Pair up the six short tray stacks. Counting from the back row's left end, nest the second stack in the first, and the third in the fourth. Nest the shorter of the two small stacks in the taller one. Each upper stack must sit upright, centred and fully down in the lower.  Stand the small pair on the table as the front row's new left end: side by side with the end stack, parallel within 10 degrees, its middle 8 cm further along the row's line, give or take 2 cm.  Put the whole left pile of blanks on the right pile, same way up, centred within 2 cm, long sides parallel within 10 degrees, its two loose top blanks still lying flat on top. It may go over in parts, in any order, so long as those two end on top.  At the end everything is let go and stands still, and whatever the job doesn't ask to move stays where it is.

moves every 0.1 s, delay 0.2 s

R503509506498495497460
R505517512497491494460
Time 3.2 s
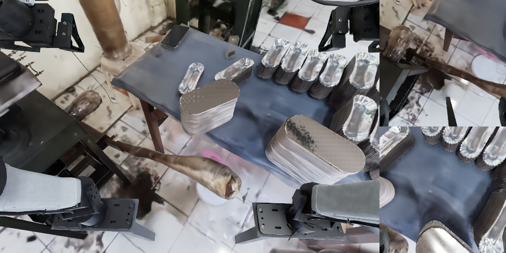C556 R577561340500587550600503493098 L431566347506587549600498491098

R509528521495485489465
R512534526494481486486
R510524521496485488492
R510523522497483487500
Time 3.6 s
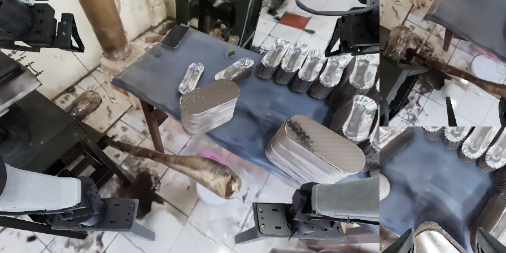C556 R577566342500588547600501499052 L431566347506587549600498491098

R510523524497481486500
R508519519497484489500
R508525522495483488500
R508528523495481486500
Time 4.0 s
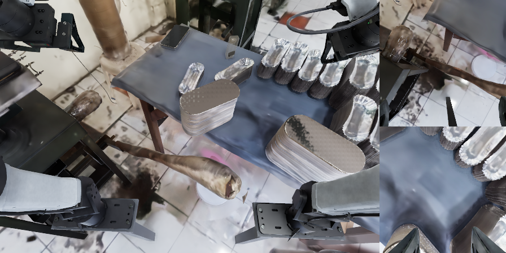C556 R580576348503591542598489517045 L431566347506587549600498491098

R506521518496484489500
R507526520495482488500
R509527523495481486500
R506522518496484489500
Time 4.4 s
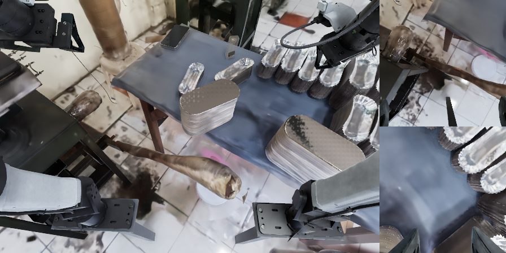C556 R583584354505592538593482532045 L431566347506587549600498491098

R506527520494483488500
R508529522494481487500
R506522517495484489500
R506525517495484489500
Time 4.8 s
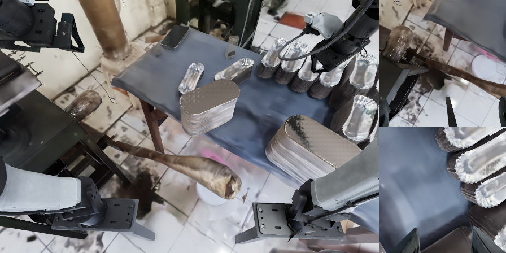C556 R585592359509593535585474546045 L431566347506587549600498491098

R505522516495484489500
R505523517495484489500
R503519512495488492500
R502517510496489492500
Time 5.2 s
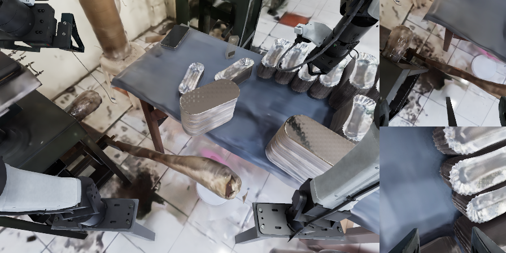C556 R587599364513594533574469559045 L431566347506587549600498491098

R502514508496490493500
R501514508496491494500
R501516507495492495500
R500514506496493495500
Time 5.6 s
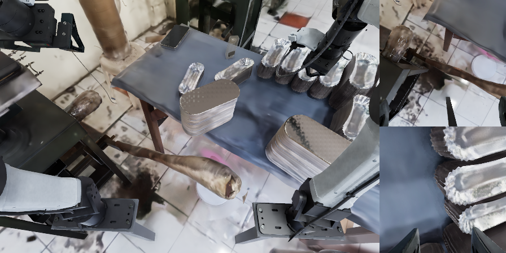C556 R589604367516593532566465566045 L431566347506587549600498491098

R500511506496493495500
R500511506497493495500
R500512505496493496500
R499510504497494497500
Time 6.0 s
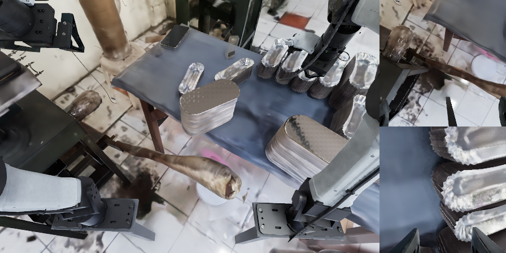C556 R590607369518593531561464571045 L431566347506587549600498491098

R498508501497496497500
R497506500497497498500
R497506499497498499500
R497506498497498499500
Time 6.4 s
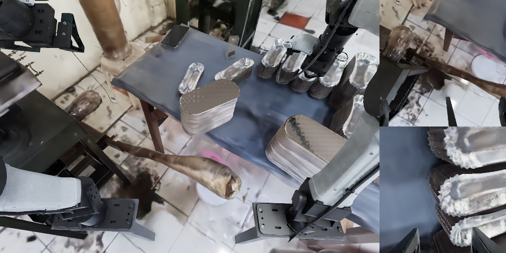C556 R591608370519593532558463573045 L431566347506587549600498491098

R497506498497498499500
R497506498497498499500
R498506498497499500500
R499504498
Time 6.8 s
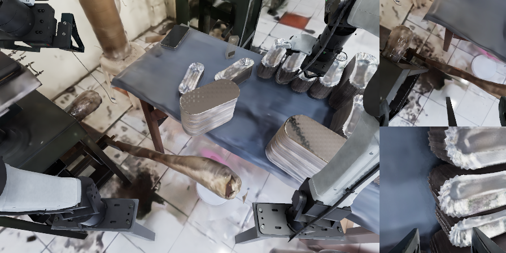C556 R590608370520593531557463574045 L431566347506587549600498491098

R500502498
R500500498
hold
hold
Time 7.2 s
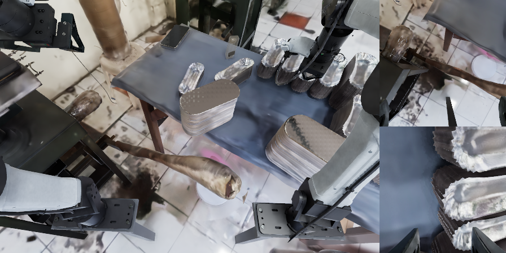C556 R590610370519594529556465575045 L431566347506587549600498491098

hold
hold
hold
R500498501
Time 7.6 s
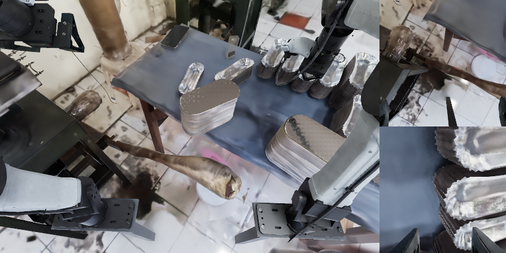C556 R590610369519594529556465575045 L431566347506587549600498491098

R500498501
R500498501
R500498501
R502508504501499500500
R504518506
R506527509501498500500
R507533508
R505525507
R506519508
R507515508
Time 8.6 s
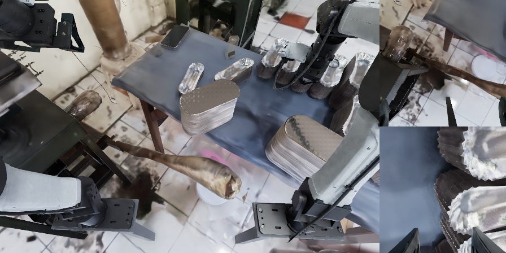C556 R590617371519594528555466577045 L431566347506587549600498491098

R506516507
R505515503
R504514502
R504513502
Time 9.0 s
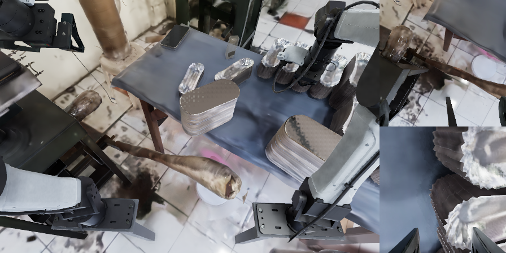C556 R592620373520593530554464576045 L431566347506587549600498491098

R505514503
R505516502
R504517502
R503514501
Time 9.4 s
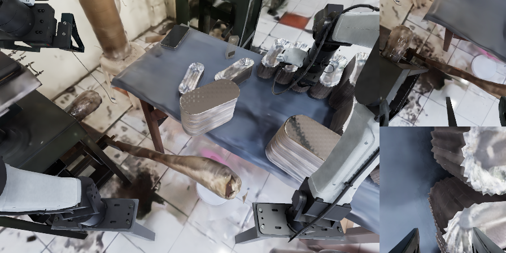C556 R592623374520593530554464576045 L431566347506587549600498491098

R503510501
R502508500
R502507499
R502507499
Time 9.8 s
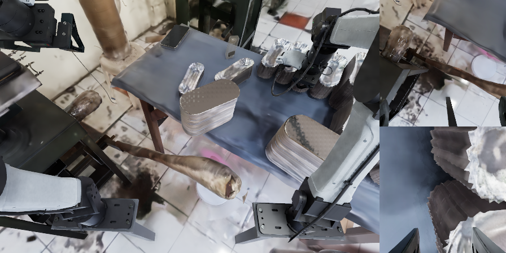C556 R593625374520593530554464576045 L431566347506587549600498491098

R502507498
R502506498
R500504499
R499502500
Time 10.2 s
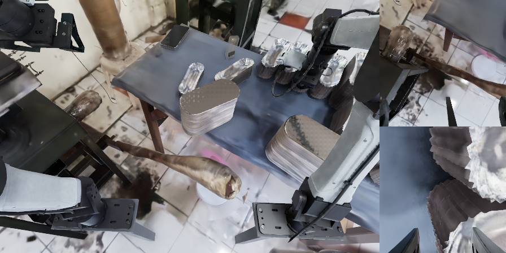C556 R593625374520593530554464576045 L431566347506587549600498491098

hold
hold
hold
hold
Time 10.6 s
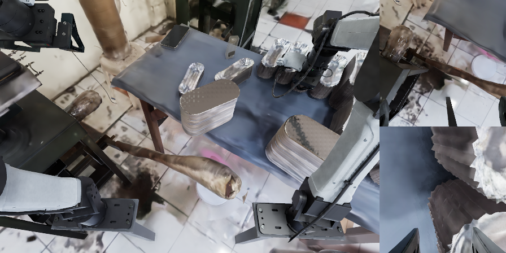C556 R593626374519593530554464576045 L431566347506587549600498491098

R500500500499499500460
R500500500500500500460
R500500500499500500475
R499501498499500500482
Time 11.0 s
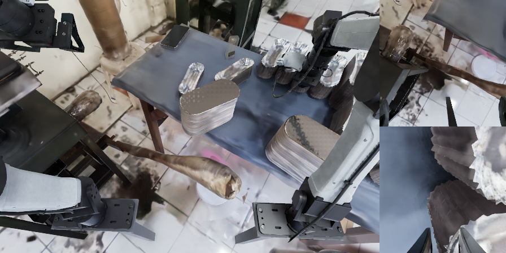C556 R593626374519593530554464576022 L431566347506587549600498491098

R499501498499500500482
R499501498499500500482
R500495498
R500489498
R500478499
R500468501
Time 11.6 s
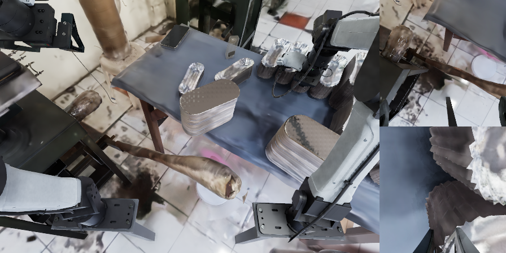C556 R593626374519593530554464576018 L431566347506587549600498491098

R501456504
R502447506504501498490
R502443505504501498490
R502441503504501498490
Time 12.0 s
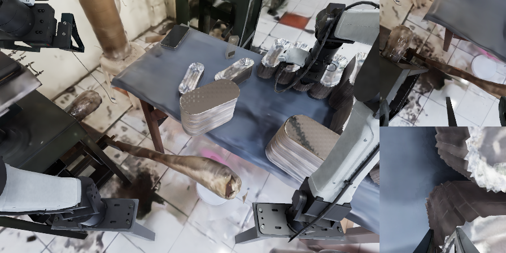C556 R593621373518595526554468578018 L431566347506587549600498491098

R502440501504501498490
R502441499504501499490
R502456498503501499490
R501471497
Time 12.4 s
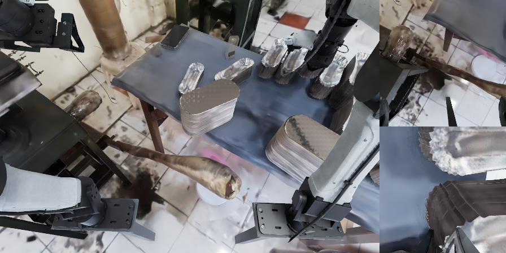C556 R593607375518595527554467578018 L431566347506587549600498491098

R500484497
R500487499
R501486503504500498490
R502485505505500498490
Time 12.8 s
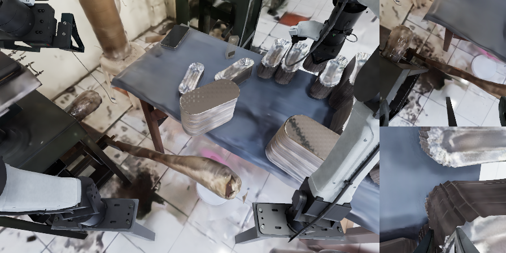C556 R593601374518595525554469578018 L431566347506587549600498491098

R503485506506501498490
R503486505505501498490
R502489504504500498490
R501490503504500499490
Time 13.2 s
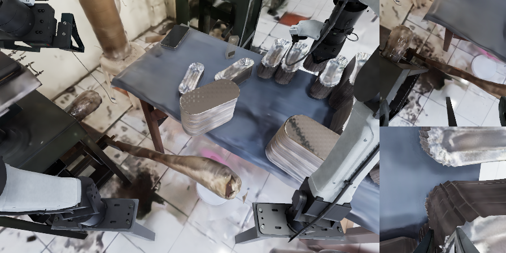C556 R593600374518595526554469578018 L431566347506587549600498491098

R501492502503500499490
R501494501
R500496500
hold
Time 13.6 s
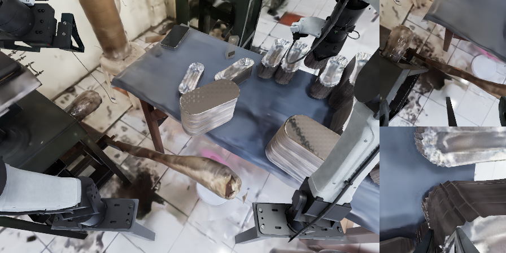C556 R593599375518594529554466577018 L431566347506587549600498491098

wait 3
R511501496
R521501492499499500490
R528502489499498501490
R528502487499497501490
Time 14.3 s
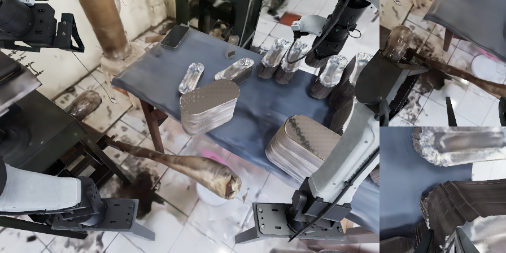C556 R593598375519594530554465577018 L431566347506587549600498491098

R521503490499495501490
R508505493498495501490
R504507495498495502490
R503508495497495503490
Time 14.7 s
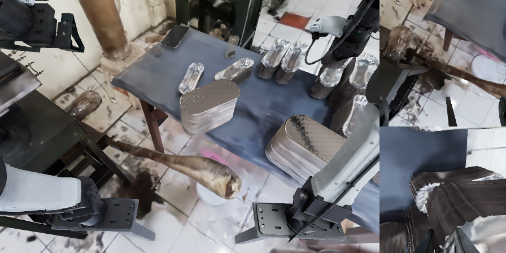C556 R605596371520593530555464576018 L431566347506587549600498491098

R504508494498496503490
R506507494498497502490
R506507494498497502490
R505507495498497502490
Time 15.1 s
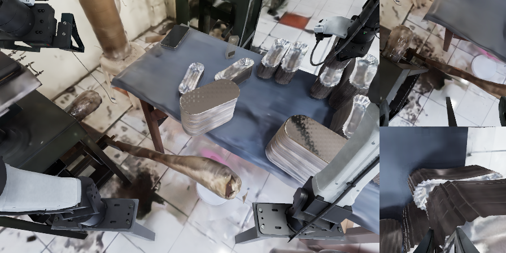C556 R607596370519593530552464577018 L431566347506587549600498491098

R505508495498497502490
R502507496498498502490
R500507497498498502490
R497507498498498503490
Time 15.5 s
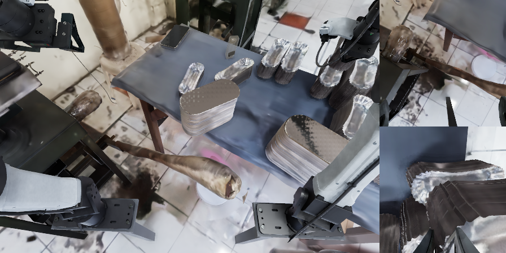C556 R610596369519593530551464578018 L431566347506587549600498491098

R497507498498498503490
R497507498498498503490
R497507498498499502490
R498507498498499502490
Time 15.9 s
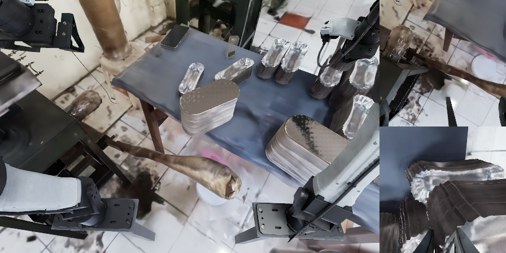C556 R610596369519593530551464578018 L431566347506587549600498491098

R498507498
R498507498
R499507498
R499506498
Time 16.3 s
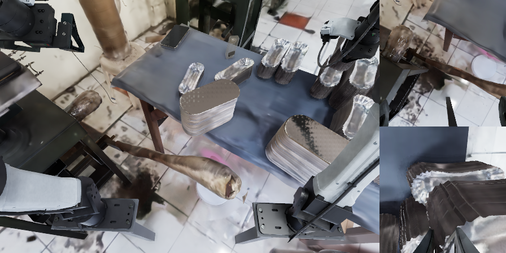C556 R610596369517594531550465579018 L431566347506587549600498491098

R500505498
R500504499
R500503500
R500502500
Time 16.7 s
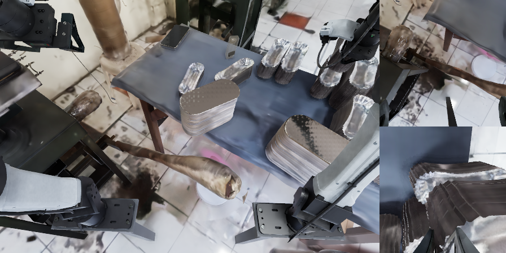C556 R609597368517594530551466579018 L431566347506587549600498491098

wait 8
R500509499
R499516497
R499520497
R500513500
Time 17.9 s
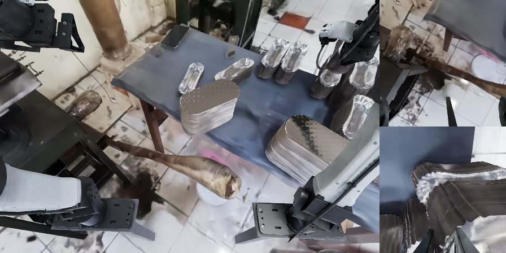C556 R609600367516595528551468580018 L431566347506587549600498491098

R502500505505501498490
R503495507506501497490
R503495506506501497490
R502498504505500498490
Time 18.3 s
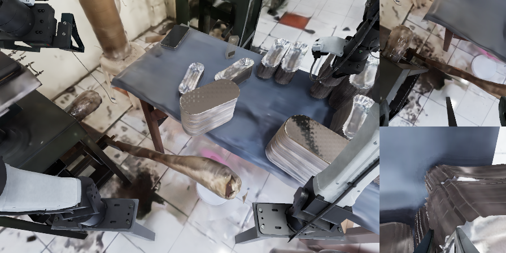C556 R608608365514596524551473581018 L431566347506587549600498491098

R501495503505500498490
R500496501504500499490
R499497500503500499490
R498499499
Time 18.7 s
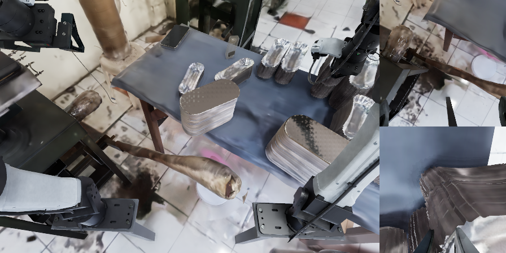C556 R609610367516595526551469580018 L431566347506587549600498491098

R498501499
R498500498
R499499498
R499499498
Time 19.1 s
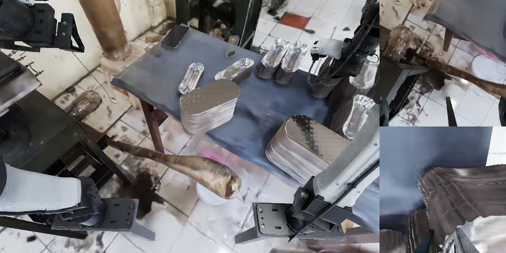C556 R609610367516594528551467580018 L431566347506587549600498491098

R498499498
R498499498
R498499498
R499499498
R499499498
R499499498
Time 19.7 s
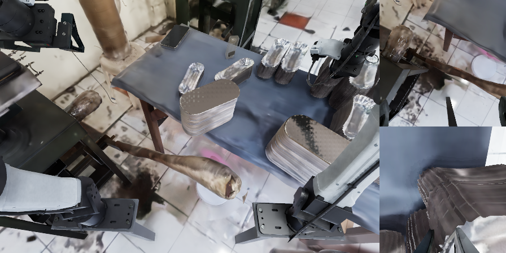C556 R609611367517594529551467579018 L431566347506587549600498491098

R499499498
R499499498
R499499498
R499499498
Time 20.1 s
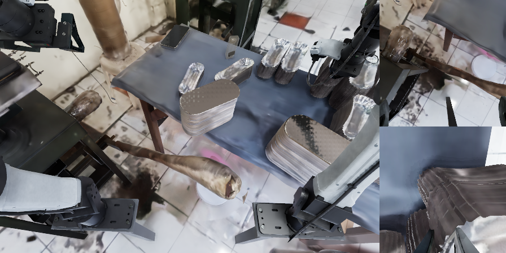C556 R609611367517594529551466579018 L431566347506587549600498491098

R499499498500500500518
R499499498500500500518
R500499499500500500516
R501496501
R501495502
R501496503
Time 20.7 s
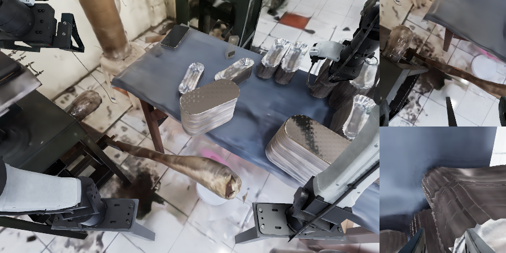C556 R609611366516595528551468580035 L431566347506587549600498491098

R498483498
R496471494
R489463495501501499510
R483460498502501499510
R473479507501502499505
R465499514
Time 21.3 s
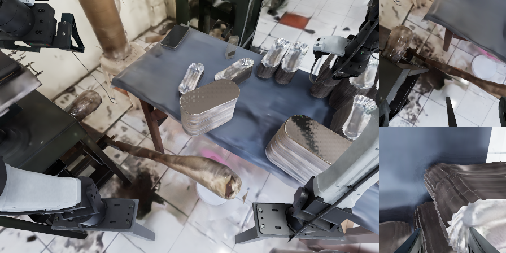C556 R607604364516594529551467579042 L431566347506587549600498491098

R465511518499503500500
R467516521500504499500
R470520523500505499500
R473523524499506499500
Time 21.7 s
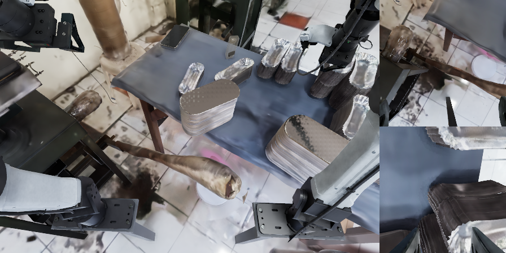C556 R597600367515594531549466580044 L431566347506587549600498491098

R482523519499505499500
R486520518499505499500
R490514518501505498500
R489513518501504498500
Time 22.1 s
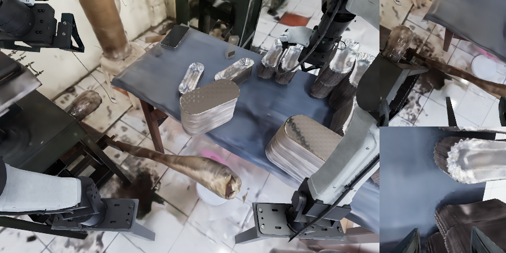C556 R586604372516594530551467579044 L431566347506587549600498491098

R488513519501503498500
R491511518501503498500
R493509517501503498500
R494509515501503498500
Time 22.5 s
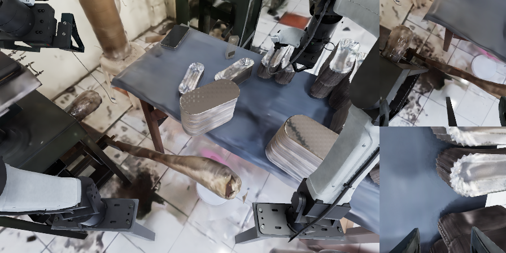C556 R581606375516594529552467578044 L431566347506587549600498491098

R494510514501502498500
R494510514
R495510514
R497510513
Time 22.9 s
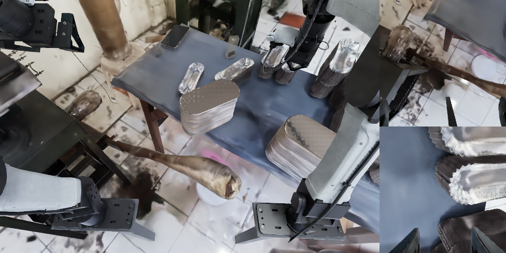C556 R579607377517594529553466578044 L431566347506587549600498491098

R499509512
R500508511
R500508511
R500508511
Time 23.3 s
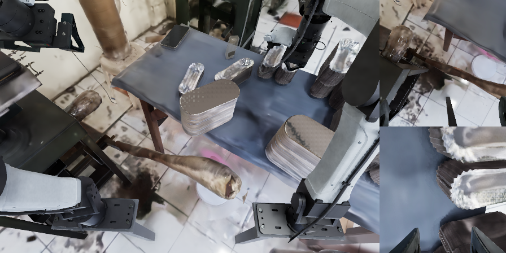C556 R578607377517594529553466578044 L431566347506587549600498491098

R500508511
R500507509
R500504505
R501500502
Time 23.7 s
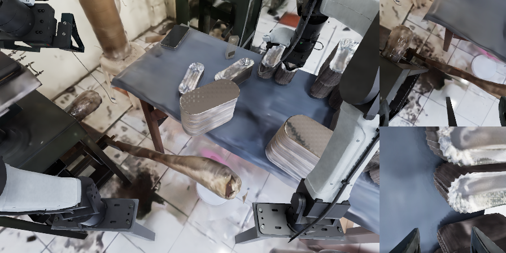C556 R578609379518594529553466577044 L431566347506587549600498491098

R501498501
hold
hold
hold
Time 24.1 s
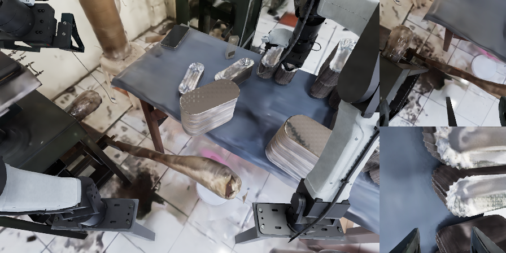C556 R578610380519594529553465577044 L431566347506587549600498491098

R502509504
R504519508
R505527511
R506533509
R506528504
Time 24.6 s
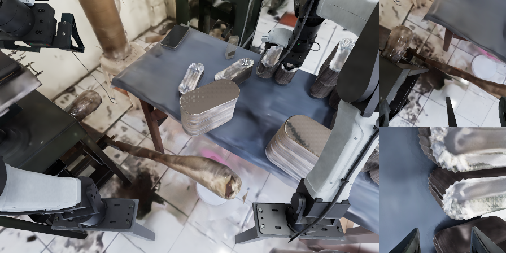C556 R578610381519593531553464576044 L431566347506587549600498491098

R506525502
R506522502
R507523501
R506521498497499500500
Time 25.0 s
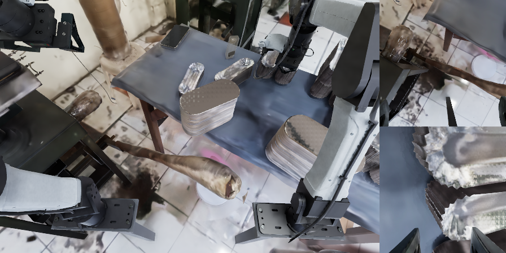C556 R578616385519593531553463576044 L431566347506587549600498491098

R506520497497499501500
R505518497497499501500
R506519497497499501500
R505521497496498500500
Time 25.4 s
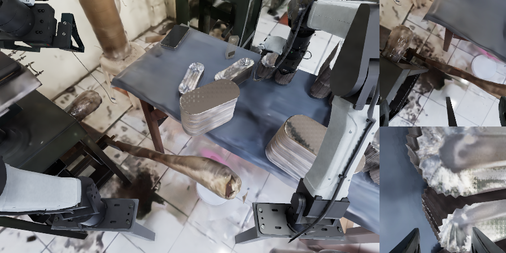C556 R579620387520593532554462575044 L431566347506587549600498491098

R505522496496498500500
R504520495496498501500
R504517494496499501500
R504514494497499501500
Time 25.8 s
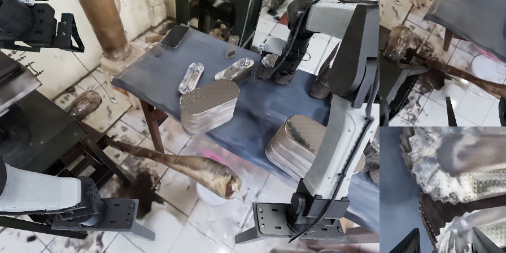C556 R580622388520593532554462575044 L431566347506587549600498491098

R503513494497499501500
R503513493496499501500
R503512493496499501500
R503511493496499501500
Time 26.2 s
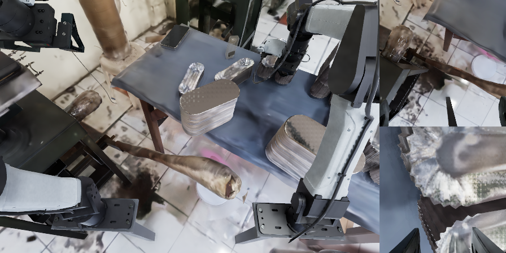C556 R580623388520592532554462575044 L431566347506587549600498491098

R501508495497499500500
R499504497
R498501499
R498500499
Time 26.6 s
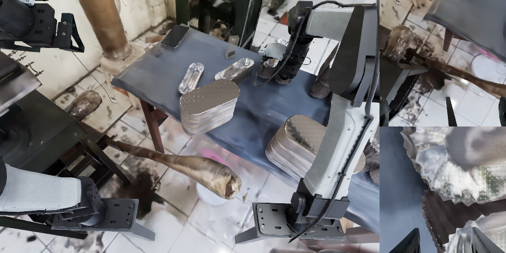C556 R582626386520593530554464576044 L431566347506587549600498491098

R498499500
hold
hold
R500499500500500500460
R500499500500500500460
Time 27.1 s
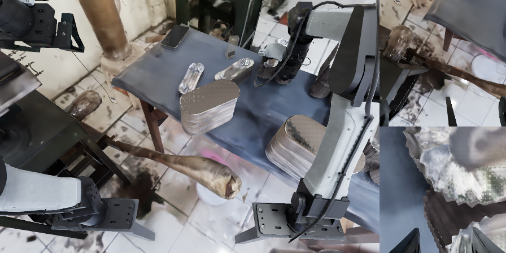C556 R582626386520594529553465577044 L431566347506587549600498491098

R500499500500500500476
R500499499500500500482
R500500499500500501482
R500500499500500501482
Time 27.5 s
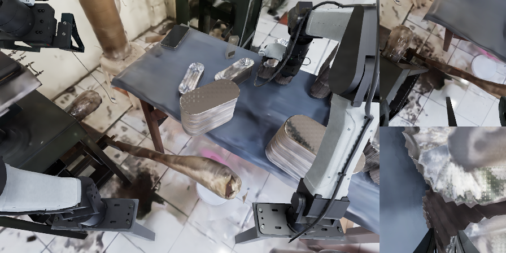C556 R582626386520593530553464577018 L431566347506587549600498491098

R499493499
R498488499
R499477499
R499467501
R500455503
R501447505504500499490
R502444504504500498490
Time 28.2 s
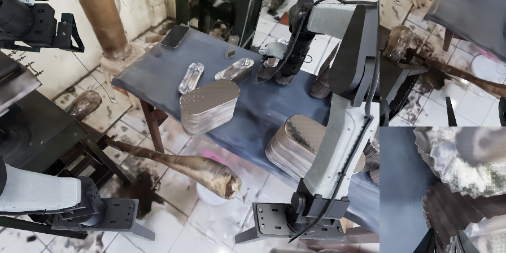C556 R581623385518595526553468578018 L431566347506587549600498491098

R502443502503501498490
R502443501503501498490
R503445500
R503466498
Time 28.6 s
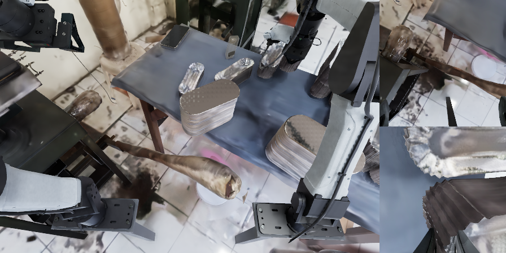C556 R581608387518594528553466578018 L431566347506587549600498491098

R503485496
R502499496
R502500500
R503496504
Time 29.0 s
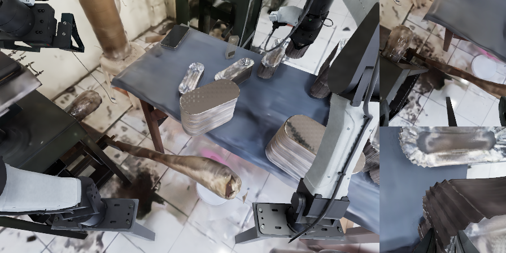C556 R581598386518594529553465577018 L431566347506587549600498491098

R503494505503501499490
R503493506503500499490
R502493505503500499490
R502495504
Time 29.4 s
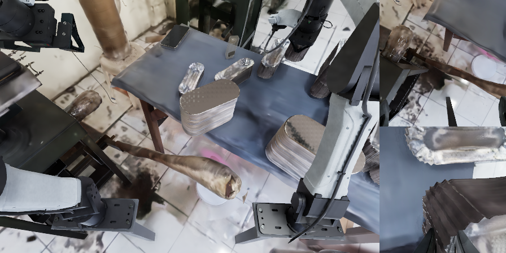C556 R581599385518595527553468578018 L431566347506587549600498491098

R501499502
R502499502
R501499502
hold
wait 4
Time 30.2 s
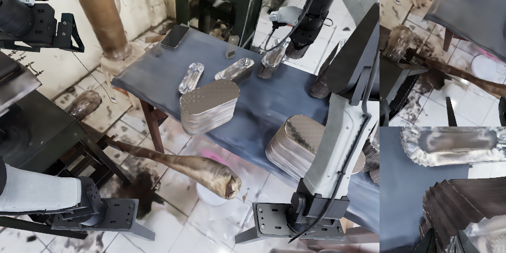C556 R581597387518594529553465577018 L431566347506587549600498491098

R491501505
R481502510
R474503512
R469505509498500500490
R472505504
R484504499497502500490
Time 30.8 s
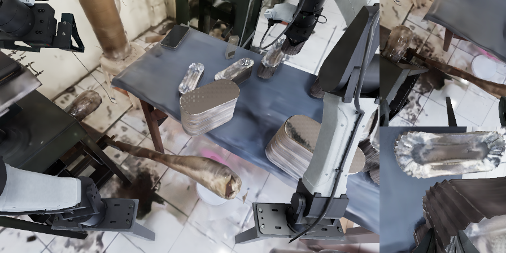C556 R577597391519593532552463577018 L431566347506587549600498491098

R490503498497503500490
R492503497497503500490
R490503499498502500490
R487504498497501500490
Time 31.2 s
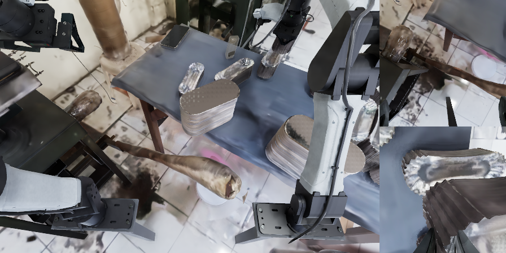C556 R572597394519593532551463578018 L431566347506587549600498491098

R487504498497501500490
R488503499
R489504497497502500490
R492504496497502500490
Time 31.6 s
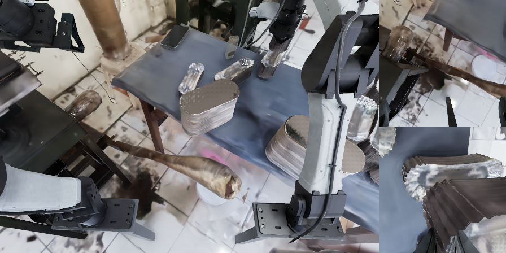C556 R569598395520593532551463578018 L431566347506587549600498491098

R494504494497501500490
R496504494497501500490
R497503494
R497503494
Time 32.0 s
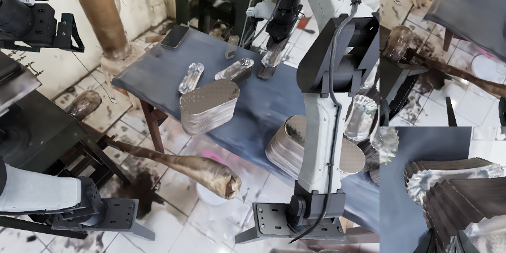C556 R567598396520593531551463578018 L431566347506587549600498491098

R497503495
R497503496
R497502497
R499502498
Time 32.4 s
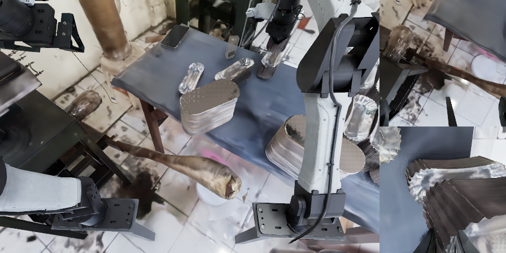C556 R567598395520593530551464578018 L431566347506587549600498491098

hold
hold
hold
R500509499
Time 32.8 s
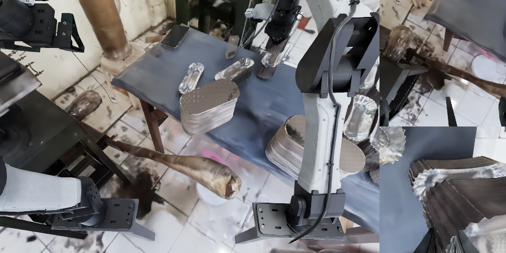C556 R566598395520593529551464578018 L431566347506587549600498491098

R499517499
R499518499
R498504502506500500490
R498486506510500501490
R499487504508500501490
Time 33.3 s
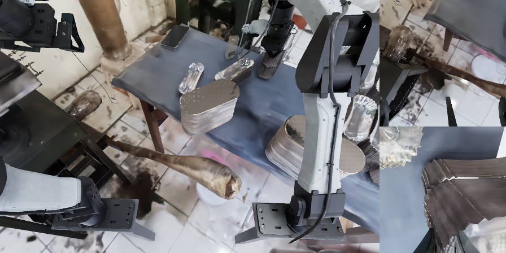C556 R566610393521595522551470581018 L431566347506587549600498491098

R499490504506500501490
R500492503505500501490
R499494501504500501490
R499495499504500501490
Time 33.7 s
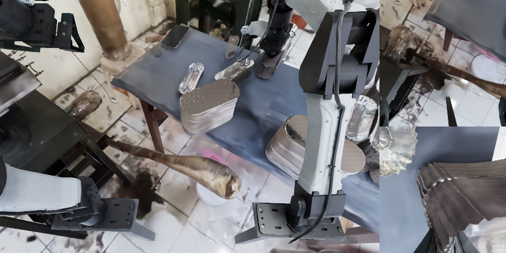C556 R566611394521594526551467579018 L431566347506587549600498491098

R499498499503500501490
R498500499503499501490
R498499500
R498499500
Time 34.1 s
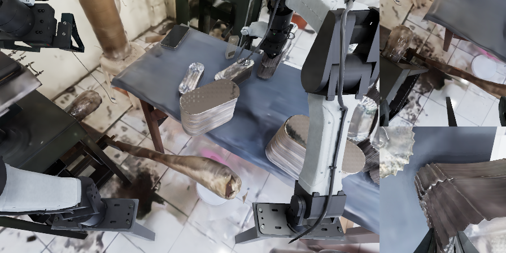C556 R567611394522594528552465578018 L431566347506587549600498491098

R498499500
R498499500
R498499500
R498499500
R498499500
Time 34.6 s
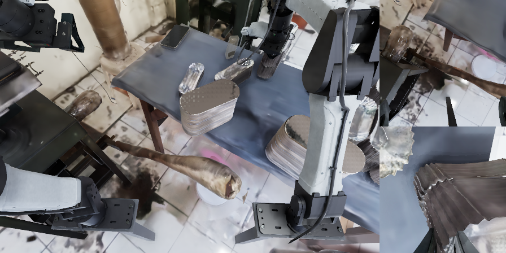C556 R567611394522593528552464578018 L431566347506587549600498491098

R498499500
R498499500
hold
hold
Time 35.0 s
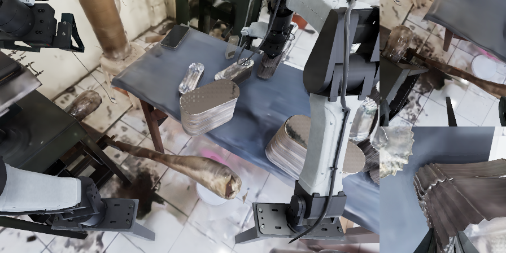C556 R567611394522593529552464578018 L431566347506587549600498491098

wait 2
R499499500500500501519
R499499500500500501519
R499499500500500501516
R500499498
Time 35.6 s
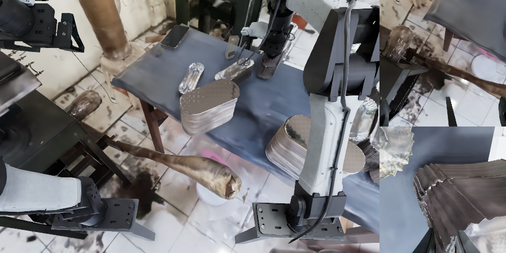C556 R566611394521593529551464578027 L431566347506587549600498491098

R501498498
R502499498
R498485494
R495472489
R491465488501506501540
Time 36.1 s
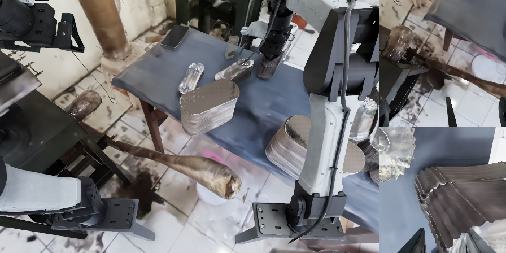C556 R566612394520593529552464578035 L431566347506587549600498491098

R486461489503512503540
R484470490504519506538
R485481490504524507517
R489493491503527508509
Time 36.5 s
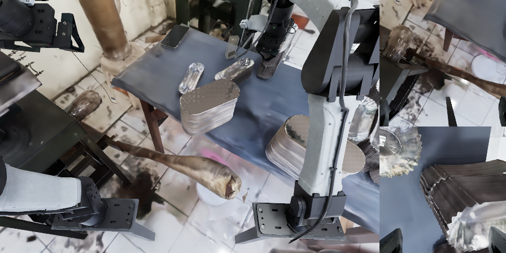C556 R563604393520594529556465575078 L431566347506587549600498491098

R490498493503529508500
R490500496504529508500
R490504499503529508500
R489508499503529508500
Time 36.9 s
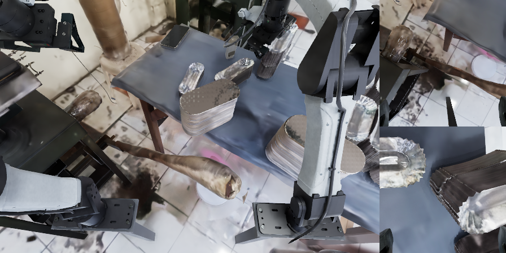C556 R558600391519594529574467559091 L431566347506587549600498491098

R489511500502530507500
R489513500502530508500
R489514501502530508500
R489514500502529507500
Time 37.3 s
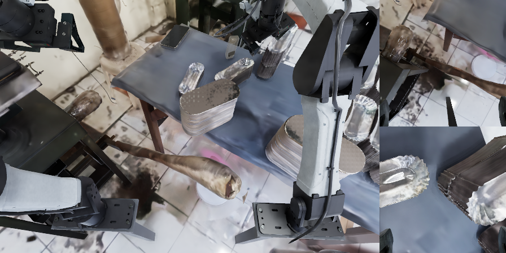C556 R555599392518594528589472537091 L431566347506587549600498491098

R489512500502529508500
R488512501502529508500
R488512501502529508500
R488513500502529508500
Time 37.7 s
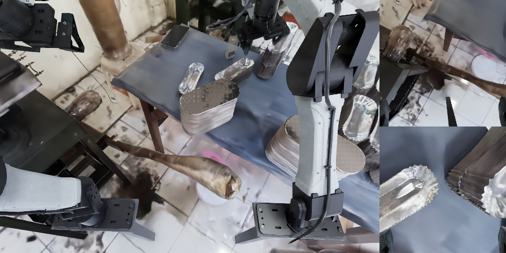C556 R552600392518595526597478512091 L431566347506587549600498491098

R488513499502529508500
R487513500502529508500
R487513501502530508500
R487513501502530508500
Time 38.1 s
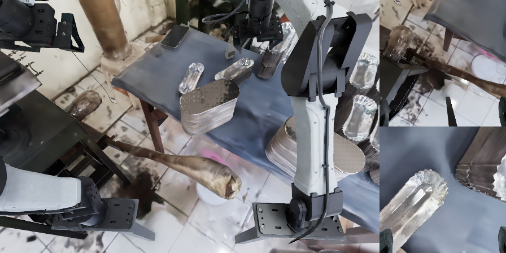C556 R550601393518595525598486486091 L431566347506587549600498491098

R487514500502529508500
R487514499502529508500
R487513500502529508500
R488514500502528508500
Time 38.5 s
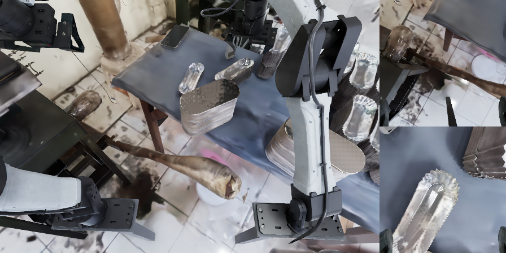C556 R547601393516596525592495460091 L431566347506587549600498491098

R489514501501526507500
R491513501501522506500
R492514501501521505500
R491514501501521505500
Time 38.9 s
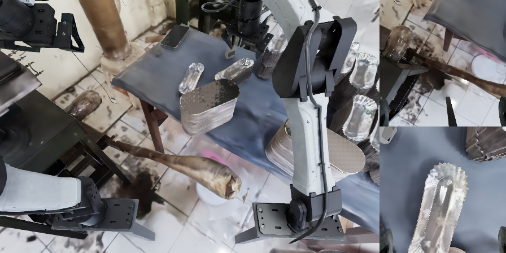C556 R544602393514596524579503439091 L431566347506587549600498491098

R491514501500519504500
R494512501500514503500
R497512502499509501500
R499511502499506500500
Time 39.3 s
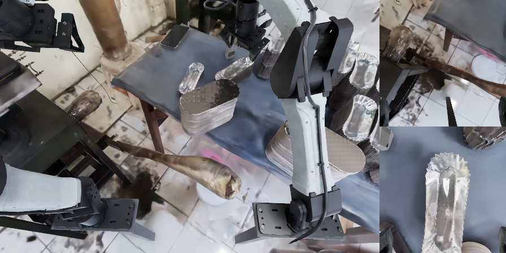C556 R542603393513596524567509427091 L431566347506587549600498491098

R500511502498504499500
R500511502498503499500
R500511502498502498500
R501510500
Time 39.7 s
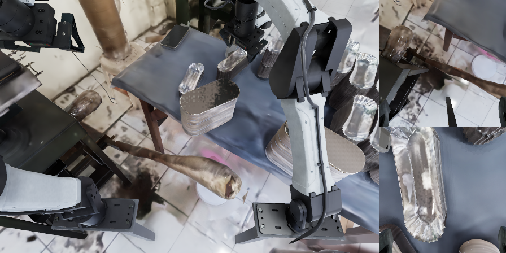C556 R542603393513596524563511423091 L431566347506587549600498491098

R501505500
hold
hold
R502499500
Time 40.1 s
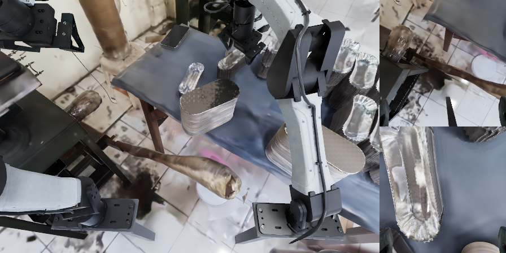C556 R542606394513597522562509422091 L431566347506587549600498491098

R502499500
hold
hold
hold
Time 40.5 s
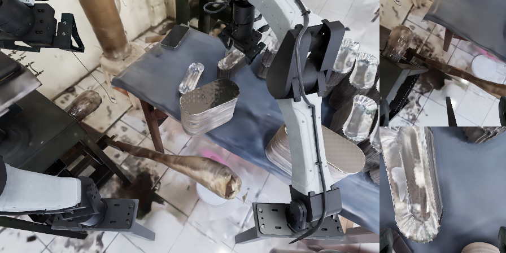C556 R542606394514596522562509422091 L431566347506587549600498491098

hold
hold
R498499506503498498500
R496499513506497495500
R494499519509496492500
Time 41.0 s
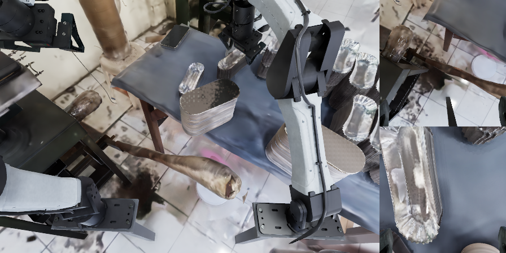C556 R542606394515596522562508422091 L431566347506587549600498491098

R493499523511495491500
R495500523510495492500
R498500518507496494500
R501502517506497494500
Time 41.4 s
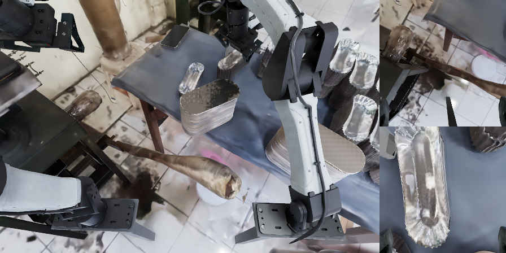C556 R540605397520593529565509425091 L431566347506587549600498491098

R501502516506497495500
R499500515506497495500
R497500515506496495500
R497501514506496494500
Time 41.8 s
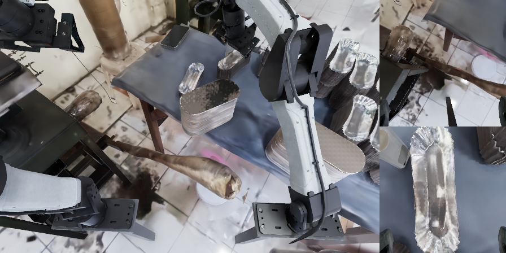C556 R539604401524590535567510427091 L431566347506587549600498491098

R497502515506496494500
R499503512504497496500
R500504508502498497500
R501505506
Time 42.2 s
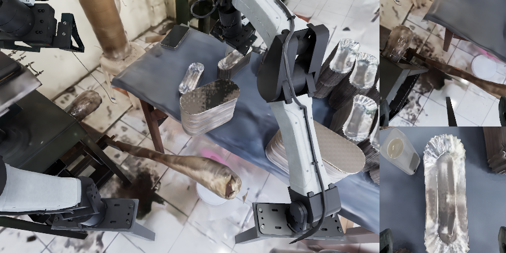C556 R538603403527587540570511429091 L431566347506587549600498491098

R501505505
R501503505
R501501504
R500501504
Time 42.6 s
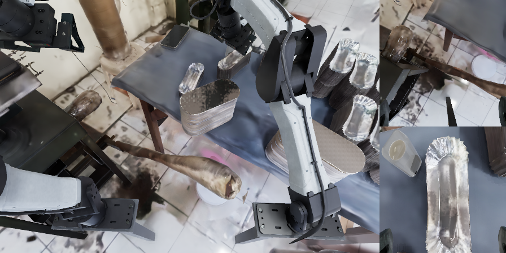C556 R538604404528587541570510429091 L431566347506587549600498491098

R500501504
R501502503
R500501501
R501500500
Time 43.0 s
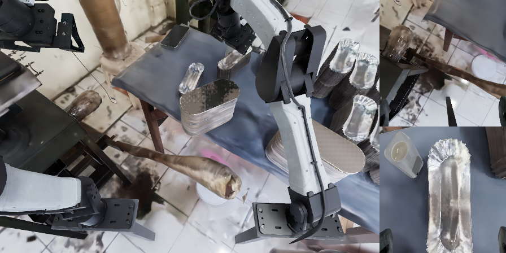C556 R538604405528586542571510430091 L431566347506587549600498491098

hold
hold
hold
R501500498
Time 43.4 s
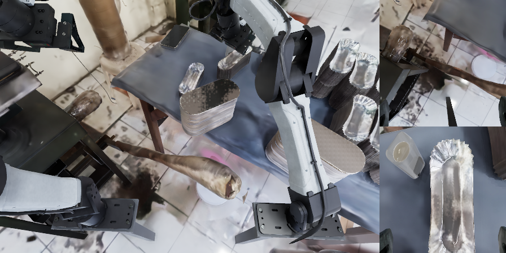C556 R538605406528586542571511430091 L431566347506587549600498491098

R501499499
R501497499
R501497499
R501497499
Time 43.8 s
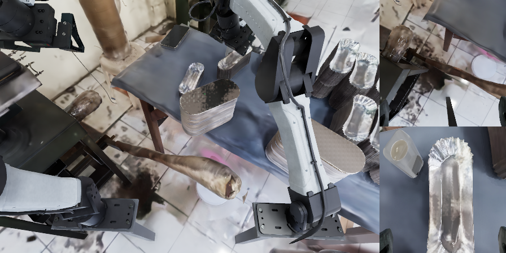C556 R538605405529586542571510430091 L431566347506587549600498491098

R498509496497501500493
R496518494495502499493
R496520494494502499494
R496526495493502499500
R495528496493501499500
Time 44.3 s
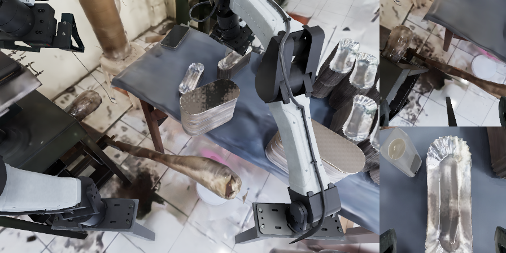C556 R538606405529587540571509430084 L431566347506587549600498491098

R495527495493501499500
R495520496495501500500
R495516497496501500500
R495515498497501500500
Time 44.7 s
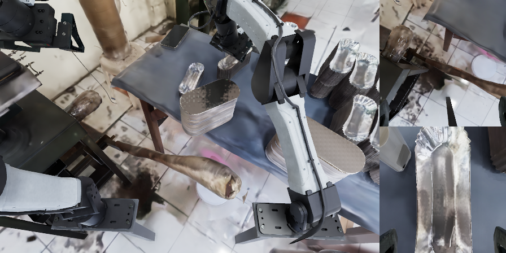C556 R538613404531589535571503429083 L431566347506587549600498491098

R495516499497501501500
R495518498497501500500
R495519498496501500500
R496519499496501500500
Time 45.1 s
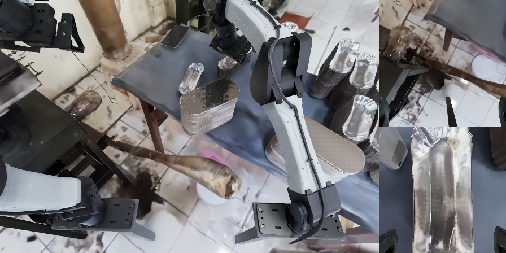C556 R538615404531589533570502429083 L431566347506587549600498491098

R496517499497501501500
R496514497497501501500
R497509496
R496505498
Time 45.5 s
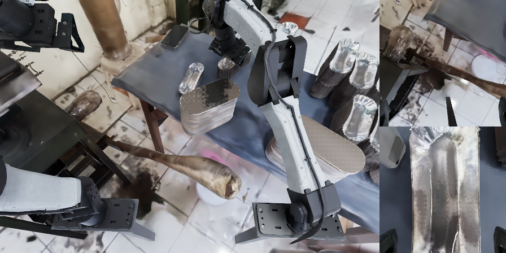C556 R538618405532589532570501429083 L431566347506587549600498491098

R496505498
R496505498
R496505498
R496505498
R496504498
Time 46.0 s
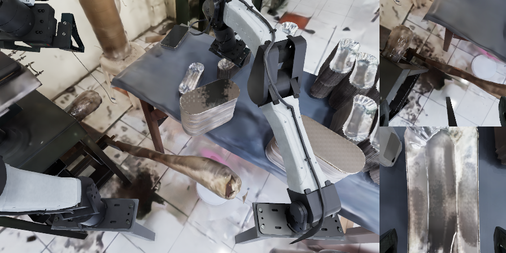C556 R538619404532589531570500428083 L431566347506587549600498491098

R497504498
R497504498
R498504499
R500503499
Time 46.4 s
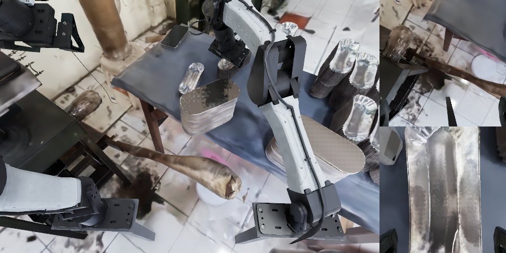C556 R538619404531590531570500428083 L431566347506587549600498491098

R501503499
R501502500
hold
hold
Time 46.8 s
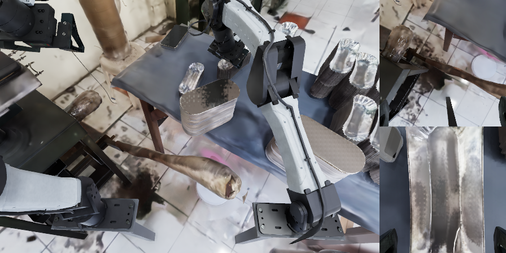C556 R537620404531590530570500428083 L431566347506587549600498491098

R501498501
R500495501
R500495501
R500495501
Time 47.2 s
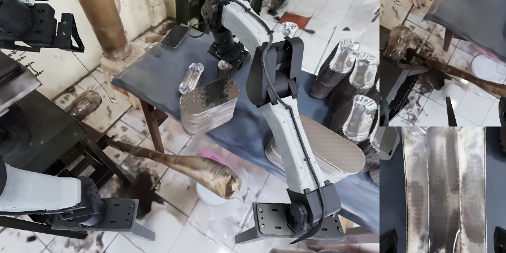C556 R537621404531590529570499428083 L431566347506587549600498491098

R500495501501500500493
R500495501501500500493
R500496501501500500486
R501500500500500500486
R501501499500500499486
R501501499500500499486
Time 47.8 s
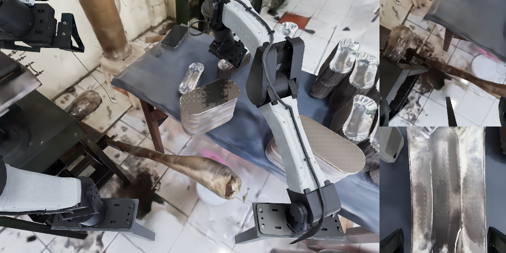C556 R537620404531590531570500428068 L431566347506587549600498491098

R501500499500500499486
R501499500500500500486
R501499500500500500493
R501499500500500500493
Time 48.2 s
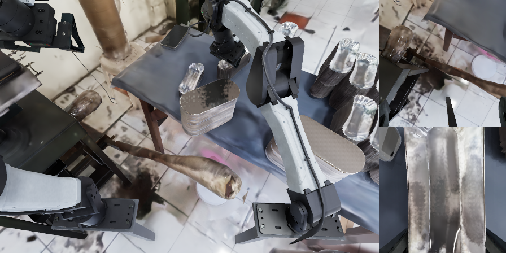C556 R537621404531590530570500428059 L431566347506587549600498491098

R502486495501499500493
R504473489502498500490
R508473485502491500490
R511472486503484501490
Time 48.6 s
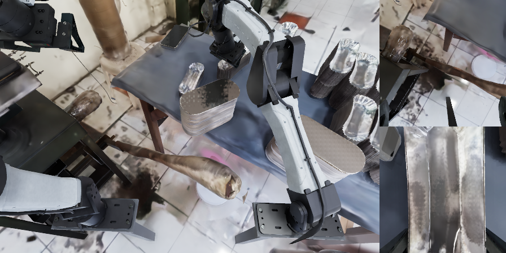C556 R537621403531590529570499428059 L431566347506587549600498491098

R511473488505478502490
R509473492508474504490
R510475490508473504490
R508476488508472505490
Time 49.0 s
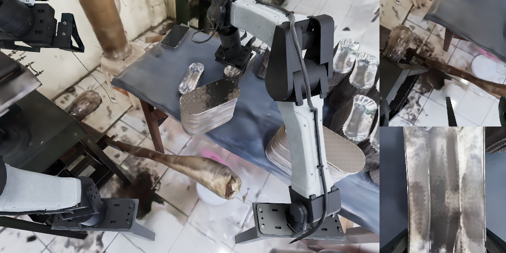C556 R541619392529592527579493439059 L431566347506587549600498491098

R506474486509471505490
R504474484509470505490
R506474481509471504490
R507474480508471504490
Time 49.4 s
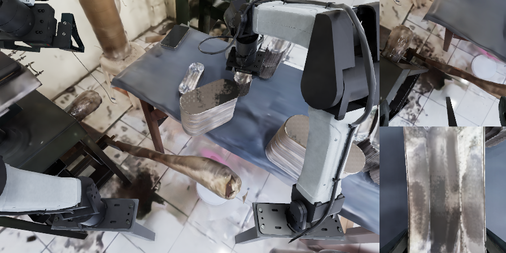C556 R545616381519593532592495460059 L431566347506587549600498491098

R503478490508478504490
R507481490508481504490
R510484487507484503490
R515487479506485503490
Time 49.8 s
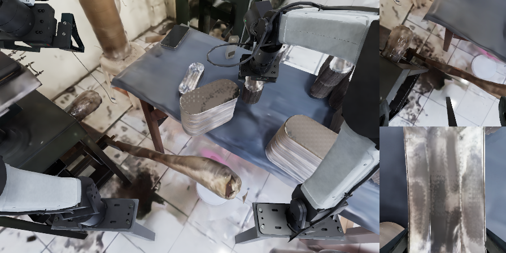C556 R548612370509593537598498482059 L431566347506587549600498491098

R522486480506492503490
R525488484507498503490
R526491487507502503490
R528495489507508502490
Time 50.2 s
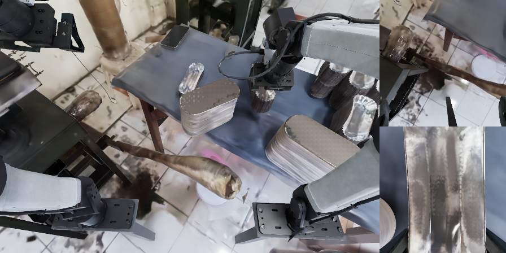C556 R554612360504593537600499491059 L431566347506587549600498491098

R531497491507513502490
R523494499507512502490
R527493498507515501490
R531492496508518501490
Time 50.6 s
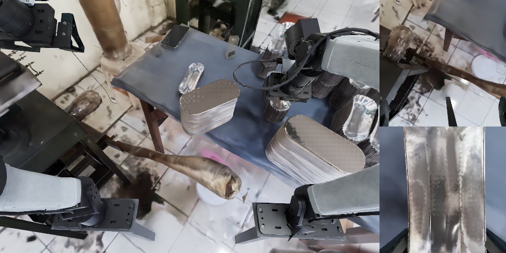C556 R564614352507593537599499483059 L431566347506587549600498491098

R528492496507516500490
R532490493507518500490
R534490491507519500490
R531491490506517500490
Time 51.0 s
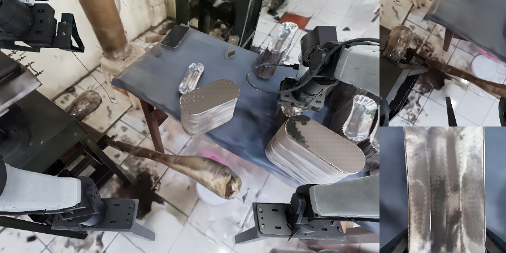C556 R574615347513592536594500466059 L431566347506587549600498491098

R532490489505517499490
R528490490505515499490
R526491489504514499490
R520491493504511499490
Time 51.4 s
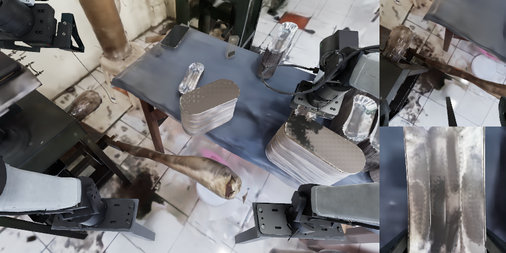C556 R584615342519592535587500451059 L431566347506587549600498491098

R516496496504508499490
R512500499504506499490
R512503500504506499490
R510498504505505499490
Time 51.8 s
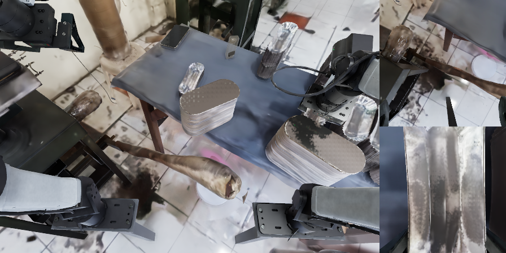C556 R589615337523592533582500443059 L431566347506587549600498491098

R507497507505503499490
R506497508505502499490
R505500509505502499490
R505501509505502499490
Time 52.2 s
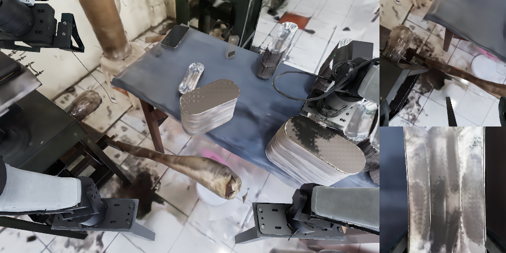C556 R591618336524592531580499440059 L431566347506587549600498491098

R505502509505502499490
R505501508504502499490
R504500506503501500490
R504499504
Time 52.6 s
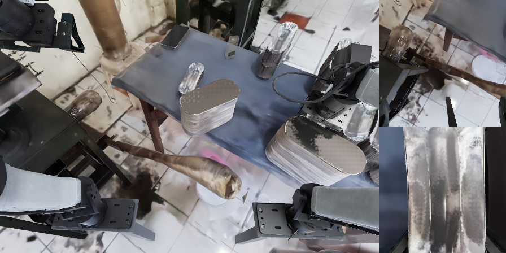C556 R591619336525591533580500440059 L431566347506587549600498491098

R504499504
R503498504
R503498505
R502498505
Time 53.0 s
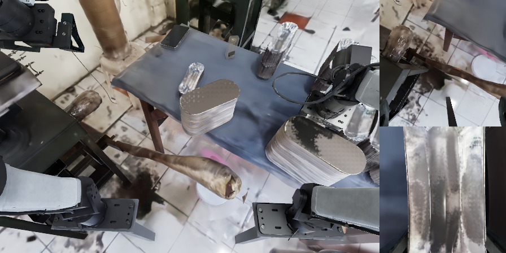C556 R591619337525591534579501439059 L431566347506587549600498491098

R501498505
R500497505
R500497504
R500497504
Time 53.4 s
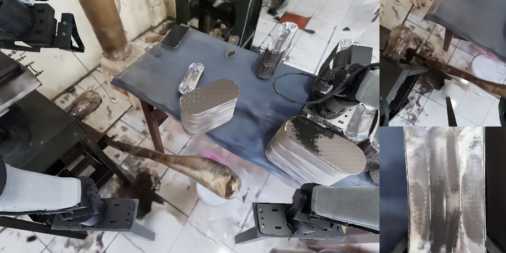C556 R592620337525591533579501439059 L431566347506587549600498491098

R500497504
R501497504
R501497503
R501497503
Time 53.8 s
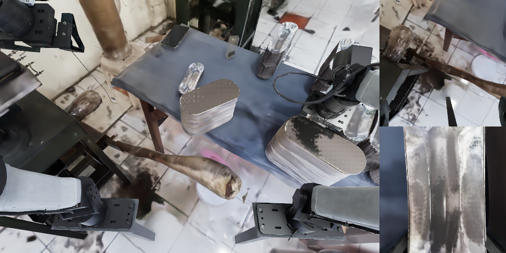C556 R592620337525591534579501439059 L431566347506587549600498491098

R501497502
R501497502
R500498501
hold
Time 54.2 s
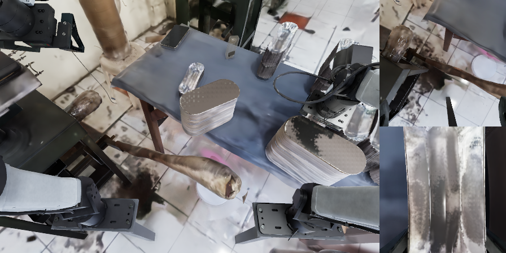C556 R592619337525591534579502439059 L431566347506587549600498491098

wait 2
R500503500
R500506500
R500506500500500499514
R499506499499500500512
R499507496498500500509
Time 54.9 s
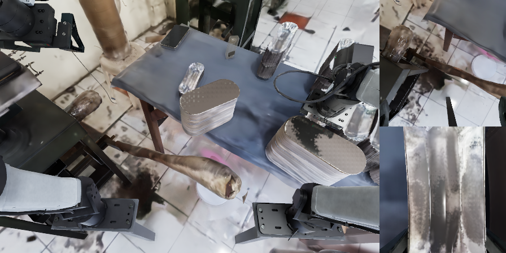C556 R592619338525590536579502439060 L431566347506587549600498491098

R499509494497501500500
R499509493497501500500
R499509493497501500500
R499493492496500500500
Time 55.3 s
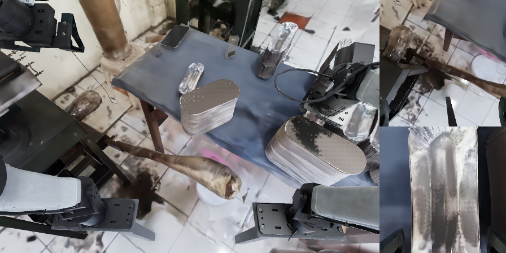C556 R593618339526589538579503439070 L431566347506587549600498491098

R499477493496500500500
R490470505497499500521
R481467517499499500521
R477478517499498501512
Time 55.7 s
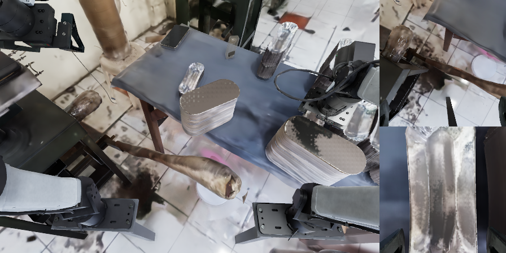C556 R592616339525590535579502439075 L431566347506587549600498491098

R474491517497499502500
R475496518496500502500
R471495525497500501500
R480494519
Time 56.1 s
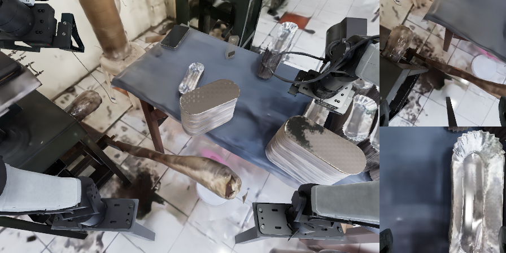C556 R585609347523590538582503443091 L431566347506587549600498491098

R480493519499502500500
R479493520499501500500
R473493528
R479495520
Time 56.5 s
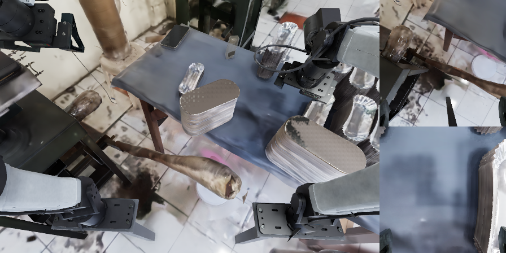C556 R578608353521591537583503445091 L431566347506587549600498491098

R480495518499501500500
R478495518499500500500
R471493525499499500500
R477496518
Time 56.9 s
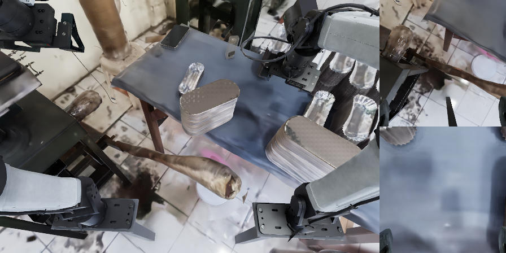C556 R569607363519591537585504447091 L431566347506587549600498491098

R477497516498500500500
R476497515498500500500
R468496521
R475497514498499500500
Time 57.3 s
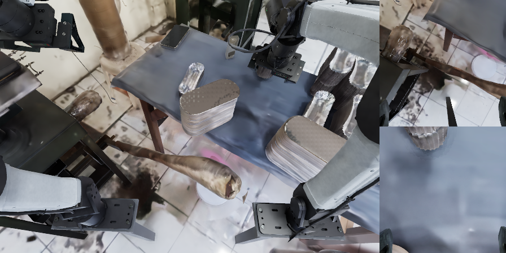C556 R561606371517591538586505450091 L431566347506587549600498491098

R474499512
R473499511498500499500
R465499516498499500500
R472500510
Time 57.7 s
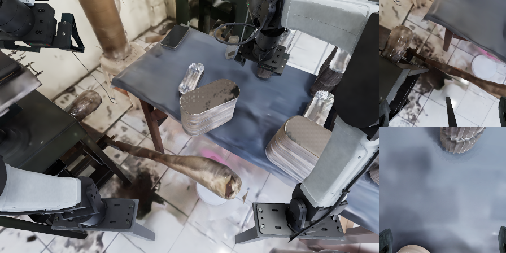C556 R551605378515591539588506452091 L431566347506587549600498491098

R473502507497499499500
R472502507497500499500
R464502511498499499500
R471503506
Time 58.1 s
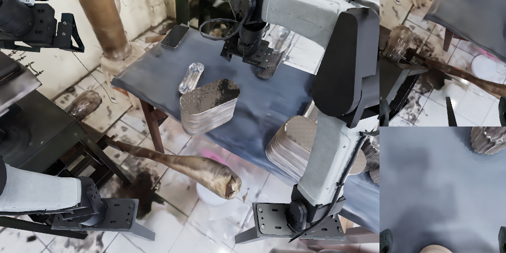C556 R541605384513591539589507455091 L431566347506587549600498491098

R472505503497499499500
R472506503497500499500
R464506508498500499500
R471507503
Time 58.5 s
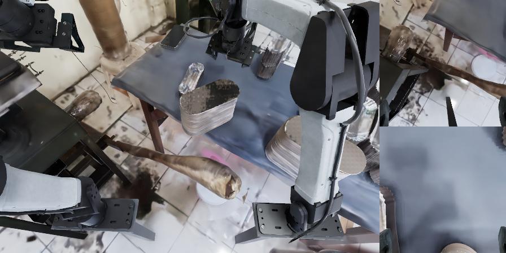C556 R530606388510591540591508458091 L431566347506587549600498491098

R471510499497499498500
R471511497497499498500
R467510500
R472510499
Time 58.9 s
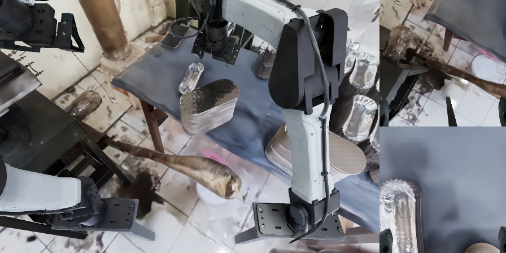C556 R518607391508591540592509461091 L431566347506587549600498491098

R476511496497500498500
R483510495497500498500
R486508497498501498500
R487508496498500498500
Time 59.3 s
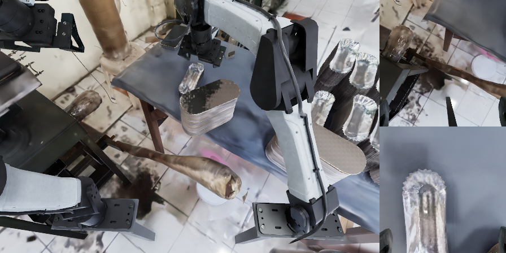C556 R508610392506591540593510464091 L431566347506587549600498491098

R487508496498500497500
R490508495498500497500
R492507496498501497500
R494507495497501497500
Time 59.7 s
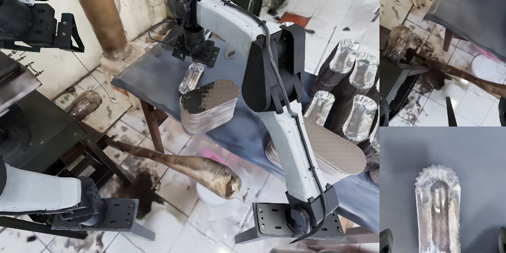C556 R503611393505591540593511465091 L431566347506587549600498491098

R494506496498501497500
R494508495498501497500
R496508494497501497500
R498506495498501497500
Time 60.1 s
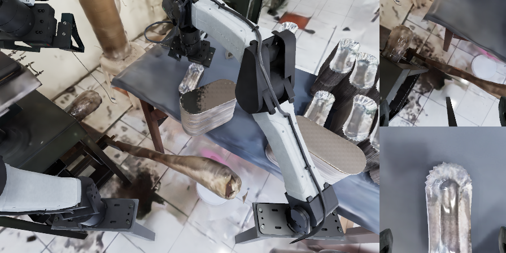C556 R500611393504591540593511465091 L431566347506587549600498491098

R501505495498501497500
R502505494498501497500
R502505494498501497500
R503505494498501497500
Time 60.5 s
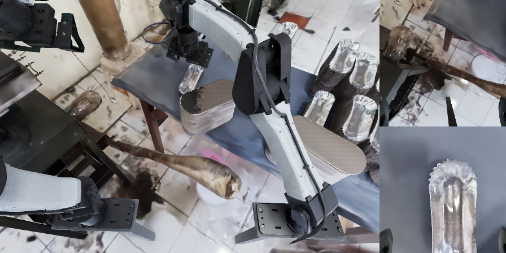C556 R499612393504592540593511465091 L431566347506587549600498491098

R502505495498501497500
R502504496
R501504498
R501502500
hold
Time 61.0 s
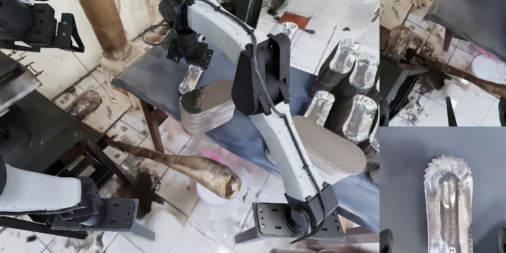C556 R499613392506592539593508464091 L431566347506587549600498491098

R499498502
R499497502
R499498502
hold
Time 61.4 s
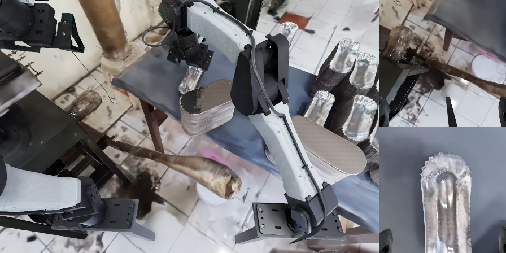C556 R499614391508592537593507464091 L431566347506587549600498491098

hold
R500512499497499499500
R499522497495498497500
R500524497494498497500
R500525496494498497500
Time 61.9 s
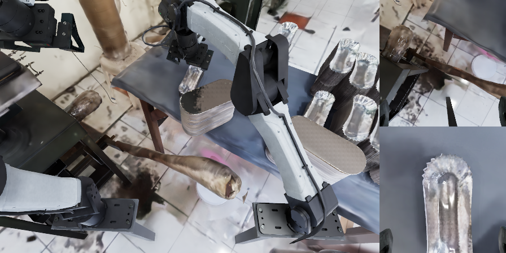C556 R499613392507592538593507464091 L431566347506587549600498491098

R500519496495498498500
R499515497497498499500
R499511497497498499500
R499512497497498499500
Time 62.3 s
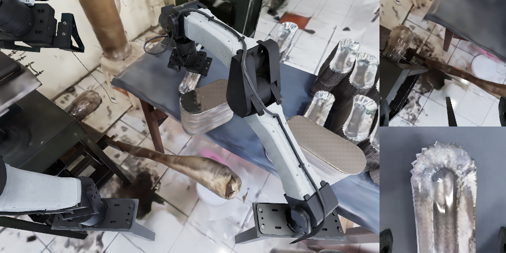C556 R499622391511594533593502464091 L431566347506587549600498491098

R499513497497498499500
R499513497497498499500
R499513497498498500500
R499515497498498500500
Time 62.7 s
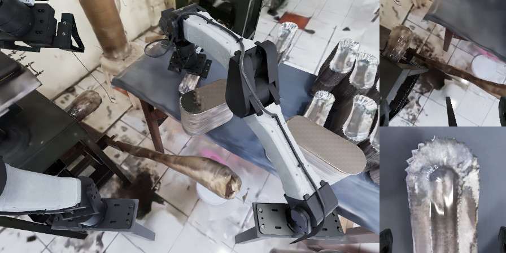C556 R499624391511594532593501464091 L431566347506587549600498491098

R499515497498498500500
R497504499
R497499501
R498498499
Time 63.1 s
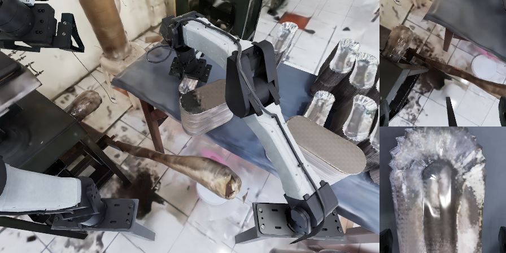C556 R500629390513595530593499464091 L431566347506587549600498491098

R498499498
R499499497
R499499497
R499498497
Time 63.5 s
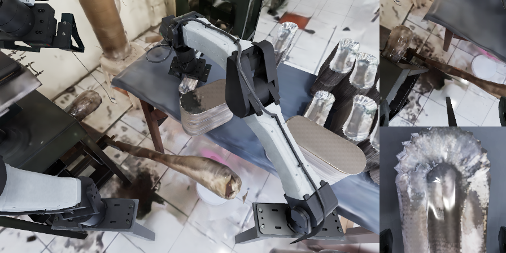C556 R499629391512594531593500464091 L431566347506587549600498491098

R498495498
R497493500
R498492500
R498492500
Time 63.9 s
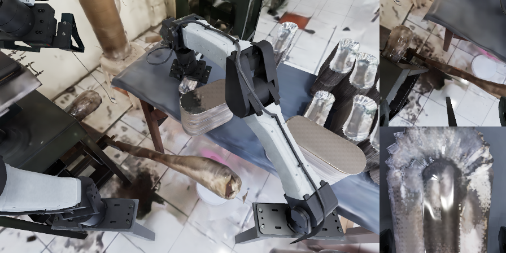C556 R500631390513595529593498465091 L431566347506587549600498491098

R498492500
R499493501
R500494501
R500497500
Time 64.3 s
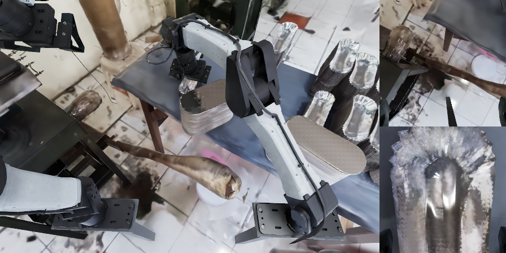C556 R499630390511595529594499465091 L431566347506587549600498491098

hold
hold
hold
hold
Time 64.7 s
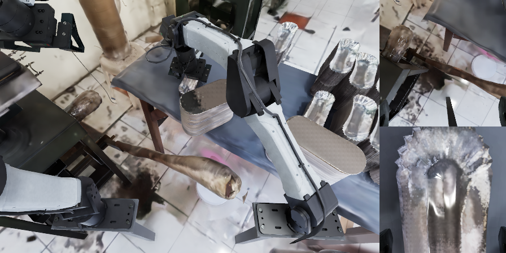C556 R499629390511595530594500465091 L431566347506587549600498491098

R500500500499500500493
R500500500499500500493
R500500500500500500486
R500503500500500499486
R501504499499500499486
R501504500499500499486
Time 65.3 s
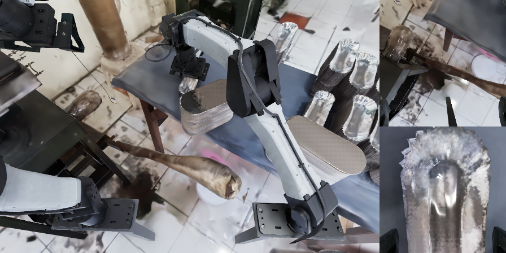C556 R499628390510595530594501465077 L431566347506587549600498491098

R501504500499500499486
R500503500500500499486
R500504501500500499493
R500505501500500499493
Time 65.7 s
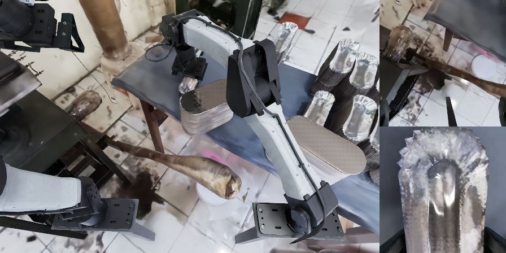C556 R499628390511595530594500465064 L431566347506587549600498491098

R504491500500500499493
R507477498
R520479506
R533489512499499499490
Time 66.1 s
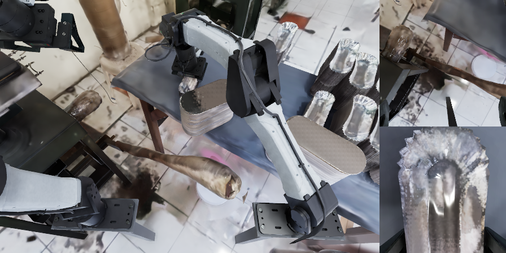C556 R499626390511595530594501466064 L431566347506587549600498491098

R542499515498498498490
R549499519499498499490
R547491523502497502490
R541485525504495503490
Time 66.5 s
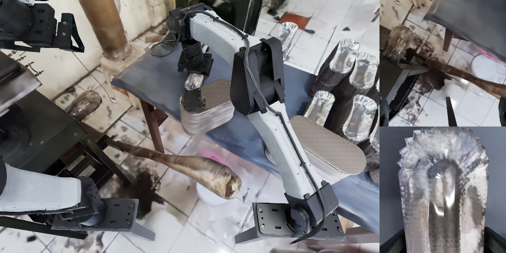C556 R504626392512595528594498467063 L431566347506587549600498491098

R527484519504495503490
R528483514504493503490
R532483508503491503490
R538480506503490503490
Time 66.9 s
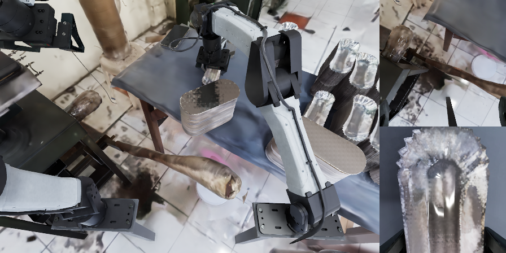C556 R521627398512596527595497468064 L431566347506587549600498491098

R529477509505492504490
R532474505506492503490
R531474498505489503490
R533473490504487503490
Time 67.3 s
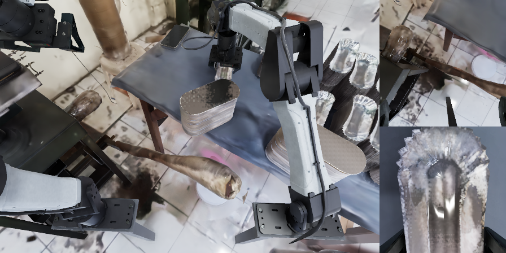C556 R531626398510596527597497475064 L431566347506587549600498491098

R523473496505489503490
R523473492506492503490
R523475485505493503490
R526477474503493503490
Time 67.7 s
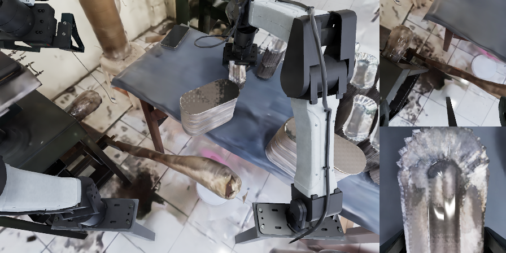C556 R541621394506596527599498484064 L431566347506587549600498491098

R518478483504494503490
R516477482505498503490
R514481476505501502490
R515484464503502502490
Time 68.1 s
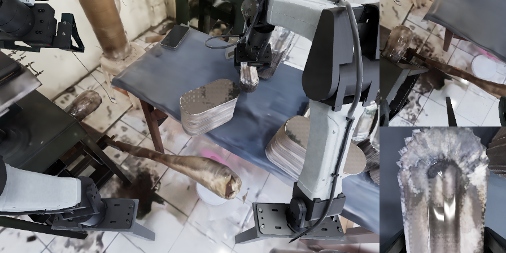C556 R547616387504596528599499489064 L431566347506587549600498491098

R511484474504502502490
R513481477505506503490
R518483476505511502490
R523487466503515502490
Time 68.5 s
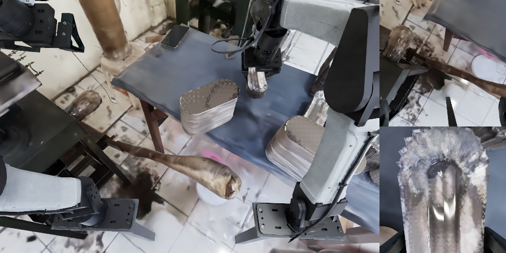C556 R551613377504596528599499489064 L431566347506587549600498491098

R529485466504520502490
R534484469504524501490
R529488479503521500490
R528491482502521500490
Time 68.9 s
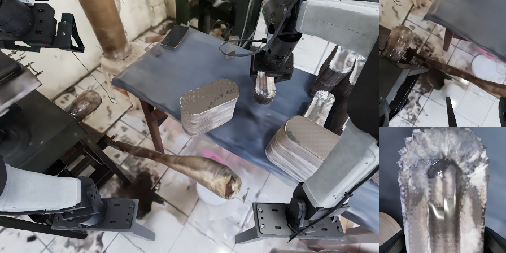C556 R555610368505596528598500480064 L431566347506587549600498491098

R526495484501520500490
R527495482500520500490
R522495486501516500490
R519494487501514499490
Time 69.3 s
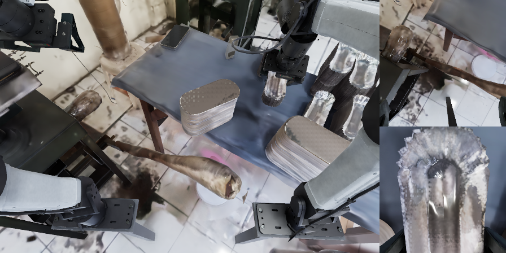C556 R563607363510595529593501463064 L431566347506587549600498491098

R516496488501512499490
R516496488501512499490
R517496488501512499490
R516496489501511500490
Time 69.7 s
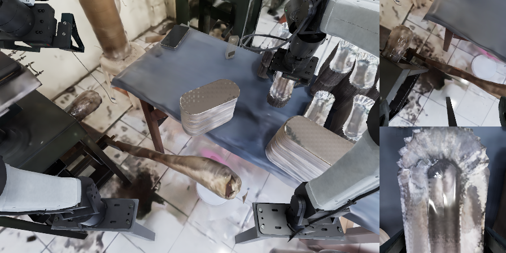C556 R569605360514595527587501451064 L431566347506587549600498491098

R515496489501511500490
R514496489501510499490
R513496489501509499490
R510497491501507499490
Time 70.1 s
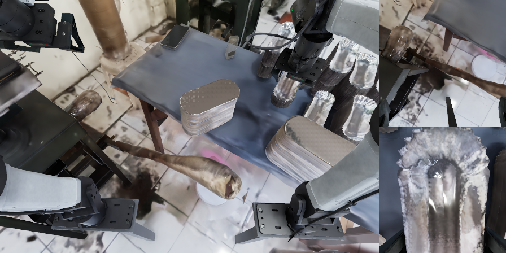C556 R572605359516595526584501445064 L431566347506587549600498491098

R509498492501506499490
R507498494501505499490
R507499494501505499490
R507498494501504499490
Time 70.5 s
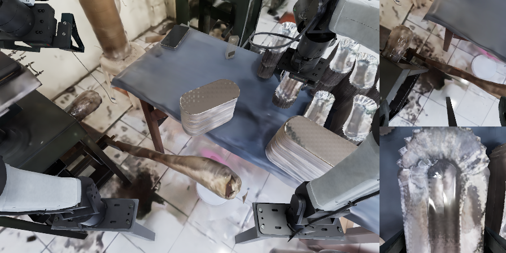C556 R573604358517595525581501442064 L431566347506587549600498491098

R507498494501504499490
R506498496501503499490
R504498498
hold
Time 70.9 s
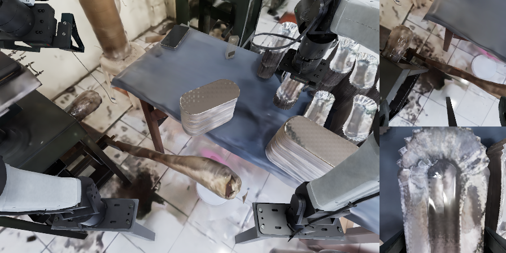C556 R575604357518595525580500440064 L431566347506587549600498491098

hold
hold
hold
hold
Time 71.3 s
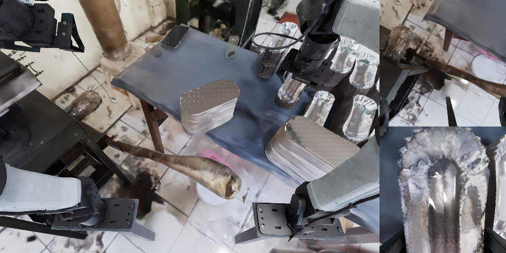C556 R575604356519595525579500439064 L431566347506587549600498491098

R512493505
R523485509
R535482506
R538485503
R530495497498495502490
R521505486497494502490
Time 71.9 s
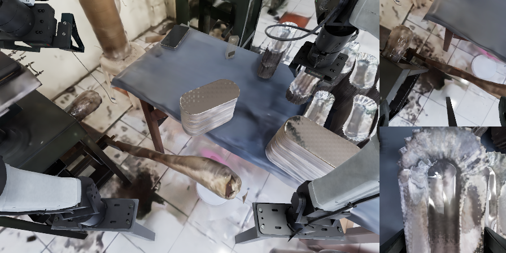C556 R583599357522594526576501435064 L431566347506587549600498491098

R515509480499493503490
R510511477500493503490
R507511481501493502490
R505510489503494501490
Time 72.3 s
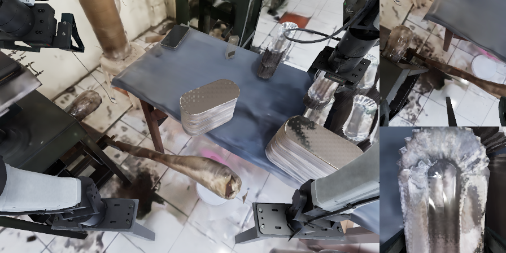C556 R595601350522595522575499434064 L431566347506587549600498491098

R501509497503494502490
R498511502503494502490
R498510507503495502490
R497511507503495502490
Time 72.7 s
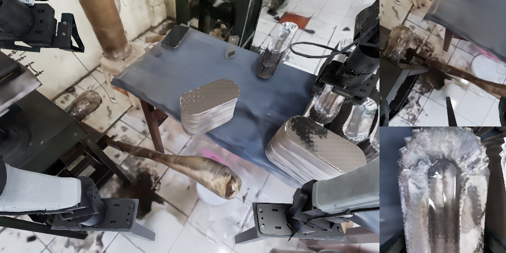C556 R597604343521595522576498435064 L431566347506587549600498491098

R497507508503496502490
R497506508503496501490
R497506508503496501490
R496508507503496502490
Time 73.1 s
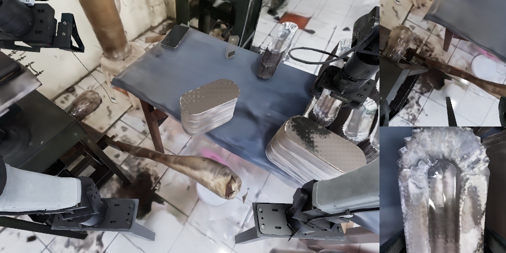C556 R598608343521595523577499436064 L431566347506587549600498491098

R496509507502496502490
R496507507503497502490
R497504507502497502490
R496503506502497502490
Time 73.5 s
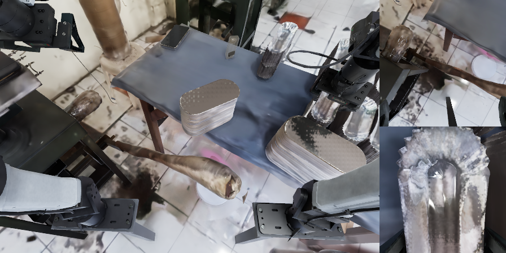C556 R598610343521595523577499436064 L431566347506587549600498491098

R496501506502497502490
R496501506502497502490
R496501506502497502490
R496501506502497502490
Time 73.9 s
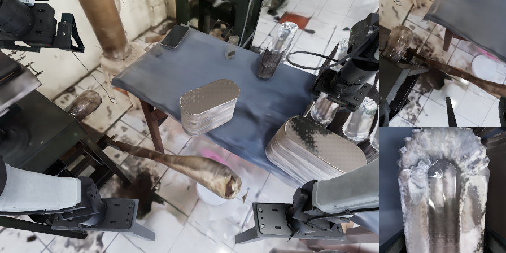C556 R598611343521595524577499436064 L431566347506587549600498491098

R497501505501497502490
R497502503
R498502502
R499502501
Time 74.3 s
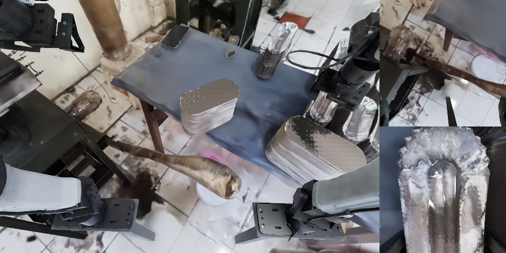C556 R597610344519595526578501437064 L431566347506587549600498491098

hold
hold
hold
hold
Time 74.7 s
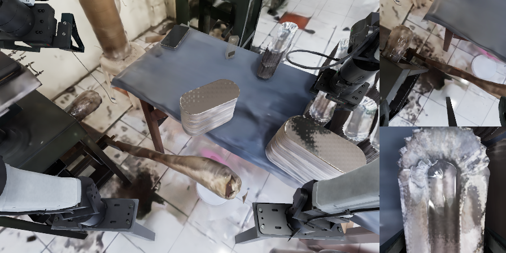C556 R596610345518595526579502438064 L431566347506587549600498491098

R500505500
R500507500
R500506500500500499514
R501504499500500499512
R501501500500500499509
hold
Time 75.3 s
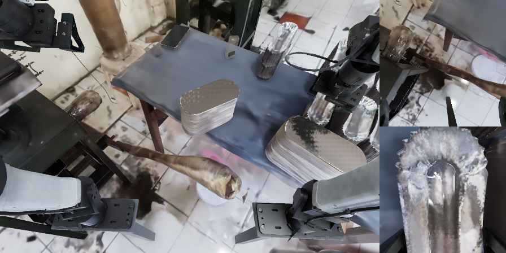C556 R596612345518595526579502438070 L431566347506587549600498491098

hold
R501501498
R501486498
R501471498
R487462499499502500523
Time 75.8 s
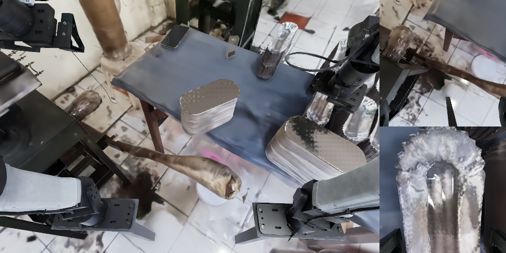C556 R597612345518595526579502438075 L431566347506587549600498491098

R473459499500504501523
R459471495499506502513
R454480490498509503500
R457483489498511503500
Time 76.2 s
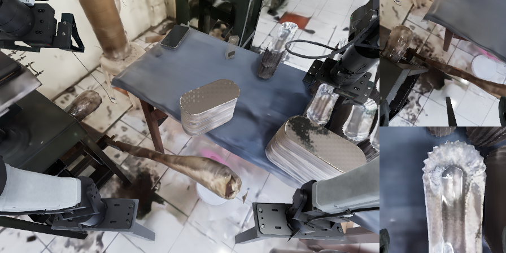C556 R592604347518595527579502439097 L431566347506587549600498491098

R460483491499513502500
R460482493501513502500
R461483493501514502500
R461485493501514502500
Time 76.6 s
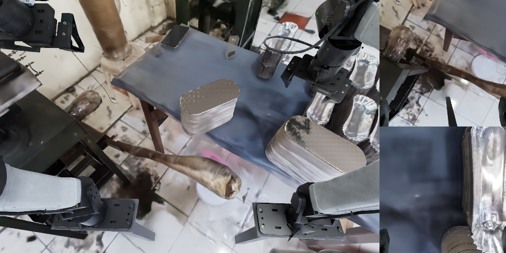C556 R577601346515596523577503437097 L431566347506587549600498491098

R461486494500514501500
R462489495499514501500
R462492495499514501500
R463494494498514501500
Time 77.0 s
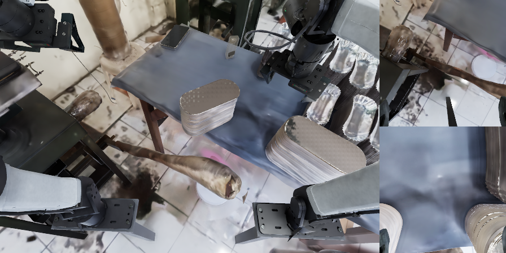C556 R564598345514596523573506432097 L431566347506587549600498491098

R463494494499513501500
R462494495499513501500
R462495495499513500500
R463496495499513500500
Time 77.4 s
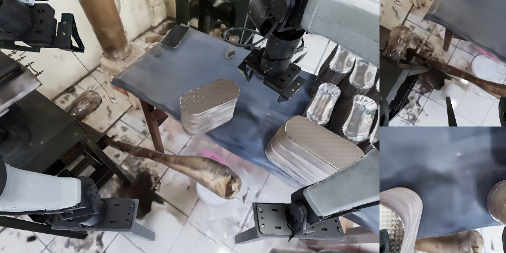C556 R548597346512597521568507427097 L431566347506587549600498491098

R463497495499513500500
R463498495499513500500
R463498495499513500500
R463499495499513500500
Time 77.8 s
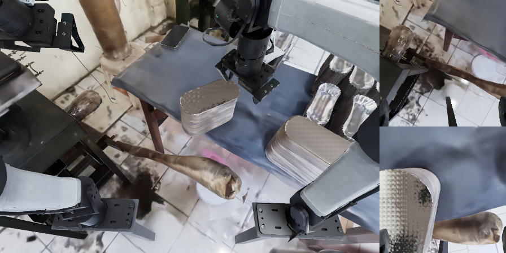C556 R533597345511598519562508422097 L431566347506587549600498491098

R463501495499513500500
R463501494499512500500
R462502494498512500500
R463502493498511500500
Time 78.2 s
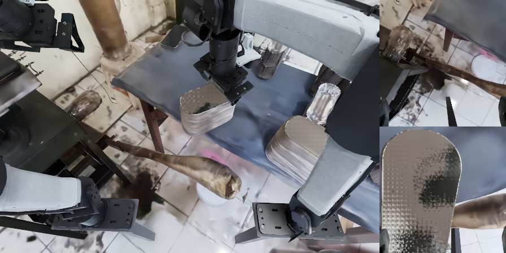C556 R519598346510598518556510418097 L431566347506587549600498491098

R466503493498511500500
R478502492498509500500
R482501492497508500500
R485500492497508499500
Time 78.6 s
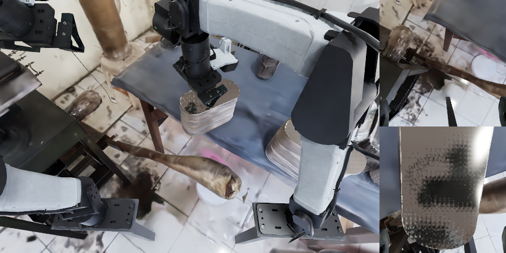C556 R506600346509598518550511414097 L431566347506587549600498491098

R483500493497507499500
R485503491497505499500
R490503491497505498500
R493501492497504498500
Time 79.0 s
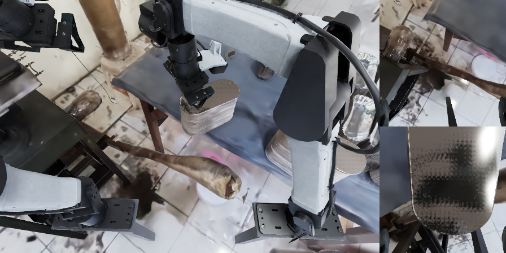C556 R500600346508598518546512412097 L431566347506587549600498491098

R494500493497504498500
R494500492497504498500
R494501491497503498500
R495501491497503498500
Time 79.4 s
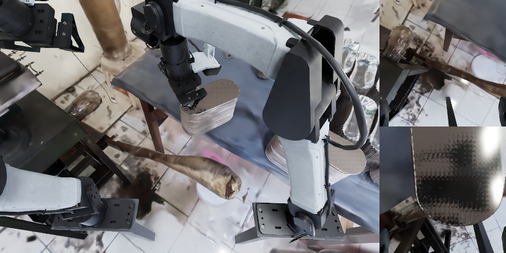C556 R496601346508598518544512411097 L431566347506587549600498491098

R498501492497502498500
R500501492497502497500
R502500493497502497500
R502500493497502497500
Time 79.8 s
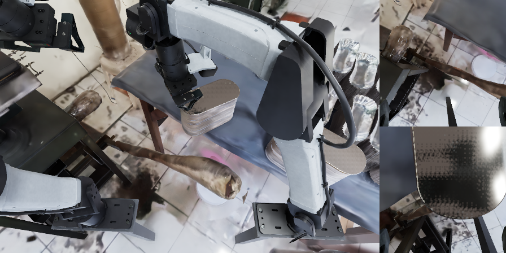C556 R494601346508598517542512410097 L431566347506587549600498491098

R503500492497502497500
R503501492497502497500
R502501493498501498500
R501500495
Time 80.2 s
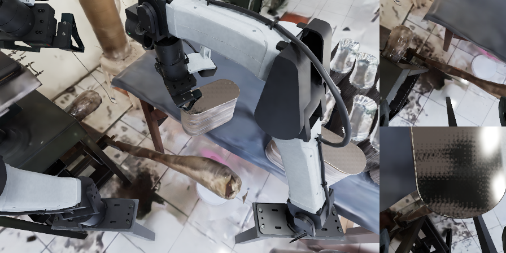C556 R494601345509598516541511410097 L431566347506587549600498491098

R501500498
hold
hold
hold
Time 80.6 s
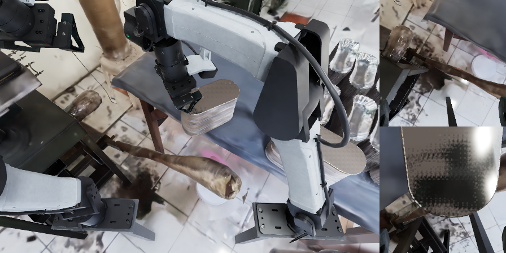C556 R494601344510598514541509409097 L431566347506587549600498491098

hold
R498509498497499497500
R495519494494498494500
R495533494494498494500
R498543493494498494500
R500532495497499497500
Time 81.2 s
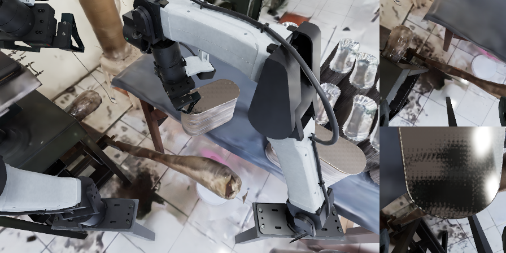C556 R493604344513598512542506409097 L431566347506587549600498491098

R499529500
R497530502500500500500
R497531502
R496527503
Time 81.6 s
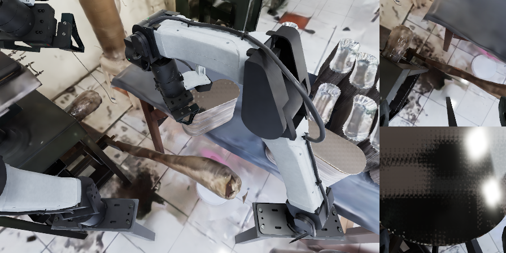C556 R494614341518598507543499410097 L431566347506587549600498491098

R497519502
R498512502
R509507507
R521505511
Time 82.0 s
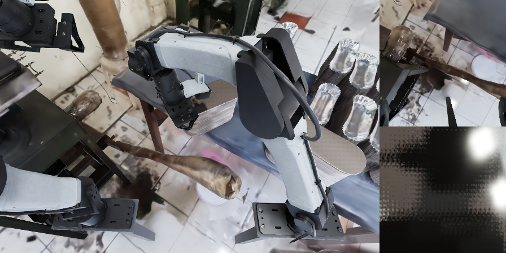C556 R494621342518598507543498410097 L431566347506587549600498491098

R532504515
R537497521
R534489522503498503500
R528485520504497504500
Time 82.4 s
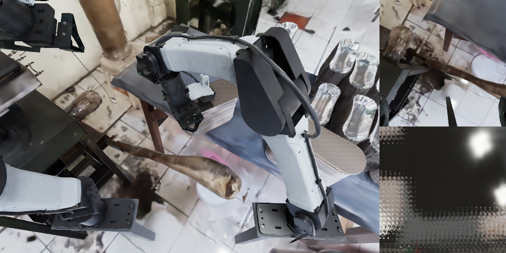C556 R498626342520598504542495409097 L431566347506587549600498491098

R523487515504496503500
R515490510504496502500
R512491509503496502500
R512491509503497502500
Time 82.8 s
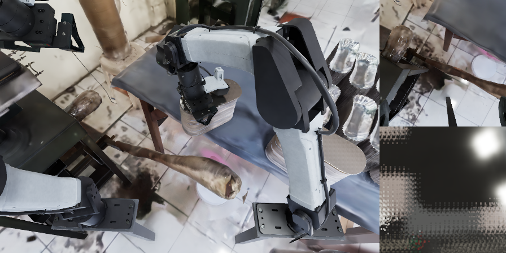C556 R508625348519598504540496408097 L431566347506587549600498491098

R513490509503498502500
R514490508503498502500
R513489508504498502500
R512489507504498502500
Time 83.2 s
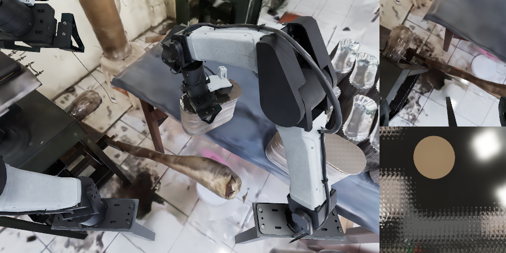C556 R511626350519598504541496409097 L431566347506587549600498491098

R512489507504498501500
R510489507503498501500
R508490506503498501500
R506490504503498501500
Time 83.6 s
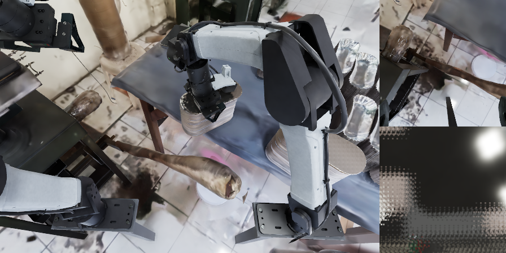C556 R514626351518598504541496409097 L431566347506587549600498491098

R505490504504498501500
R505490503504498501500
R505490503504498501500
R504490503503499501500
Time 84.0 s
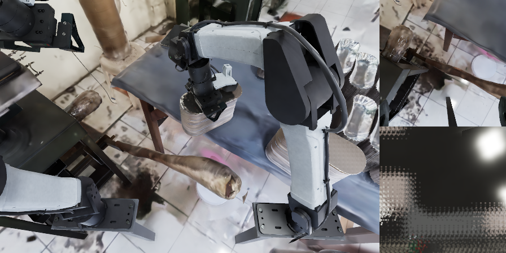C556 R514626352518598504542496409097 L431566347506587549600498491098

R503493504
R503498503
R502501502
hold
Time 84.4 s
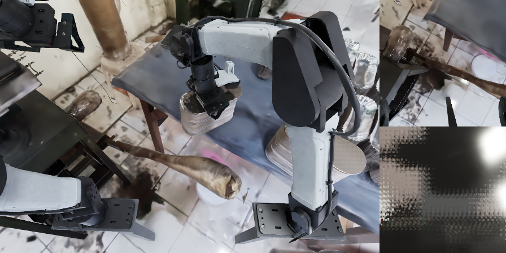C556 R515623352516598507543499410097 L431566347506587549600498491098

hold
hold
hold
R500501499500500500460
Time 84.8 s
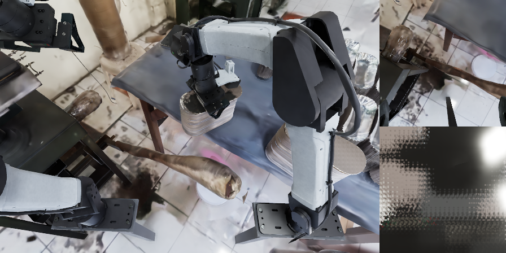C556 R515623353517598507543499410097 L431566347506587549600498491098

R500501499500500500460
R499501499500500500460
R500501499500500500460
R499501499500500500460
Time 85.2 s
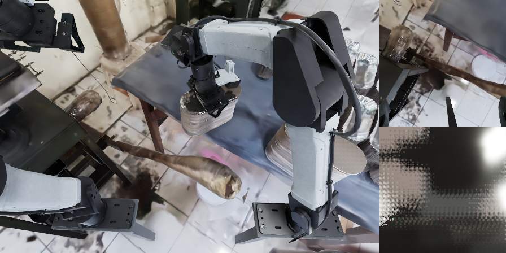C556 R515623353517598507543499410090 L431566347506587549600498491098

R500490499
R500478499
R503468496
R505458493
R518455495
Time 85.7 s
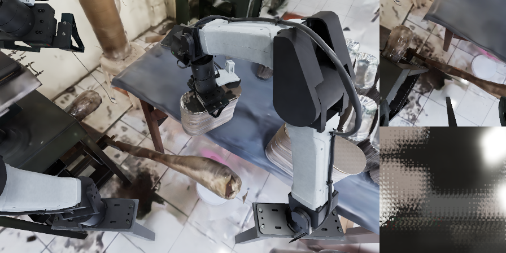C556 R515622353517598507543499410090 L431566347506587549600498491098

R530452496
R541452499
R546456500502498501490
R540466498501497500490
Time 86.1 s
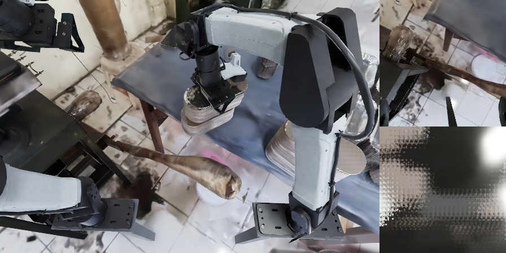C556 R520614352518598506543498410090 L431566347506587549600498491098

R539475496499495499490
R540480497500495500490
R537482498500495500490
R539483500502496501490
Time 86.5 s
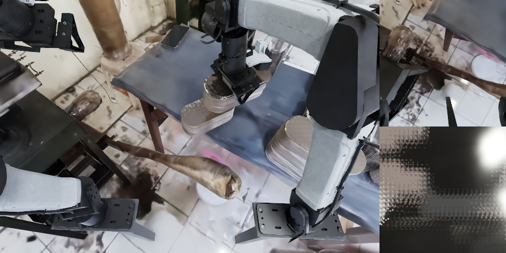C556 R534607353517598506542498409090 L431566347506587549600498491098

R539485503503496501490
R534488502503495501490
R533497504504495501490
R531505506505494502490
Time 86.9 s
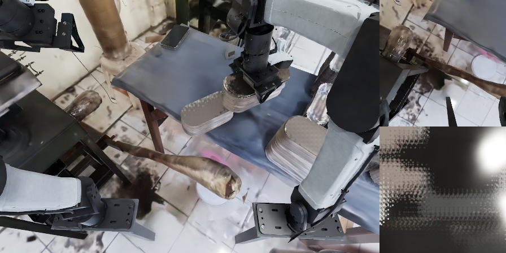C556 R546606352517598504542496410090 L431566347506587549600498491098

R526507507505495502490
R521513510505495502490
R514519513507495502490
R510519512507495502490
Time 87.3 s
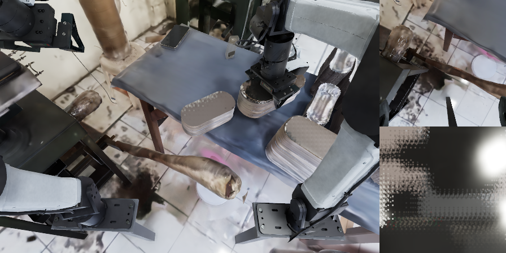C556 R559611350518598501544493410090 L431566347506587549600498491098

R507520512507496502490
R505516515508497502490
R505516516508498502490
R503511515507498502490
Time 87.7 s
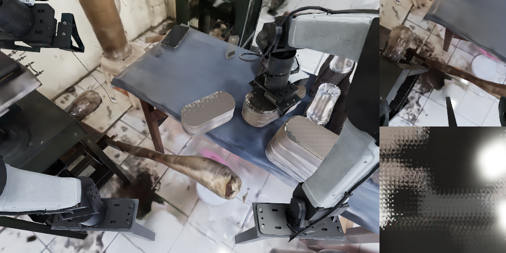C556 R563622349517598501547493412090 L431566347506587549600498491098

R501509515507498502490
R500508514506498502490
R499509512505499502490
R499506511504499502490
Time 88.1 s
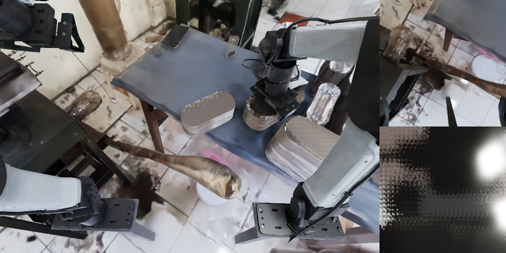C556 R565627350517598504547495412090 L431566347506587549600498491098

R498505510503499502490
R498506510503499502490
R497508509
R498509508
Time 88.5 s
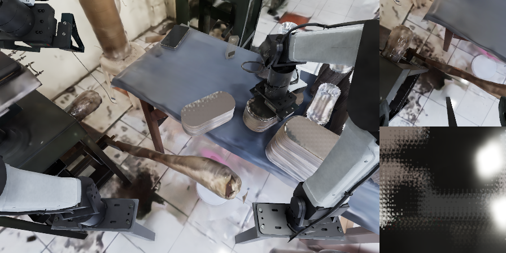C556 R565629351517598507548498412090 L431566347506587549600498491098

R497507509
R497504509
R497501509
R497499509
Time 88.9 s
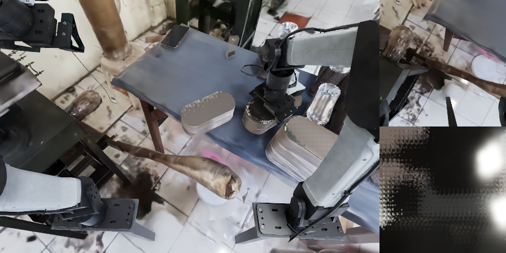C556 R565632351517598507548498413090 L431566347506587549600498491098

R497499508
R497499508
R498498508
R498498507
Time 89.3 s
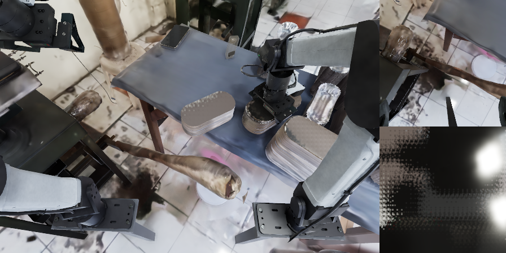C556 R565633351517598507549498413090 L431566347506587549600498491098

R499496507
R499496506
R499497505
R500498502
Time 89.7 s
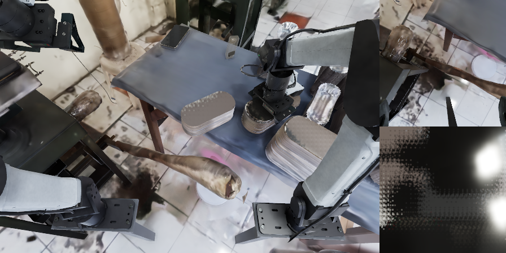C556 R565633352515599508549499413090 L431566347506587549600498491098

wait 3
R500504499
R500507499
R500511499
R500514499
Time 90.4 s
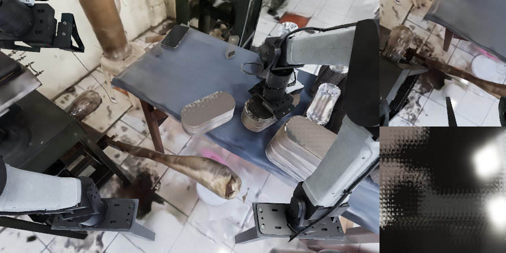C556 R565632353515598509549500413090 L431566347506587549600498491098

R500515497
R501515495
R501512493498500499514
R501509493498500499509
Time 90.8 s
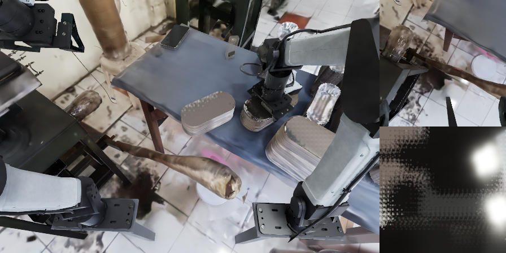C556 R565634355515598510549502413090 L431566347506587549600498491098

R501507493498500499508
R501507492
R501507491
R501507491497500499500
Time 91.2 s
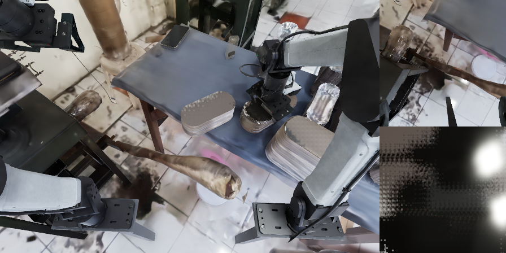C556 R565635355515598511549502413097 L431566347506587549600498491098

R501495491
R501481493
R501468496
R502457498
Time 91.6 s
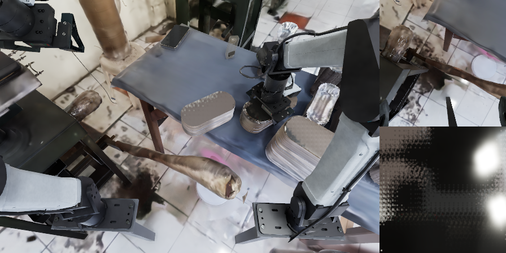C556 R565636354515598509549501413097 L431566347506587549600498491098

R500452497
R498453495
R486452491498501500500
R475450488497501501500
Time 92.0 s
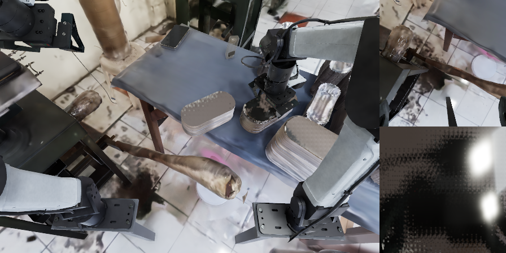C556 R565626355515598510549501413097 L431566347506587549600498491098

R463456486497501501500
R458465483497502501500
R459474480497504501500
R459482481497505502500
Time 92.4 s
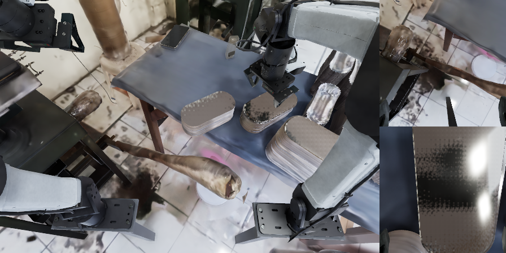C556 R556613355514598510551502414097 L431566347506587549600498491098

R459487484497505502500
R457490486497505502500
R455496487497505502500
R454501486496505502500
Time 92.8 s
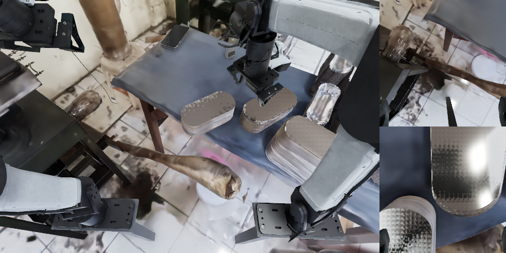C556 R545608352514599510551501414097 L431566347506587549600498491098

R455503485495506502500
R454504486496506502500
R454505487496506502500
R454507486496505502500
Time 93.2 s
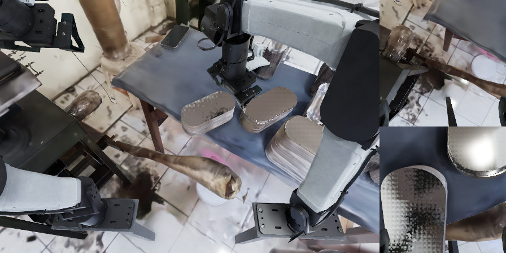C556 R529607349513599509551501414097 L431566347506587549600498491098

R455509486496505502500
R456511486496505502500
R459512486496505502500
R470509489496505502500
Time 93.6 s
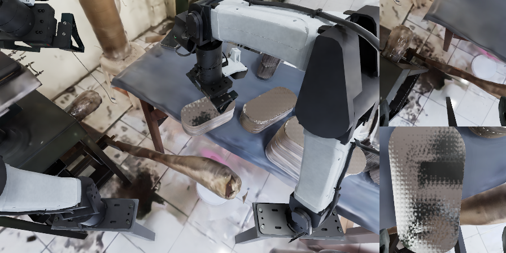C556 R514609347511599508550502413097 L431566347506587549600498491098

R475508490496505501500
R478507492497504501500
R478507491497503501500
R480508489496502500500
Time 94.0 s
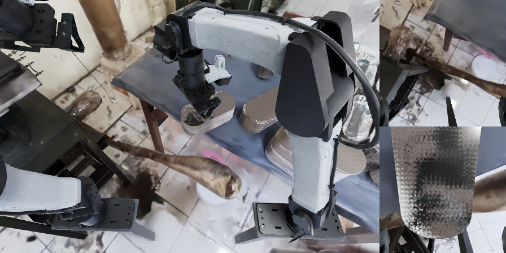C556 R505612345510599507548502412097 L431566347506587549600498491098

R483507491496503501500
R486506493497503501500
R489505492497503500500
R488505492497502500500
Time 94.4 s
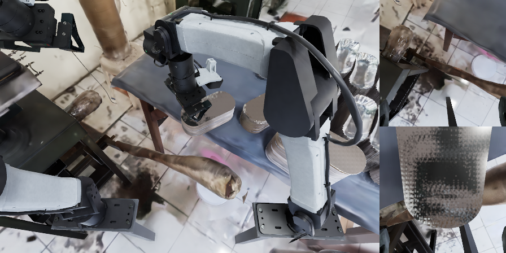C556 R499614344510599507548502412097 L431566347506587549600498491098

R486505493497501500500
R487506492496501500500
R491505492496501500500
R495504492496502500500
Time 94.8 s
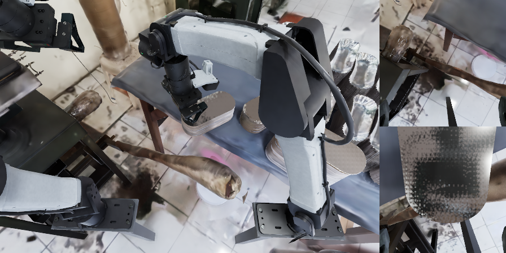C556 R496615344509599507547502412097 L431566347506587549600498491098

R497502493497502500500
R497502493497502499500
R497502493497501499500
R497502493497501499500
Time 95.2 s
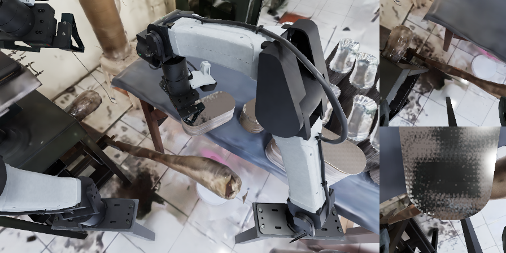C556 R495615344509599507547502412097 L431566347506587549600498491098

R498503493497501499500
R499502495
R500501497
hold
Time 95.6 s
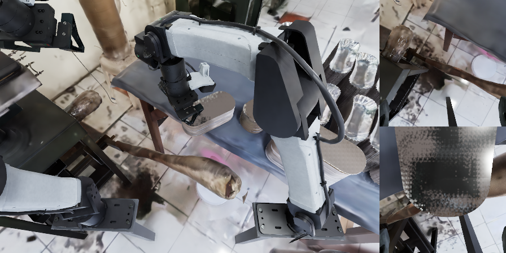C556 R495616342509599505546500411097 L431566347506587549600498491098

hold
hold
hold
hold
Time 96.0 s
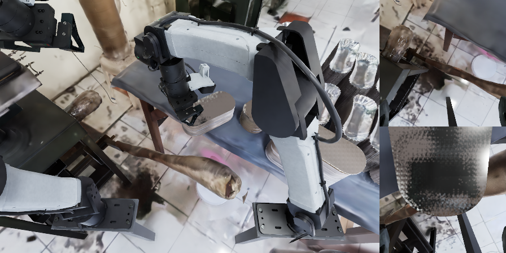C556 R495616342510599504545499411097 L431566347506587549600498491098

R496511499500499501500
R491523496
R492537496
R494547497
R496547501
R495542505
R494533506503500503500
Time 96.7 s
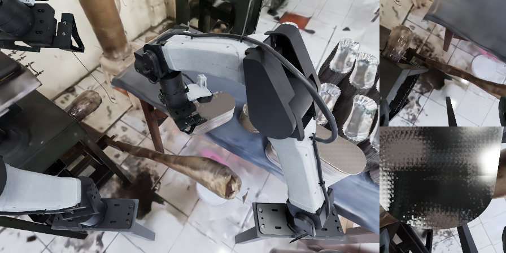C556 R494626339511599502547497412097 L431566347506587549600498491098

R495527506503500503500
R497518505502500502500
R498512504
R510507508
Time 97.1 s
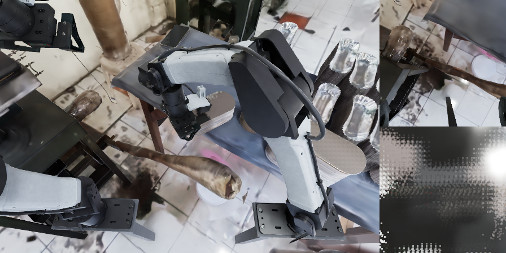C556 R493635340510599503547498412097 L431566347506587549600498491098

R522505513
R532504518
R537500523
R534494524503498502500
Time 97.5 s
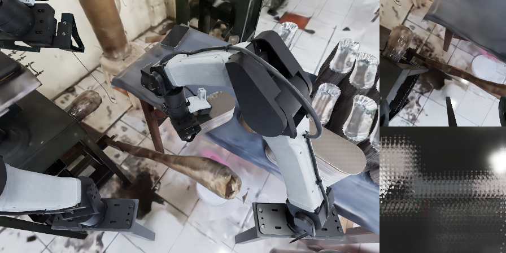C556 R495638341511599502546497411097 L431566347506587549600498491098

R538494528505500500500
R542494530506502497500
R540495530508504495500
R543495532510506492500
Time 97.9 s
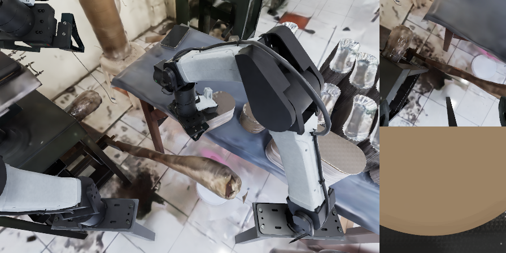C556 R498639341503600496552495414097 L431566347506587549600498491098

R546496534511507491500
R547497535511508490500
R549497536511509490500
R550498538512510489500
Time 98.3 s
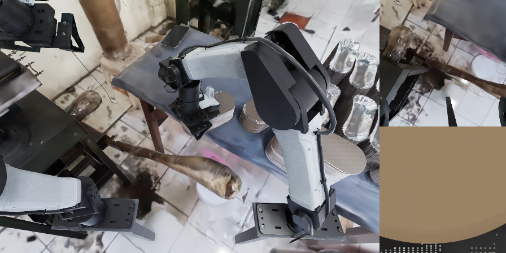C556 R499639342499600494555495417097 L431566347506587549600498491098

R550500536511510488500
R533500520507504492500
R517499509505500495500
R510499505504499497500
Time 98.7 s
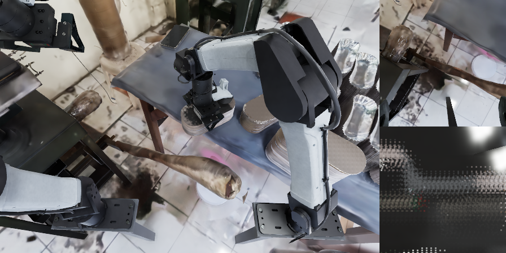C556 R511638351505600500546497411097 L431566347506587549600498491098

R510499505504499498500
R509499505504499498500
R509499505504499498500
R509499504504499498500
R509499504504499498500
R508499504503499498500
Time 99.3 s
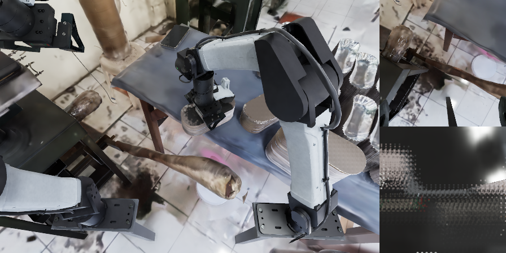C556 R512638351507600501546498411097 L431566347506587549600498491098

R506498503
R505498502
R503498501
R501498500
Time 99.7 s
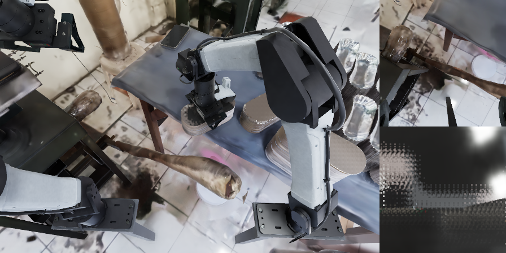C556 R513638352508600504547499412097 L431566347506587549600498491098

hold
R499498499
R499499499
R499499499
R499499499
R499499499
R499499499
R499499499
R499499499
R499499499500500500460
R499499499500500500460
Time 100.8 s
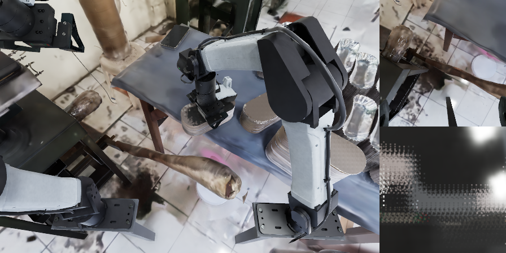C556 R514638352509600504547499412097 L431566347506587549600498491098

R498499500500500500460
R498499500500500500460
R498499500500500500460
R499487500
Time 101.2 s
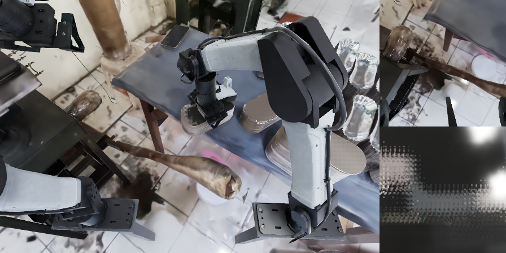C556 R515638352509599504547499412090 L431566347506587549600498491098

R499475500
R502465496
R502456496
R502449493503493503490
R502445490503487503490
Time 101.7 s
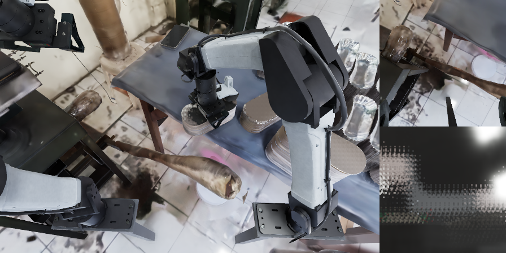C556 R516635350511599501547495412090 L431566347506587549600498491098

R502444487503480503490
R502445484502475502490
R502448481502472502490
R502449480502470502490
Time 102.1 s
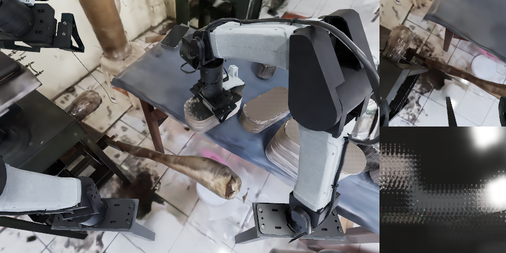C556 R518622347510599503556497417090 L431566347506587549600498491098

R506453480502469502490
R509456479502469502490
R513462479502468502490
R517468478501468501490
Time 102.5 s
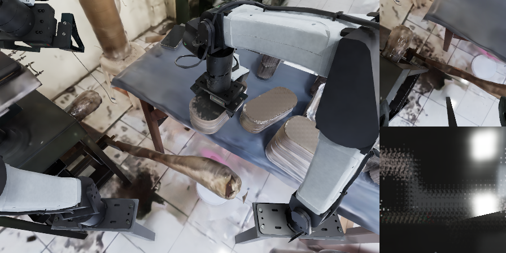C556 R519611341508600504573497432090 L431566347506587549600498491098

R522477477501468501490
R526483477500469500490
R530487478501469501490
R532489480501469501490
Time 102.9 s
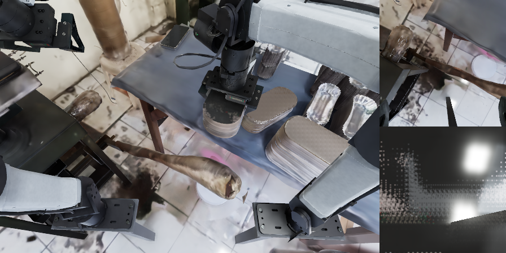C556 R524600333504600507591499460090 L431566347506587549600498491098

R533492481502468502490
R533494482502468502490
R533496483502467502490
R533497485502467502490
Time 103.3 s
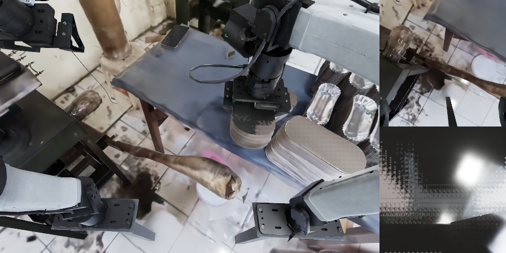C556 R535598324503600506599498485090 L431566347506587549600498491098

R532498487502466503490
R533498488502465503490
R533498490502464503490
R534499492502464502490
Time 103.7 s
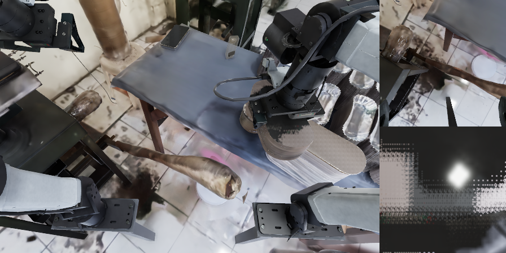C556 R547598316500600506599500511090 L431566347506587549600498491098

R534499494502463502490
R534500496502462502490
R521500500502469503490
R518500502503471503490
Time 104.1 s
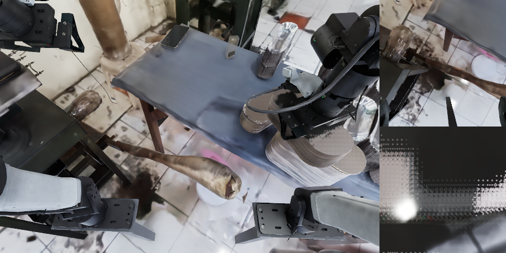C556 R561598311498600505593500536090 L431566347506587549600498491098

R515500503503473504490
R517500503503476504490
R511500504503481503490
R506503505502483503490
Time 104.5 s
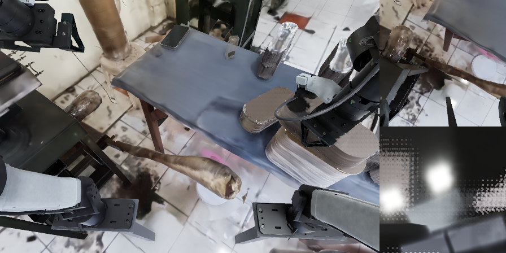C556 R568598308496600504584501554090 L431566347506587549600498491098

R504506506502485503490
R505507506502488504490
R504506508502491503490
R501506511503493503490
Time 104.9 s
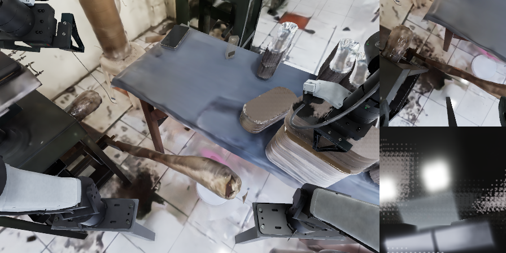C556 R573599305495600503575502566090 L431566347506587549600498491098

R498507512504495503490
R498509511503497503490
R497509511503498503490
R498508511504498503490
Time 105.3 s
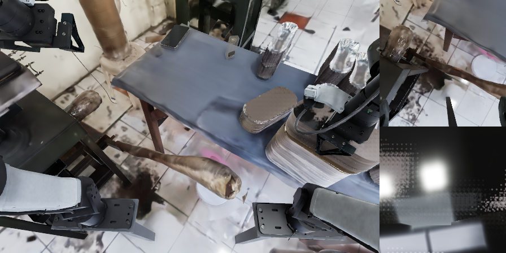C556 R574601305494600502572503570090 L431566347506587549600498491098

R498505511504499503490
R498502511504499503490
R497499511504499503490
R497499511504499503490
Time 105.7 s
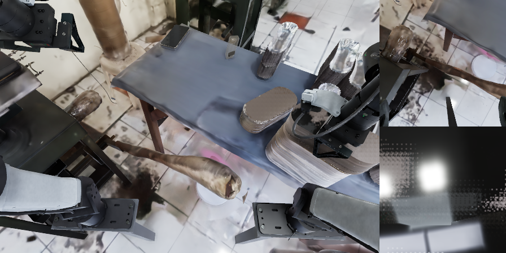C556 R574603305494600501571503570090 L431566347506587549600498491098

R497499511504499503490
R497499510504499503490
R498499509504499502490
R499499507502499502490
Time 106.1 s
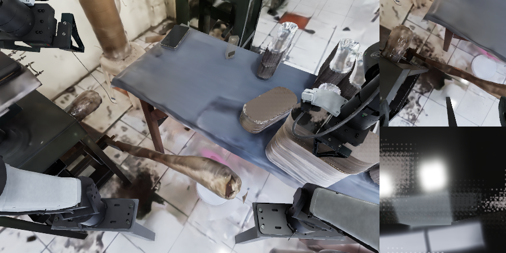C556 R574603305493600503571503570090 L431566347506587549600498491098

R500499505
R500499503
R500498502
R501497501
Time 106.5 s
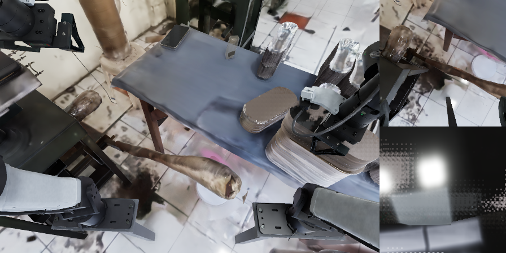C556 R573604307491600504570503571090 L431566347506587549600498491098

R501497501
R501497501
R500498500
hold
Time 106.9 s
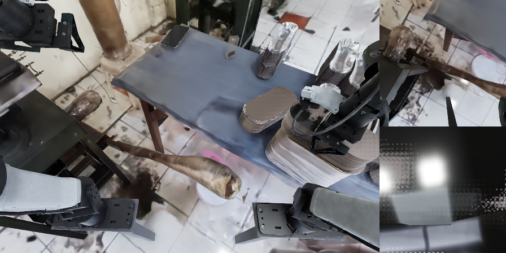C556 R573604307491600504570503571090 L431566347506587549600498491098

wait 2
R500504499
R500509499
R500511499
R500514498
R499511498500500500514
R499508498500500500509
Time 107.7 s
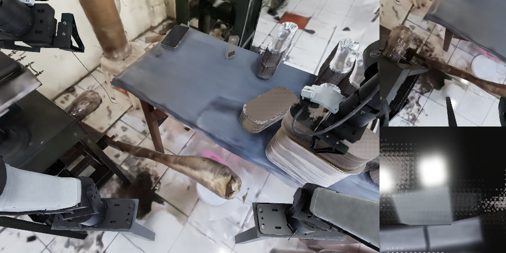C556 R573604308491599505570502571090 L431566347506587549600498491098

R500506499500500500508
R500507498
R500508497
R500508497
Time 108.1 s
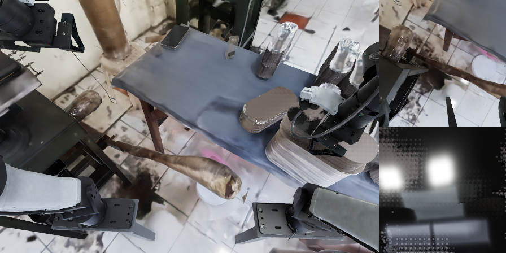C556 R573605308492599507570501571097 L431566347506587549600498491098

R499495496
R499482496
R499469497499500500500
R500461497502500499500
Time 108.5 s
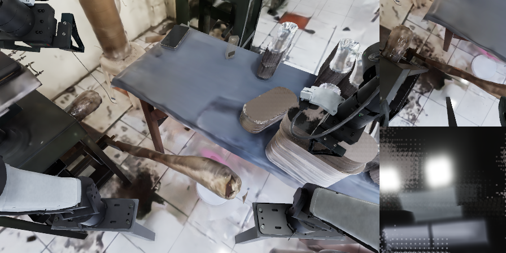C556 R573604308492599507570501571097 L431566347506587549600498491098

R499461496505502498500
R499462495507503498500
R495468498509510498500
R491474502510516499500
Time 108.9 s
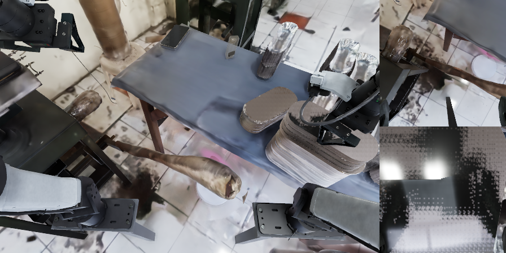C556 R574593309493599512570496571097 L431566347506587549600498491098

R483484509507523500500
R478490516504527501500
R477493522502531501500
R480495525502536501500
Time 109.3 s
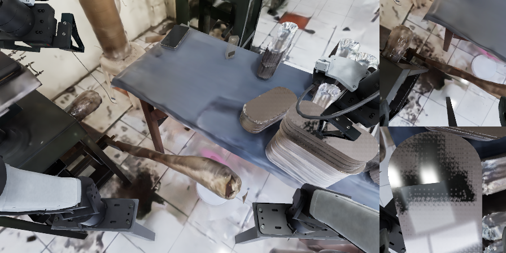C556 R570585311496598522577489563097 L431566347506587549600498491098

R481495529503538501500
R481496531504539501500
R481495532505539500500
R480495533505538500500
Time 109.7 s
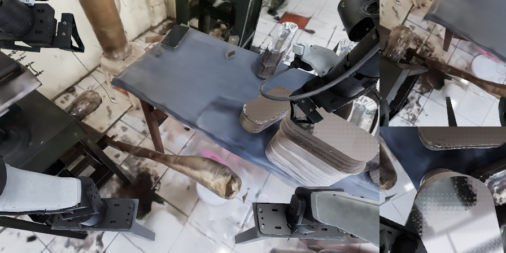C556 R561585317498598520588492546097 L431566347506587549600498491098

R479496532505538500500
R480497532505537500500
R481500530505537500500
R482502529505536500500
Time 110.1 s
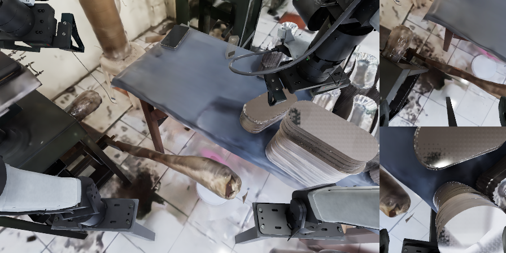C556 R553585326503598519598494518097 L431566347506587549600498491098

R484505526506535500500
R485507525506535499500
R488511522507534499500
R489514522507534499500
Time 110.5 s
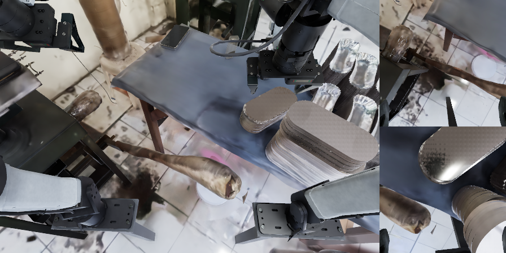C556 R546587335508598516599495484097 L431566347506587549600498491098

R492519519507534498500
R495524516506533498500
R498531512506533497500
R501536509506533497500
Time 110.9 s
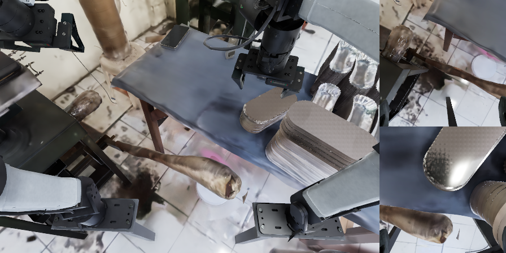C556 R543592340511598516590497456097 L431566347506587549600498491098

R503536508506531496500
R503532509506527496500
R503527509507523496500
R503517508506517496500
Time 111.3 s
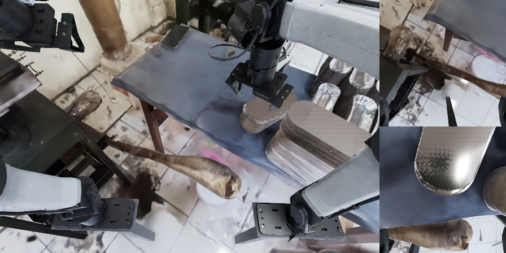C556 R543602340515598513576497435097 L431566347506587549600498491098

R504515507506514496500
R504513507505512496500
R505515504503511495500
R505514504503510494500
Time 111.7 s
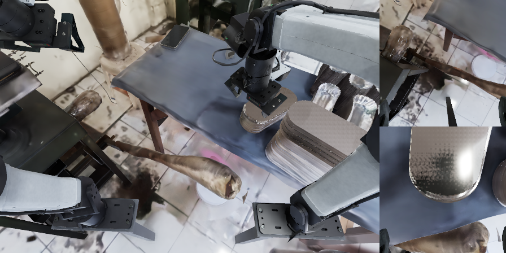C556 R543608341516598513562500421097 L431566347506587549600498491098

R505514504503509494500
R506513503503509494500
R506513503502509494500
R506511502502507494500
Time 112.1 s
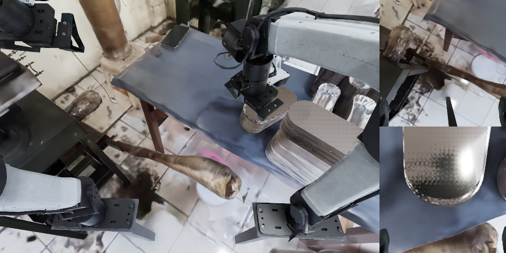C556 R543612341517598512555501416097 L431566347506587549600498491098

R506508502502505494500
R506506501502503494500
R506504502502502494500
R506504501501502494500
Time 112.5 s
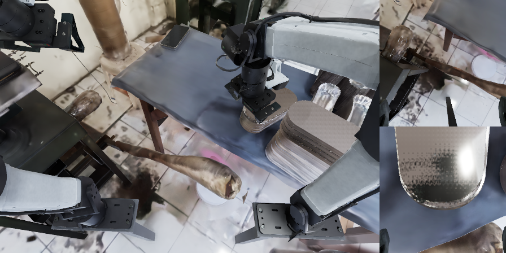C556 R543614342518598512550501413097 L431566347506587549600498491098

R507503501501502494500
R506503501501501494500
R505502500501501496500
R503501500
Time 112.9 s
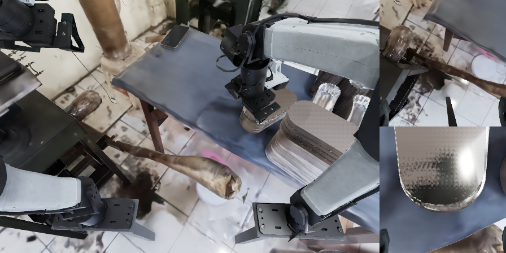C556 R544614342519597512549501413097 L431566347506587549600498491098

hold
hold
hold
hold
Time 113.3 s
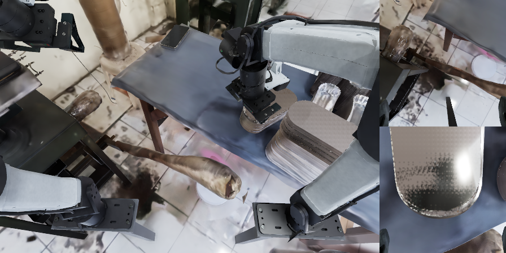C556 R545615342523596513548500412097 L431566347506587549600498491098

R497512501500499500500
R495524501500498500500
R496537501
R496542503
R496538506
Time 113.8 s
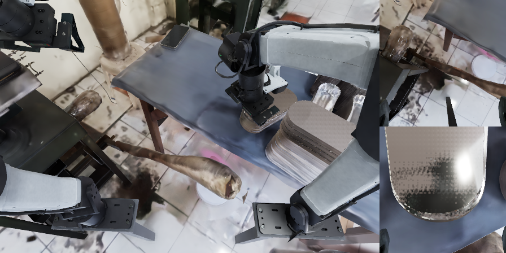C556 R545619341524596512549499413097 L431566347506587549600498491098

R495533508503499502500
R495526509503499503500
R495522508503499502500
R496514507503499502500
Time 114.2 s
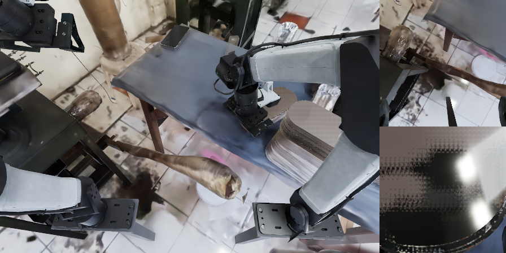C556 R545632340525596510549497413097 L431566347506587549600498491098

R497507505
R507502510
R518500516
R528500520
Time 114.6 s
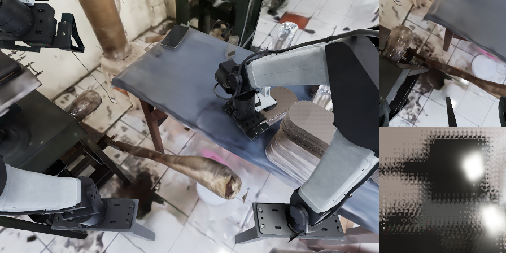C556 R545636341524596513549499413097 L431566347506587549600498491098

R534500522
R530500522499497501500
R525499520499496501500
R520498518499496501500
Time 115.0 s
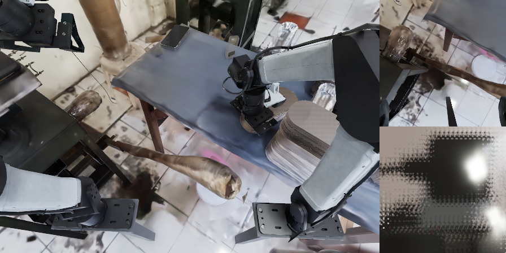C556 R553637346524596513547500412097 L431566347506587549600498491098

R512498513500496501500
R509497512500496501500
R508498511500496501500
R509497512
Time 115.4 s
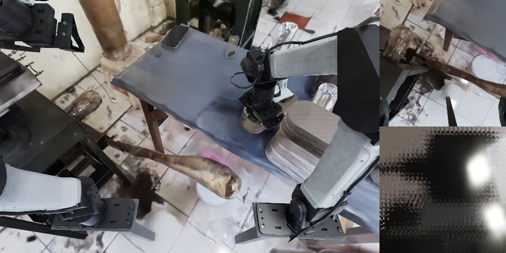C556 R560637350524596512548500412097 L431566347506587549600498491098

R509497512
R509497511
R508498511
R508498511
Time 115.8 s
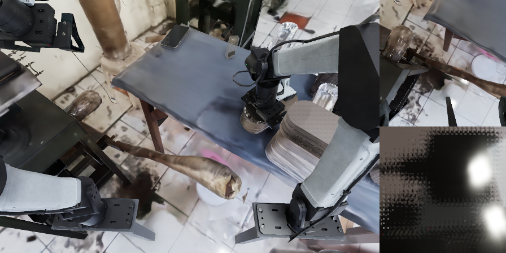C556 R562637351524596512549499413097 L431566347506587549600498491098

R506498510
R504497509
R502497508
R501497507
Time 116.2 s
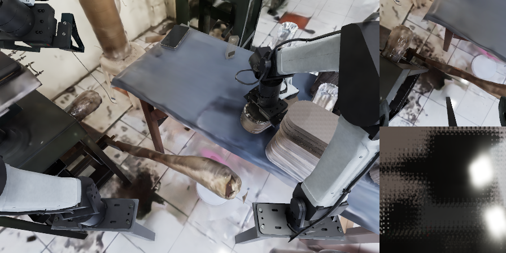C556 R565637353524596512549499413097 L431566347506587549600498491098

R500497507
R500497506
R500498505
R499499502
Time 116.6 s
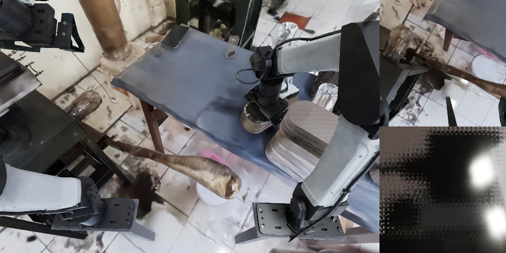C556 R565637354524596513550499413097 L431566347506587549600498491098

hold
R498500500
hold
hold
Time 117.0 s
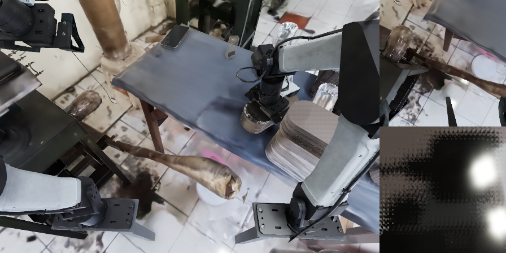C556 R565636355523596513550500414097 L431566347506587549600498491098

hold
hold
hold
R500500500500501500460
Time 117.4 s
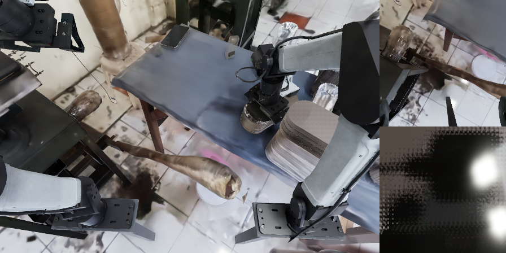C556 R565636355522597513551500414097 L431566347506587549600498491098

R500500500500501500460
R500500501500501500460
R500500501500501500460
R500500501500501500460
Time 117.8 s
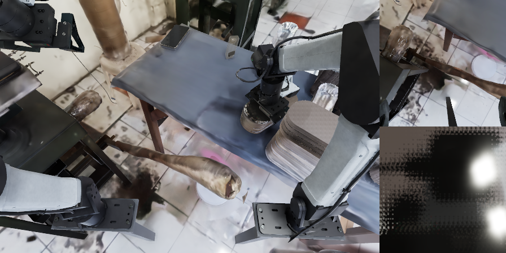C556 R565636354522597513551500414089 L431566347506587549600498491098

R500488501
R500477500
R500466497501500500490
R501457495
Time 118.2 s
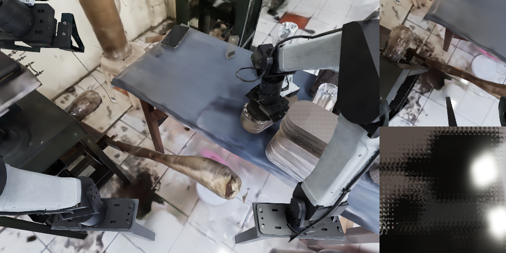C556 R565636354522597511551499414089 L431566347506587549600498491098

R501447501504493499490
R501438507506487498490
R501432516507480498490
R501431519506475498490
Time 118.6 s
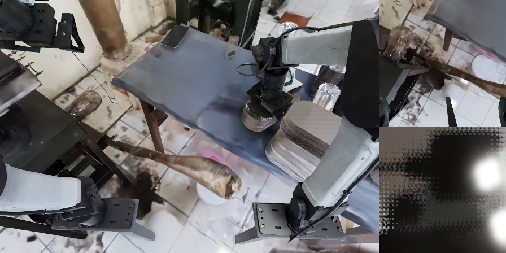C556 R564629353521597508552496415089 L431566347506587549600498491098

R502431519505473497490
R503431517504471497490
R503432515504470497490
R502434513503469496490
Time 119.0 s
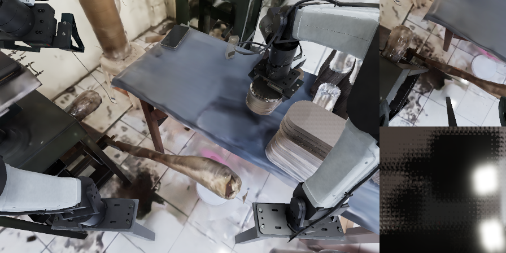C556 R563615359519597515567499425089 L431566347506587549600498491098

R503441509502469496490
R503447506502469496490
R506457498501469496490
R508461492501469497490
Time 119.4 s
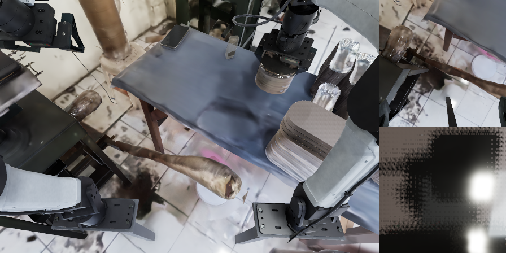C556 R562594366514596524586500449089 L431566347506587549600498491098

R511464485502469497490
R512464481504468498490
R514465473507468498490
R515464465510467499490
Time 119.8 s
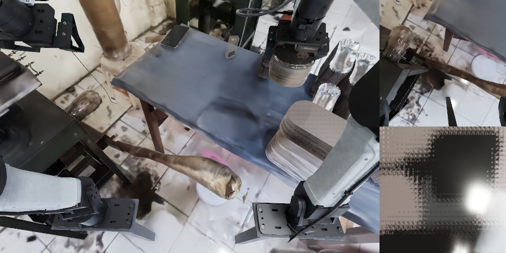C556 R565588363509597521597497474089 L431566347506587549600498491098

R515469458510468499490
R515476457509469499490
R509482469508474499490
R506487471508474499490
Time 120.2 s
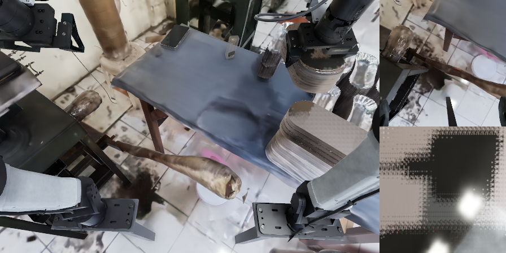C556 R570583353503597524600497497089 L431566347506587549600498491098

R505489470509473499490
R502490474509476500490
R503488470510475499490
R502488468510473499490
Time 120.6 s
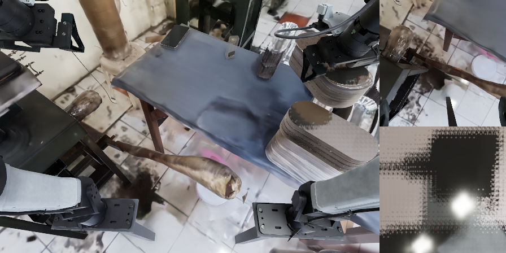C556 R575582339498597523598497520089 L431566347506587549600498491098

R498491473509476500490
R496493469508475500490
R492496466508473500490
R490497471508476501490
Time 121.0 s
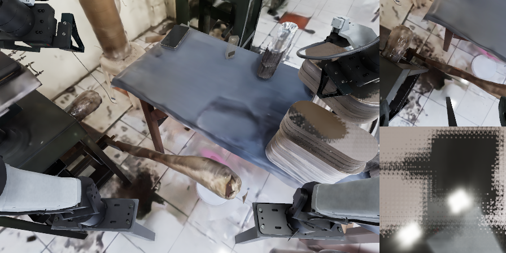C556 R578581328494597525593496537089 L431566347506587549600498491098

R489497469508476500490
R487497474508477501490
R487499475507478501490
R487498482507482502490
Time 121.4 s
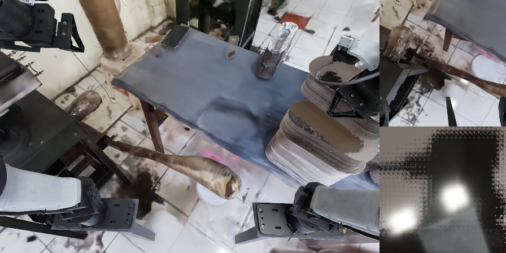C556 R578582317490596524584495554089 L431566347506587549600498491098

R487501487505485502490
R487503491504487503490
R488504492504489504490
R490502494504491504490
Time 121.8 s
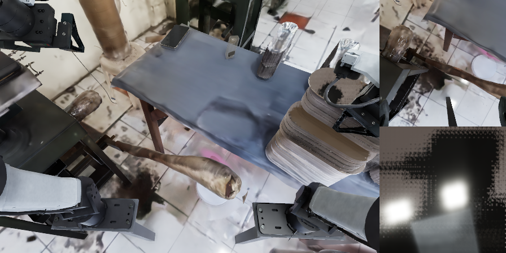C556 R577584310487597523576495565089 L431566347506587549600498491098

R489502496504494504490
R488502499503495504490
R488504500502496504490
R490505501501497504490
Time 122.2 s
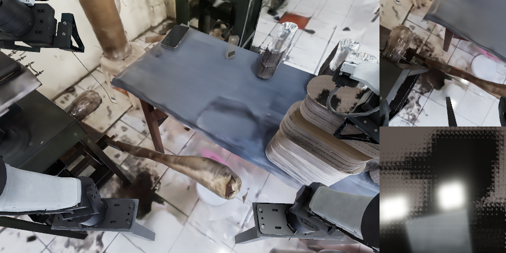C556 R577586307485597520572497569089 L431566347506587549600498491098

R490505501501497504490
R491503502502497504490
R492501502503498503490
R492499503504498503490
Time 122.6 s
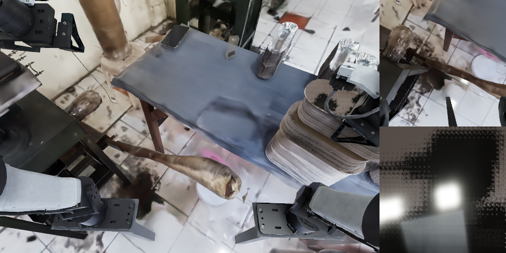C556 R577588307483597517572501569089 L431566347506587549600498491098

R492499502504498503490
R492499502504498503490
R491499502504498503490
R492498502504498502490
R493497502504498502490
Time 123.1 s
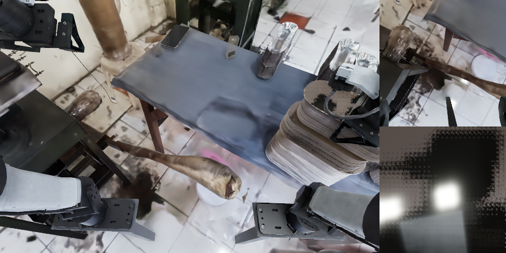C556 R576589307482597517572501570089 L431566347506587549600498491098

R495496502503498501490
R497498501
hold
hold
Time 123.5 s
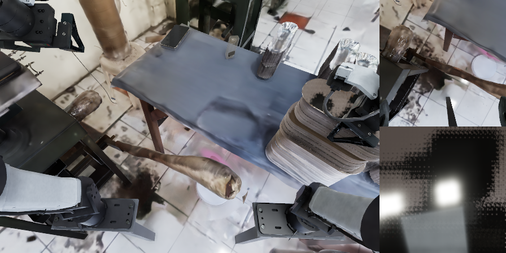C556 R575588307480596520571500571089 L431566347506587549600498491098

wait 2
R500504499498500500490
R500509499497500501490
R500511499497501501490
R502512500497501500490
R502508501498501499514
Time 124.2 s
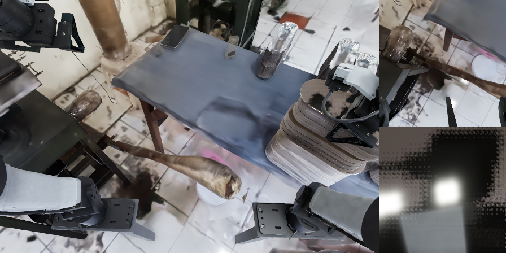C556 R574588307479596519570501571089 L431566347506587549600498491098

R503505501499501499509
R503503501499502499508
R503504499
R504504498497502499500
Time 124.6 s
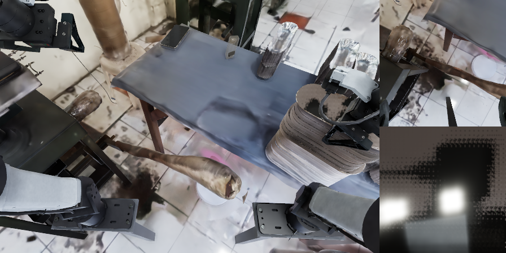C556 R574590307478596518569502572097 L431566347506587549600498491098

R504505497497502499500
R503492497501502498500
R503480498506502496500
R503468498513502494500
R503460499518501493500
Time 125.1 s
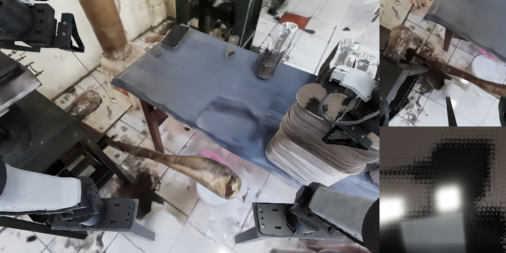C556 R574589308479596520569500572097 L431566347506587549600498491098

R501460499521500493500
R500462500521499493500
R500459504520498494500
R501454508519497494500
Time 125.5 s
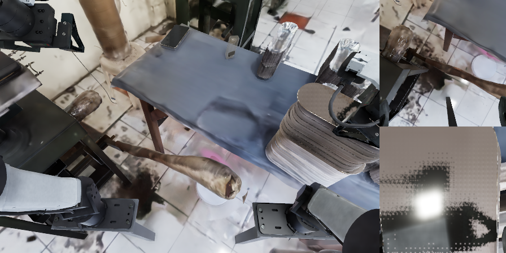C556 R575578307487592538571482568097 L431566347506587549600498491098

R503464516513497496500
R505480521507497499500
R507494523
R509497523
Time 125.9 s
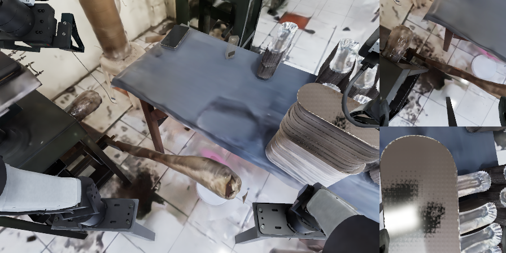C556 R575566308494584554569464563097 L431566347506587549600498491098

R510494521
R509492517502502498500
R509493514502502498500
R509494513501502497500
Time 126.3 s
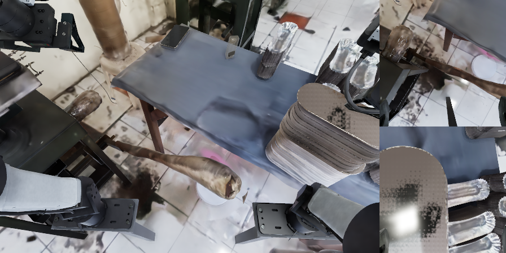C556 R576566314489584553568467566097 L431566347506587549600498491098

R510495512501503497500
R510495512501502497500
R510496509501503497500
R509497507501502497500
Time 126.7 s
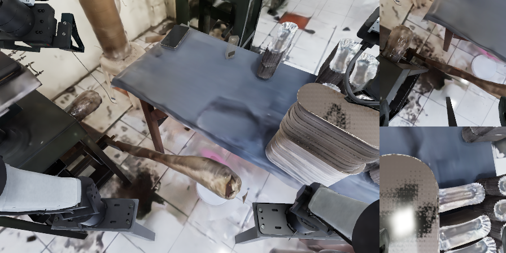C556 R576565317489584554568467566097 L431566347506587549600498491098

R508497505500502497500
R507496503501502497500
R506496503501502497500
R506497503500502497500
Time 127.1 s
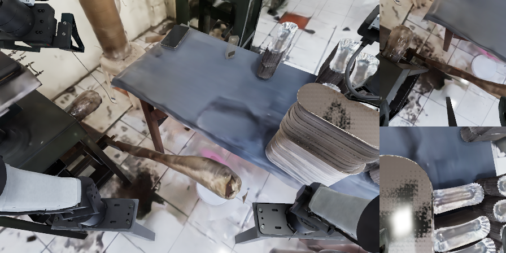C556 R577565319489584553568468566097 L431566347506587549600498491098

R506498503500502497500
R504499502
R503500501
hold
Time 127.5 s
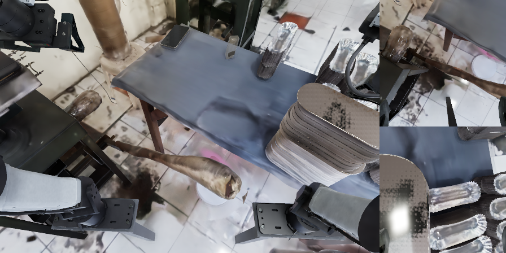C556 R578564319491584554568466565097 L431566347506587549600498491098

hold
hold
hold
hold
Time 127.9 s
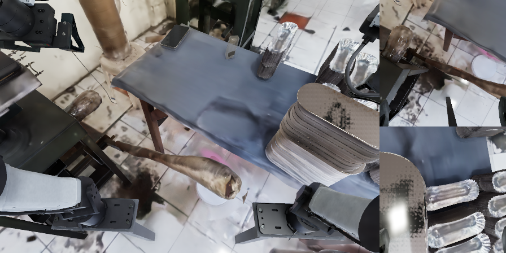C556 R579564319492584553569466564097 L431566347506587549600498491098

hold
hold
hold
hold
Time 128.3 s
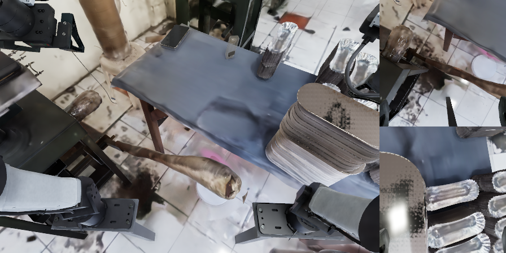C556 R579564320492584553568466564097 L431566347506587549600498491098

hold
hold
hold
hold
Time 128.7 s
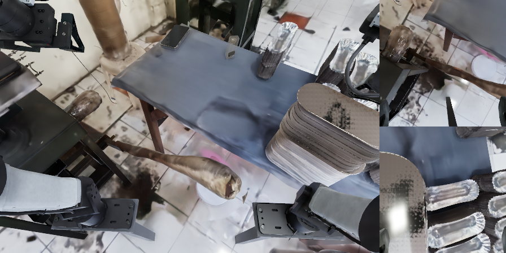C556 R579564320492584553568466564097 L431566347506587549600498491098

hold
hold
hold
hold
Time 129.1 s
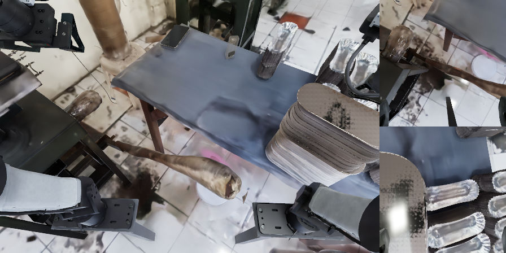C556 R579564320492584553568466564097 L431566347506587549600498491098

done
